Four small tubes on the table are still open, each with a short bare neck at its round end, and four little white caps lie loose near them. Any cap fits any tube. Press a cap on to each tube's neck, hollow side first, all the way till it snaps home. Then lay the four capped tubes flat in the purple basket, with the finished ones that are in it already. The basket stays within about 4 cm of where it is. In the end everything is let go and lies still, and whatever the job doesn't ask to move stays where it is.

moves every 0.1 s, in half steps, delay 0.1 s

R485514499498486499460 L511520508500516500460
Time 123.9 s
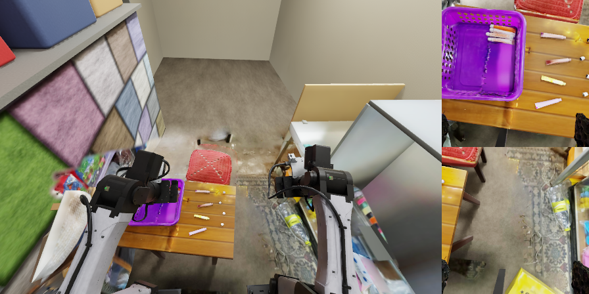C546 R559642337503587549600496502094 L449639332495586550600501508094

R469528495498470499460 L521538516500530500460
R446548491496448498462 L539564528500554500462
R424552489501430498482 L552570538504572497482
R413548489507418499490 L560572544509584496490
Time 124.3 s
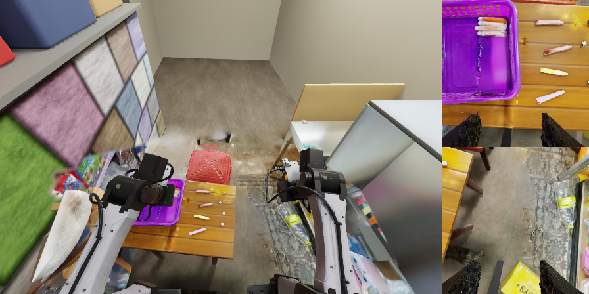C546 R556650335497591542599496516043 L452649334501590545600503493042

R409546492509414500500 L566570550513590493500
R408548493511412501500 L571572554513592493500
R406550492510410503500 L572576560511594492500
R407552491507410504500 L572584557508596493500
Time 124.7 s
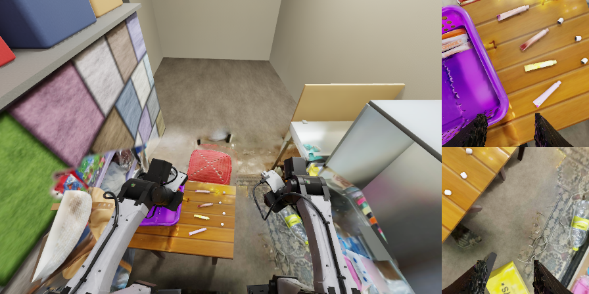C546 R544661331482592535584496554038 L461664339519590539589500454037

R409550492507410504500 L569586553508596493500
R408556493504410505500 L569584549509596491500
R407566491502412505500 L569584544509596491500
R409568487500412504500 L567588541507590490500
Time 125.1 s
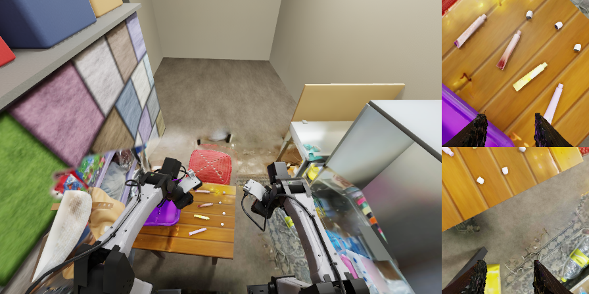C546 R533670327469592523554497584038 L471680347535591524561498421037

R410566485500412504500 L564586541507584490500
R410564485499412506500 L554578543511562488500
R411566484497414505500 L549576540511544488500
R416572482496420507500 L538566530510526490500
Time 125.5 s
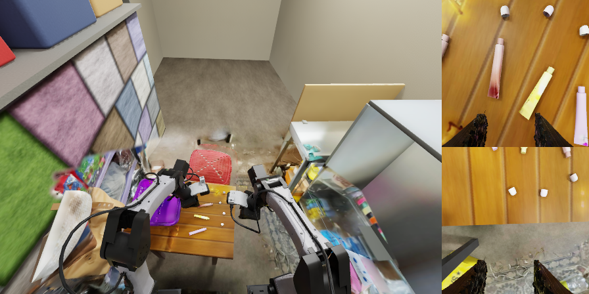C546 R522682325464593506513499599038 L478697352541591509530496405037

R421578482494424506500 L532566524507516490500
R440586493496446507500 L526558514503512490500
R455592503498466508500 L523552508500508491500
R468584508498482508500 L521538502499508493500
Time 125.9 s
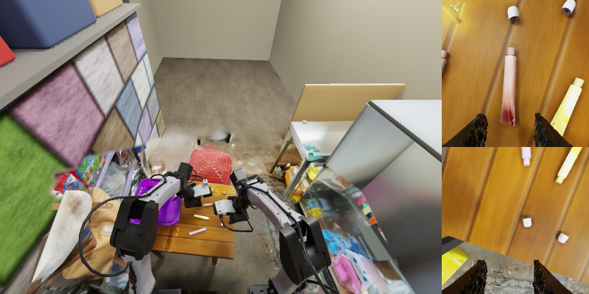C546 R513695325466594492479501598038 L480707357543590510524500403037

R472574510500490509500 L520528497498506492500
R473556508500492509500 L519518494497506494500
R476546503498494508500 L517516489495506493500
R479532500498496508500 L515514485494506494500
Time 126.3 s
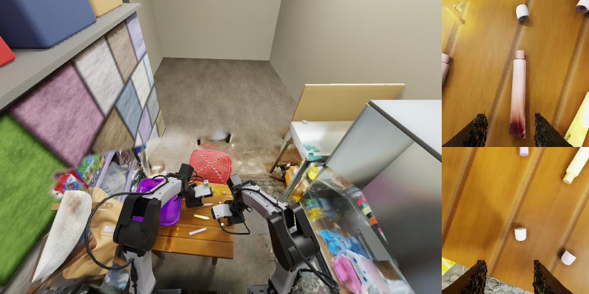C546 R511707327466594491475500597038 L481710359544589512524502403037

R481526494496496507500 L514512483492506493500
R486516488493496508500 L514512483492506493500
R486510483492496507500 L514512483491506495500
R490508481490496506500 L514512483491506495500
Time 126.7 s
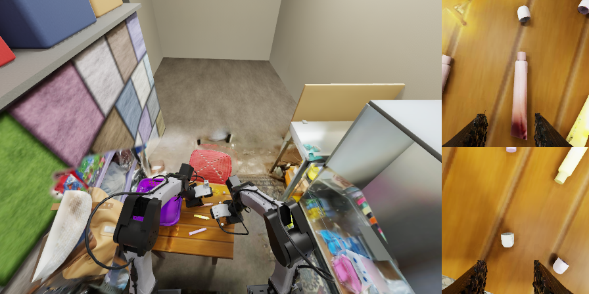C546 R510710330465593494475497597038 L481710359544589513523502403037

R491506479488496505500 L514514483491504495500
R492506477488496505500 L514512483491504495500
R492506477489498503500 L514512483492504493500
R491504479491498504500 L514512483492504493500
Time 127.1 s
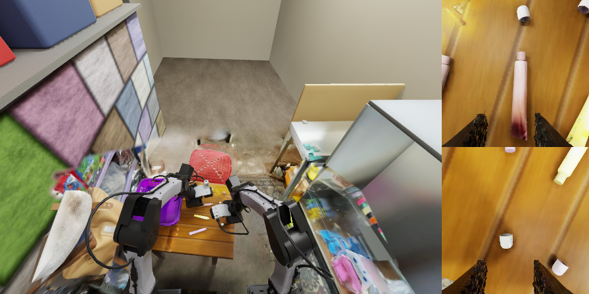C546 R510711330464593493474497597038 L481710359544589513523502403037

R491504479491498504500 L514512483491504495500
R491504479491498504500 L514510483491504495500
R492504477489498503500 L514510483491504495500
R492504477489498503500 L514510483491504495500
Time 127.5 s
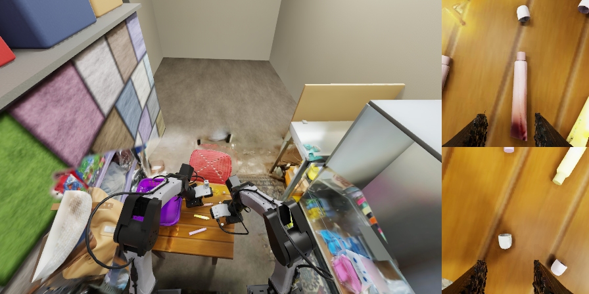C546 R510711330464593494474497597038 L481710359544589513523502403037

R494504478489498503500 L514510483491504495500
R495504479489498503500 L514510483491504495500
R495504479489498503500 L511510483491504495500
R497504480489498503500 L507506488493504496500
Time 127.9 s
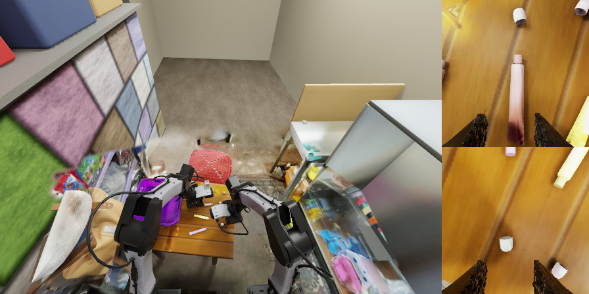C546 R509710329464593493474497597038 L482711359545589511522501402037

R497504480490498501500 L502502492
R497504480490498501500 L501500494
R497504480490498501500 L498500495
R497504480490498501500 L498500495
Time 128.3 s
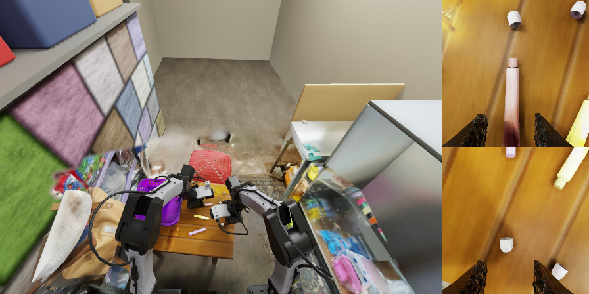C546 R509710329463593493474497597038 L483711358546588510521500402037

R497506480490498501500 L498500495
R497506480490498501500 L498500495
R499504481490498501500 L498500495
R498504483492498502500 L498500495
R498504483492498502500 L498500495
R501504482493498501500 L498500495
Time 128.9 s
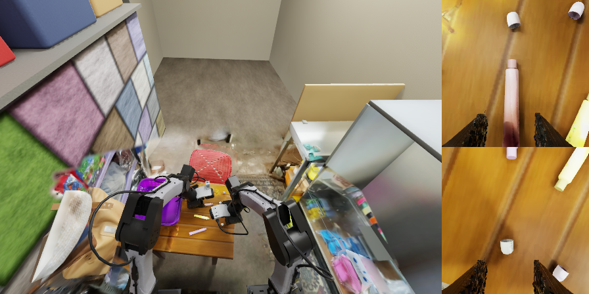C546 R509711329463593492474497597038 L483711358547588510521500402037

R500504484493498501500 L497500496
R500504484493498501500
R499502486493498501500
R499502486493498501500
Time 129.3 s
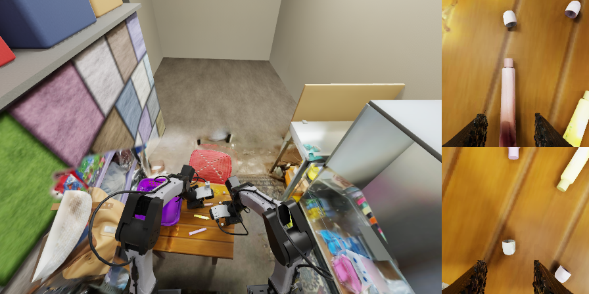C546 R509711329463593492474498597038 L483711357547588509520499402037

R499502486493498501500
R499502486493500501500
R497510489493496501500 L503510504
R496516491493494501500 L506518506
R495520493493492501500 L508522507
R493516496496492503500 L509520509
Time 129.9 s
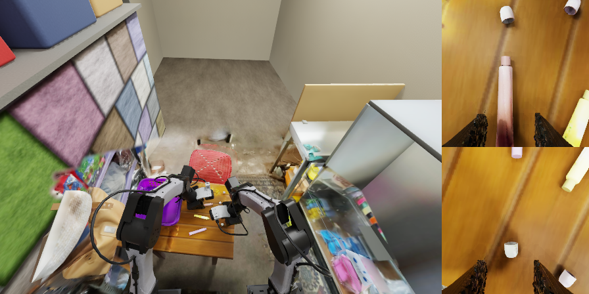C546 R509713328463592490473500596038 L483713357546588507520497402037

R490510501499492502500 L509518512505498498500
R488508505501492503500 L511518513507498499500
R487510507503492504500 L513520514507498499500
R487508511503492504500 L512520511
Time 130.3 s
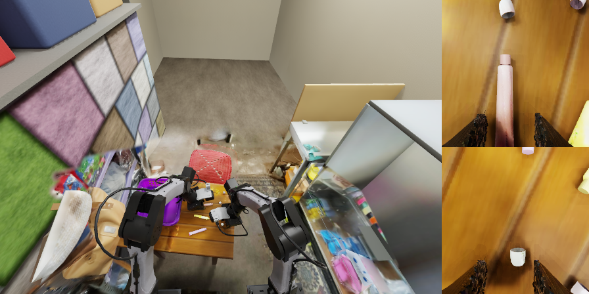C546 R509715327465592486470503595038 L483716357546589506520496402037

R489502512504494505500 L510516510
R489498512504496505500 L507510508
R490496510 L506508506
R490496510 L504508505
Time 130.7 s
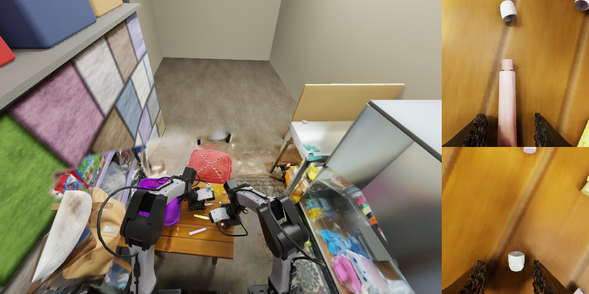C546 R509716327464592486468502595038 L484717358546588507520497402037

R491496509 L504508505
R491496509 L504508505
R491496509 L504508505
R492496507 L504508505
R492496507 L504508505
R492496507 L504508502
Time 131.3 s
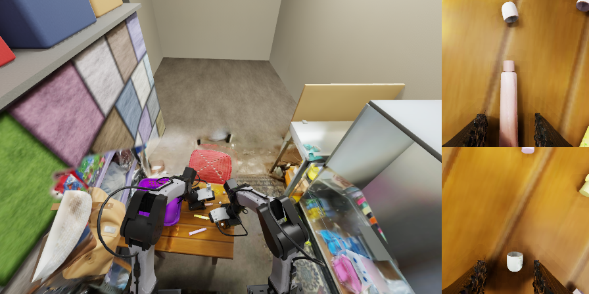C546 R509716327464592486468502595038 L485717358547588508520498402037

R492496507 L500508500
R492496507 L497508496
R492496507 L496508495
R493496508 L496508495
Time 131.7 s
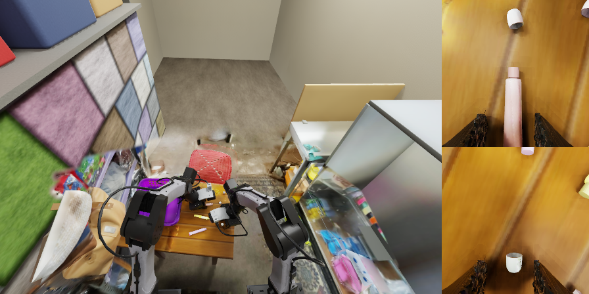C546 R508716327464592486468501595038 L485717359548587509520499402037

R493496508 L497508494
R493496508 L496508495
R493496508 L495508493
R495496509 L494508494
R495496509 L494508494
R496496507 L494508494
R496496507 L494508494
R496496507 L494508494
R496496507 L495508493
R496496507 L494506494
R496496507 L495508493
R497496505 L494506494
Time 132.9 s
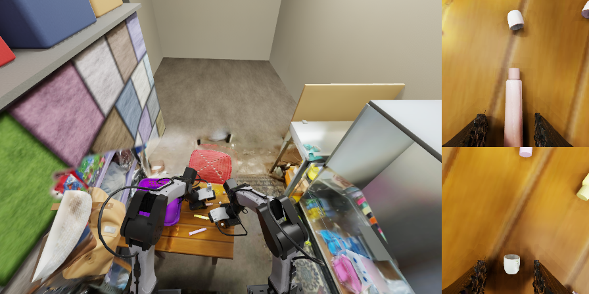C546 R508716328464592486467501594038 L485717359548587509521499402037

R498496504 L494506494
L495508493
L494506494
R500498500500500500463 L495508493498500504463
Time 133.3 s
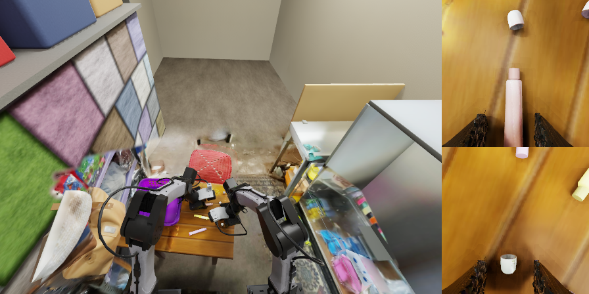C546 R508716328463592487467501594038 L485717359548587509521499402037

R500498500500500500463 L495508493498500504463
R500498500500500500485 L494506494498500504485
R500500500500500500490 L492506493495500504494
R500498500500500500490 L492506493495500504494
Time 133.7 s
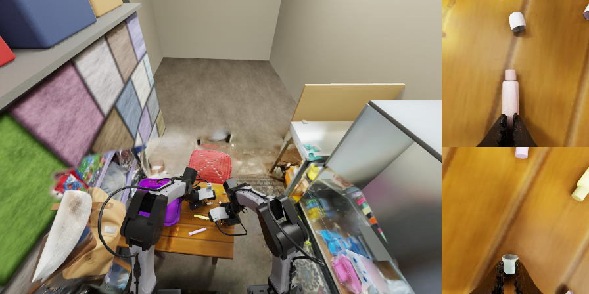C546 R508716328463592487467501594011 L486717359548587510521500402007

R500500500500500500490 L493506492495500504494
L492506493
L493506492
L493506492
L492506493
L492506493
L492506493
R505474496 L490476485
R507450490 L487448477495498504494
R514418508512498504490 L487420466480488496494
R524392522525496509490 L487392457465478488494
R524396552540494515490 L497384467456466476494
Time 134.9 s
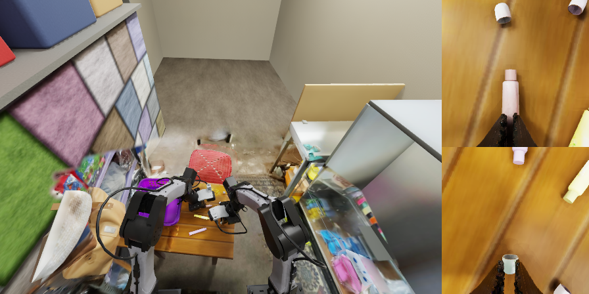C546 R508712329462592489466498594011 L485716355547588504523493403007

R528416574548494517490 L505388473449460468494
R523444579546494516490 L505404471444456465494
R515456586549492515490 L506416467440456463494
R499458572546490516490 L510428469442458464494
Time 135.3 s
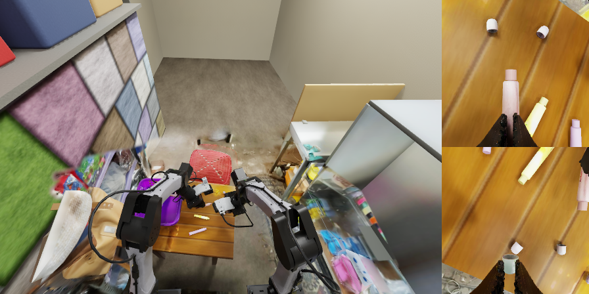C546 R511703339456590505464478591011 L484706352555583493537468413007

R489458558542488516490 L513436473446462466494
R478462532530488512490 L517446477453468470494
R475468512521490507490 L520450479460476474494
R480472503515494506490 L528454481472486480494
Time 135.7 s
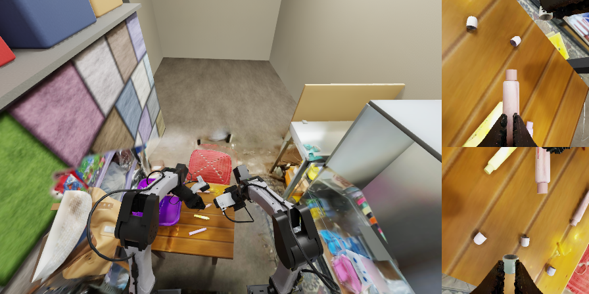C546 R510701346450586514461464585011 L485702347566573485545444430007

R482474499513494505490 L532460483484496484494
R490474501512498504490 L530464487491500488494
R496476503512500504490 L529466488494504490494
R498476504510500503490 L523468492494502490494
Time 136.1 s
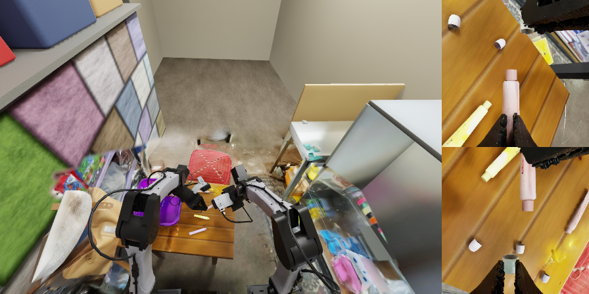C546 R508701346449585514459462583011 L488700345569570481545437437007

R498476504510500503490 L514468499496500491494
R499476502510500503490 L510470503496498491494
R499476502510500503490 L508470502499498490494
R501476503510500503490 L508470502499498490494
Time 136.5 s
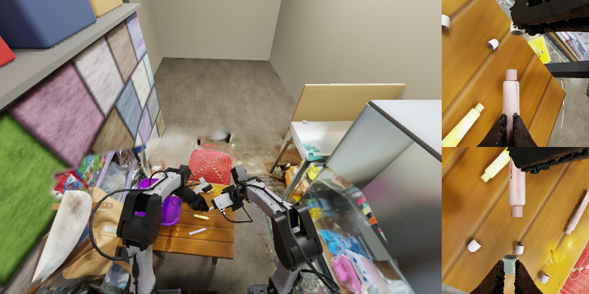C546 R508701346449585514459462583011 L489700344569569479545437437007

R501476503510500503490 L508470502499498490494
R501476503510502503490 L508470502498498492494
R501476503510502503490 L508470502498498492494
R501476503510502503490 L508470502498498492494
R501476503510502503490 L508470502499500490494
R501476503509502505490 L508472502500500491494
R501476503510502503490 L508472502500500491494
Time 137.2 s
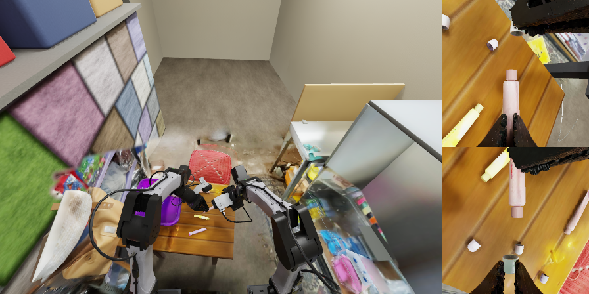C546 R508701346449585515459461582011 L489700344569569479545436437007

R502482501507502504490 L508470502499498490494
R501490498 L508472502499498490494
R501494498 L508472502500500491494
R501494498 L507472504500500491494
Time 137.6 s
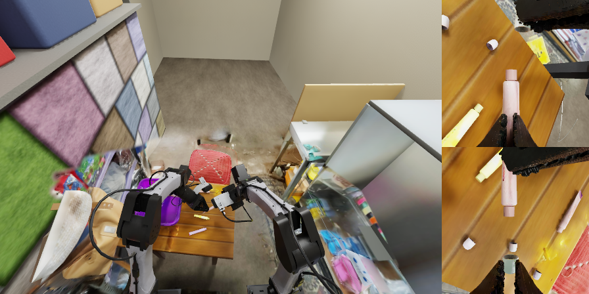C546 R507699346449584517459459581011 L489700344569569479545436437007

R502494496 L505472503499500493494
R502494496 L507472504499500493494
R502494496 L507472504499498493494
R502494496 L507472504499500493494
R502494496 L507472504500500491494
R501494498 L507472504500500491494
R502494501 L507472504499500493494
L507472504499500493494
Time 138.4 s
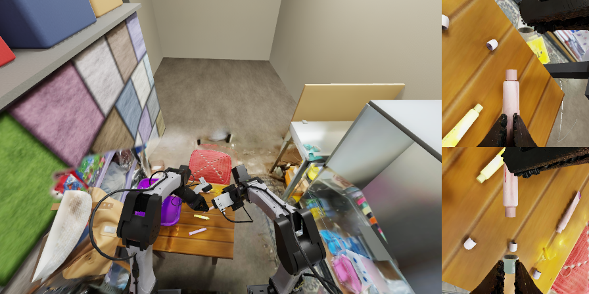C546 R508698346448584518459458581011 L489700344569569479545436437007

L507472504499498493494
L505472503499500493494
R498504495498500499490 L510476499499502493494
R495508488498498499490 L514480496499502493494
R492510485496496498490 L517484493500504496494
R491510484 L518486492500504496494
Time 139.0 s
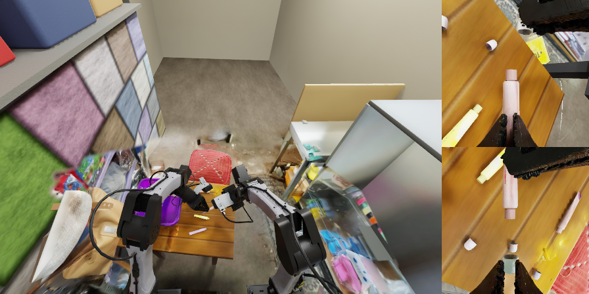C546 R507699345448584517459458581011 L490700344569569479544436437007

R490508485496496498490 L516490491499506497494
R491512484496496498490 L513492493
R492510485 L509494496
R495508488 L506492497
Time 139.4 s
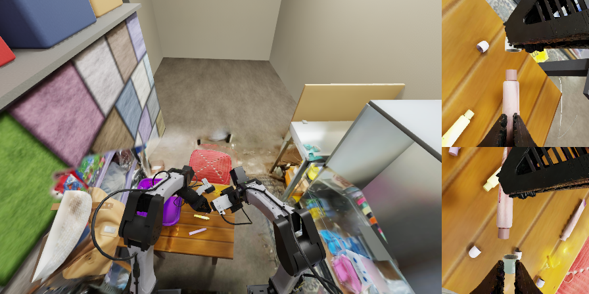C546 R506700343448584515457459580011 L492700342569569477543436436007

R497504494 L503492499
L503492499
L503490499
L503490499
L502490501
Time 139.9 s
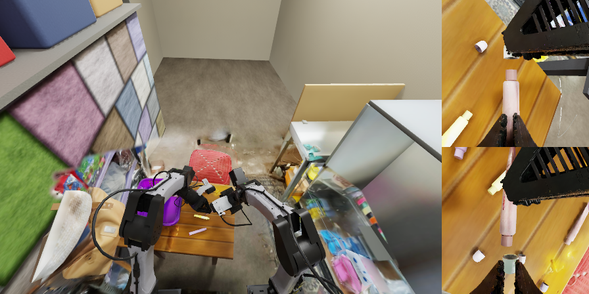C546 R506700342448584514456460580011 L492700342569569476542436436007

L502490501
L503490499
L503490499
L502490501
L502490501
L502490501
L502490501
L502490501
L502490501
L502490501
L502490501
L502490501
L502490501
L502490501
L502492501
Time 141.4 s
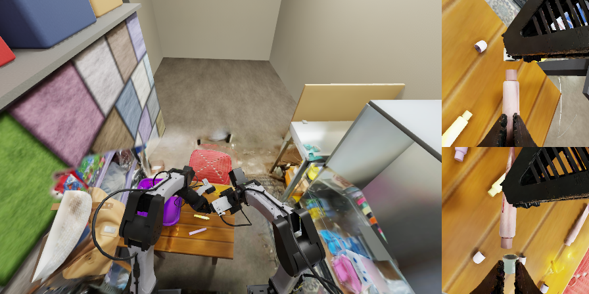C546 R505700342448584514456460580011 L492700342569569476542436436007

L502492501
L502492501
L500494500
L500494500
R497502496 L496496503
R492502493500498500490 L494500503500498500494
R489500492500496500490 L494500503
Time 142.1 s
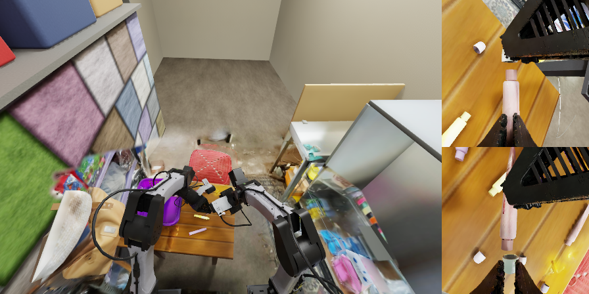C546 R505701342448584514456460580011 L492700342569568476542435436007

R486498492500494500490
R485498494 L497500501
R485498494499494502490
R488498496
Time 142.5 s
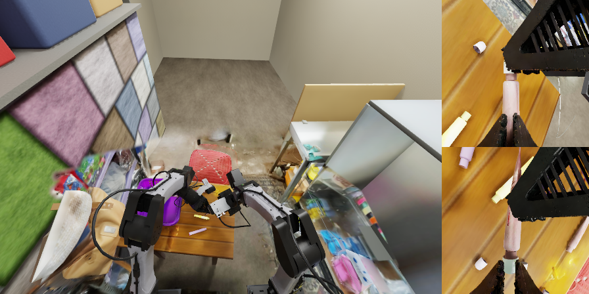C546 R504701341449585513454460579011 L492700342569568476542435437007

R488498496
R488498496
R488498496
R488498496
R490498497
R490498497
R492498498
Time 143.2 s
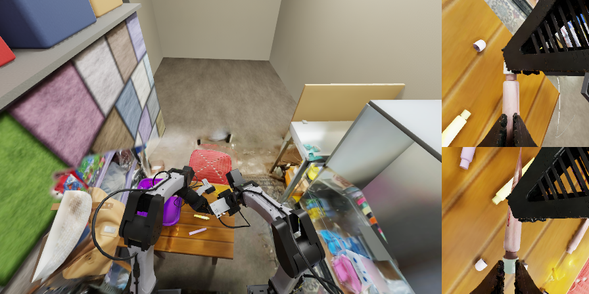C546 R504701340449585513454460579011 L492700342569568476542435437007

R492498498
R492498498
R492498498
R492498498
R492498498
R492498498
R492498498
R494498499
R494498499
R494498499
R494498499
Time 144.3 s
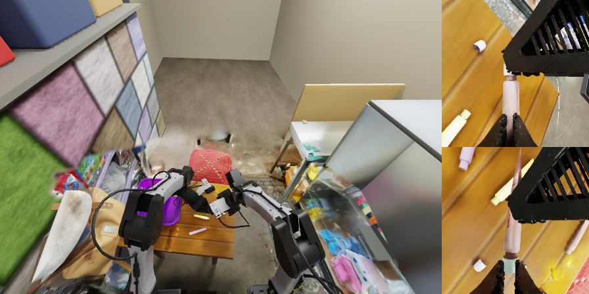C546 R503700340449585513453460579011 L492700342570568476542435437007

R494498499
hold
hold
hold
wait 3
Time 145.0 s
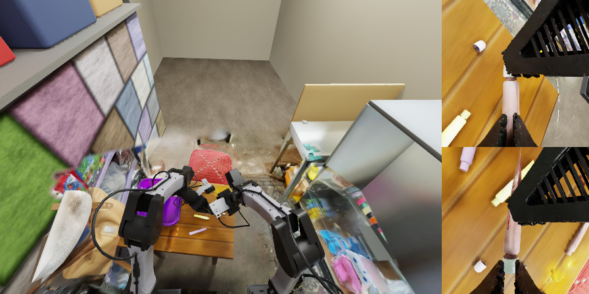C546 R503700340449585512453460579011 L492700342570568476542435437007

R476492480494496511490 L514490517511502492494
R457486461488490518490 L529480531518502483494
R438478442481486526490 L541468542526502473494
R419470422474482536490 L555456557534504466494
R405462403467476544490 L568442568543506458494
R389452385463470551490 L582428581553508449494
R386450379464464553490 L585424582555508445494
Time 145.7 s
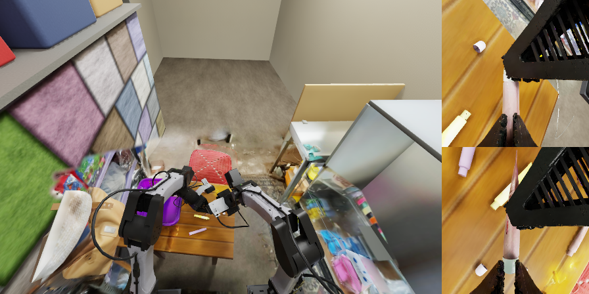C546 R502700340448585512456462581011 L492700342570568476542434437007

R381446374462462557490 L590420585558510443494
R383446375465460556490 L589420584558510443494
R383446375465460556490 L589420584558510443494
R383446375465460556490 L589420584558510443494
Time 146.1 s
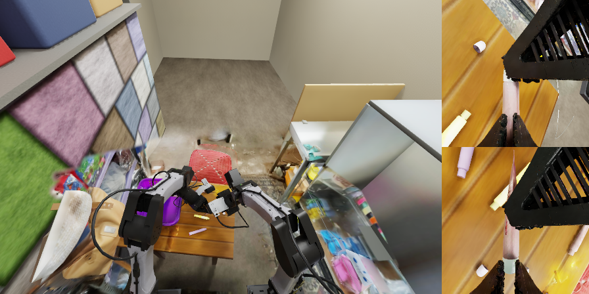C546 R502700340448585512457462582011 L492700342570568476542434437007

R383446375465458556490 L589420584558510443494
R404458400473466545490 L573438571547506455494
R425470425481474535490 L555454557537504465494
R446478448489482524490 L540468544525502475494
R468488471497490514490 L523482528515502485494
R488494489503498504490 L509492512506500494494
R508500507507504495490 L495502497498500504494
R521502516512508491490 L486506488492500507494
R533506527515512485490 L477510479487500511494
R531504526515512485490 L481510481489500512494
R531504523514512487490 L484510480490500510494
R529504522514512487490 L484510480490500510494
R529504522514512487490 L484510480490500510494
R529504522514512487490 L484510480490500510494
R531504523514512487490 L484510480490500510494
R531504523514512487490 L485510481490500510494
R530504525514512487490 L484508482490500510494
R529502527514512487490 L485506485491500509494
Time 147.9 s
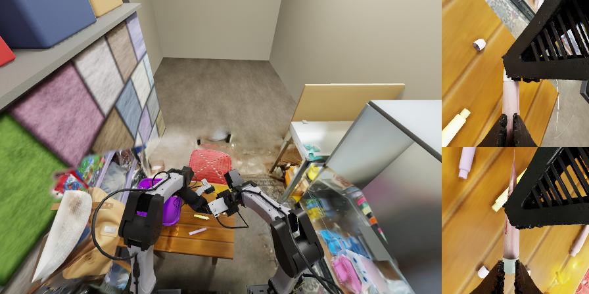C546 R502701339449585512457463582011 L492700341570567476542434438007

R530502528514512487490 L485506485493500510494
R530502528514512487490 L485506485493500510494
R530502528514512487490 L485506485493500510494
R530502528514512487490 L485506485491500509494
R530502528514512487490 L485506485493500510494
R530502525514510487490 L488504484491500509494
R526500523514508487490 L488504484491500509494
R526500523513508489490 L490504485492500507494
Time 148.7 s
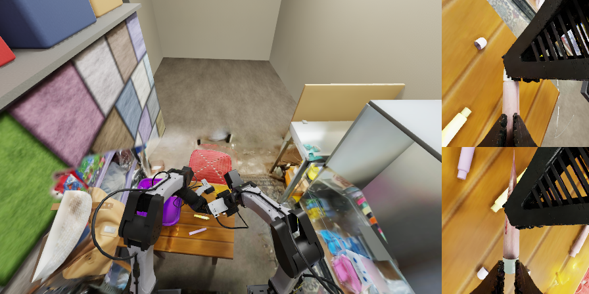C546 R502701339448585512458462582011 L491700341569568476543434438007

R526498523511508488490 L490504485492500507494
R526498523511508488490 L490504485492500507494
R527498521511508488490 L490504485492500507494
R527500521511508488490 L490504485492500507494
R526498523511508488490 L490502485492500507494
R527498521511508488490 L490502485492500507494
R526498523511508488490 L490502485492500507494
R526498523511508488490 L490502485492500507494
R526498523511508488490 L491502486492500507494
R526498523511508488490 L491502486492500507494
R514498512506504494524 L495502493495500504494
R499500502500500500524 L497500501500500500494
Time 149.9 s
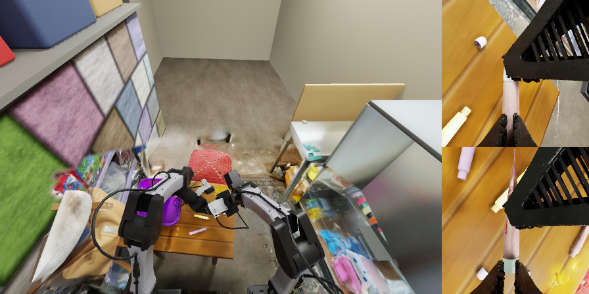C546 R502701340449585513457462582013 L491701341569569476543435438007

R496498500499500502518
R491502486494496503500 L510490515507500492494
R514490487489500503500 L493472510510496490494
R536478492487502502500 L472454501510494490494
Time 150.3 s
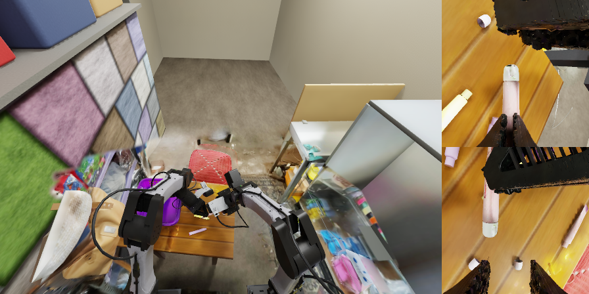C546 R503701342450585518458459581033 L488703338564572472547435440007

R544470485477520501500 L439444512519478499494
R538466473465532502500 L418434530532462508494
R522474455454544500500 L411442547538450518494
R515484447446552498500 L412456566542442523494
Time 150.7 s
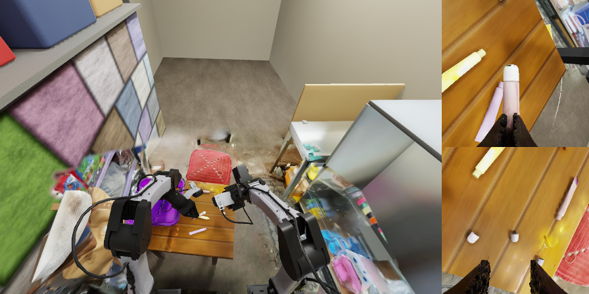C546 R509695345452585522469460587033 L475698336562577481558440446007

R514492444445556497500 L416468584545440527494
R516492445445558497500 L413476594546436529494
R515492447449554497500 L409470601549434531494
R511490449452550497500 L404464605553434533494
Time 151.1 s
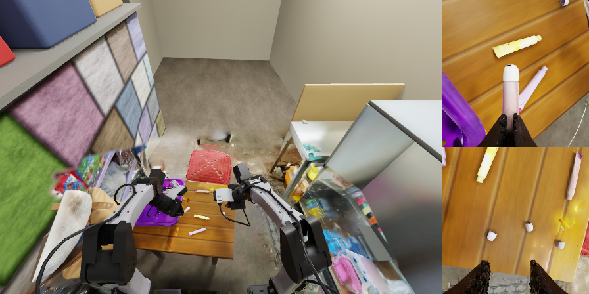C546 R510692342457588519494477597033 L459695338547588506582459461007

R510492453456544497500 L401458608554434534494
R509492455461538497500 L397454610556434535494
R506496455464530499500 L406480606554440531494
R504496459467524498500 L415504602551446528494
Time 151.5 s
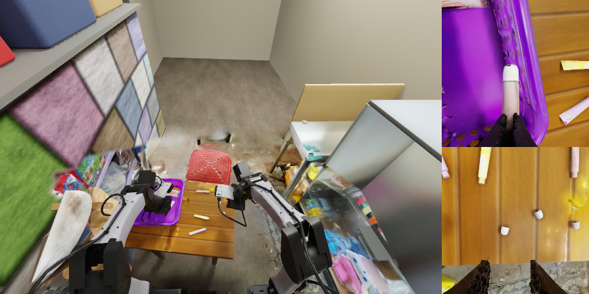C546 R511690341462591516516489598033 L443694343522594527597482485007

R502496462473516499500 L443534592545464518494
R500496466476512498500 L468544589543478509494
R500500466478506499500 L484540592542490502494
R499500468480504498500 L493536589541494500494
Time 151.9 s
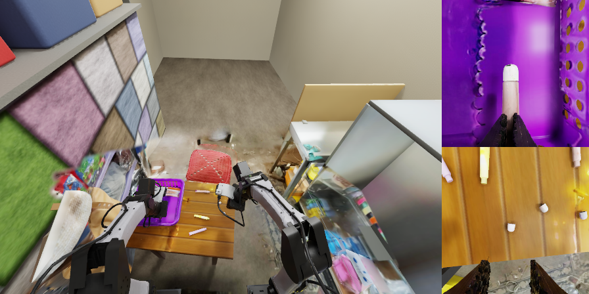C546 R512690340463592515524494597033 L434705343505594534600494501007

R498500470482502499500 L497518589539498499494
R498500470482500499500 L498506588540498497494
R498500470484500500500 L498492588539498496494
R497500471484500500500 L501492578534500496494
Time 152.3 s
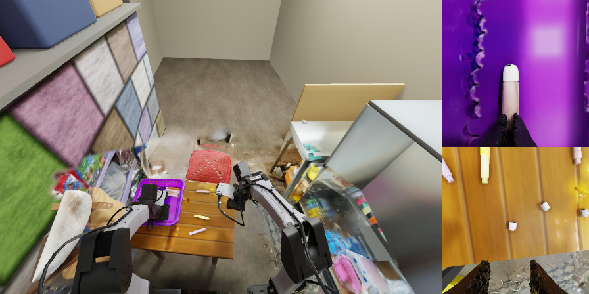C546 R512689339463592514525495597033 L434713345504593537600495502007

R496500470484498500500 L502490567530500496494
R496500470484498500500 L504488559525500495494
R496500470485498499500 L504486555523500494494
R497500471485498499500 L505486553523500494494
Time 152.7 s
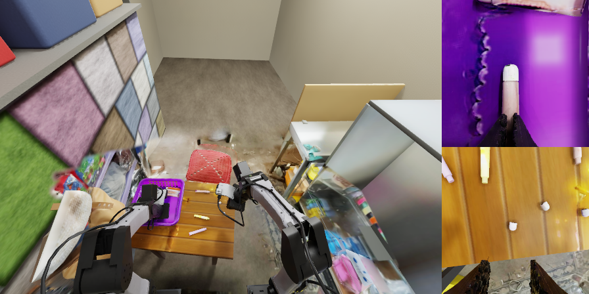C546 R512689339463592514526495597033 L433714348503591541600496502007

R497500471484500500500 L505486553523500494494
R497500471484498500500 L505486553523500494494
R497500471484498500500 L506486551521500495494
R496500470484498500500 L505486550521500495494
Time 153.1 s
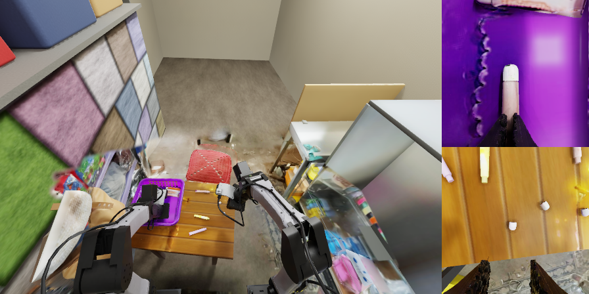C546 R512689339464592514526495597033 L433714348503591541600496502007

R496500470484498500500 L505486550521500495494
R496500470484498500500 L505486550521500495494
R496500470484498500500 L505486550521500495494
R496500470484498500500 L505486550521500495494
R496500470484498500500 L506484549521500495494
R496502473486498501500 L505484541518500496494
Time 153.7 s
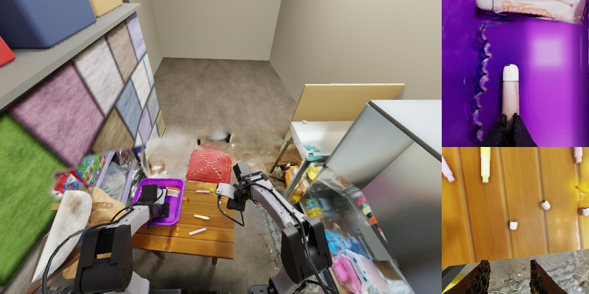C546 R512689339464592514526496597033 L433714350503590543600495502007

R495504475487498500500 L504484534515502497494
R495504479488498501500 L503484531514502496494
R492504485492498502500 L504484530514502496494
R493504487492498502500 L504482530514502496494
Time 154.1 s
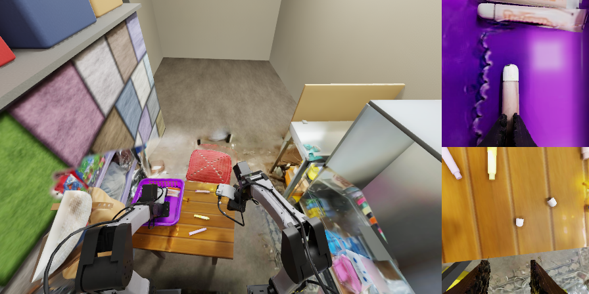C546 R512689337465593511526498597033 L433714351503590544600495503007

R493506487492498502500 L505484528514502496494
R493506487492498502500 L504482530514502496494
R493506487492498502500 L504482530514502496494
R492504489494498503500 L504482530513502498494
R493506487494498503500 L504482530514502496494
R492506489494498503500 L504482530514502496494
R492506489492498502500 L504482530513502498494
R489528494492500502500 L504482530514502496520
R487552500492500502500 L504482530513502498520
R484578505492498502500 L504482530514502496516
R481602506492498502500 L503480529514502499500
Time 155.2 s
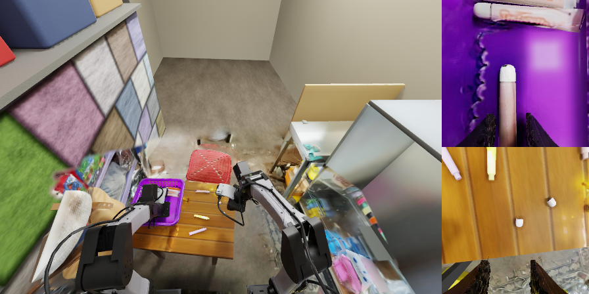C546 R512690338464593511526499596033 L433714351504590544600494502025

R481606506492498502500 L502450526514502499500
R481592510495498502500 L504418522514502499500
R480572512 L513366518514514499500
R483562507 L521316520517524498500
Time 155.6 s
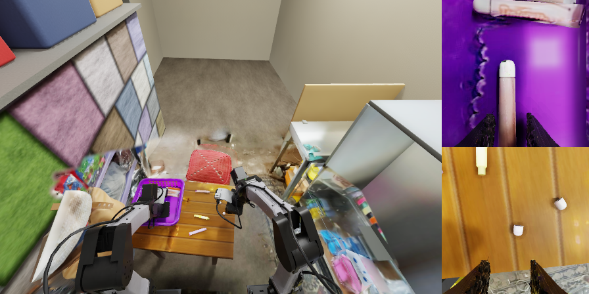C546 R511701340465593509526501597033 L433713350505590542600494502026

R488556498 L541294520519546499500
R492550493494498503500 L560304503513564498500
R494544490492498502500 L582364487505580496500
R493538487492498502500 L596412479500592496500
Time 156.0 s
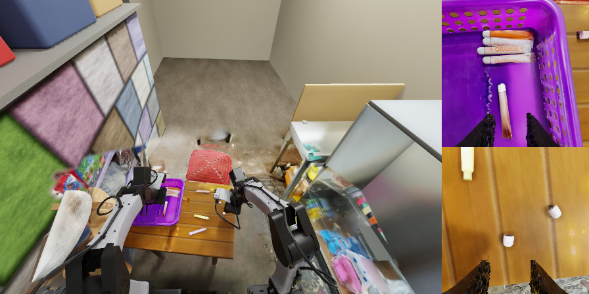C546 R509705342464593511526499597033 L436685355511587548599495487026

R495536484490498501500 L609452479500600496500
R495536484490498501500 L611472488501602494500
R496536482490498501500 L607480499506602494500
R496536482490498501500 L605480507510602494500
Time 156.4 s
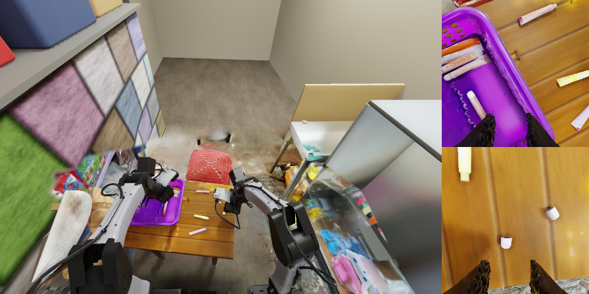C546 R509705342464593511526498597033 L449680353529590534585492448026

R496536482490498501500 L598490533513602498500
R496536482490498501500 L593504550512602499500
R497536480490498501500 L585520566512602502500
R498530483491498500500 L580528566511600501500
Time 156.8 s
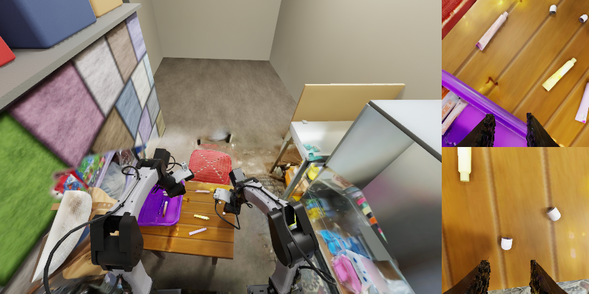C546 R509706342464593510526499597033 L462684360539591517553493415026

R497518489 L576532562511596501500
R495508497 L574534556511592501500
R496506495 L559550539507570499500
R496506495 L544566524505548498500
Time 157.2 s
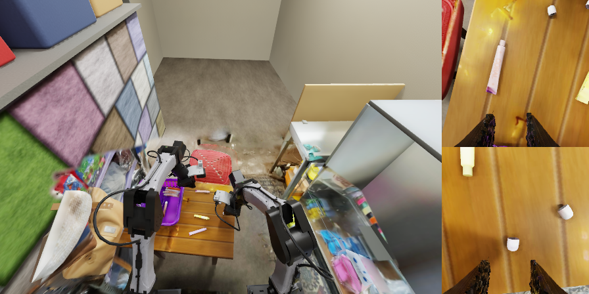C546 R509708341464593508526501597033 L473693373539592502513497401026

R496508495 L526568512501530498500
R496506495 L522560519506518497500
R496506495 L522548526509514496500
R496506495 L523540528512510495500
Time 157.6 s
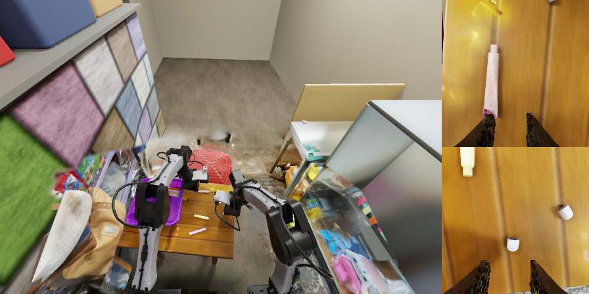C546 R509708341464593508526501597033 L476705374538592494501493400026

R497508496 L522528526512510495500
R497506496 L523522521512510495500
R497506496 L523512517510510494500
R497506496 L523506512510510494500
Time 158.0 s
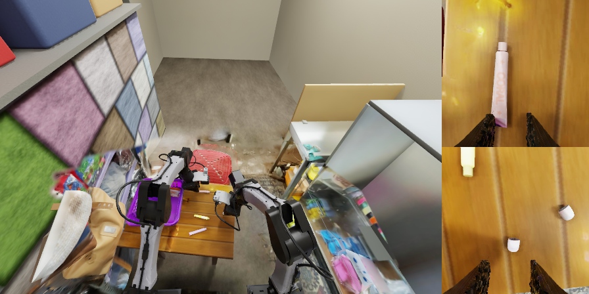C546 R509708341464593508525501597033 L476710376538592495500494400026

R497506496 L521504511508508493500
R497506496 L522502510507508495500
R497506496 L522500510507508495500
R497506496 L522500510507508495500
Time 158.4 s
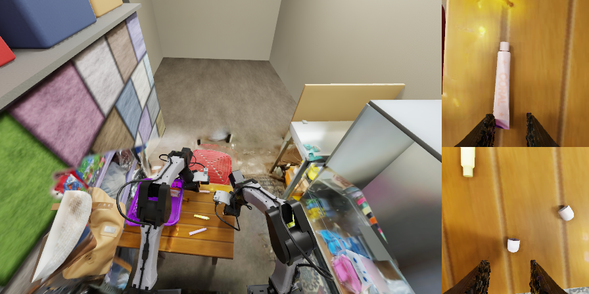C546 R509709341464593508525501597033 L476710376538592495500495400026

R500504496 L522500510507508495500
R500504496 L522500510507508495500
L520500509507508495500
L515500506506506494500
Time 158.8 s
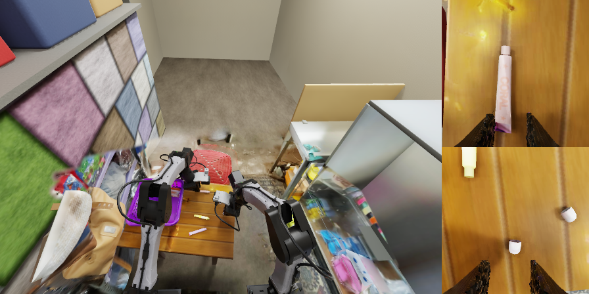C546 R509709340464593507525502597033 L477711377538592496498496400026

L509498505503504495500
L505498503
L504498500
L504496500
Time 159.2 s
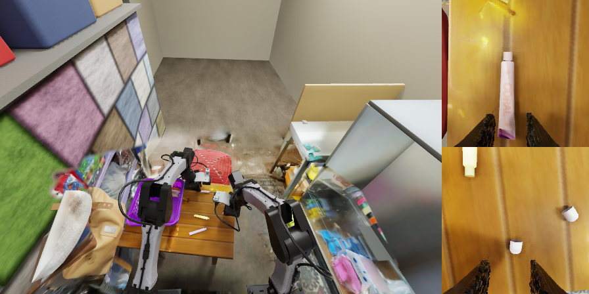C546 R509709340464593507525502597033 L478711377538592496496498400026

L504494502
L505494503
L505494503
L504494502
L504494502
L505492503
L505492503
L505492503
L505492503
L505492503
L505492503
L504494502
L501494503
L501494503
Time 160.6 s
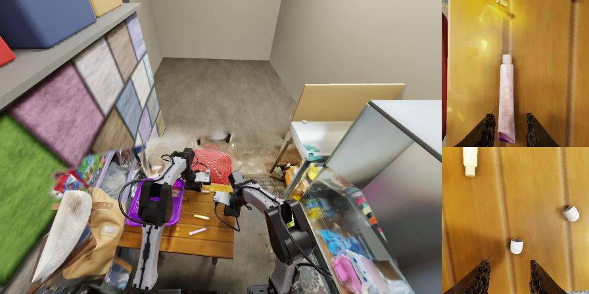C546 R509709340464593507525502597033 L479711377540592496496498400026

L499496502
L499496502
R498510504500504500500 L503508504500500500511
R497520505500506500500 L504518505500500500511
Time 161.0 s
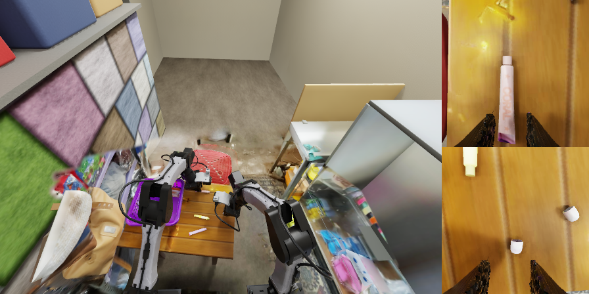C546 R509709340464593507525502597033 L479711377540592496496498400028

R496526507500508500500 L506524506500500500506
R495526509500508500500 L508524507
R497524510500508500500 L508520507
R496520512501508498500 L509518505
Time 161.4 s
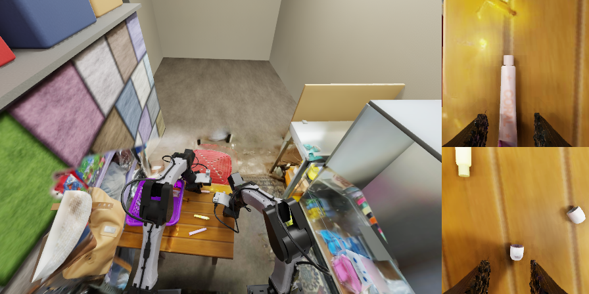C546 R508712340464593508528503596033 L479714377540592495496497400036

R497520510501508498500 L510520503
R497522510501506498500 L509524500
R501518507 L507522499
R502514508 L505518496
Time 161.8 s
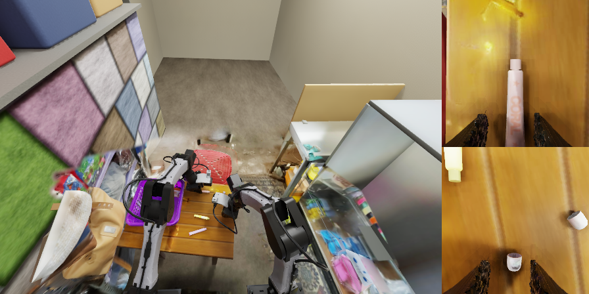C546 R507715341464593508530503595033 L480716379540592497495499400036

R503508506 L503514495
R503506506 L503510495
R504506505 L502510492
R505508503 L502510492
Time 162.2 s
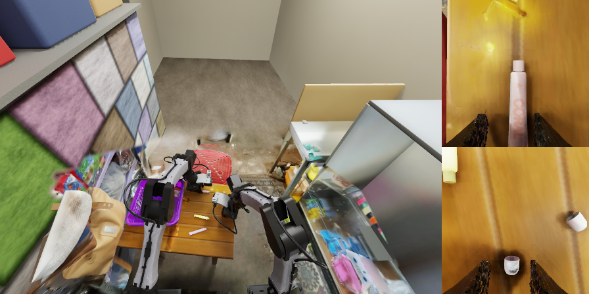C546 R507715341463593509531503595033 L480717379540591497495499400036

R504506505 L502510492
R505506503 L502510492
R505506503 L502510492
R505506503 L502508492
R505506503 L501508494
R505506503 L503508495
R505506503 L503506495
R505506503 L503506495
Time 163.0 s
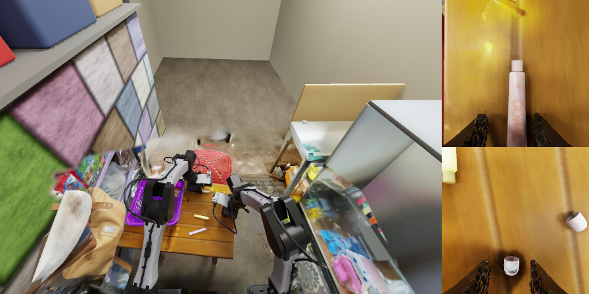C546 R507715341463593509531503595033 L480717379540591497495499400036

R505504503 L503506495
R504502502 L503506495
R504502502 L501506494
L500506496
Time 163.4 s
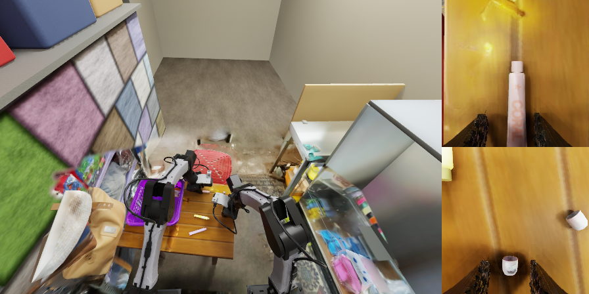C546 R507716341464593509531503595033 L480717379540591497495499400036

L500504496
hold
hold
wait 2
R500500500500502500467 L501502498500498500464
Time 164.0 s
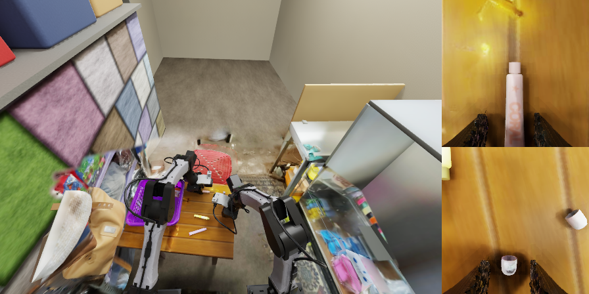C546 R507716341465593509531502595033 L480718378540591496495498400036

R500500500500502500467 L499502497500498500464
R500498500500500500487 L498502495497500501485
R499498502500500500490 L495502493496500503494
R499498502500500500490 L495502493496500503494
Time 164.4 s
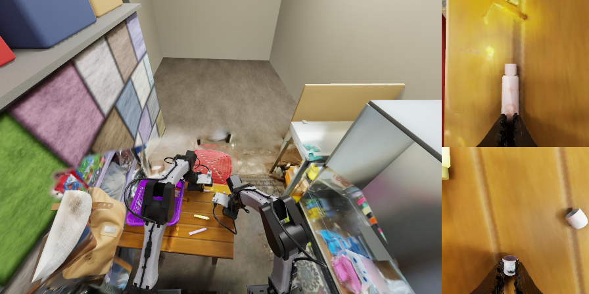C546 R507716341465593509532502595011 L481718379541591497495499400007

R499498502500500500490 L495502493496500503494
L495502493
L495502493
L495502493
L495502493
L495502493
L495502493
R503468495 L494474485
R508438489502498501490 L492446477
R510410494515480501490 L494418451483486498494
R512386504530462503490 L497392435474474493494
R507392520543444505490 L505388428466460486494
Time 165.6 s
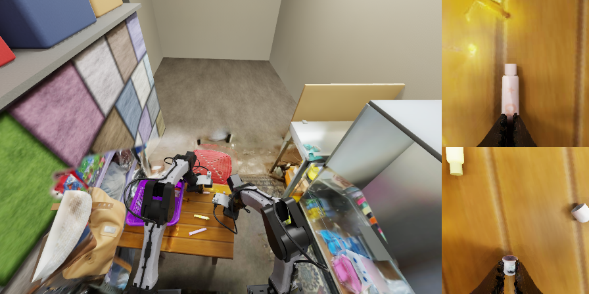C546 R508712340465593509529502596011 L480717374540591491498491400007

R506414526550432504490 L515392426462450482494
R508438527548428503490 L522410426457444479494
R504446527548426503490 L523424424452440476494
R496442528549430506490 L524428431453440477494
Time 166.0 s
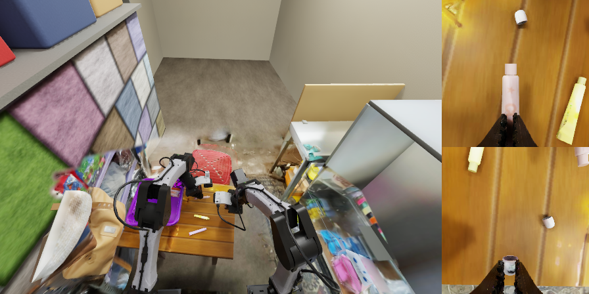C546 R511705343461591515501484599011 L481708362547586480517469407007

R491438529547434510490 L522424439456440476494
R483436527546442511490 L519422453464444478494
R477436526543448514490 L517424459468448478494
R465438515534458514490 L521430470476458480494
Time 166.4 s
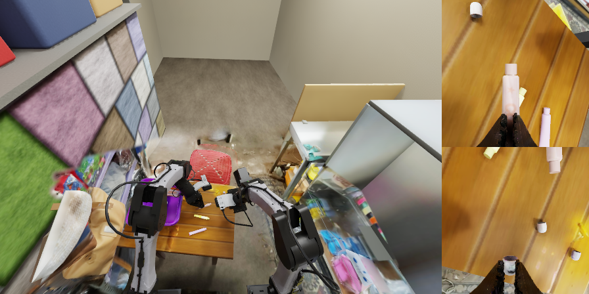C546 R513704345457589515473471592011 L483705349557577471538444426007

R456444506527466513490 L526438478485466481494
R457446504523476512490 L533446490497480485494
R460448503518480512490 L538452498506492485494
R469448506516486513490 L535456510514498487494
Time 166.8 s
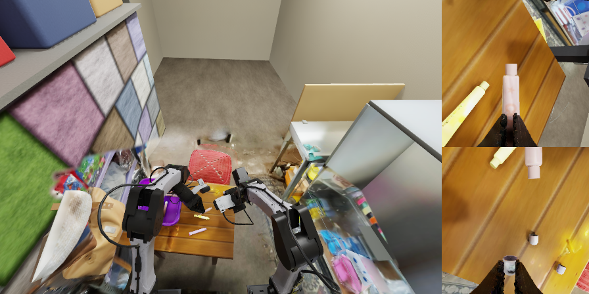C546 R511704344454588515462466586011 L485702342564570469546433442007

R476450510516490513490 L535460510516502488494
R481452510514492512490 L525460513517500489494
R482452508514492512490 L518462517517498489494
R482452508514492512490 L515462519517498489494
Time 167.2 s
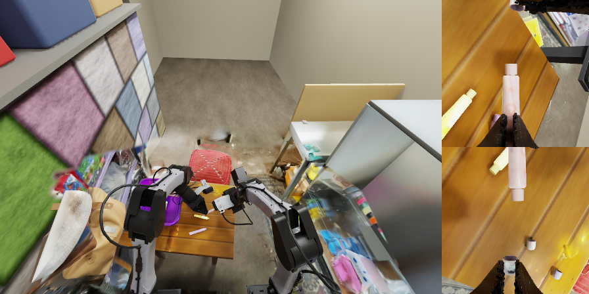C546 R510703344453587514461465585011 L488702341564570467545431443007

R482452508514492512490 L513462518519498490494
R482452508514492512490 L513462518519498490494
R482452508514492512490 L513462518519498490494
R484456509513494509490 L513462518519498490494
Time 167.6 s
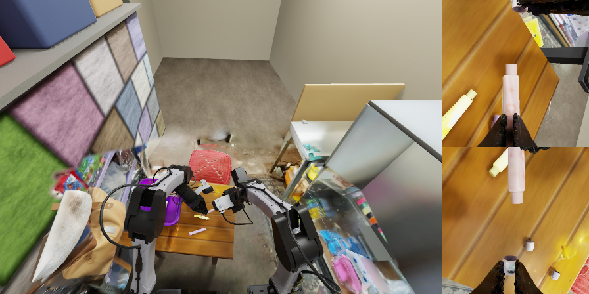C546 R509702344452586515460463584011 L488702341564570467545431443007

R489470508510496507490 L513460518519498490494
R494488503 L513460518519498490494
L513460518519500490494
L513460518519500490494
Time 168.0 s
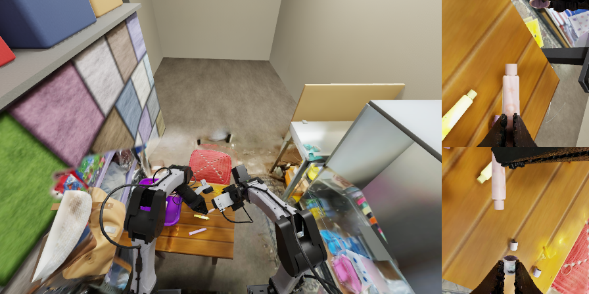C546 R508698346449584518460458581011 L488702341564570467545431443007

L513460518517500489494
L513460518517498489494
L513460518517498489494
L513460518517498489494
L513460518519500490494
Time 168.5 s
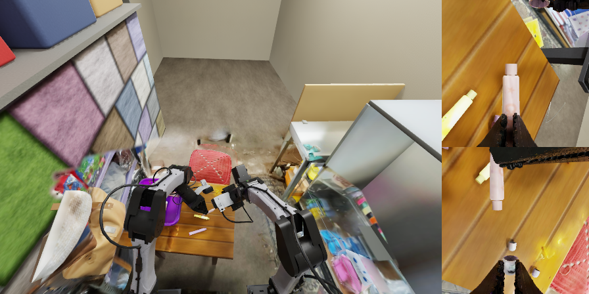C546 R507697346448584518460457581011 L488702341564570467545431443007

L513460518519500490494
L511464517516500491494
L509470516515500490494
L509474516514500491494
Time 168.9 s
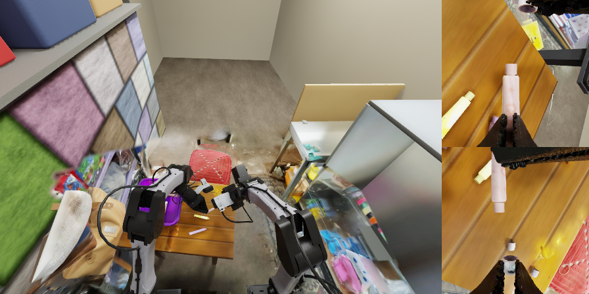C546 R507697346448583519460457581011 L488700341565569468545432442007

R501504498 L509474516514500491494
L508474515514500491494
R501504498 L508474515514500491494
L508474515515500492494
L508476515515500492494
R492502493498498499490 L507474513515500494494
R485502490498496499490 L506472510515500494494
R480502487500494500490 L505470507512500495494
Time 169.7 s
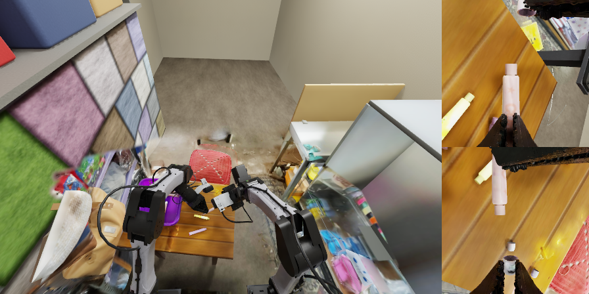C546 R507697346448583518459457581011 L489700342565569469544432442007

R483502489500494500490 L505470507512500495494
R487502491 L504472505512500495494
R487500491498496499490 L504472505511500497494
R486500488498496499490 L504470502511500497494
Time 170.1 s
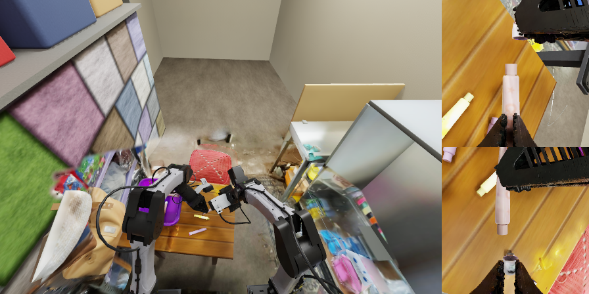C546 R504697344447583517457457579011 L489699342565569469544432441007

R490500493 L503472504511500497494
R496500495 L504476502509502496494
L504478502508502498494
L504478502508500498494
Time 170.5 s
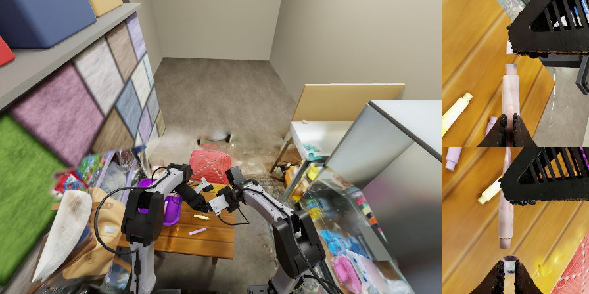C546 R502697343447583516455457578011 L489698342565570470544433440007

L503478504508500498494
L503478504508500498494
L503478504508500498494
L503478504508500498494
L503478504508500498494
L503480504508500498494
L504488502
L502496501
hold
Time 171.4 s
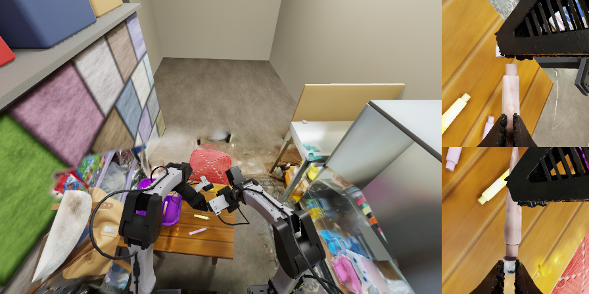C546 R502697343447583516455457578011 L489695342566570472543435438007

hold
hold
hold
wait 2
L503500504
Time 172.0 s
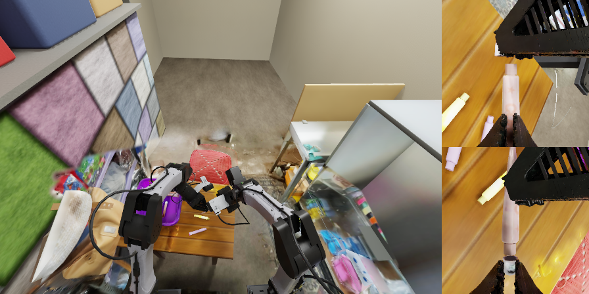C546 R502697343447583516455457578011 L489696342566570472544435438007

L503500504
L503500504
hold
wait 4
R500496500502500501490 L496500503
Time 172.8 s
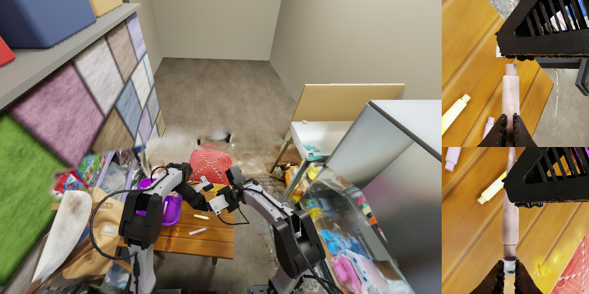C546 R502697343447583516455457578011 L489696342566570473543435438007

R497490501 L492500502500498500494
R497490501 L492500502
R497492501 L492500502
R498494499 L493500501
R501496498 L493500501
R501496498 L496500500
R501496498 L496500500
R501496498 L496500500
R501496498 L495500502
R501496498 L495500502
R501496498 L496500500
L496500500
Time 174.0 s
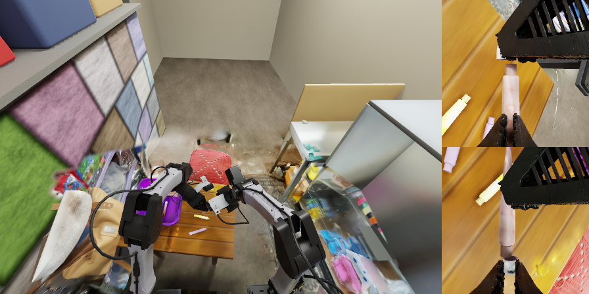C546 R502696343447583516455456578011 L489696342566570473543435438007

L496500500
L496500500
L495500502
L495500502
L495500502
L495500502
L495500502
L496500500
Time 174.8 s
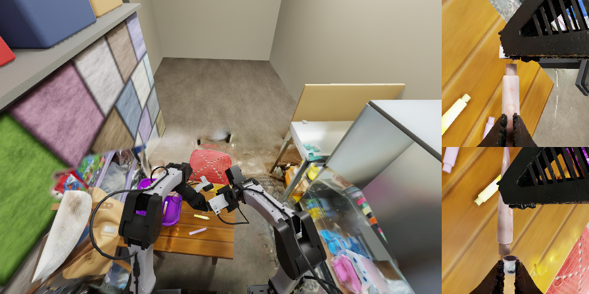C546 R502696343446583516455456578011 L489696342566570473544435438007

hold
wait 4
R497502496 L500498500498500499494
R493500496500498500490 L499496502499498497494
R490500493
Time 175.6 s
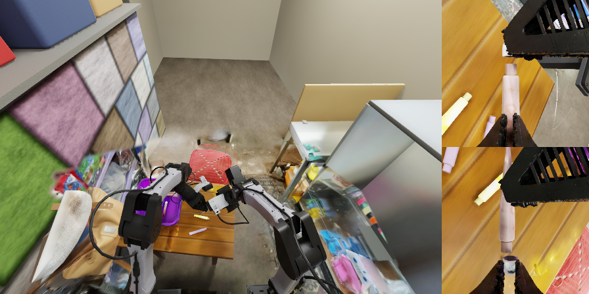C546 R501696343446583516455456578011 L488696342566570473544435438007

R487500491500496500490
R485500490500494500490
R485500490499494502490 L503498499
R489500492
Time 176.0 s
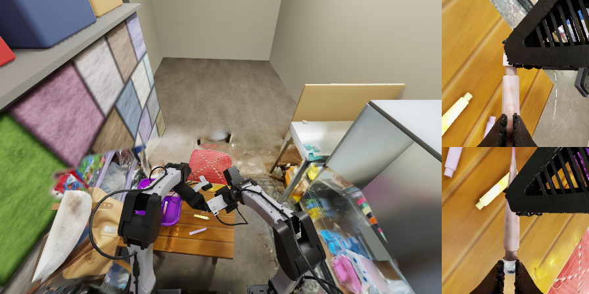C546 R500696342447583516454456577011 L488696342567569473544434439007

R493498496
R493500496
R493498496
R493500496
R495500497
R495500497
R493498496
R493500496
R493498496
R495498497
R495500497
R495498497
R493500496
R493498496
R493500496
R493500496
R495498497
R495498497
R495498497
R495500497
R493498496
R495500497
R495500497
R495500497
R477494476493492510490 L516490516509500491494
R459492455487486516490 L530482532519500481494
R440486434479480523490 L545470547529502472494
R423480411472472530490 L557458563538502464494
R408474389467466536490 L571444575545502454494
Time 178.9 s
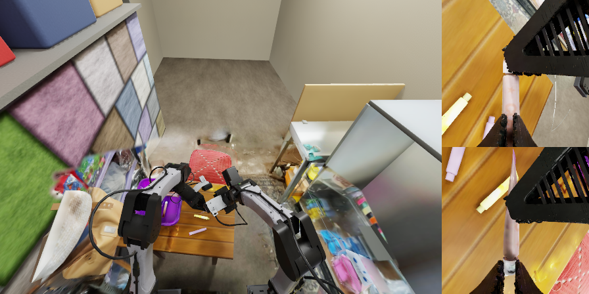C546 R499696341447583515453456577011 L488695342567569473544434439007

R396466369460458544490 L582432588555504445494
R393464362456456547490 L587426591558504443494
R387462355455454550490 L590422594560506439494
R389462356455454550490 L590422594560506439494
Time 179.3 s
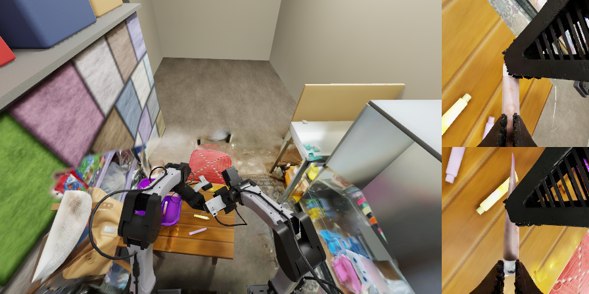C546 R499695341447584516454456577011 L488695342567569474543434439007

R389462356455454549490 L590422594560506439494
R389462356455454549490 L590424594559504441494
R389464356455454549490 L590424594559504441494
R408474384463462539490 L573440580549502451494
R425484412472470530490 L556458564538500464494
R447490437481480522490 L539472546525500475494
R467496464489488512490 L522486530515498485494
R485500485495496504490 L509494514506498494494
R505504507505504496490 L493504496496498503494
R517506518507508490490 L484508487491500509494
R529508530511512488490 L477512476486500513494
R529508527509512487490 L480510478489500512494
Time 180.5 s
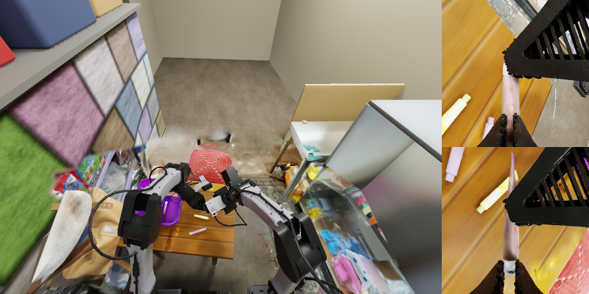C546 R499695341448584517454456577011 L488695342568569473543434439007

R524506522508510489490 L482510479489500512494
R520506522507508490490 L482510479489500512494
R522504523509508491490 L483508482489500512494
R522504523509508491490 L483508482489500512494
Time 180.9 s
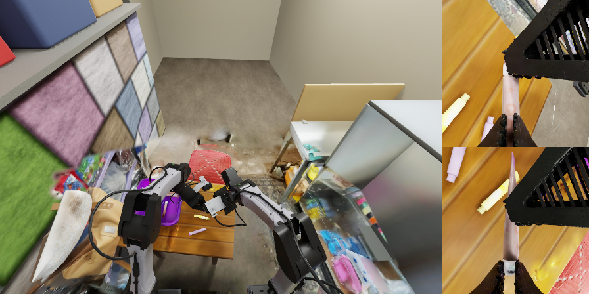C546 R499695341449584517454457577011 L488695342568569473543434439007

R522504523509508491490 L483508482489500512494
R522504523509508491490 L483508482489500512494
R522504523509508491490 L483510482489500512494
R522506523509508491490 L483508482489500512494
R520506522509508491490 L483508482490502510494
R520504522507508490490 L483508482490502510494
R520504522507508490490 L483508482490500510494
R520504522507508490490 L483508482490500510494
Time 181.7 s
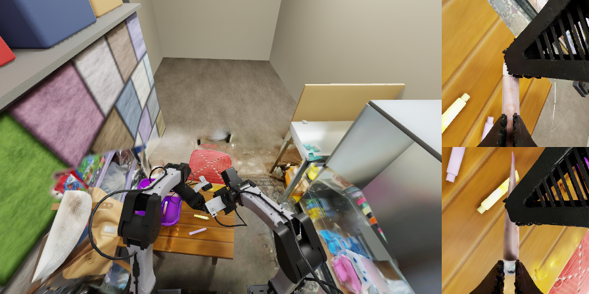C546 R499695341449584517454456577011 L488695342568569473543434439007

R509502512505504496524 L491504491494500506494
R500500500500500500524 L498500499500500500494
R498498499499500502519
R486496492496496507500
R508482502493498508500 L479484493503498499494
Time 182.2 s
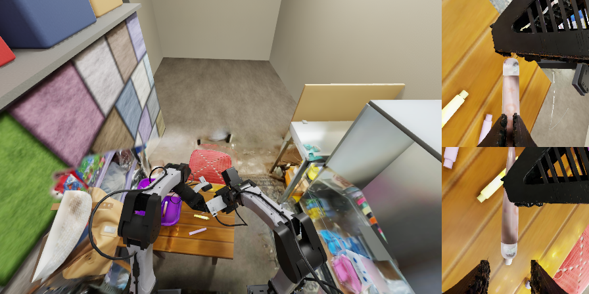C546 R501696342453586520454457577033 L488695341567569472544433440007

R530468512492500507500 L456470481504496502494
R540466535477516506500 L420464493510478515494
R531466551463528505500 L393466508519464528494
R513484555452534504500 L383480528522452539494
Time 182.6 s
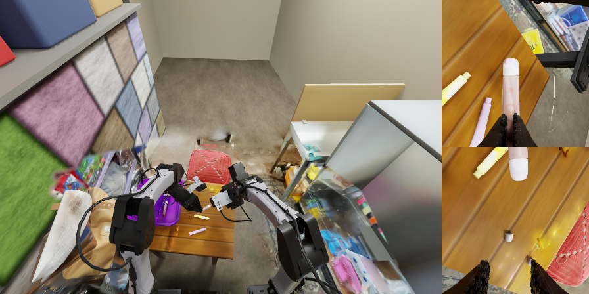C546 R508692348455586523461458582033 L480691339567571478550436442007

R508518541437538502500 L384496546523446546494
R507532520434538501500 L387510562525442550494
R509528514436538501500 L385516570527440551494
R506522506444534502500 L378512575529436552494
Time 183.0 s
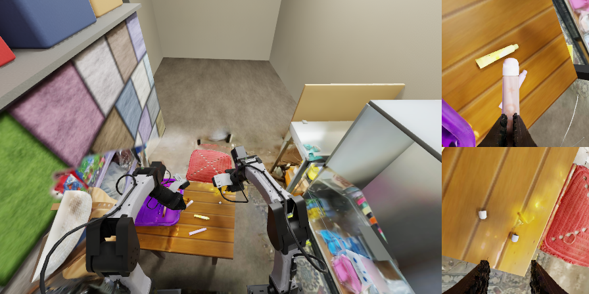C546 R511689361460590516478473594033 L462687341553585500575453453007

R504518502449530502500 L374506582532436554494
R500522491455524503500 L370500584534434555494
R497522489460520503500 L367498585536434556494
R494524481464514503500 L377522581534438550494
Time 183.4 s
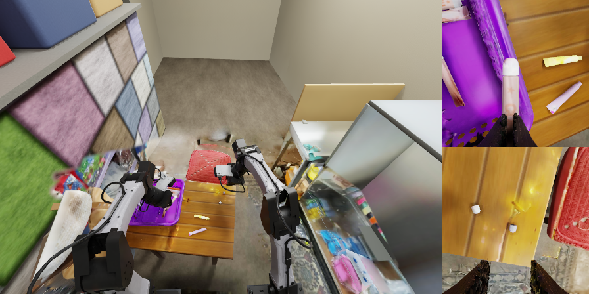C546 R512688367463593509493487599033 L445688346528594520594477475007

R491522484469510506500 L387544578534444546494
R490522481474506506500 L418570567528460533494
R487522482478504506500 L442580564528474524494
R486520483480502507500 L460572565525484516494
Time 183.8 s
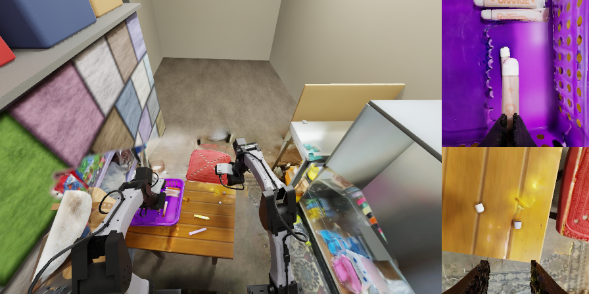C546 R513688367464593505498494600033 L433696348506596529600495496007

R485520485482500508500 L468570563523490512494
R485520485483500507500 L474556561521492511494
R485522485483500507500 L476546557520494509494
R483522486483498507500 L478532554520494509494
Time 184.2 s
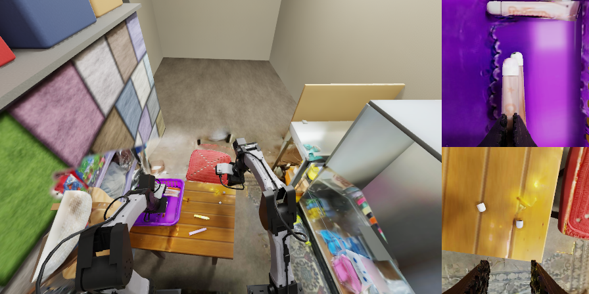C546 R513688367465593505499494600033 L431707349503595531600498498007

R483522486483498507500 L480524550518494510494
R484522487483498507500 L481516544516494509494
R485522485485498508500 L482510542514494508494
R485522485485498508500 L482510538512494507494
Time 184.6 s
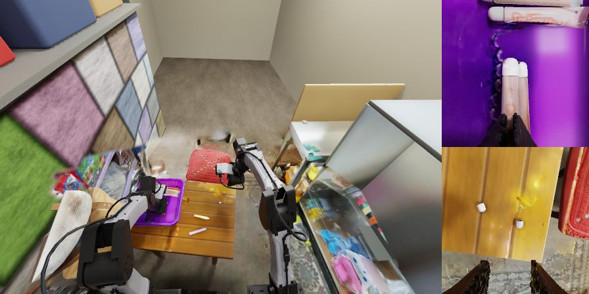C546 R513688367465593505499495600033 L431710351502594534600499499007

R484522484485498508500 L483510536512494507494
R484522484485498508500 L484510534511494506494
R484522484485498508500 L482510533510494507494
R483522486485498508500 L482510533510494507494
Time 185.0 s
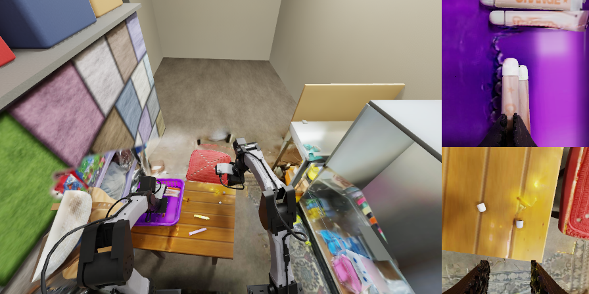C546 R513688367465593505499495600033 L430710351502594535600499499007

R484522484485498508500 L483510532510494507494
R484520487485498508500 L485510533510494507494
R484514487486498509500 L485510533511494506494
R484514487486498509500 L485510533511496506494
R483512489486498509500 L485510533511496506494
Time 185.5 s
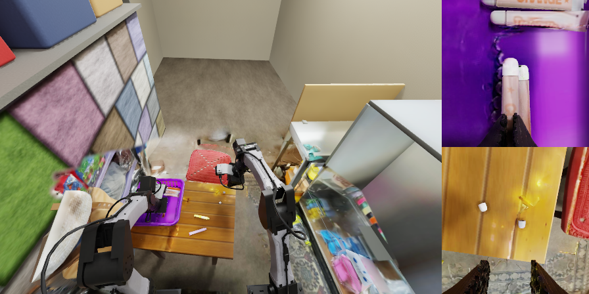C546 R513689366465594503499496600033 L430710351501594535600499499007

R483510489488498509500 L484510534510496507494
R483510489488498509500 L482510533510496507494
R483510489488498509500 L484510534510496507494
R483510489488498509500 L484508534511496506494
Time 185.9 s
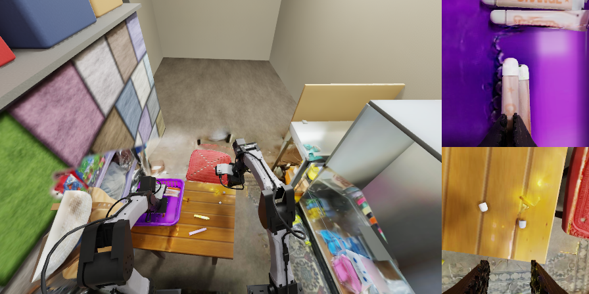C546 R513689366465594503499497600033 L430710351501594535600499499007

R483510489488498509500 L484508534511496506494
R483510489488498509500 L484508534511496506494
R483510489488498509500 L484508534510496507494
R485510490489498508500 L482508533510496507494
R489504492493500505500 L485506533511496506494
R494500494 L485500533512496507494
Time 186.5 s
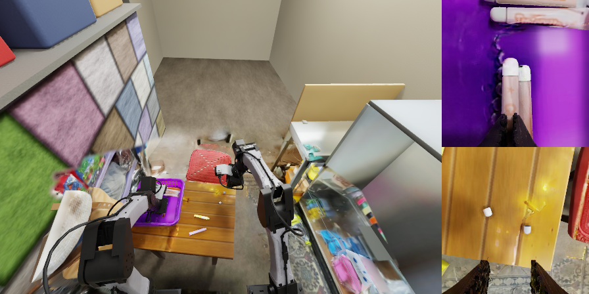C546 R512691365463593499499501600033 L430711351501594534600499499007

R495496497 L486498534512496507494
R495496497 L486500531511496506494
R496496498 L487500529511496506494
R496496498 L487500529511496506494
R494520503 L487500529511496506520
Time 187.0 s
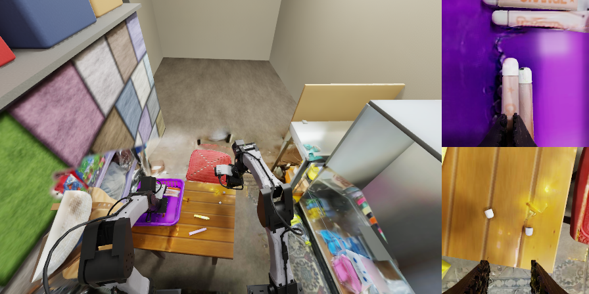C546 R512691365462593498499502600033 L430711352501594535600499499007

R491542509 L487500529511496506520
R489568517 L488500530511496506516
R486590522 L490500527509496505500
R487590525 L492468519508498502500
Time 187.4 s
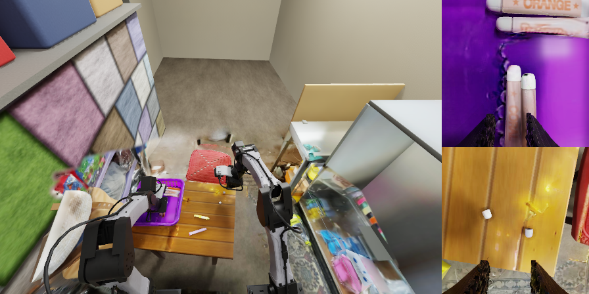C546 R512695366463593497499503600033 L429711353499593536600501500026

R487578525 L495436513508500502500
R487558525507500504500 L504388509508512502500
R488546523507500504500 L513346505508524502500
R489536517505500503500 L535332498508546502500
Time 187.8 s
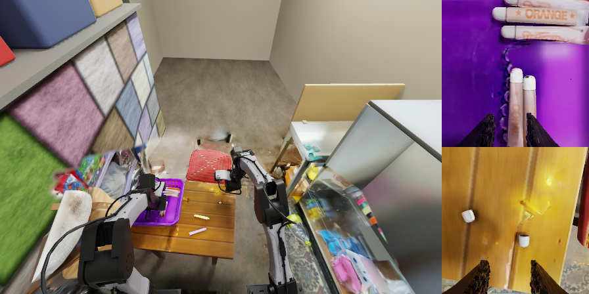C546 R511706368463593496499504600033 L429705354499593537600502500026

R490532510 L557348488503566499500
R492526507 L587406474495582497500
R492520502 L607450471490590497500
R493518501 L624478472490594497500
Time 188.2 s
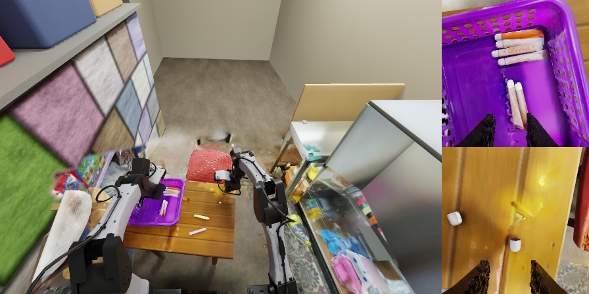C546 R511708370462593497499502600033 L434683357506591541597505475026

R493518501 L626486482493596496500
R494518499 L620492488496594495500
R494518499 L614496487496592495500
R494518499 L600502470497592494500
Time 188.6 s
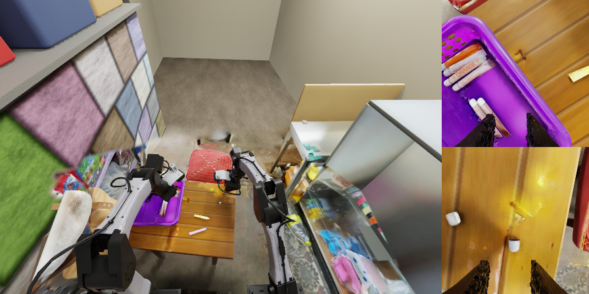C546 R511708370462593498499502600033 L451682356522592532577504437026

R494516499 L588506455497592494500
R494516499 L578510440495594493500
R494516499 L572514434496594491500
R494516499 L572516430494594490500
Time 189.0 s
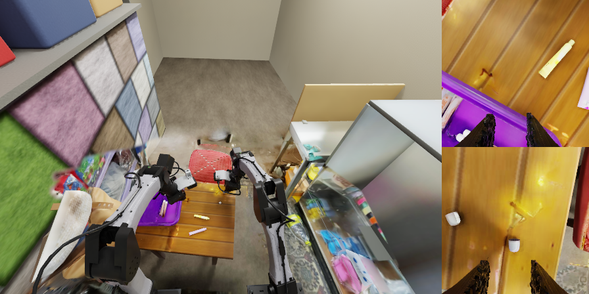C546 R511708370462593498499502600033 L463684352532593519545503411026

R494516499 L570518426492594489500
R494514499 L567530427491592491500
R493510501 L564540428489588492500
R495506502 L552562451489564492500
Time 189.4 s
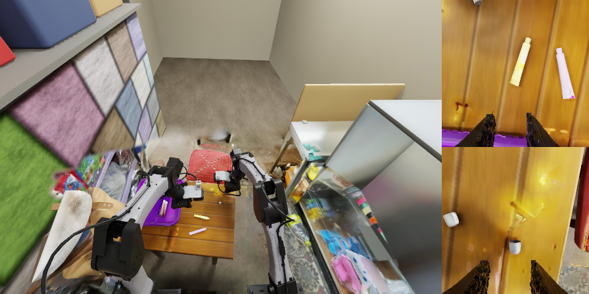C546 R511710370462592498499502600033 L472688344537593504505502400026

R496502500 L542582468489544492500
R496500498 L531586485490524493500
R496500498 L529578502499516490500
R497500496 L529556509501512489500
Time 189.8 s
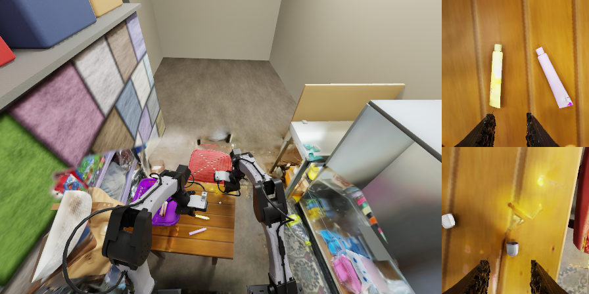C546 R510710370462592498500502600033 L476701340536593491486496401026

R496500498 L529544509503510490500
R497500496 L528530506501510489500
R497500496 L526524498499508490500
R497500496 L524514493498508492500
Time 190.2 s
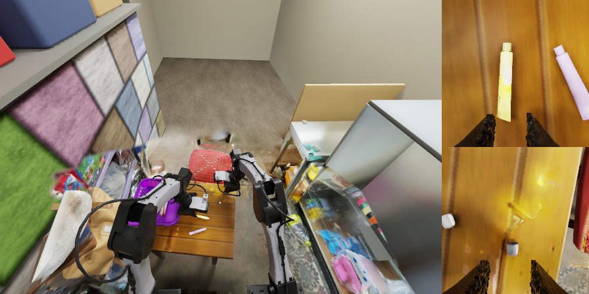C546 R510710370462592498500502600033 L477708342536593492485498401026

R496500498 L524510490496508491500
R496500498 L524506486496508491500
L522506485495508493500
L522506485495508493500
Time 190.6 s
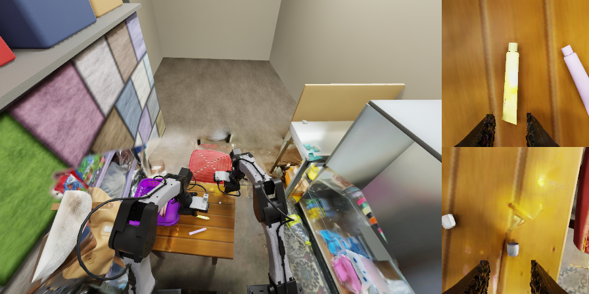C546 R510710370462592498500502600033 L477708343537593494485499401026

L520506484493508492500
L520506484493508492500
L520506484493508492500
L520504484493508492500
L520504484495508493500
L518502484495506493500
L517502486497506494500
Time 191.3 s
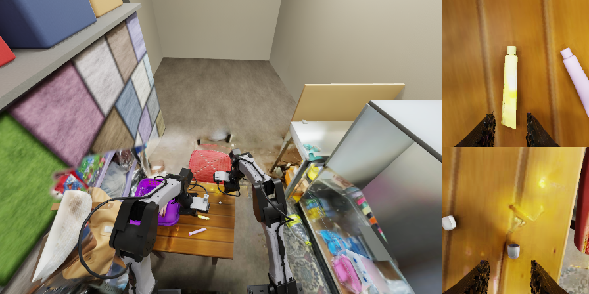C546 R510711370462592498499502600033 L478709343537592493483499401026

L515502485497506494500
L514502487496506495500
L515500490496506495500
L515500490497504494500
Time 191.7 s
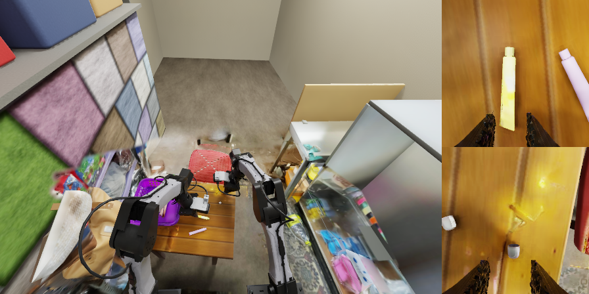C546 R510711370462592498499502600033 L478709343538592492483499401026

L515500490497504494500
L515500490497504494500
L513500489496504495500
L513500489496504495500
L512500491497504496500
L509500491497504496500
L509500491497504496500
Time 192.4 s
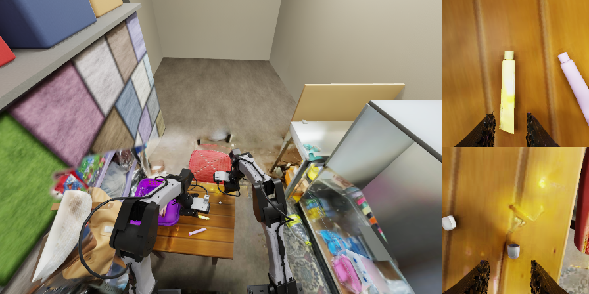C546 R510711370462592498499502600033 L479709342539592492483499402026

L509500491497504496500
L509500491497504496500
R500510500 L511514492497504496511
R499520502 L512524495496504498511
R498526504 L512530499496502498506
R498530504 L510528503
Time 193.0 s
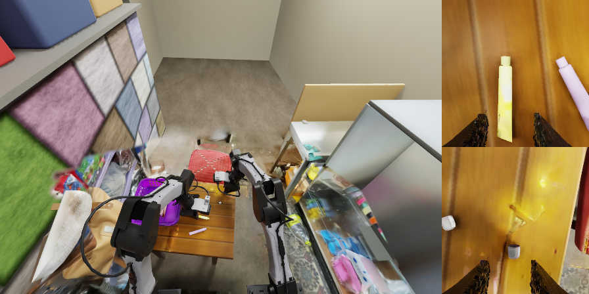C546 R510711370462592497499503600033 L480711342539591490481498402036

R498528504 L507524504
R498526504 L506520506
R498524504 L509520505
R498526504 L509520505
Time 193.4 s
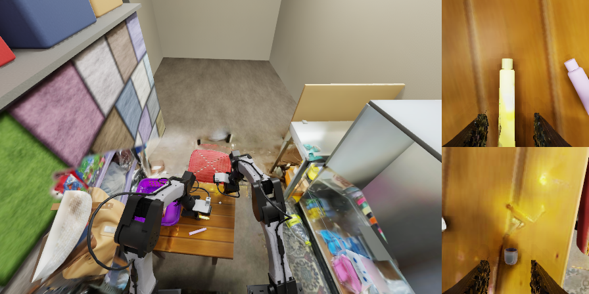C546 R510714370462592497499503600033 L481714342540591490481497402036

R499524502 L508518502
R497518501 L504512502
R498514499 L502508501
R498510499 L503504499
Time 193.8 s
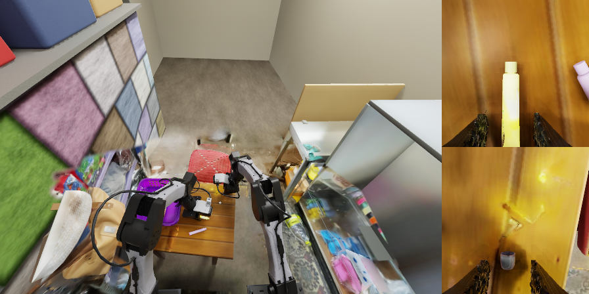C546 R510716371462592497499503600033 L482716343540591490480498402036

R498510499 L503504499
R499510497 L501504498
R499510497 L501504498
R499510497 L501504498
R498508499 L501504498
R498508499 L501504498
R500506500 L501504498
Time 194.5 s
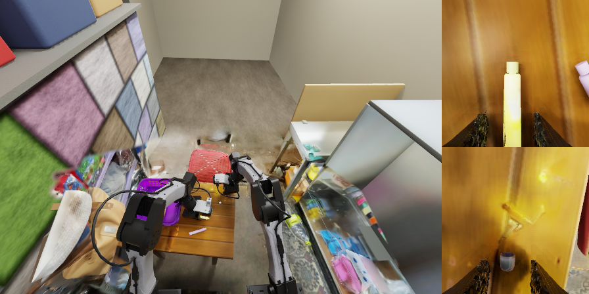C546 R510717371462592498499502600033 L482716343540591490480498402036

R500506500
R501506498
R501506498
R501506498
R500504500
R500504500
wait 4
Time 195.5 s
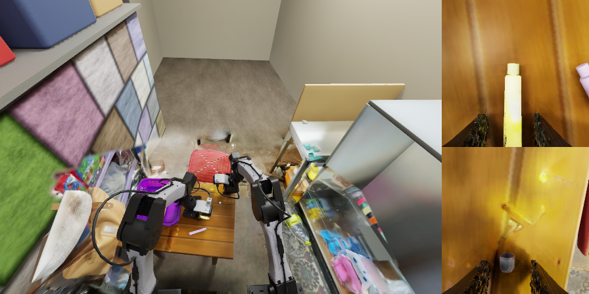C546 R510717371462592498499502600034 L482716343540591490481498402036

hold
hold
hold
R500500500500498500466 L499502497499500502464
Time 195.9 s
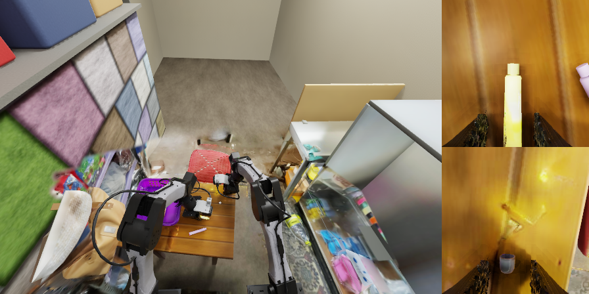C546 R510717371462592498499502600034 L482716343540591490481498402036

R500500500500498500466 L499502497499500502464
R500500500500498500487 L498502495499500502485
R500500500500498500490 L497502494498500504494
R500500500500498500490 L497502494498500504494
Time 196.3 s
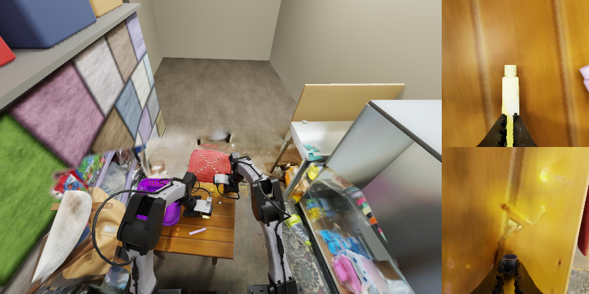C546 R510718371462592498499502600011 L482716343541591491481499402007

R500500500500498500490 L497502494498502504494
L497502494
L497502494
L497502494
L497502494
L497502494
L497502494
R513472505500504500490 L493472487
R528446511500508500490 L489442478496500503494
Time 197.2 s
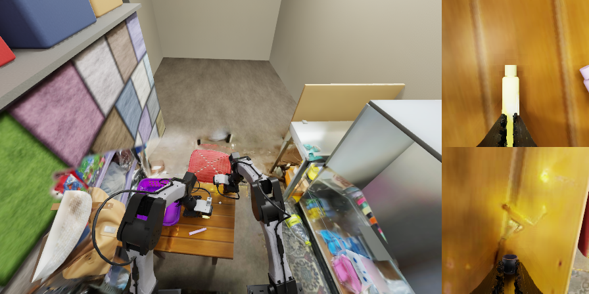C546 R510718371462592498499502600011 L482716343541591491481499402007

R550402516500512500490 L491416479482484499494
R568366521502516501490 L493392480470468497494
R567370493516500504490 L504388502463452493494
R553384456528480506490 L510400507456442490494
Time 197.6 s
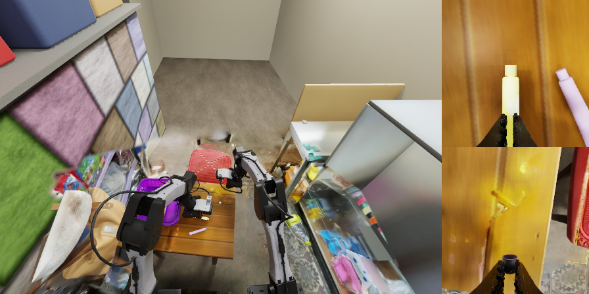C546 R515708375461592501503501600011 L482712341541590484488488401007

R523414419539458508490 L509422505447436489494
R499432427558444511490 L507442499438432489494
R487450445568440514490 L510450499436434488494
R482462458569438515490 L511446501440436488494
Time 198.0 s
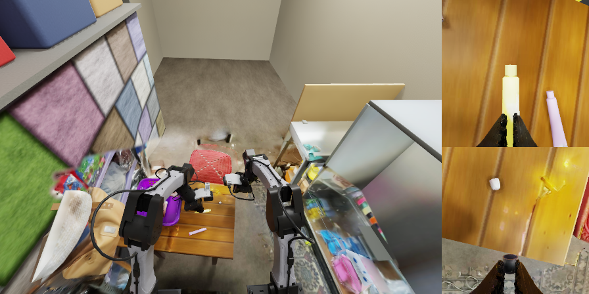C546 R522701360458591503486491599011 L483705344549584478516467407007

R465462468566450513490 L511442506448440488494
R450460466560462512490 L510442507452446488494
R438456471547478510490 L514446503458456489494
R434456483536490508490 L519450503465464490494
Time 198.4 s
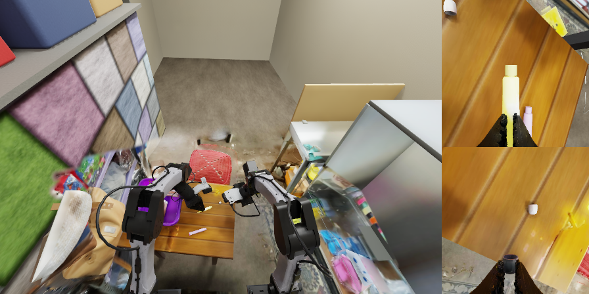C546 R518702348452587509464471589011 L484702345559576473537445425007

R444458499527496508490 L526454494476478494494
R458466502519500506490 L531458489485492494494
R475470505514502503490 L528462490491498495494
R484470505514504503490 L526462489497502494494
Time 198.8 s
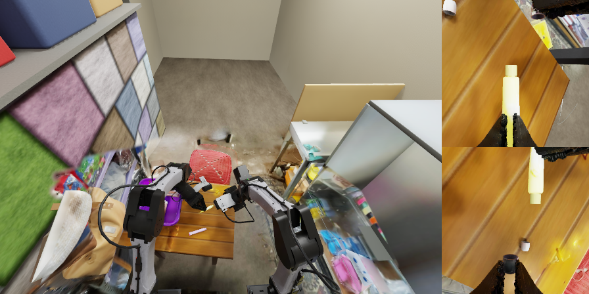C546 R509701345449585512458463583011 L487701345563572471544436437007

R493470508512504502490 L517466493
R500472509512506502490 L510466499
R501472510512506502490 L504468500
R503470511512506502490 L504468500
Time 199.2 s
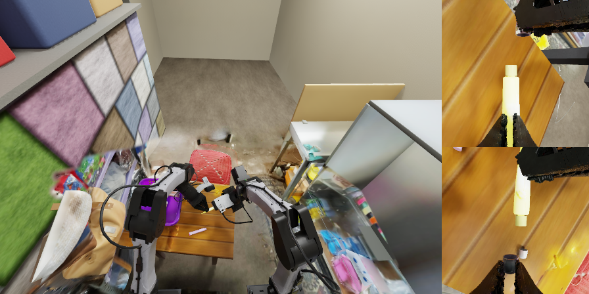C546 R508701344448585512457462582011 L489701344563572469543435437007

R503472511512506502490 L504468500
R503472511512506502490 L504468500
R503472511512506502490 L504468500
R501472510512506502490 L504470502
R503472511512506502490 L504474502
R502474508511506501490 L500482500
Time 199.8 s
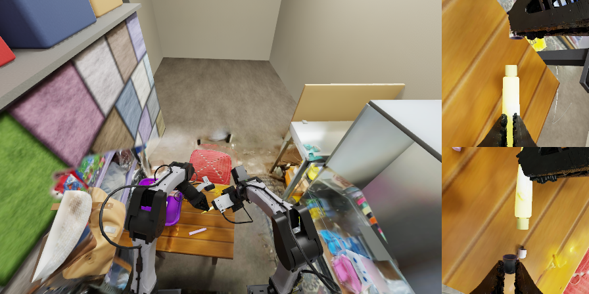C546 R507700344448584513457461582011 L490699344564570469543434438007

R502478508509506500490 L500486500
R503480506509506500490 L500486500
R503480506509506500490 L499486502
R503480506509506500490 L499486502
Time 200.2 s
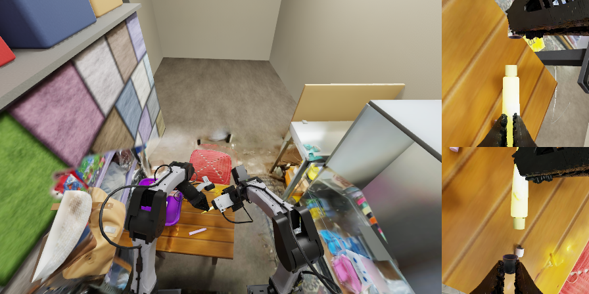C546 R507700345448584513458461582011 L490699343564570469543433439007

R503482506509504500490 L499486502
R503482506509504500490 L499486502
R503482506509504500490 L499486502
R503482506509504500490 L501486503
R503482506509504500490 L501488503
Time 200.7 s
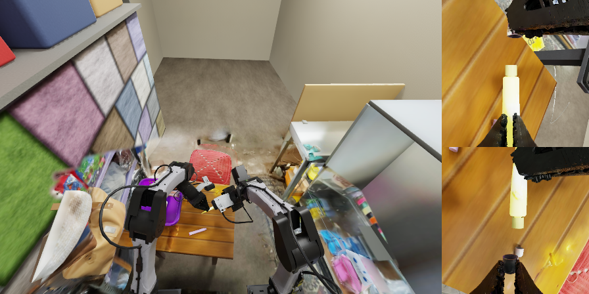C546 R507700345448584513458461582011 L490698343564570468543433439007

R503482506509504500490 L501488503
R503484506507504499490 L499490502
R503490506504504500490 L499490502
R503496504 L499490502
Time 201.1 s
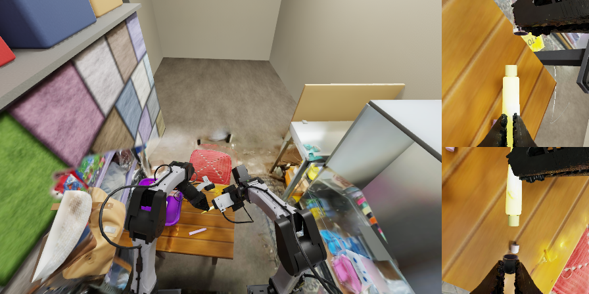C546 R508698345447583517459458581011 L490698343564570468543433439007

L499490502
L499490502
R496502498500500500490 L504490500504500497494
R491500495500498500490 L507490499500500496494
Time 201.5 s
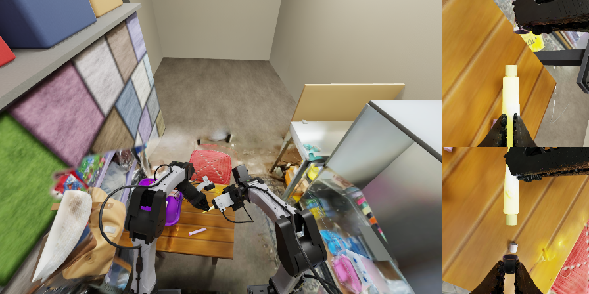C546 R507697345447583517459458581011 L490698343564570469542433439007

R486500492500496500490 L510492499
R485500490 L511496497497500494494
R489500494 L511498497
R496500498 L509500496
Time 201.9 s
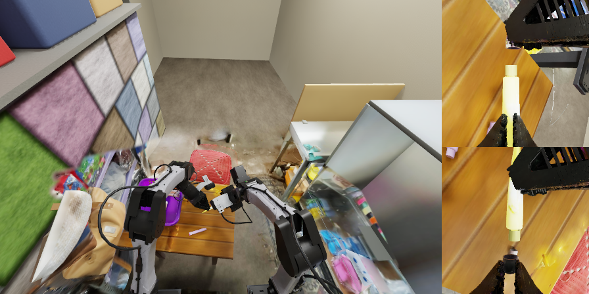C546 R506698344447583516458458580011 L491697343566568469541432439007

L506502497
L505504498
L504504497
L504504497
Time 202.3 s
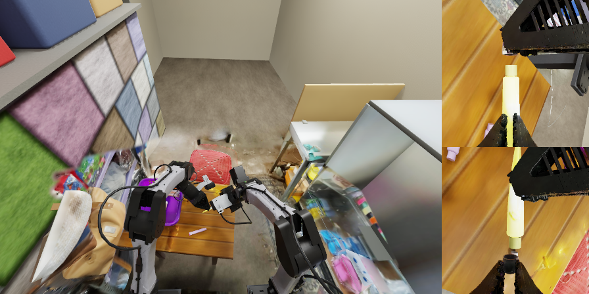C546 R505698344447583516458458580011 L491696343567568469541432439007

L504504497
L504504497
L504504497
L504504497
L504504497
L503504499
L502504501
L500504500
L500504500
L500506500
L500506500
L500506500
L500506500
L500506500
L500506500
L500506500
L500504500
L500506500
L500504500
R498500499 L500506500
R496500498 L498510499497500501494
L498510499
L498510499
L498510499
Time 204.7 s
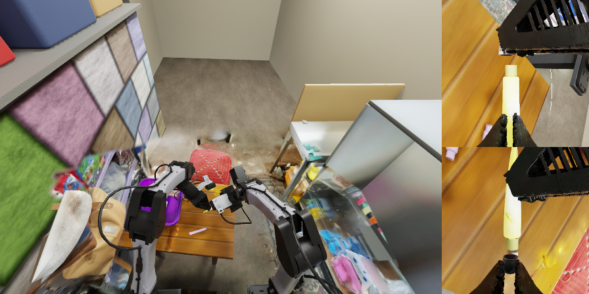C546 R505698344447583516458458580011 L491696343567567468540432439007

L498510499
L498508499
L498508499
L498508499
L498506499
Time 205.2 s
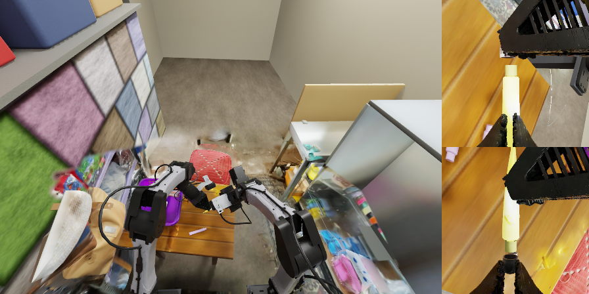C546 R505698344447583516458458580011 L491696343567567468540431440007

L498506499
L498506499
L498506499
L498506499
L498504499
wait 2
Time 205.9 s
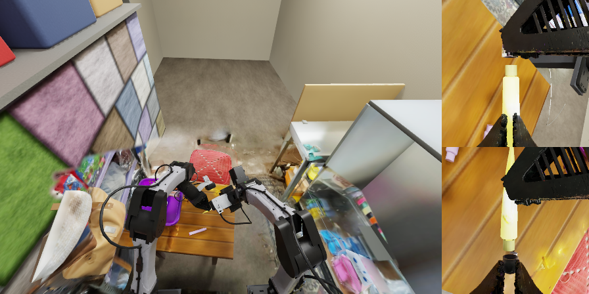C546 R505698344447583516458458580011 L491697343567567468540431440007

hold
R496500498 L497500501
R494500494500498500490 L495500502
R489500492500496500490 L495500502
R487500491 L497500501
R485502490500494500490
R484500491499494502490
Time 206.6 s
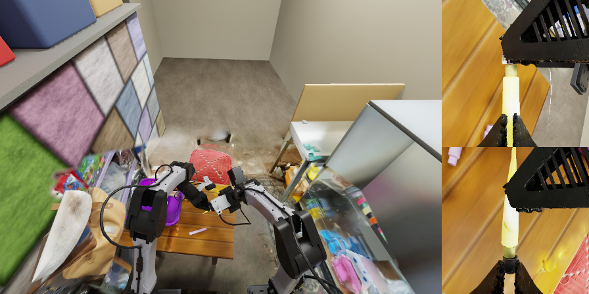C546 R504698343448584516456458580011 L491697343566567467540431440007

R486498492
R490498497 L498498504
R492498498
R492498498
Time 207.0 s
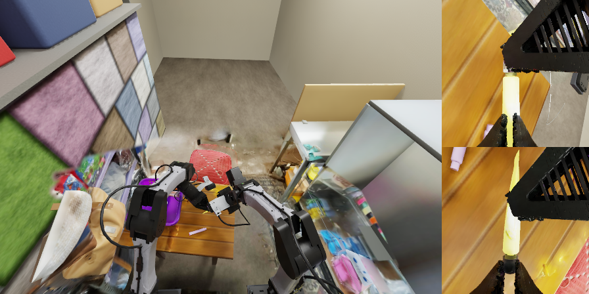C546 R503698342448584515455458579011 L491697343566567467540431440007

R494498499
R494498499
R494498499
R494498499
R494498499
R494498499
R494498499
R494498499
R494498499
R494498499
R494498499
R494498499
R496498500
R496498500
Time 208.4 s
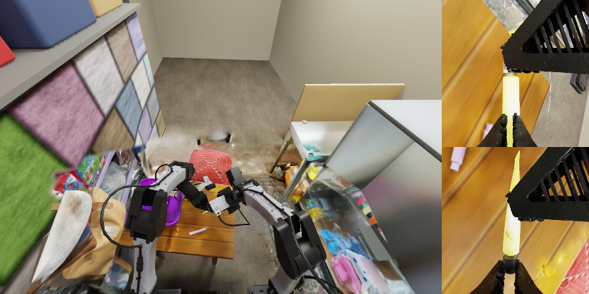C546 R503698342447584515455458579011 L491697343566567467540431440007

R496498500
R496500498
R496498498
R496500498
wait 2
R496500498
R478496477491494509490 L516490516510498490494
R459492453484488516490 L533482531518500480494
R443488433478482524490 L548472546528500470494
R428482411469476533490 L562460561535500460494
R412474389462472541490 L574446574543500450494
R400468369455466546490 L589434584552500442494
R397466362453462549490 L593428589554500438494
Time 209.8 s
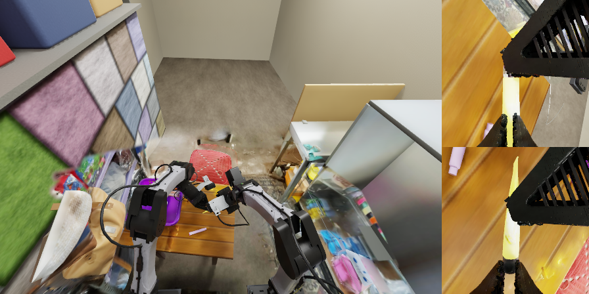C546 R502697342446583515456458580011 L491697343567567467540431440007

R395464354452460551490 L598424592558502436494
R395464354452460551490 L598424592558502436494
R395464354452460551490 L596424591558502436494
R395464354452458551490 L596424591558502436494
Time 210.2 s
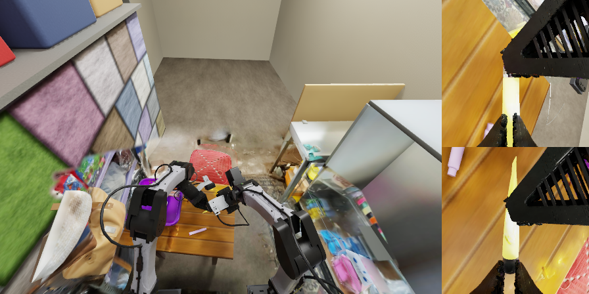C546 R502697342446583515457458580011 L491697343567567467540431440007

R396464355453458549490 L596424591558502436494
R413474383462466541490 L579442577546500448494
R430482410471474532490 L562458561535498460494
R451488435481482522490 L544472544525498470494
R471496461491490513490 L528484529516498484494
R489500483497498505490 L512494511507500492494
R510502503504506497490 L496502495496500503494
R522504514507510492490 L487504486492500507494
R534506525511514488490 L478508477488502514494
R531506523511514488490 L483508477489502512495
R529506522510512490490 L485508478489502512494
R529506522510512490490 L485508478489502512494
R529506522510512490490 L485508478489502512495
R529506522510512490490 L485508478489502512494
R529506522510512490490 L485508478489502512494
R527506521510512490490 L485508478490502510494
R524502518508510489490 L486506479488502509494
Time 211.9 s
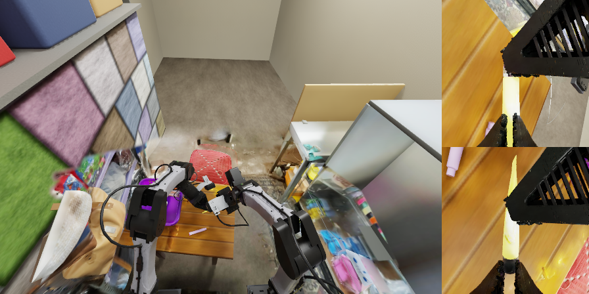C546 R501698342446583515458458580011 L491697343566568467541431440007

R524502518507510490490 L487504477489502508494
R524502518508510489490 L487504477489502508494
R524502518508510489490 L489504478489502508494
R524502518508508489490 L489504478489502508494
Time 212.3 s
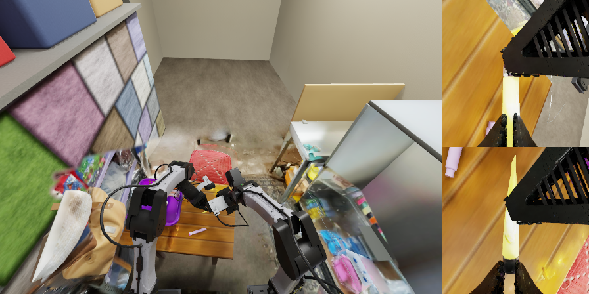C546 R501698342446583516458457580011 L490697343566568467541431440007

R524502518508508489490 L489504478489502508494
R526500519508508489490 L489504478489502508494
R526502519507508490490 L489504478489502508494
R526500519507508490490 L488504480489500508494
R526500519507508490490 L490504481489500508494
R526500519508508489490 L492502482490500506494
R526500519508508489490 L492502482490500506494
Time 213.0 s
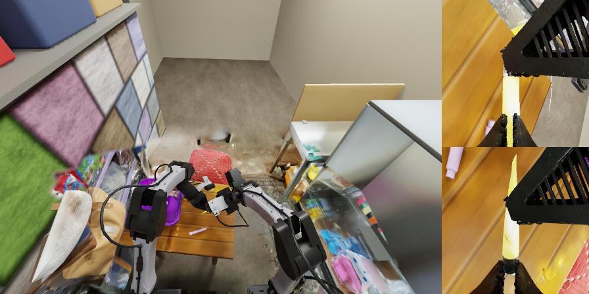C546 R501698341446583516458458580011 L490697343565568467541431440007

R513500509503504495524 L496502491496500503494
R500500500500500500524 L500500500500500500494
R500500500500500500519
R500500496 L511498513507498492494
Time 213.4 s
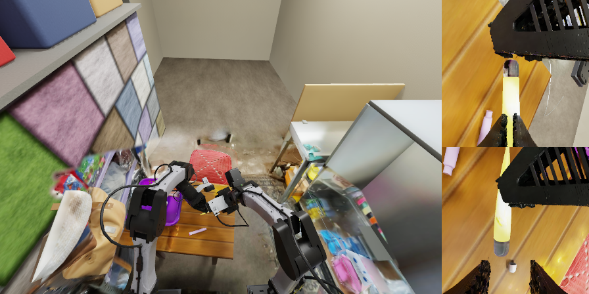C546 R501698342447583517458457580033 L488698340562570463543431442007

R522488501494500499500 L489482508511496492494
R544476508490500497500 L469468499513494493494
R548468517474498488500 L425460507520476504494
R541468517459494483500 L395450525532462517494
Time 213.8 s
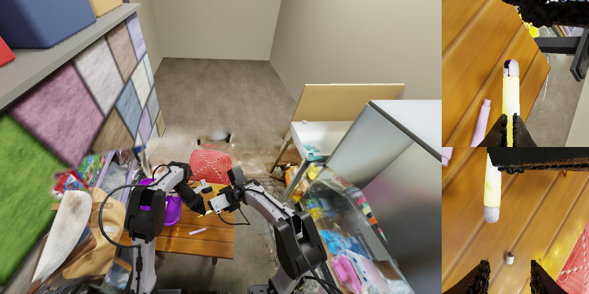C546 R504696345448583519460456581033 L484698338560570461546430446007

R521488502446492478500 L379452546544450528494
R520518476436490472500 L380464567548444537494
R525532454434492471500 L380482578548442542494
R527526453438494471500 L379490589549440545494
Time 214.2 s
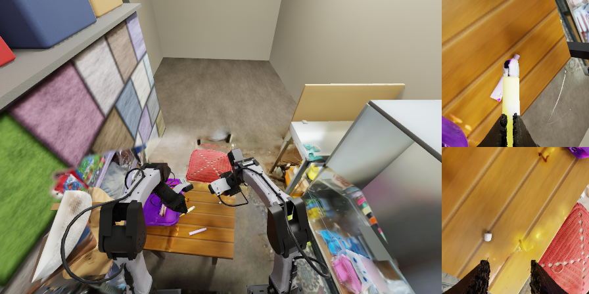C546 R505688355452587508456468584033 L463691338553583481569445453007

R528522452445494475500 L373490593549438547494
R527518453452496479500 L368484597553436549494
R526520453458496482500 L363478601557436551494
R527520455464496483500 L360472604558436552494
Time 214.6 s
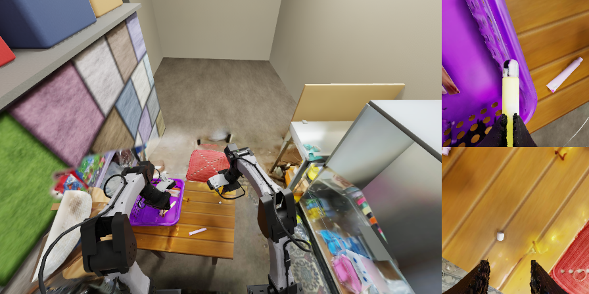C546 R505688356459591494454484587033 L443691342532595502591470471007

R524520460469496486500 L371496603557442547494
R521520461474496488500 L382516600556448544494
R520520463476496489500 L419544590549464531494
R518518467478496490500 L446556587548476521494
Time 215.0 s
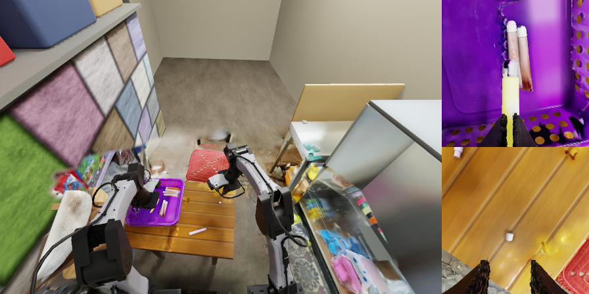C546 R506688354461591490453490588033 L425696345507599515600494493007

R518520467478496490500 L468550589548486512494
R519520469478496490500 L475548589544490508494
R518520471480496491500 L479534589542492507494
R518518471480498491500 L481526585541494504494
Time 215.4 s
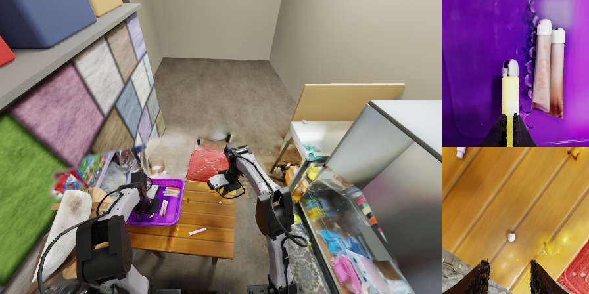C546 R506687354461592489453491588033 L422708345501598518600500498007

R518520471480498491500 L484510580539496503494
R518520471480498491500 L486502577538496502494
R518520471480498491500 L485494574535496503494
R518520471480498491500 L489492567533496502494
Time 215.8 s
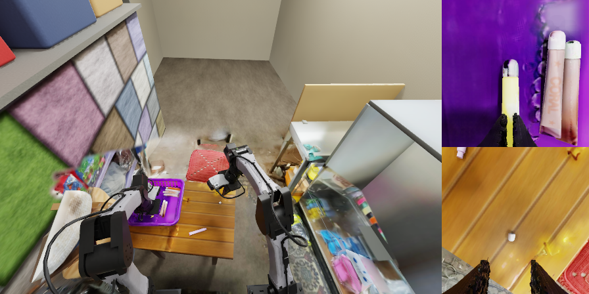C546 R506687354461592489453491588033 L422712348500598522600501498007

R518520471480498491500 L489492562531496501494
R517518473481498492500 L490492561529496502494
R512510477485498494500 L491490559529496502494
R510502482491498495500 L491490559529496502494
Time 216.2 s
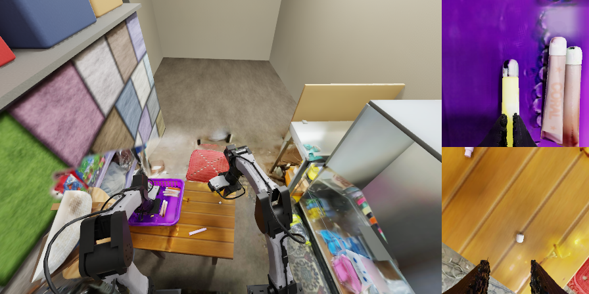C546 R508690352463592484452496588033 L422713348499597523600501498007

R506496485493498496500 L491490559529496502494
R505496487495498497500 L491490559529496502494
R504496488494498499500 L489490558529496502494
R502498488494500499500 L491490559529496502494
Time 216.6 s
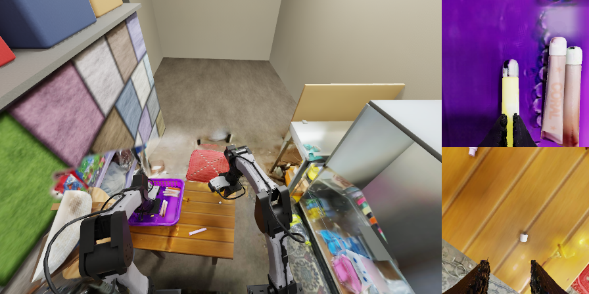C546 R508690352464592483452497588033 L422713348499597523600501499007

R502498488494500499500 L490490556527496501494
R502498488494500499500 L491490554527496501494
R502498488494500499500 L491490554527498501494
R502498488494500499500 L491490554527498501494
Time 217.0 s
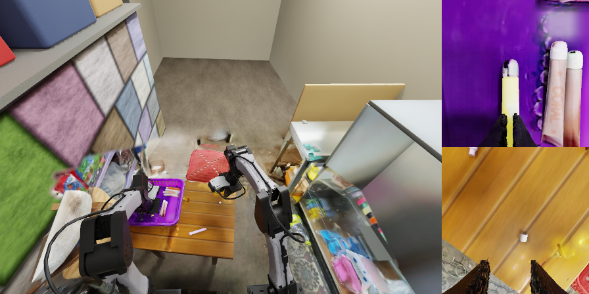C546 R508690352464592483452497588033 L421713349499597524600501499007

R502498488494500499500 L492490553527498501494
R502498488494500499500 L490490552526498503494
R503498490494500499500 L490490552524498502494
R502498492 L490488552524498502494
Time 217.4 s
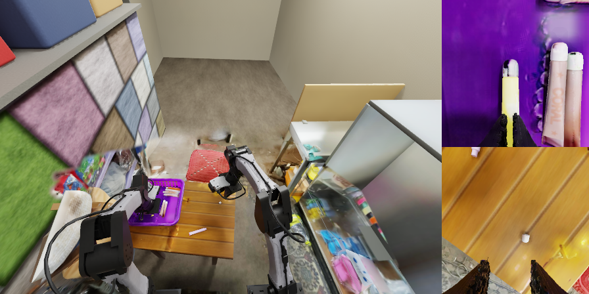C546 R508690351465592482452499588033 L421713349499597525600501499007

R500500496 L492488553525498500494
R500502496 L492488553525498500494
L490488552525498500494
L490488552524498502494
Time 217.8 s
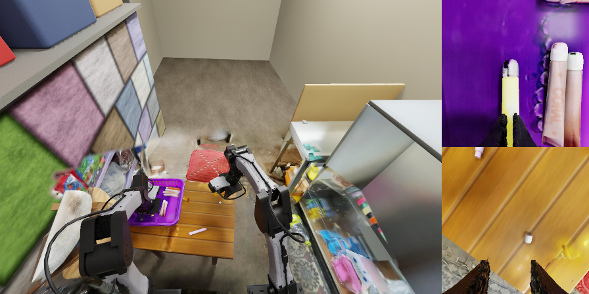C546 R508689351465592481452500588033 L421713349499597525600501499007

L490488552524498502494
L490488552524498502494
L490488552524498502494
R496524503 L490488552524498502520
R493548510 L490488552524498502520
R490572515 L490488552525498500516
R488590523 L492486553527498501500
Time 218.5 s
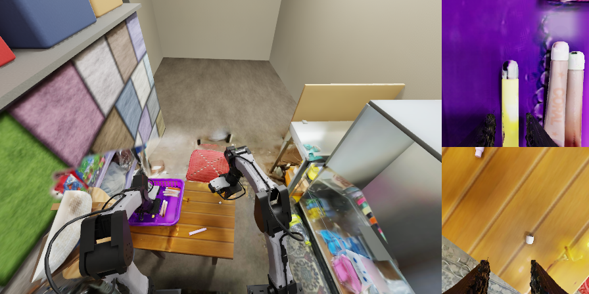C546 R509692351466592479452502588033 L421713349499597524600501499025

R485584528 L492454548526498503500
R484572530508500502500 L494424545524500502500
R483554527510500503500 L503376540524510502500
R485546524510500503500 L510328540527520501500
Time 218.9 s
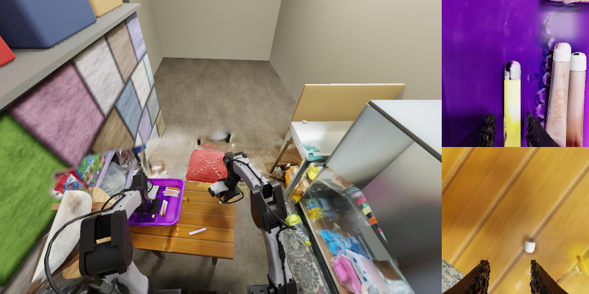C546 R508703353466591477452504588033 L421712349499597524600501500026

R488536518507500504500 L532304538528542499500
R490532515 L555310525524560497500
R493524510 L591364513516576495500
R492518507 L624410506510588494500
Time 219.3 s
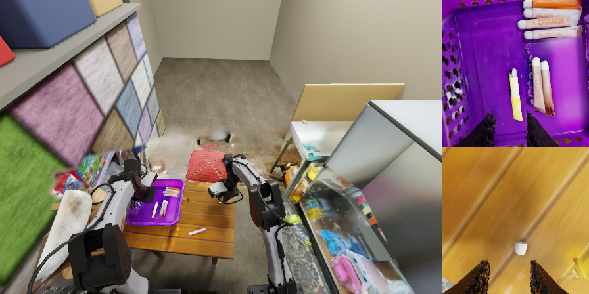C546 R507707355466592479452502588033 L423687353502595531599503485026

R493514505 L647446507509594491500
R493512505 L651458516514594491500
R494512503 L647470518516590491500
R494512503 L647480514516590491500
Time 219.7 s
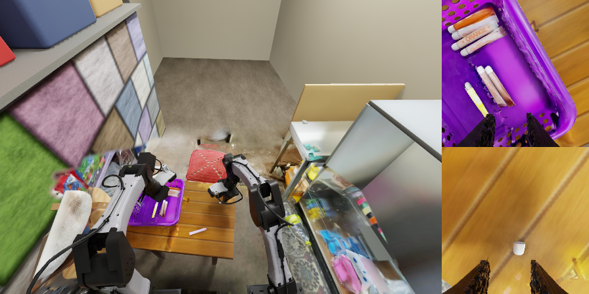C546 R507708355466592479452502588033 L443681351515596523583500445026

R494512503 L626494473521580491500
R494512503 L608502435526570489500
R494512503 L585512403531558489500
R494510503 L577498403540552485500
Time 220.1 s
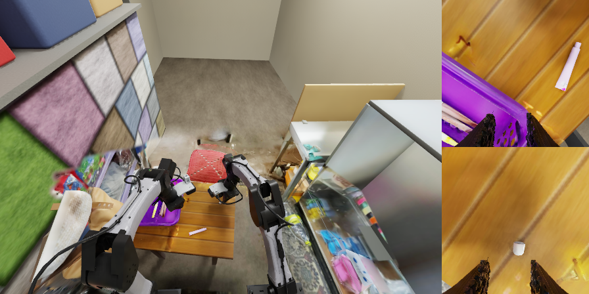C546 R507708355466592480452502588033 L461687339522597510557496418026

R494506503 L576500427546546482500
R494502503 L575512441544542481500
R496502500 L567540486539532482500
R496502500 L562556524535522482500
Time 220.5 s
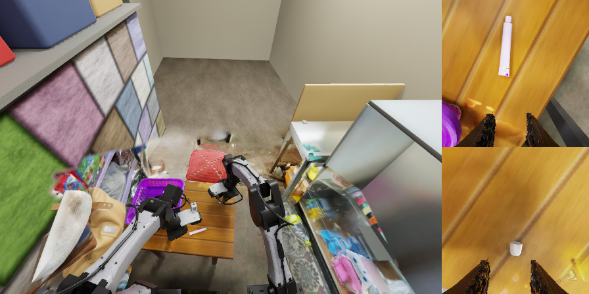C546 R507709355465592481452500588033 L468693317525596511538500408026

R496502498 L554554561533512481500
R496502498 L550548572533508481500
R496502498 L547530573533506481500
R496502498 L546518570532506483500
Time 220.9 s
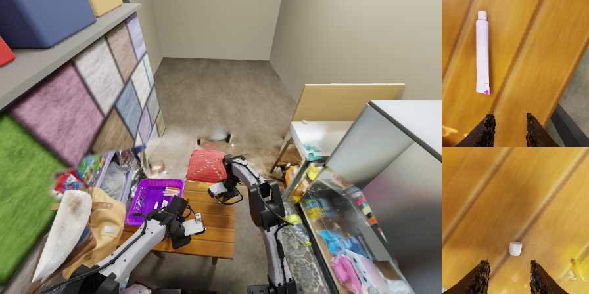C546 R507709356465592481452500588033 L470706316526596511534501406026

R495502497 L543504564530506482500
R495500497 L539498558529506484500
R496500498 L535492549526506485500
R496500498 L535486544524506486500
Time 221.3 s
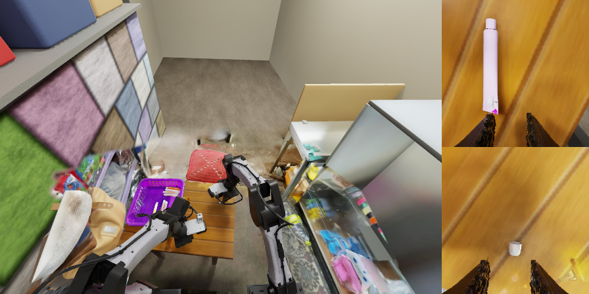C546 R507709356465592481452500588033 L472710319528595514534504406026

R496500498 L533482543523506487500
R496500498 L532482538521506486500
R496500498 L531482539521506486500
R495500497 L531482539521506486500
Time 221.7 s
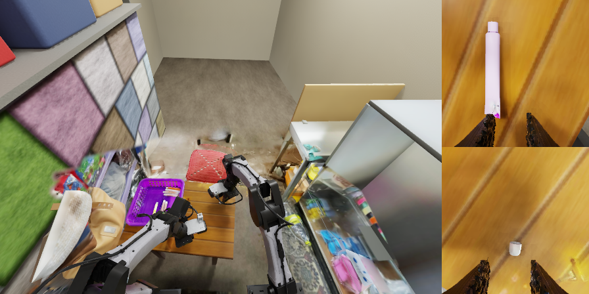C546 R507709356465592481452500588033 L472710320528595514534504406026

R496500498 L531482539521506486500
R496500498 L531480539521506486500
R496500498 L531480539521506486500
R496500498 L530480537521506486500
R496500498 L529482534520506488500
R496500498 L529482531518506487500
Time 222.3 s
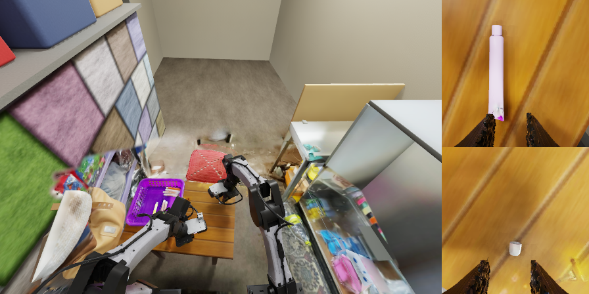C546 R507709356465592481452500588033 L473710321528595516534505406026

R496500498 L527482530517506489500
R496500498 L527482530517504489500
L527482530517504489500
L527482530517504489500
L524482531517504489500
L524482531517504489500
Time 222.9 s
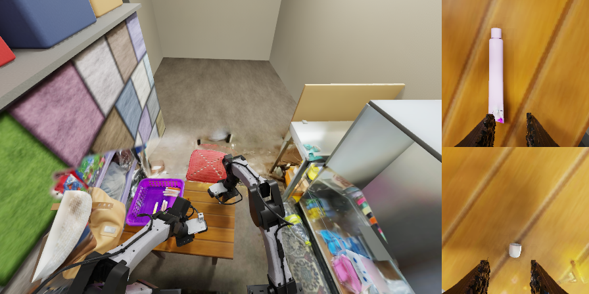C546 R507709355465592480452500588033 L473710321529594516533506406026

L522484530517504489500
L521484528515504490500
L521484525515504490500
L521484525515504490500
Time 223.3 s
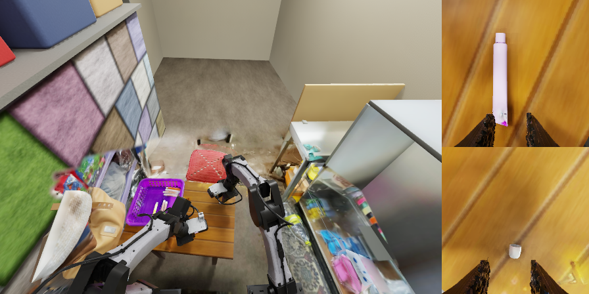C546 R507709355465592480452500588033 L473710322529594517533507406026

L521484525515504490500
L519484524515504490500
L520486522515504490500
R499512502500504500500 L524498527513504489505
R498522504500508500500 L526508528513504489505
R498528504500510500500 L528514529512504491500
R496526507501512498500 L529514527512504491500
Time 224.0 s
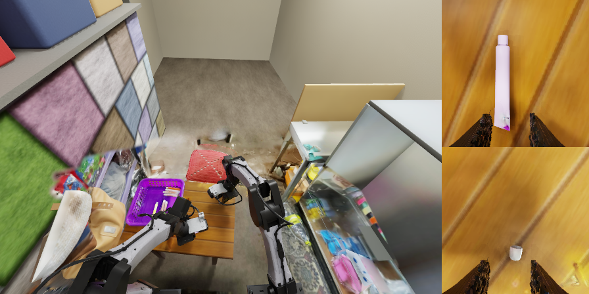C546 R507711355465592480453501588033 L474711322530594518533507406030

R495520509503510499500 L529508530515504490500
R494518511503510499500 L527506530515502490500
R495518509502510501500 L525506529515502490500
R497518510500510500500 L525508529512502491500
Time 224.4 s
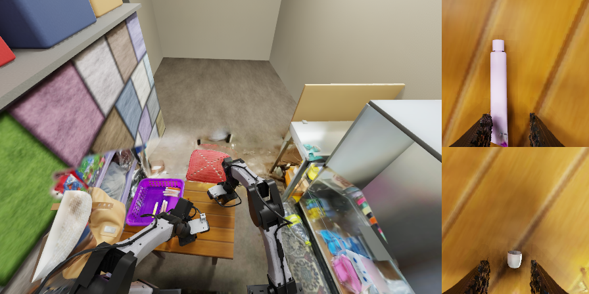C546 R506715355464592482456501590033 L475714323530594518532508405030

R498516508500508500500 L523504528512502491500
R499510506502506501500 L522500526512500491500
R499504506 L518500521509500491500
R498500504 L516500518508500493500
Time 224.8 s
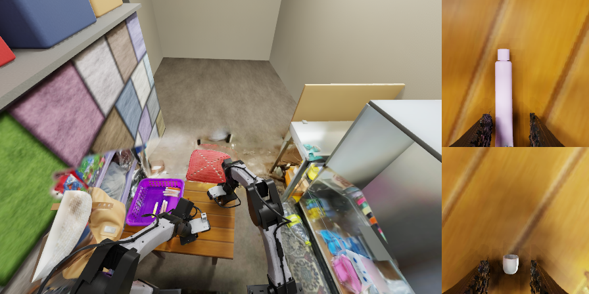C546 R506717355464592482459501591033 L476715324532593519531509405030

R500498504 L515500515507500495500
R500498504 L515500515507500495500
R500498504 L515500515507500495500
R500498504 L512500516507500495500
R500498504 L512500516507500495500
R501498503 L512500516507500495500
R500498504 L512500516507500495500
R501498503 L512500516507500495500
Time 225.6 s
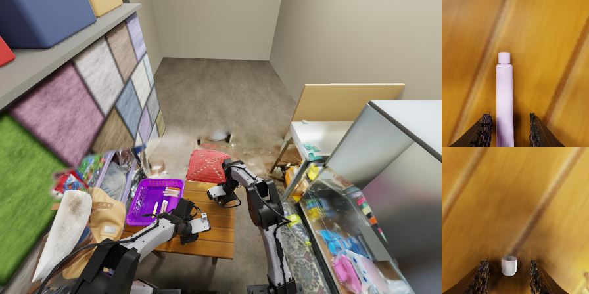C546 R505717356464591483459501591033 L477715325532593520531509405030

R501498503 L511500513507500495500
R501498503 L507500508
R501498503 L505500503
R501498503
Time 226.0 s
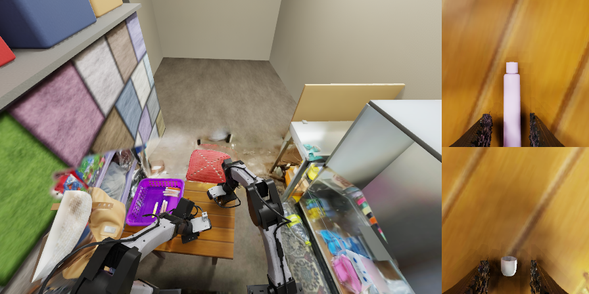C546 R505717356463591483459501591033 L478715326534591522531512406030

R501498503
R501498503
R501498503
R503498504
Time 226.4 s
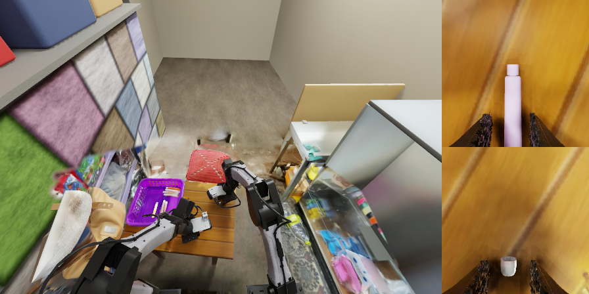C546 R505717356463591483460501591033 L478715327534591523531512406030

R503498504
R503498504
R503498504501500498467 L499502497497500501470
R503498504501500498467 L499502497497500501470
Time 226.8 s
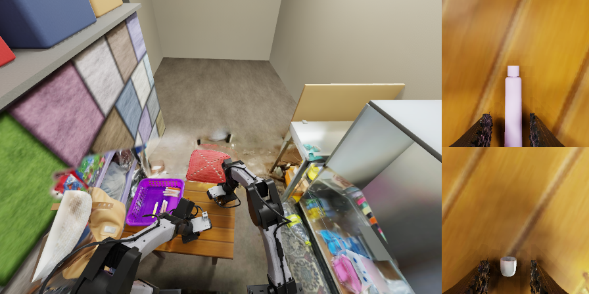C546 R505717356463591483460501592024 L479715326534591523531512406021

R503498499501500498486 L498500499500500500489
R504498500501500498490 L499498502500500500494
R503498499501500498490 L499498502500500500494
R504498500501500498490 L499498502500500500494
R504498500
R503498499
R503498499
R504498500
R504498500
R504498500
R517472507501504498490 L496468495
R530444512501508498490 L491436488498498499494
R550402520501514498490 L497410505478492490494
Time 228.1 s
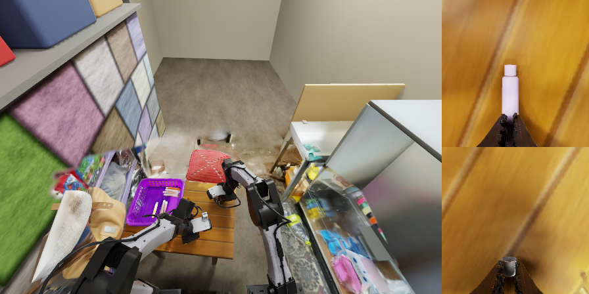C546 R505717356463591483460501592011 L478715325534592522531511406007

R566360529503518499490 L509390530463484480494
R570352522523510508490 L517412552444476470494
R565362497540500515490 L521448541425474466494
R546404466551486519490 L524474522416476466494
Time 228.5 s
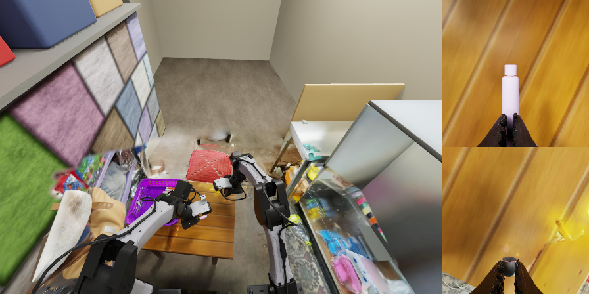C546 R514706360461591489468497595011 L479701336540591514539496408007

R524444472564476525490 L529470518417476464494
R489470483564478525490 L529458513426476464494
R465476493562484524490 L526452514430476465494
R445464504551490519490 L528454504439480469494
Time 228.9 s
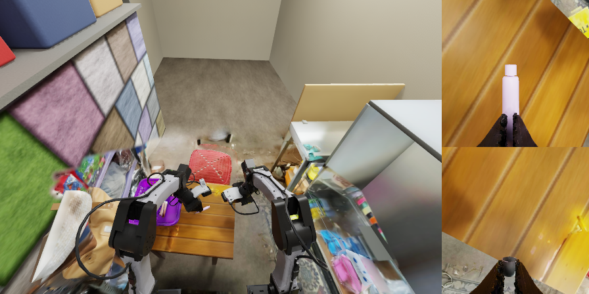C546 R520702348454589503463478590011 L482701346553584488546460420007

R432454509540494515490 L530458496444484474494
R432450516530494512490 L535464478458494482494
R446458512522496510490 L539468466469500486494
R467464511517498507490 L533472464478502490494
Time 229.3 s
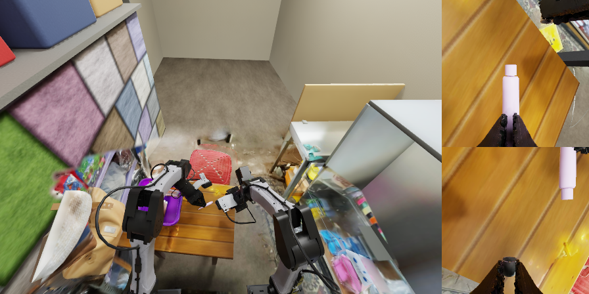C546 R511702344449585512460464584011 L486700349561575476545442433007

R476466510513498505490 L531474467483504493494
R485464515513498505490 L524478477486502492494
R491464516513500505490 L514478483488500493494
R493464517513500505490 L509480487489498494494
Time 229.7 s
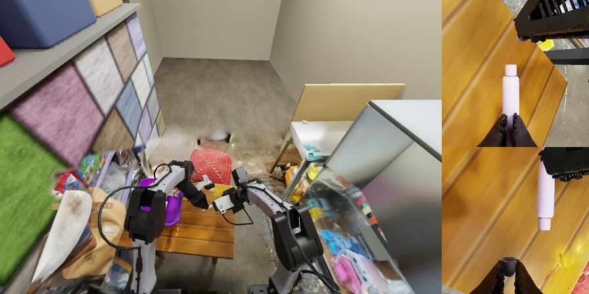C546 R508702343448585512459463583011 L489699346562573472543438434007

R493464517513500505490 L509480487489498494494
R493464517513500505490 L508480489489498494494
R493464517513500505490 L508480489489498494494
R493464517512500504490 L508480489489500494494
R494464515512500504490 L508480489489500494494
R494464515512500504490 L508482489491498495494
R494464515512500504490 L508482489489498494494
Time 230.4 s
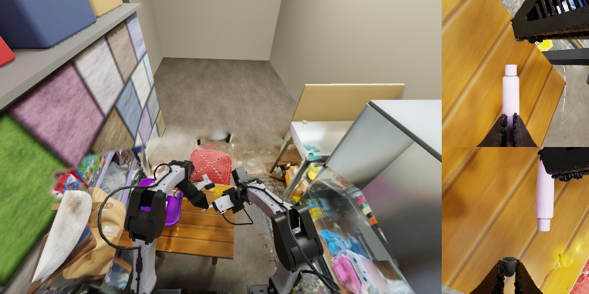C546 R508702344448585512459463583011 L489698346562573472543438434007

R494464515512500504490 L508484489489498494494
R494464515512500504490 L508484489491500495494
R494466515512500504490 L508484489491500495494
R494474515510500503490 L508484489491500495494
R495482513508500502490 L508484489490498497494
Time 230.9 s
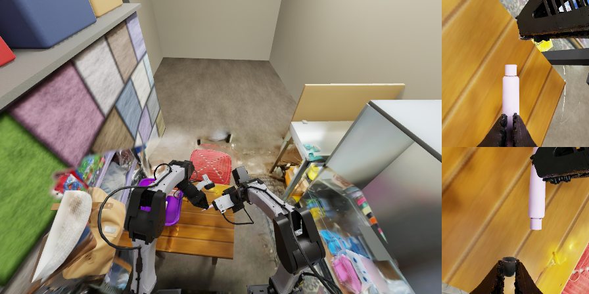C546 R508700344448584514459460582011 L489698346562573472543438434007

R495488513 L508484489490498497494
R495488513 L508486489491500495494
R495488513 L507486490493500496494
R495488513 L507486490493500496494
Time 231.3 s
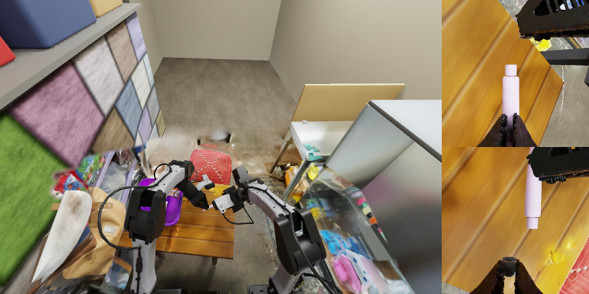C546 R508700344447584515459460582011 L489698345562573471543437435007

R496488512 L507486492493500496494
R496488512 L507486492493500496494
R497490510 L507486492493500496494
R497490510 L507488492493500496494
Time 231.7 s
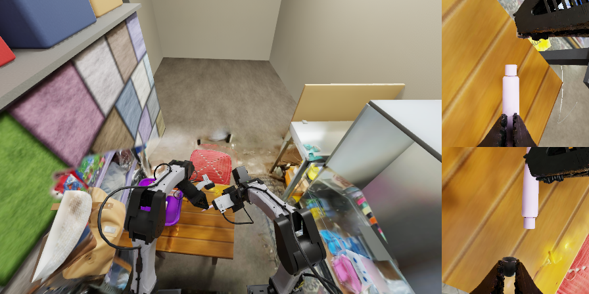C546 R508699344447584515459459581011 L489698345562573471543437436007

R498490508 L507488492493500496494
R498490508 L507488492493500496494
R498492508 L507490492493500496494
R498492508 L507490492493500496494
R494492503 L512492491495502497494
R491494500502498501490 L517494489496504498494
R488494493 L521496486498506499494
R489496494502496501490 L521498486498506499494
R493496496 L514498491
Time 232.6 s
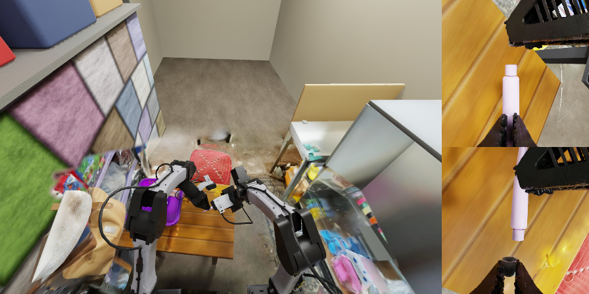C546 R506699344447583515458458581011 L491698344562572469542437435007

L507498495
L504498497
L504498497
L504498497
L504498497
L502498496
L502498496
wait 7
R497500496 L499498502
R494500494 L494498506500498500494
R489500492500496500490 L497498505
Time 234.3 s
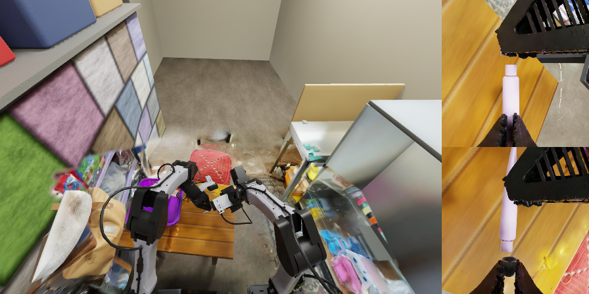C546 R505698344446583516458458580011 L492697343562572468541436434007

R485502490 L498498504
R484504487498494499490 L499498502502500501494
R486504488
R486502488
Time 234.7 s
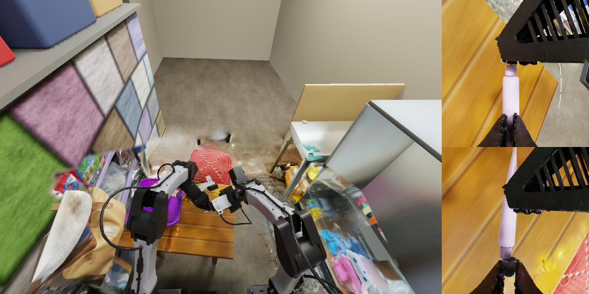C546 R504698343447583515456457579011 L492697343561572468541436435007

R485502490 L501498503
R487502491 L501496503
R487502491 L501496503
R487502491496496503490 L501496503
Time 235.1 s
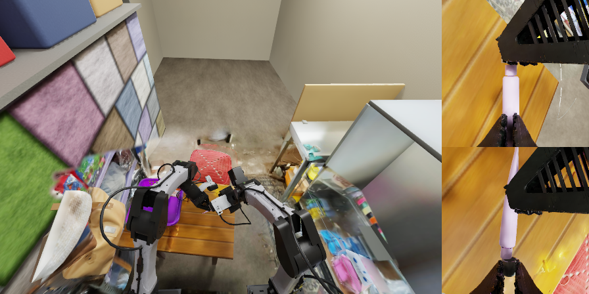C546 R504698343447584516456457579011 L492698343561572468541437435007

R487502491496496503490 L501498503
R487500491496496503490 L501498503
R487500491498496504490 L501496503
R487502491496496503490 L501496503
R487502491496496503490 L501496503
R487502491496496503490 L501496503
R487502491 L501496503
R487502491496496503490 L501496503
R487500491498496504490 L501496503
R489500492 L503496504
R489500492 L503496504
R490500493 L503496506
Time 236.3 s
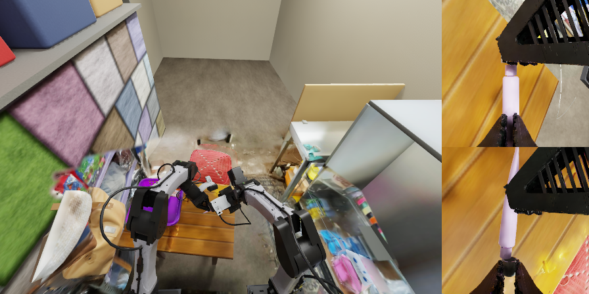C546 R504698343448584515455457579011 L492698343560573468541436435007

R490500493 L503496506
R490500493 L503496506
R490500493 L503496506
R490500493 L503496506
R490500493 L503496506
R490500493 L503496506
R492500493 L503496506
R497502496496500503490 L502498505
R503502499497502501490 L500498504501498498494
R509504500 L495500504
R511504501498504499490 L495500504
R511504501 L496500503
R511504501 L496500503
R511504501 L495500504
R511504501 L495500504
R511504501 L495500504
R510502503 L495500504
R511500506 L496500503
R511502508
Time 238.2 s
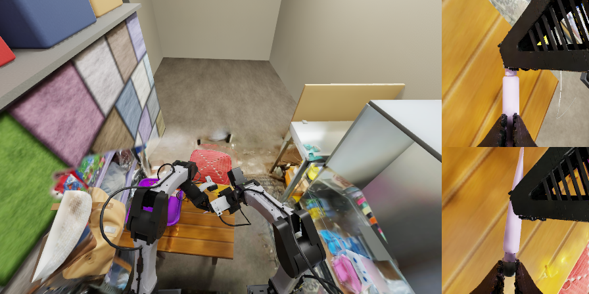C546 R504699342446583514455458579011 L492698343561573468541436435007

R511502508
R511502508
R511502508
R511502508
R510502507
R508502507
R508502507
R507502504
R507502504
R505502503 L496500498
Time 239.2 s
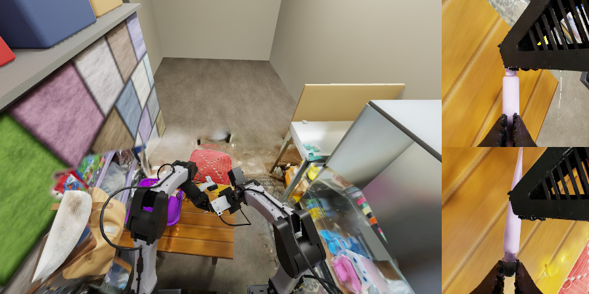C546 R504699342446583514456458579011 L492698343561572468541436435007

R505502503 L496500498
R505502503 L496500498
R505502503 L496500498
R505502503 L496500498
R505502503 L496500498
R505502503 L496500498
R505502503
R504500502
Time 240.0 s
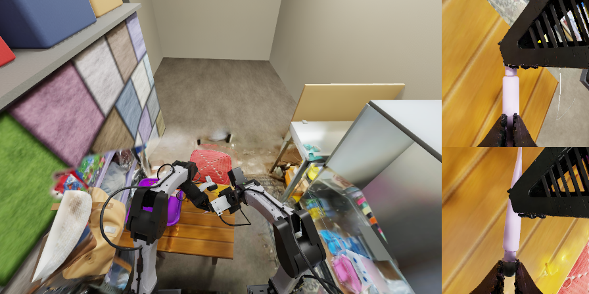C546 R504699342447584515456458579011 L492698343562572468541436435007

hold
hold
R493498496499498502490
R489498492 L498498499
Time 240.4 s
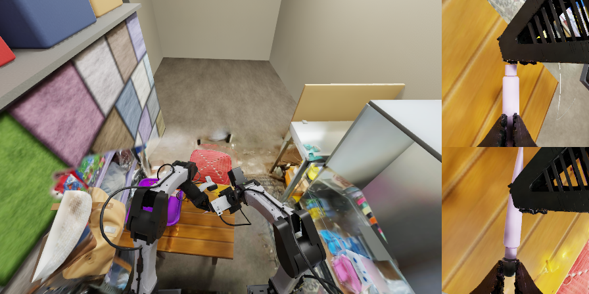C546 R505699343448584515456458579011 L492698343562572468541436435007

R483498489498494504490 L500498500
R483498489498494504490
R483498489498494504490
R485498490498494504490
R485498490498494504490
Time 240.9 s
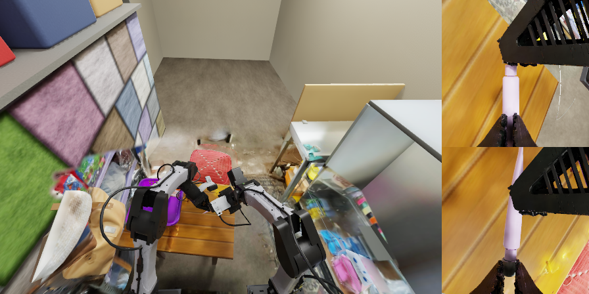C546 R504699342448584515456458579011 L492698343561572468541436435007

R485498490498494504490
R487498491498494504490
R487498491498494504490
R487498491498494504490
R487498491498494504490
R487498491498494504490
R487498491
R489498492
R492498493 L504498502
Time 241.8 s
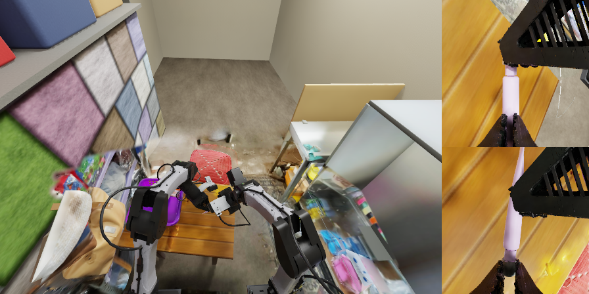C546 R504699342448584515455458579011 L491698343560573467542436435007

R494498494 L505498503
R496498495 L505498503
R496498495 L504498502
R496500495 L504498502
R496498495 L504498502
R496500495 L504498502
R496500495 L505498503
R496498495 L505498503
R496500495 L504498502
R496500495 L504498502
R496500495 L504498502
R497500496 L504498502
R496500495 L504498502
R477494476493496510490 L520490518509500487494
R459490458486492517490 L536482533519500478494
R441484436479488525490 L553472549528500470494
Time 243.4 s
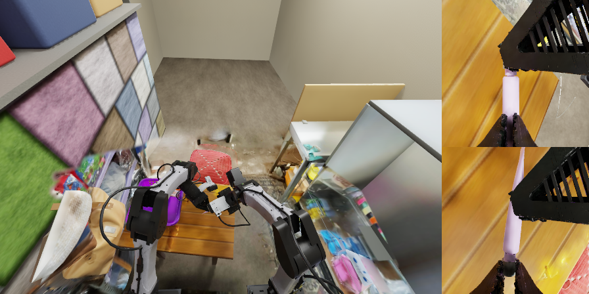C546 R503699342447584514455458579011 L491698343560573467542436435007

R427478417473484533490 L567460566536500458494
R412472398466478541490 L583446577544502449494
R397464380460472549490 L599434590554502438494
R393462374460466549490 L602430594555504436494
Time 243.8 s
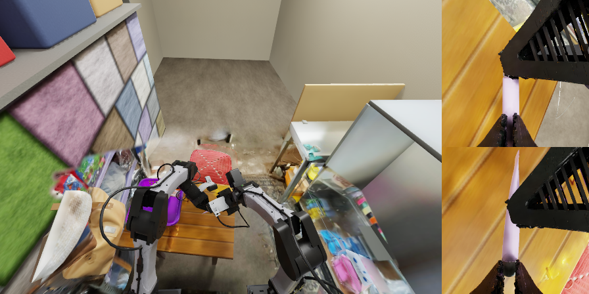C546 R502699341446583516459458581011 L491698343561572467542436435007

R390460368459460551490 L607426597559504434494
R392460369459458551490 L607426597559504434494
R392460369459458551490 L607426597559504434494
R392460369459458551490 L607426597559504434494
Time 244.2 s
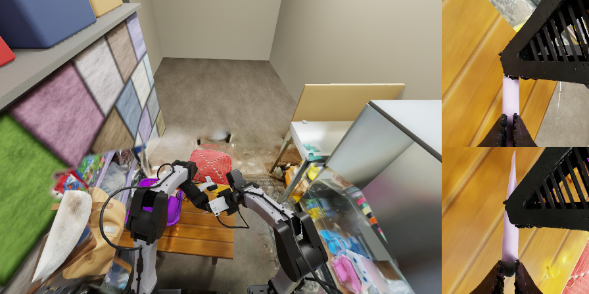C546 R502698341446583516461458582011 L491697343561572467542436435007

R392460369460458549490 L607426597559504434494
R411470395467466539490 L586442581547502446494
R429480421477474531490 L567460566536500458494
R450488446484484521490 L547474548527500471494
R471494469492492511490 L529486531517498482494
R491500488496500503490 L510494515507498492494
R511504506503506495490 L495502497499500502494
R523506517506510489490 L483506489493500508494
R535508528510516485490 L473510479488500514494
R534508525510514485490 L477508479489502512494
R531506523509514487490 L479508480489502512494
R527506521509512487490 L480508478489502512494
R527508521509512487490 L480508478489502512494
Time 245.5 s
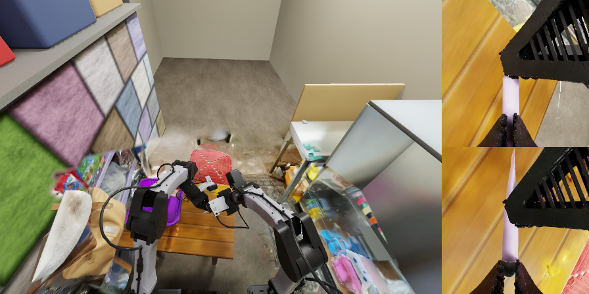C546 R502698341447583517462458583011 L491697343561573468542436435007

R528508520507512488490 L480510478489502512494
R529508522508512489490 L480510478489502512494
R527508521508512489490 L480510478489502512494
R526508519507512488490 L480510478489502512494
R528508520507512488490 L480510478489502512494
R527508521508512489490 L481510481490502510494
R529506522509512487490 L483508482490500510494
R529506522509512487490 L484508482491500509494
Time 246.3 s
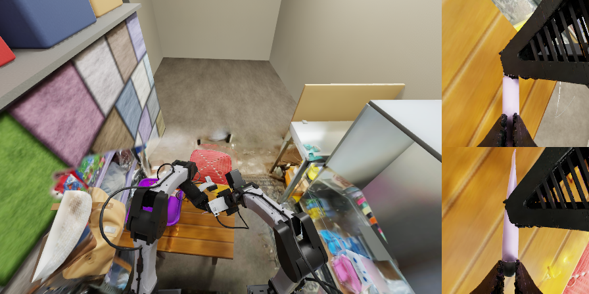C546 R501699341447583517461459583011 L491697342560573467542436436007

R530506525509512487490 L485508485492500507494
R531506526509512487490 L485508485492500507494
R531506526509512487490 L485508485492500507494
R531506526509512487490 L485508485492500507494
R531506526509512487490 L485508485492500507494
R531506526509512487490 L487508486492500507494
R531506526509512487490 L487506486492500507494
R516502513504506493524 L495502493496500503494
R500500500500500500524 L500498500500500500494
R498498499499500502518
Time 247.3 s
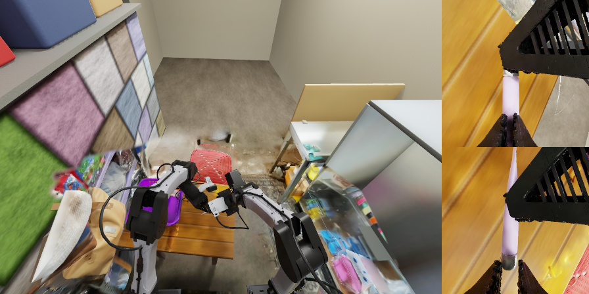C546 R502699341448584517461459583024 L489698341557574465544436437007

R492496493 L515498515507498490494
R519482499496500503500 L496484512512496491494
R546466504493502501500 L474468502514496491494
R576450494477514497500 L435460510522482505494
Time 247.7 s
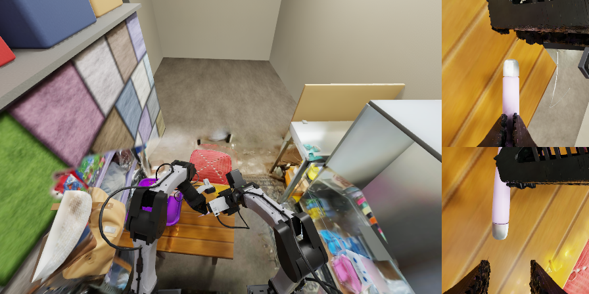C546 R504699342449584519463459583033 L486698338555574462546435440007

R587434481464524492500 L409456526533470518494
R582436462456528490500 L398466542541460529494
R574450447449528489500 L395480559545454538494
R566468438448528488500 L396496575548452542494
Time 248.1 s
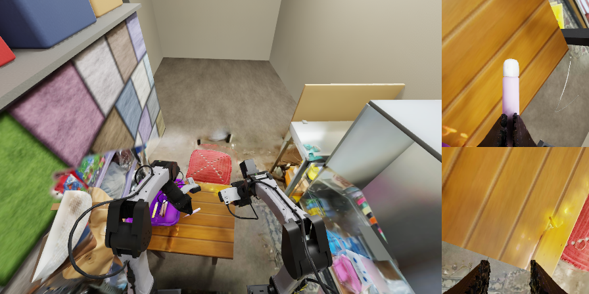C546 R517689345455588517474469591033 L469690336549584475563447443007

R557476440450526487500 L393502588550450545494
R545484447454522489500 L387502596552448546494
R535492456460518490500 L384496601556446548494
R525502461465514493500 L382490604557446549494
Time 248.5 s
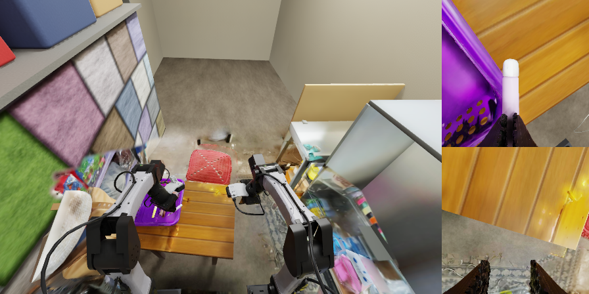C546 R525682341461592509484484597033 L450690339528596495585472455007

R519508465469510495500 L378486607559446550494
R511508472474508497500 L375480610561446551494
R505508478479504498500 L372476610562446554494
R501508482480504498500 L385500608560452548494
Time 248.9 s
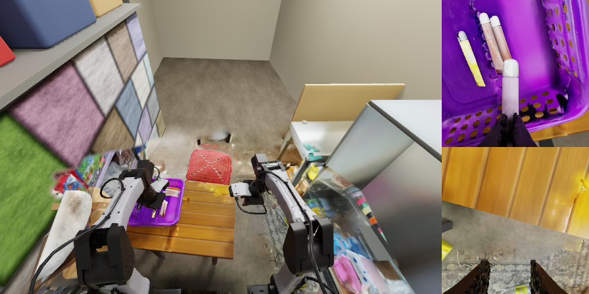C546 R528681339464593504489491599033 L431690343501599511597502475007

R500508484482502499500 L399526607560458544494
R499508486484502500500 L432552597552472530494
R499508486484502500500 L458562595549482519494
R499508486484502500500 L476554599547490510494
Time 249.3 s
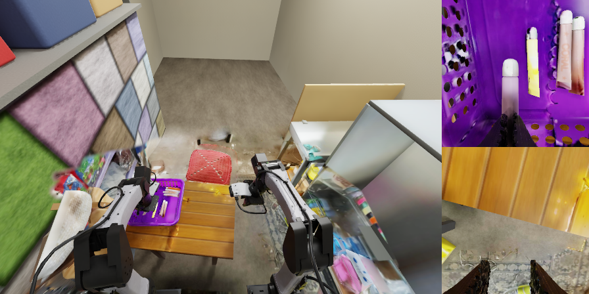C546 R528681338464593503489492599033 L418698344479596517597523492007

R499508486484502500500 L485556594545494506494
R499508486484502500500 L490544590541494504494
R499508486484502500500 L493532589539496503494
R499508486487502500500 L494516587539496503494
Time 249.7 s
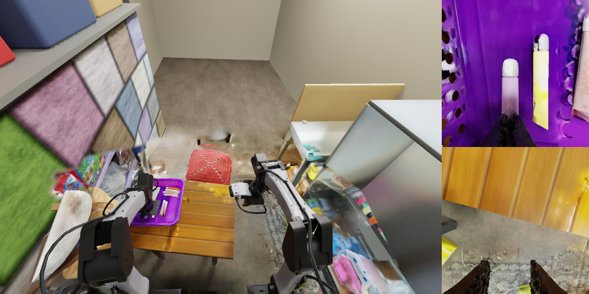C546 R528682338465593502489494599033 L416708345475595519596526494007

R498504487491500500500 L494510583538496502494
R498500492 L497502578536498501494
R498498495 L497498573534498500494
R497498496 L498496572531498501494
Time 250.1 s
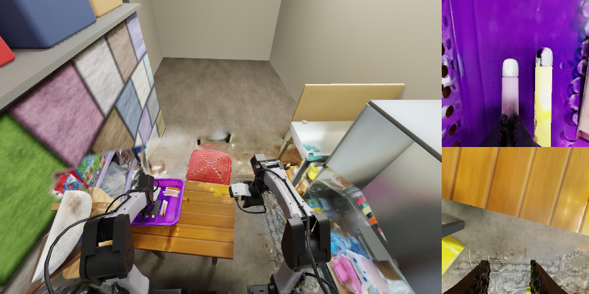C546 R528682337465594498490498599033 L416711347475594522596527496007

R496498498 L499494570530498500494
L498494567530498500495
L498494567530498500494
L498494567530498500494
L498494567530498500494
L497494569530498500494
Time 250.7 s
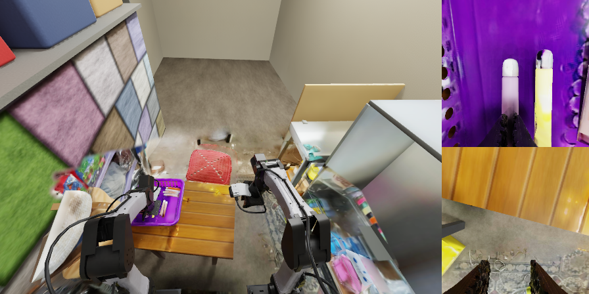C546 R528682337465594498490499599033 L416711348474594523596527496007

L499492565530498500495
L499486561530498500494
L499486556527500501494
L500486555525500500494
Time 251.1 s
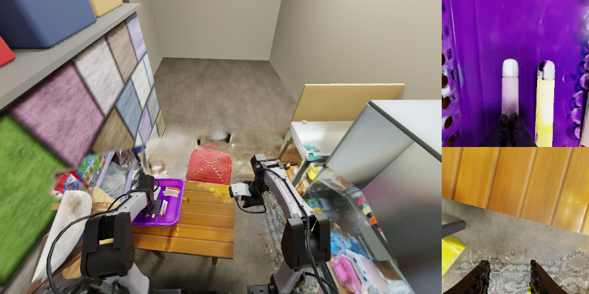C546 R528682337465594497490499599033 L416712349474594524596527497007

L501488553525500500494
L501488553525500500494
L501488553525500500494
L501488553525500500494
L501488553525500500494
L501488548522500501494
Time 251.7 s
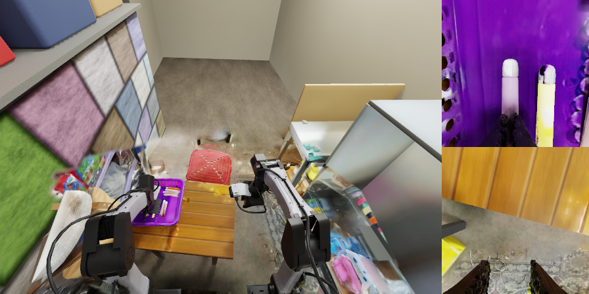C546 R528682337465594497490499599033 L416711350474593526596527498007

L501490544521502500494
L502490535516502500494
L502490530514502499494
L503490529513502500494
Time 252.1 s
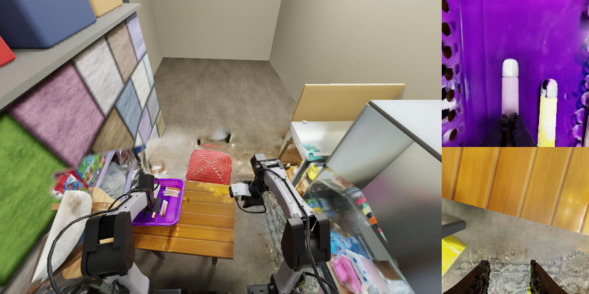C546 R528682337465594497490499599033 L415711352474592529596528500007

L503490529513502500494
L501490528513502500494
L501490528513502500520
L501490528513502500520
L503490529513502500516
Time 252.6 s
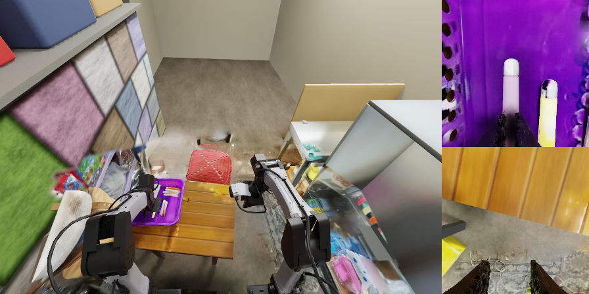C546 R528682337465594497490499599033 L415711352473592529596528500018

L501492528512502499500
L502492526512502499500
L501492528512502499500
L501490528513502500500
L501490528513502500500
L503462524513502500500
L502434522512502499500
L509390514514502499500
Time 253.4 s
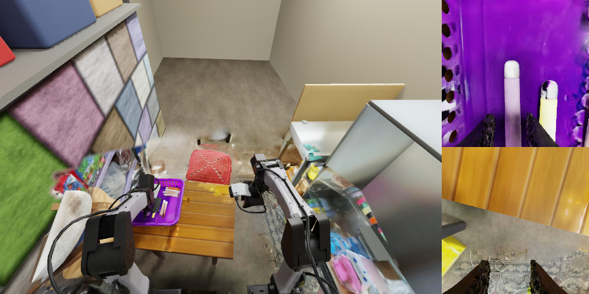C546 R528682337465594497490499599033 L415711352474592529596528500026

L512346511517502498500
L535328494522500494500
L555338473523500487500
L585366448518502480500
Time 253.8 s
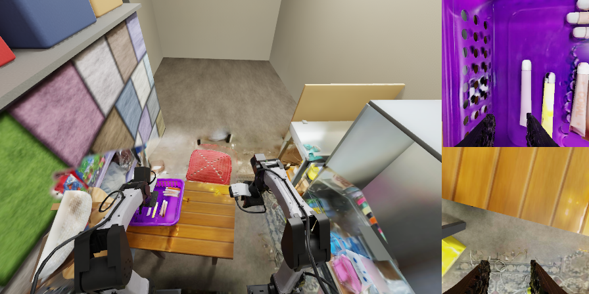C546 R528682337465594497490499599033 L416693352474590534596527502026

L598384437518502476500
L599392440518500476500
L594392444521498475500
L585398453520496476500
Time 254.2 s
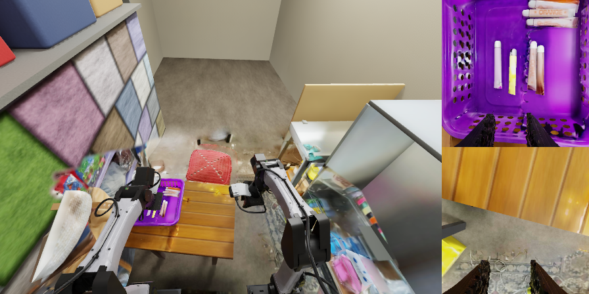C546 R528682337465594497490499599033 L430678342482590539598518502026

L576406457520496476500
L566418463518496480500
L557424467517496482500
L545434476518496484500
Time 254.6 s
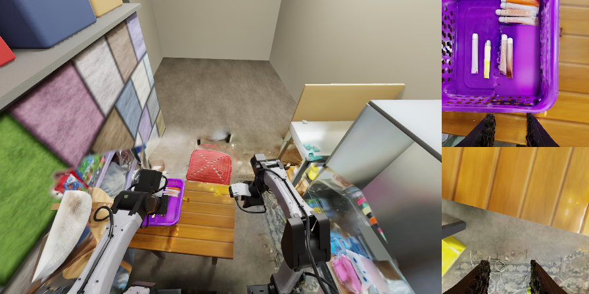C546 R528682337465594497490499599033 L441668334489590543599510504026

L536438483517496486500
L526446489517498489500
L522450496516500491500
L515456501515500492500
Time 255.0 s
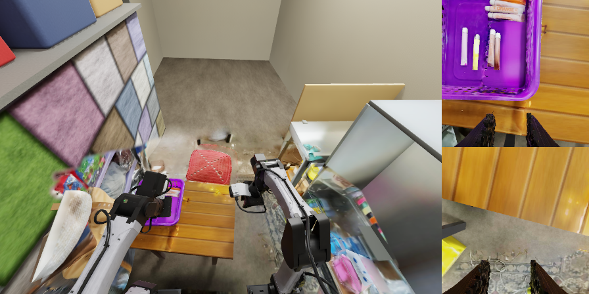C546 R528682337465594497490499599033 L445665330492590544600506506026

L513458505515502492500
L511458508517502493500
L511460508517504493500
L510460510516502495500
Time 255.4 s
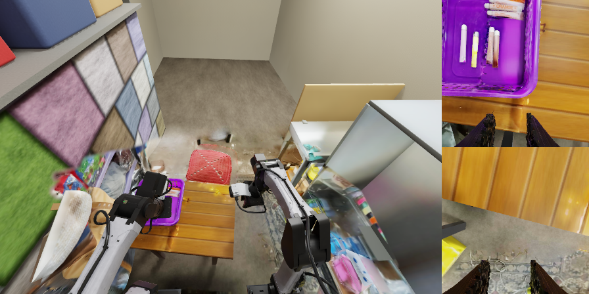C546 R528682337465594497490499599033 L445664329493590543600505507026

L510460510516504495500
L510460510516504495500
L512460511516504495500
L512460511516504495500
L512460511516504495500
L512460511516504495500
L512460511516504495500
L509466509516502495500
L508472507514502496500
L508474507514502496500
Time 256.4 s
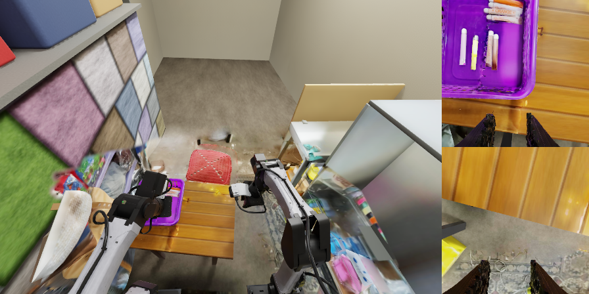C546 R528682337465594497490499599033 L446662330493589545600504507026

L508476507512502495500
L507476508511502497500
L507478508511502497500
L507476508511502497500
L507476508511502497500
L507476508511502497500
L507476508511504497500
L507478508511504497500
L507476508511504497500
L507476508511502497500
L507476508511502497500
L507476508511502497500
L507476508511502497500
L507476508511504497500
L505478507511502497500
L503484506510502499500
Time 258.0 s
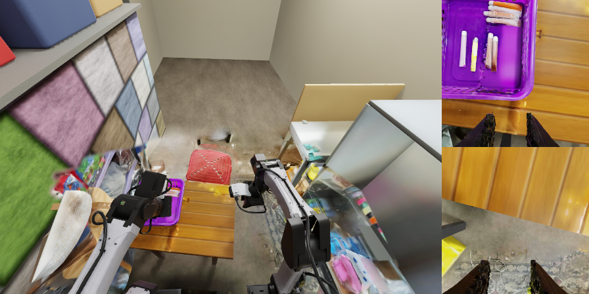C546 R528682337465594497490499599033 L446661330494588547600504507026

L505488507508502498500
L505490507507502499500
L505490507505502498500
L505490507505502498500
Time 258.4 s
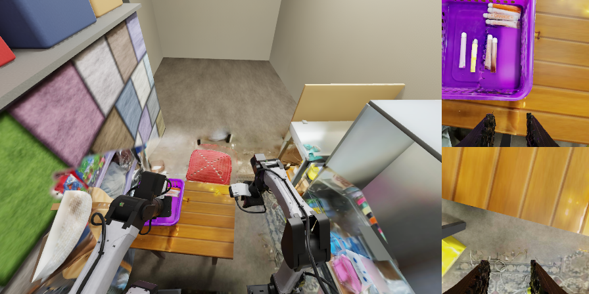C546 R528682337465594497490499599033 L446660330494588548600503506026

done
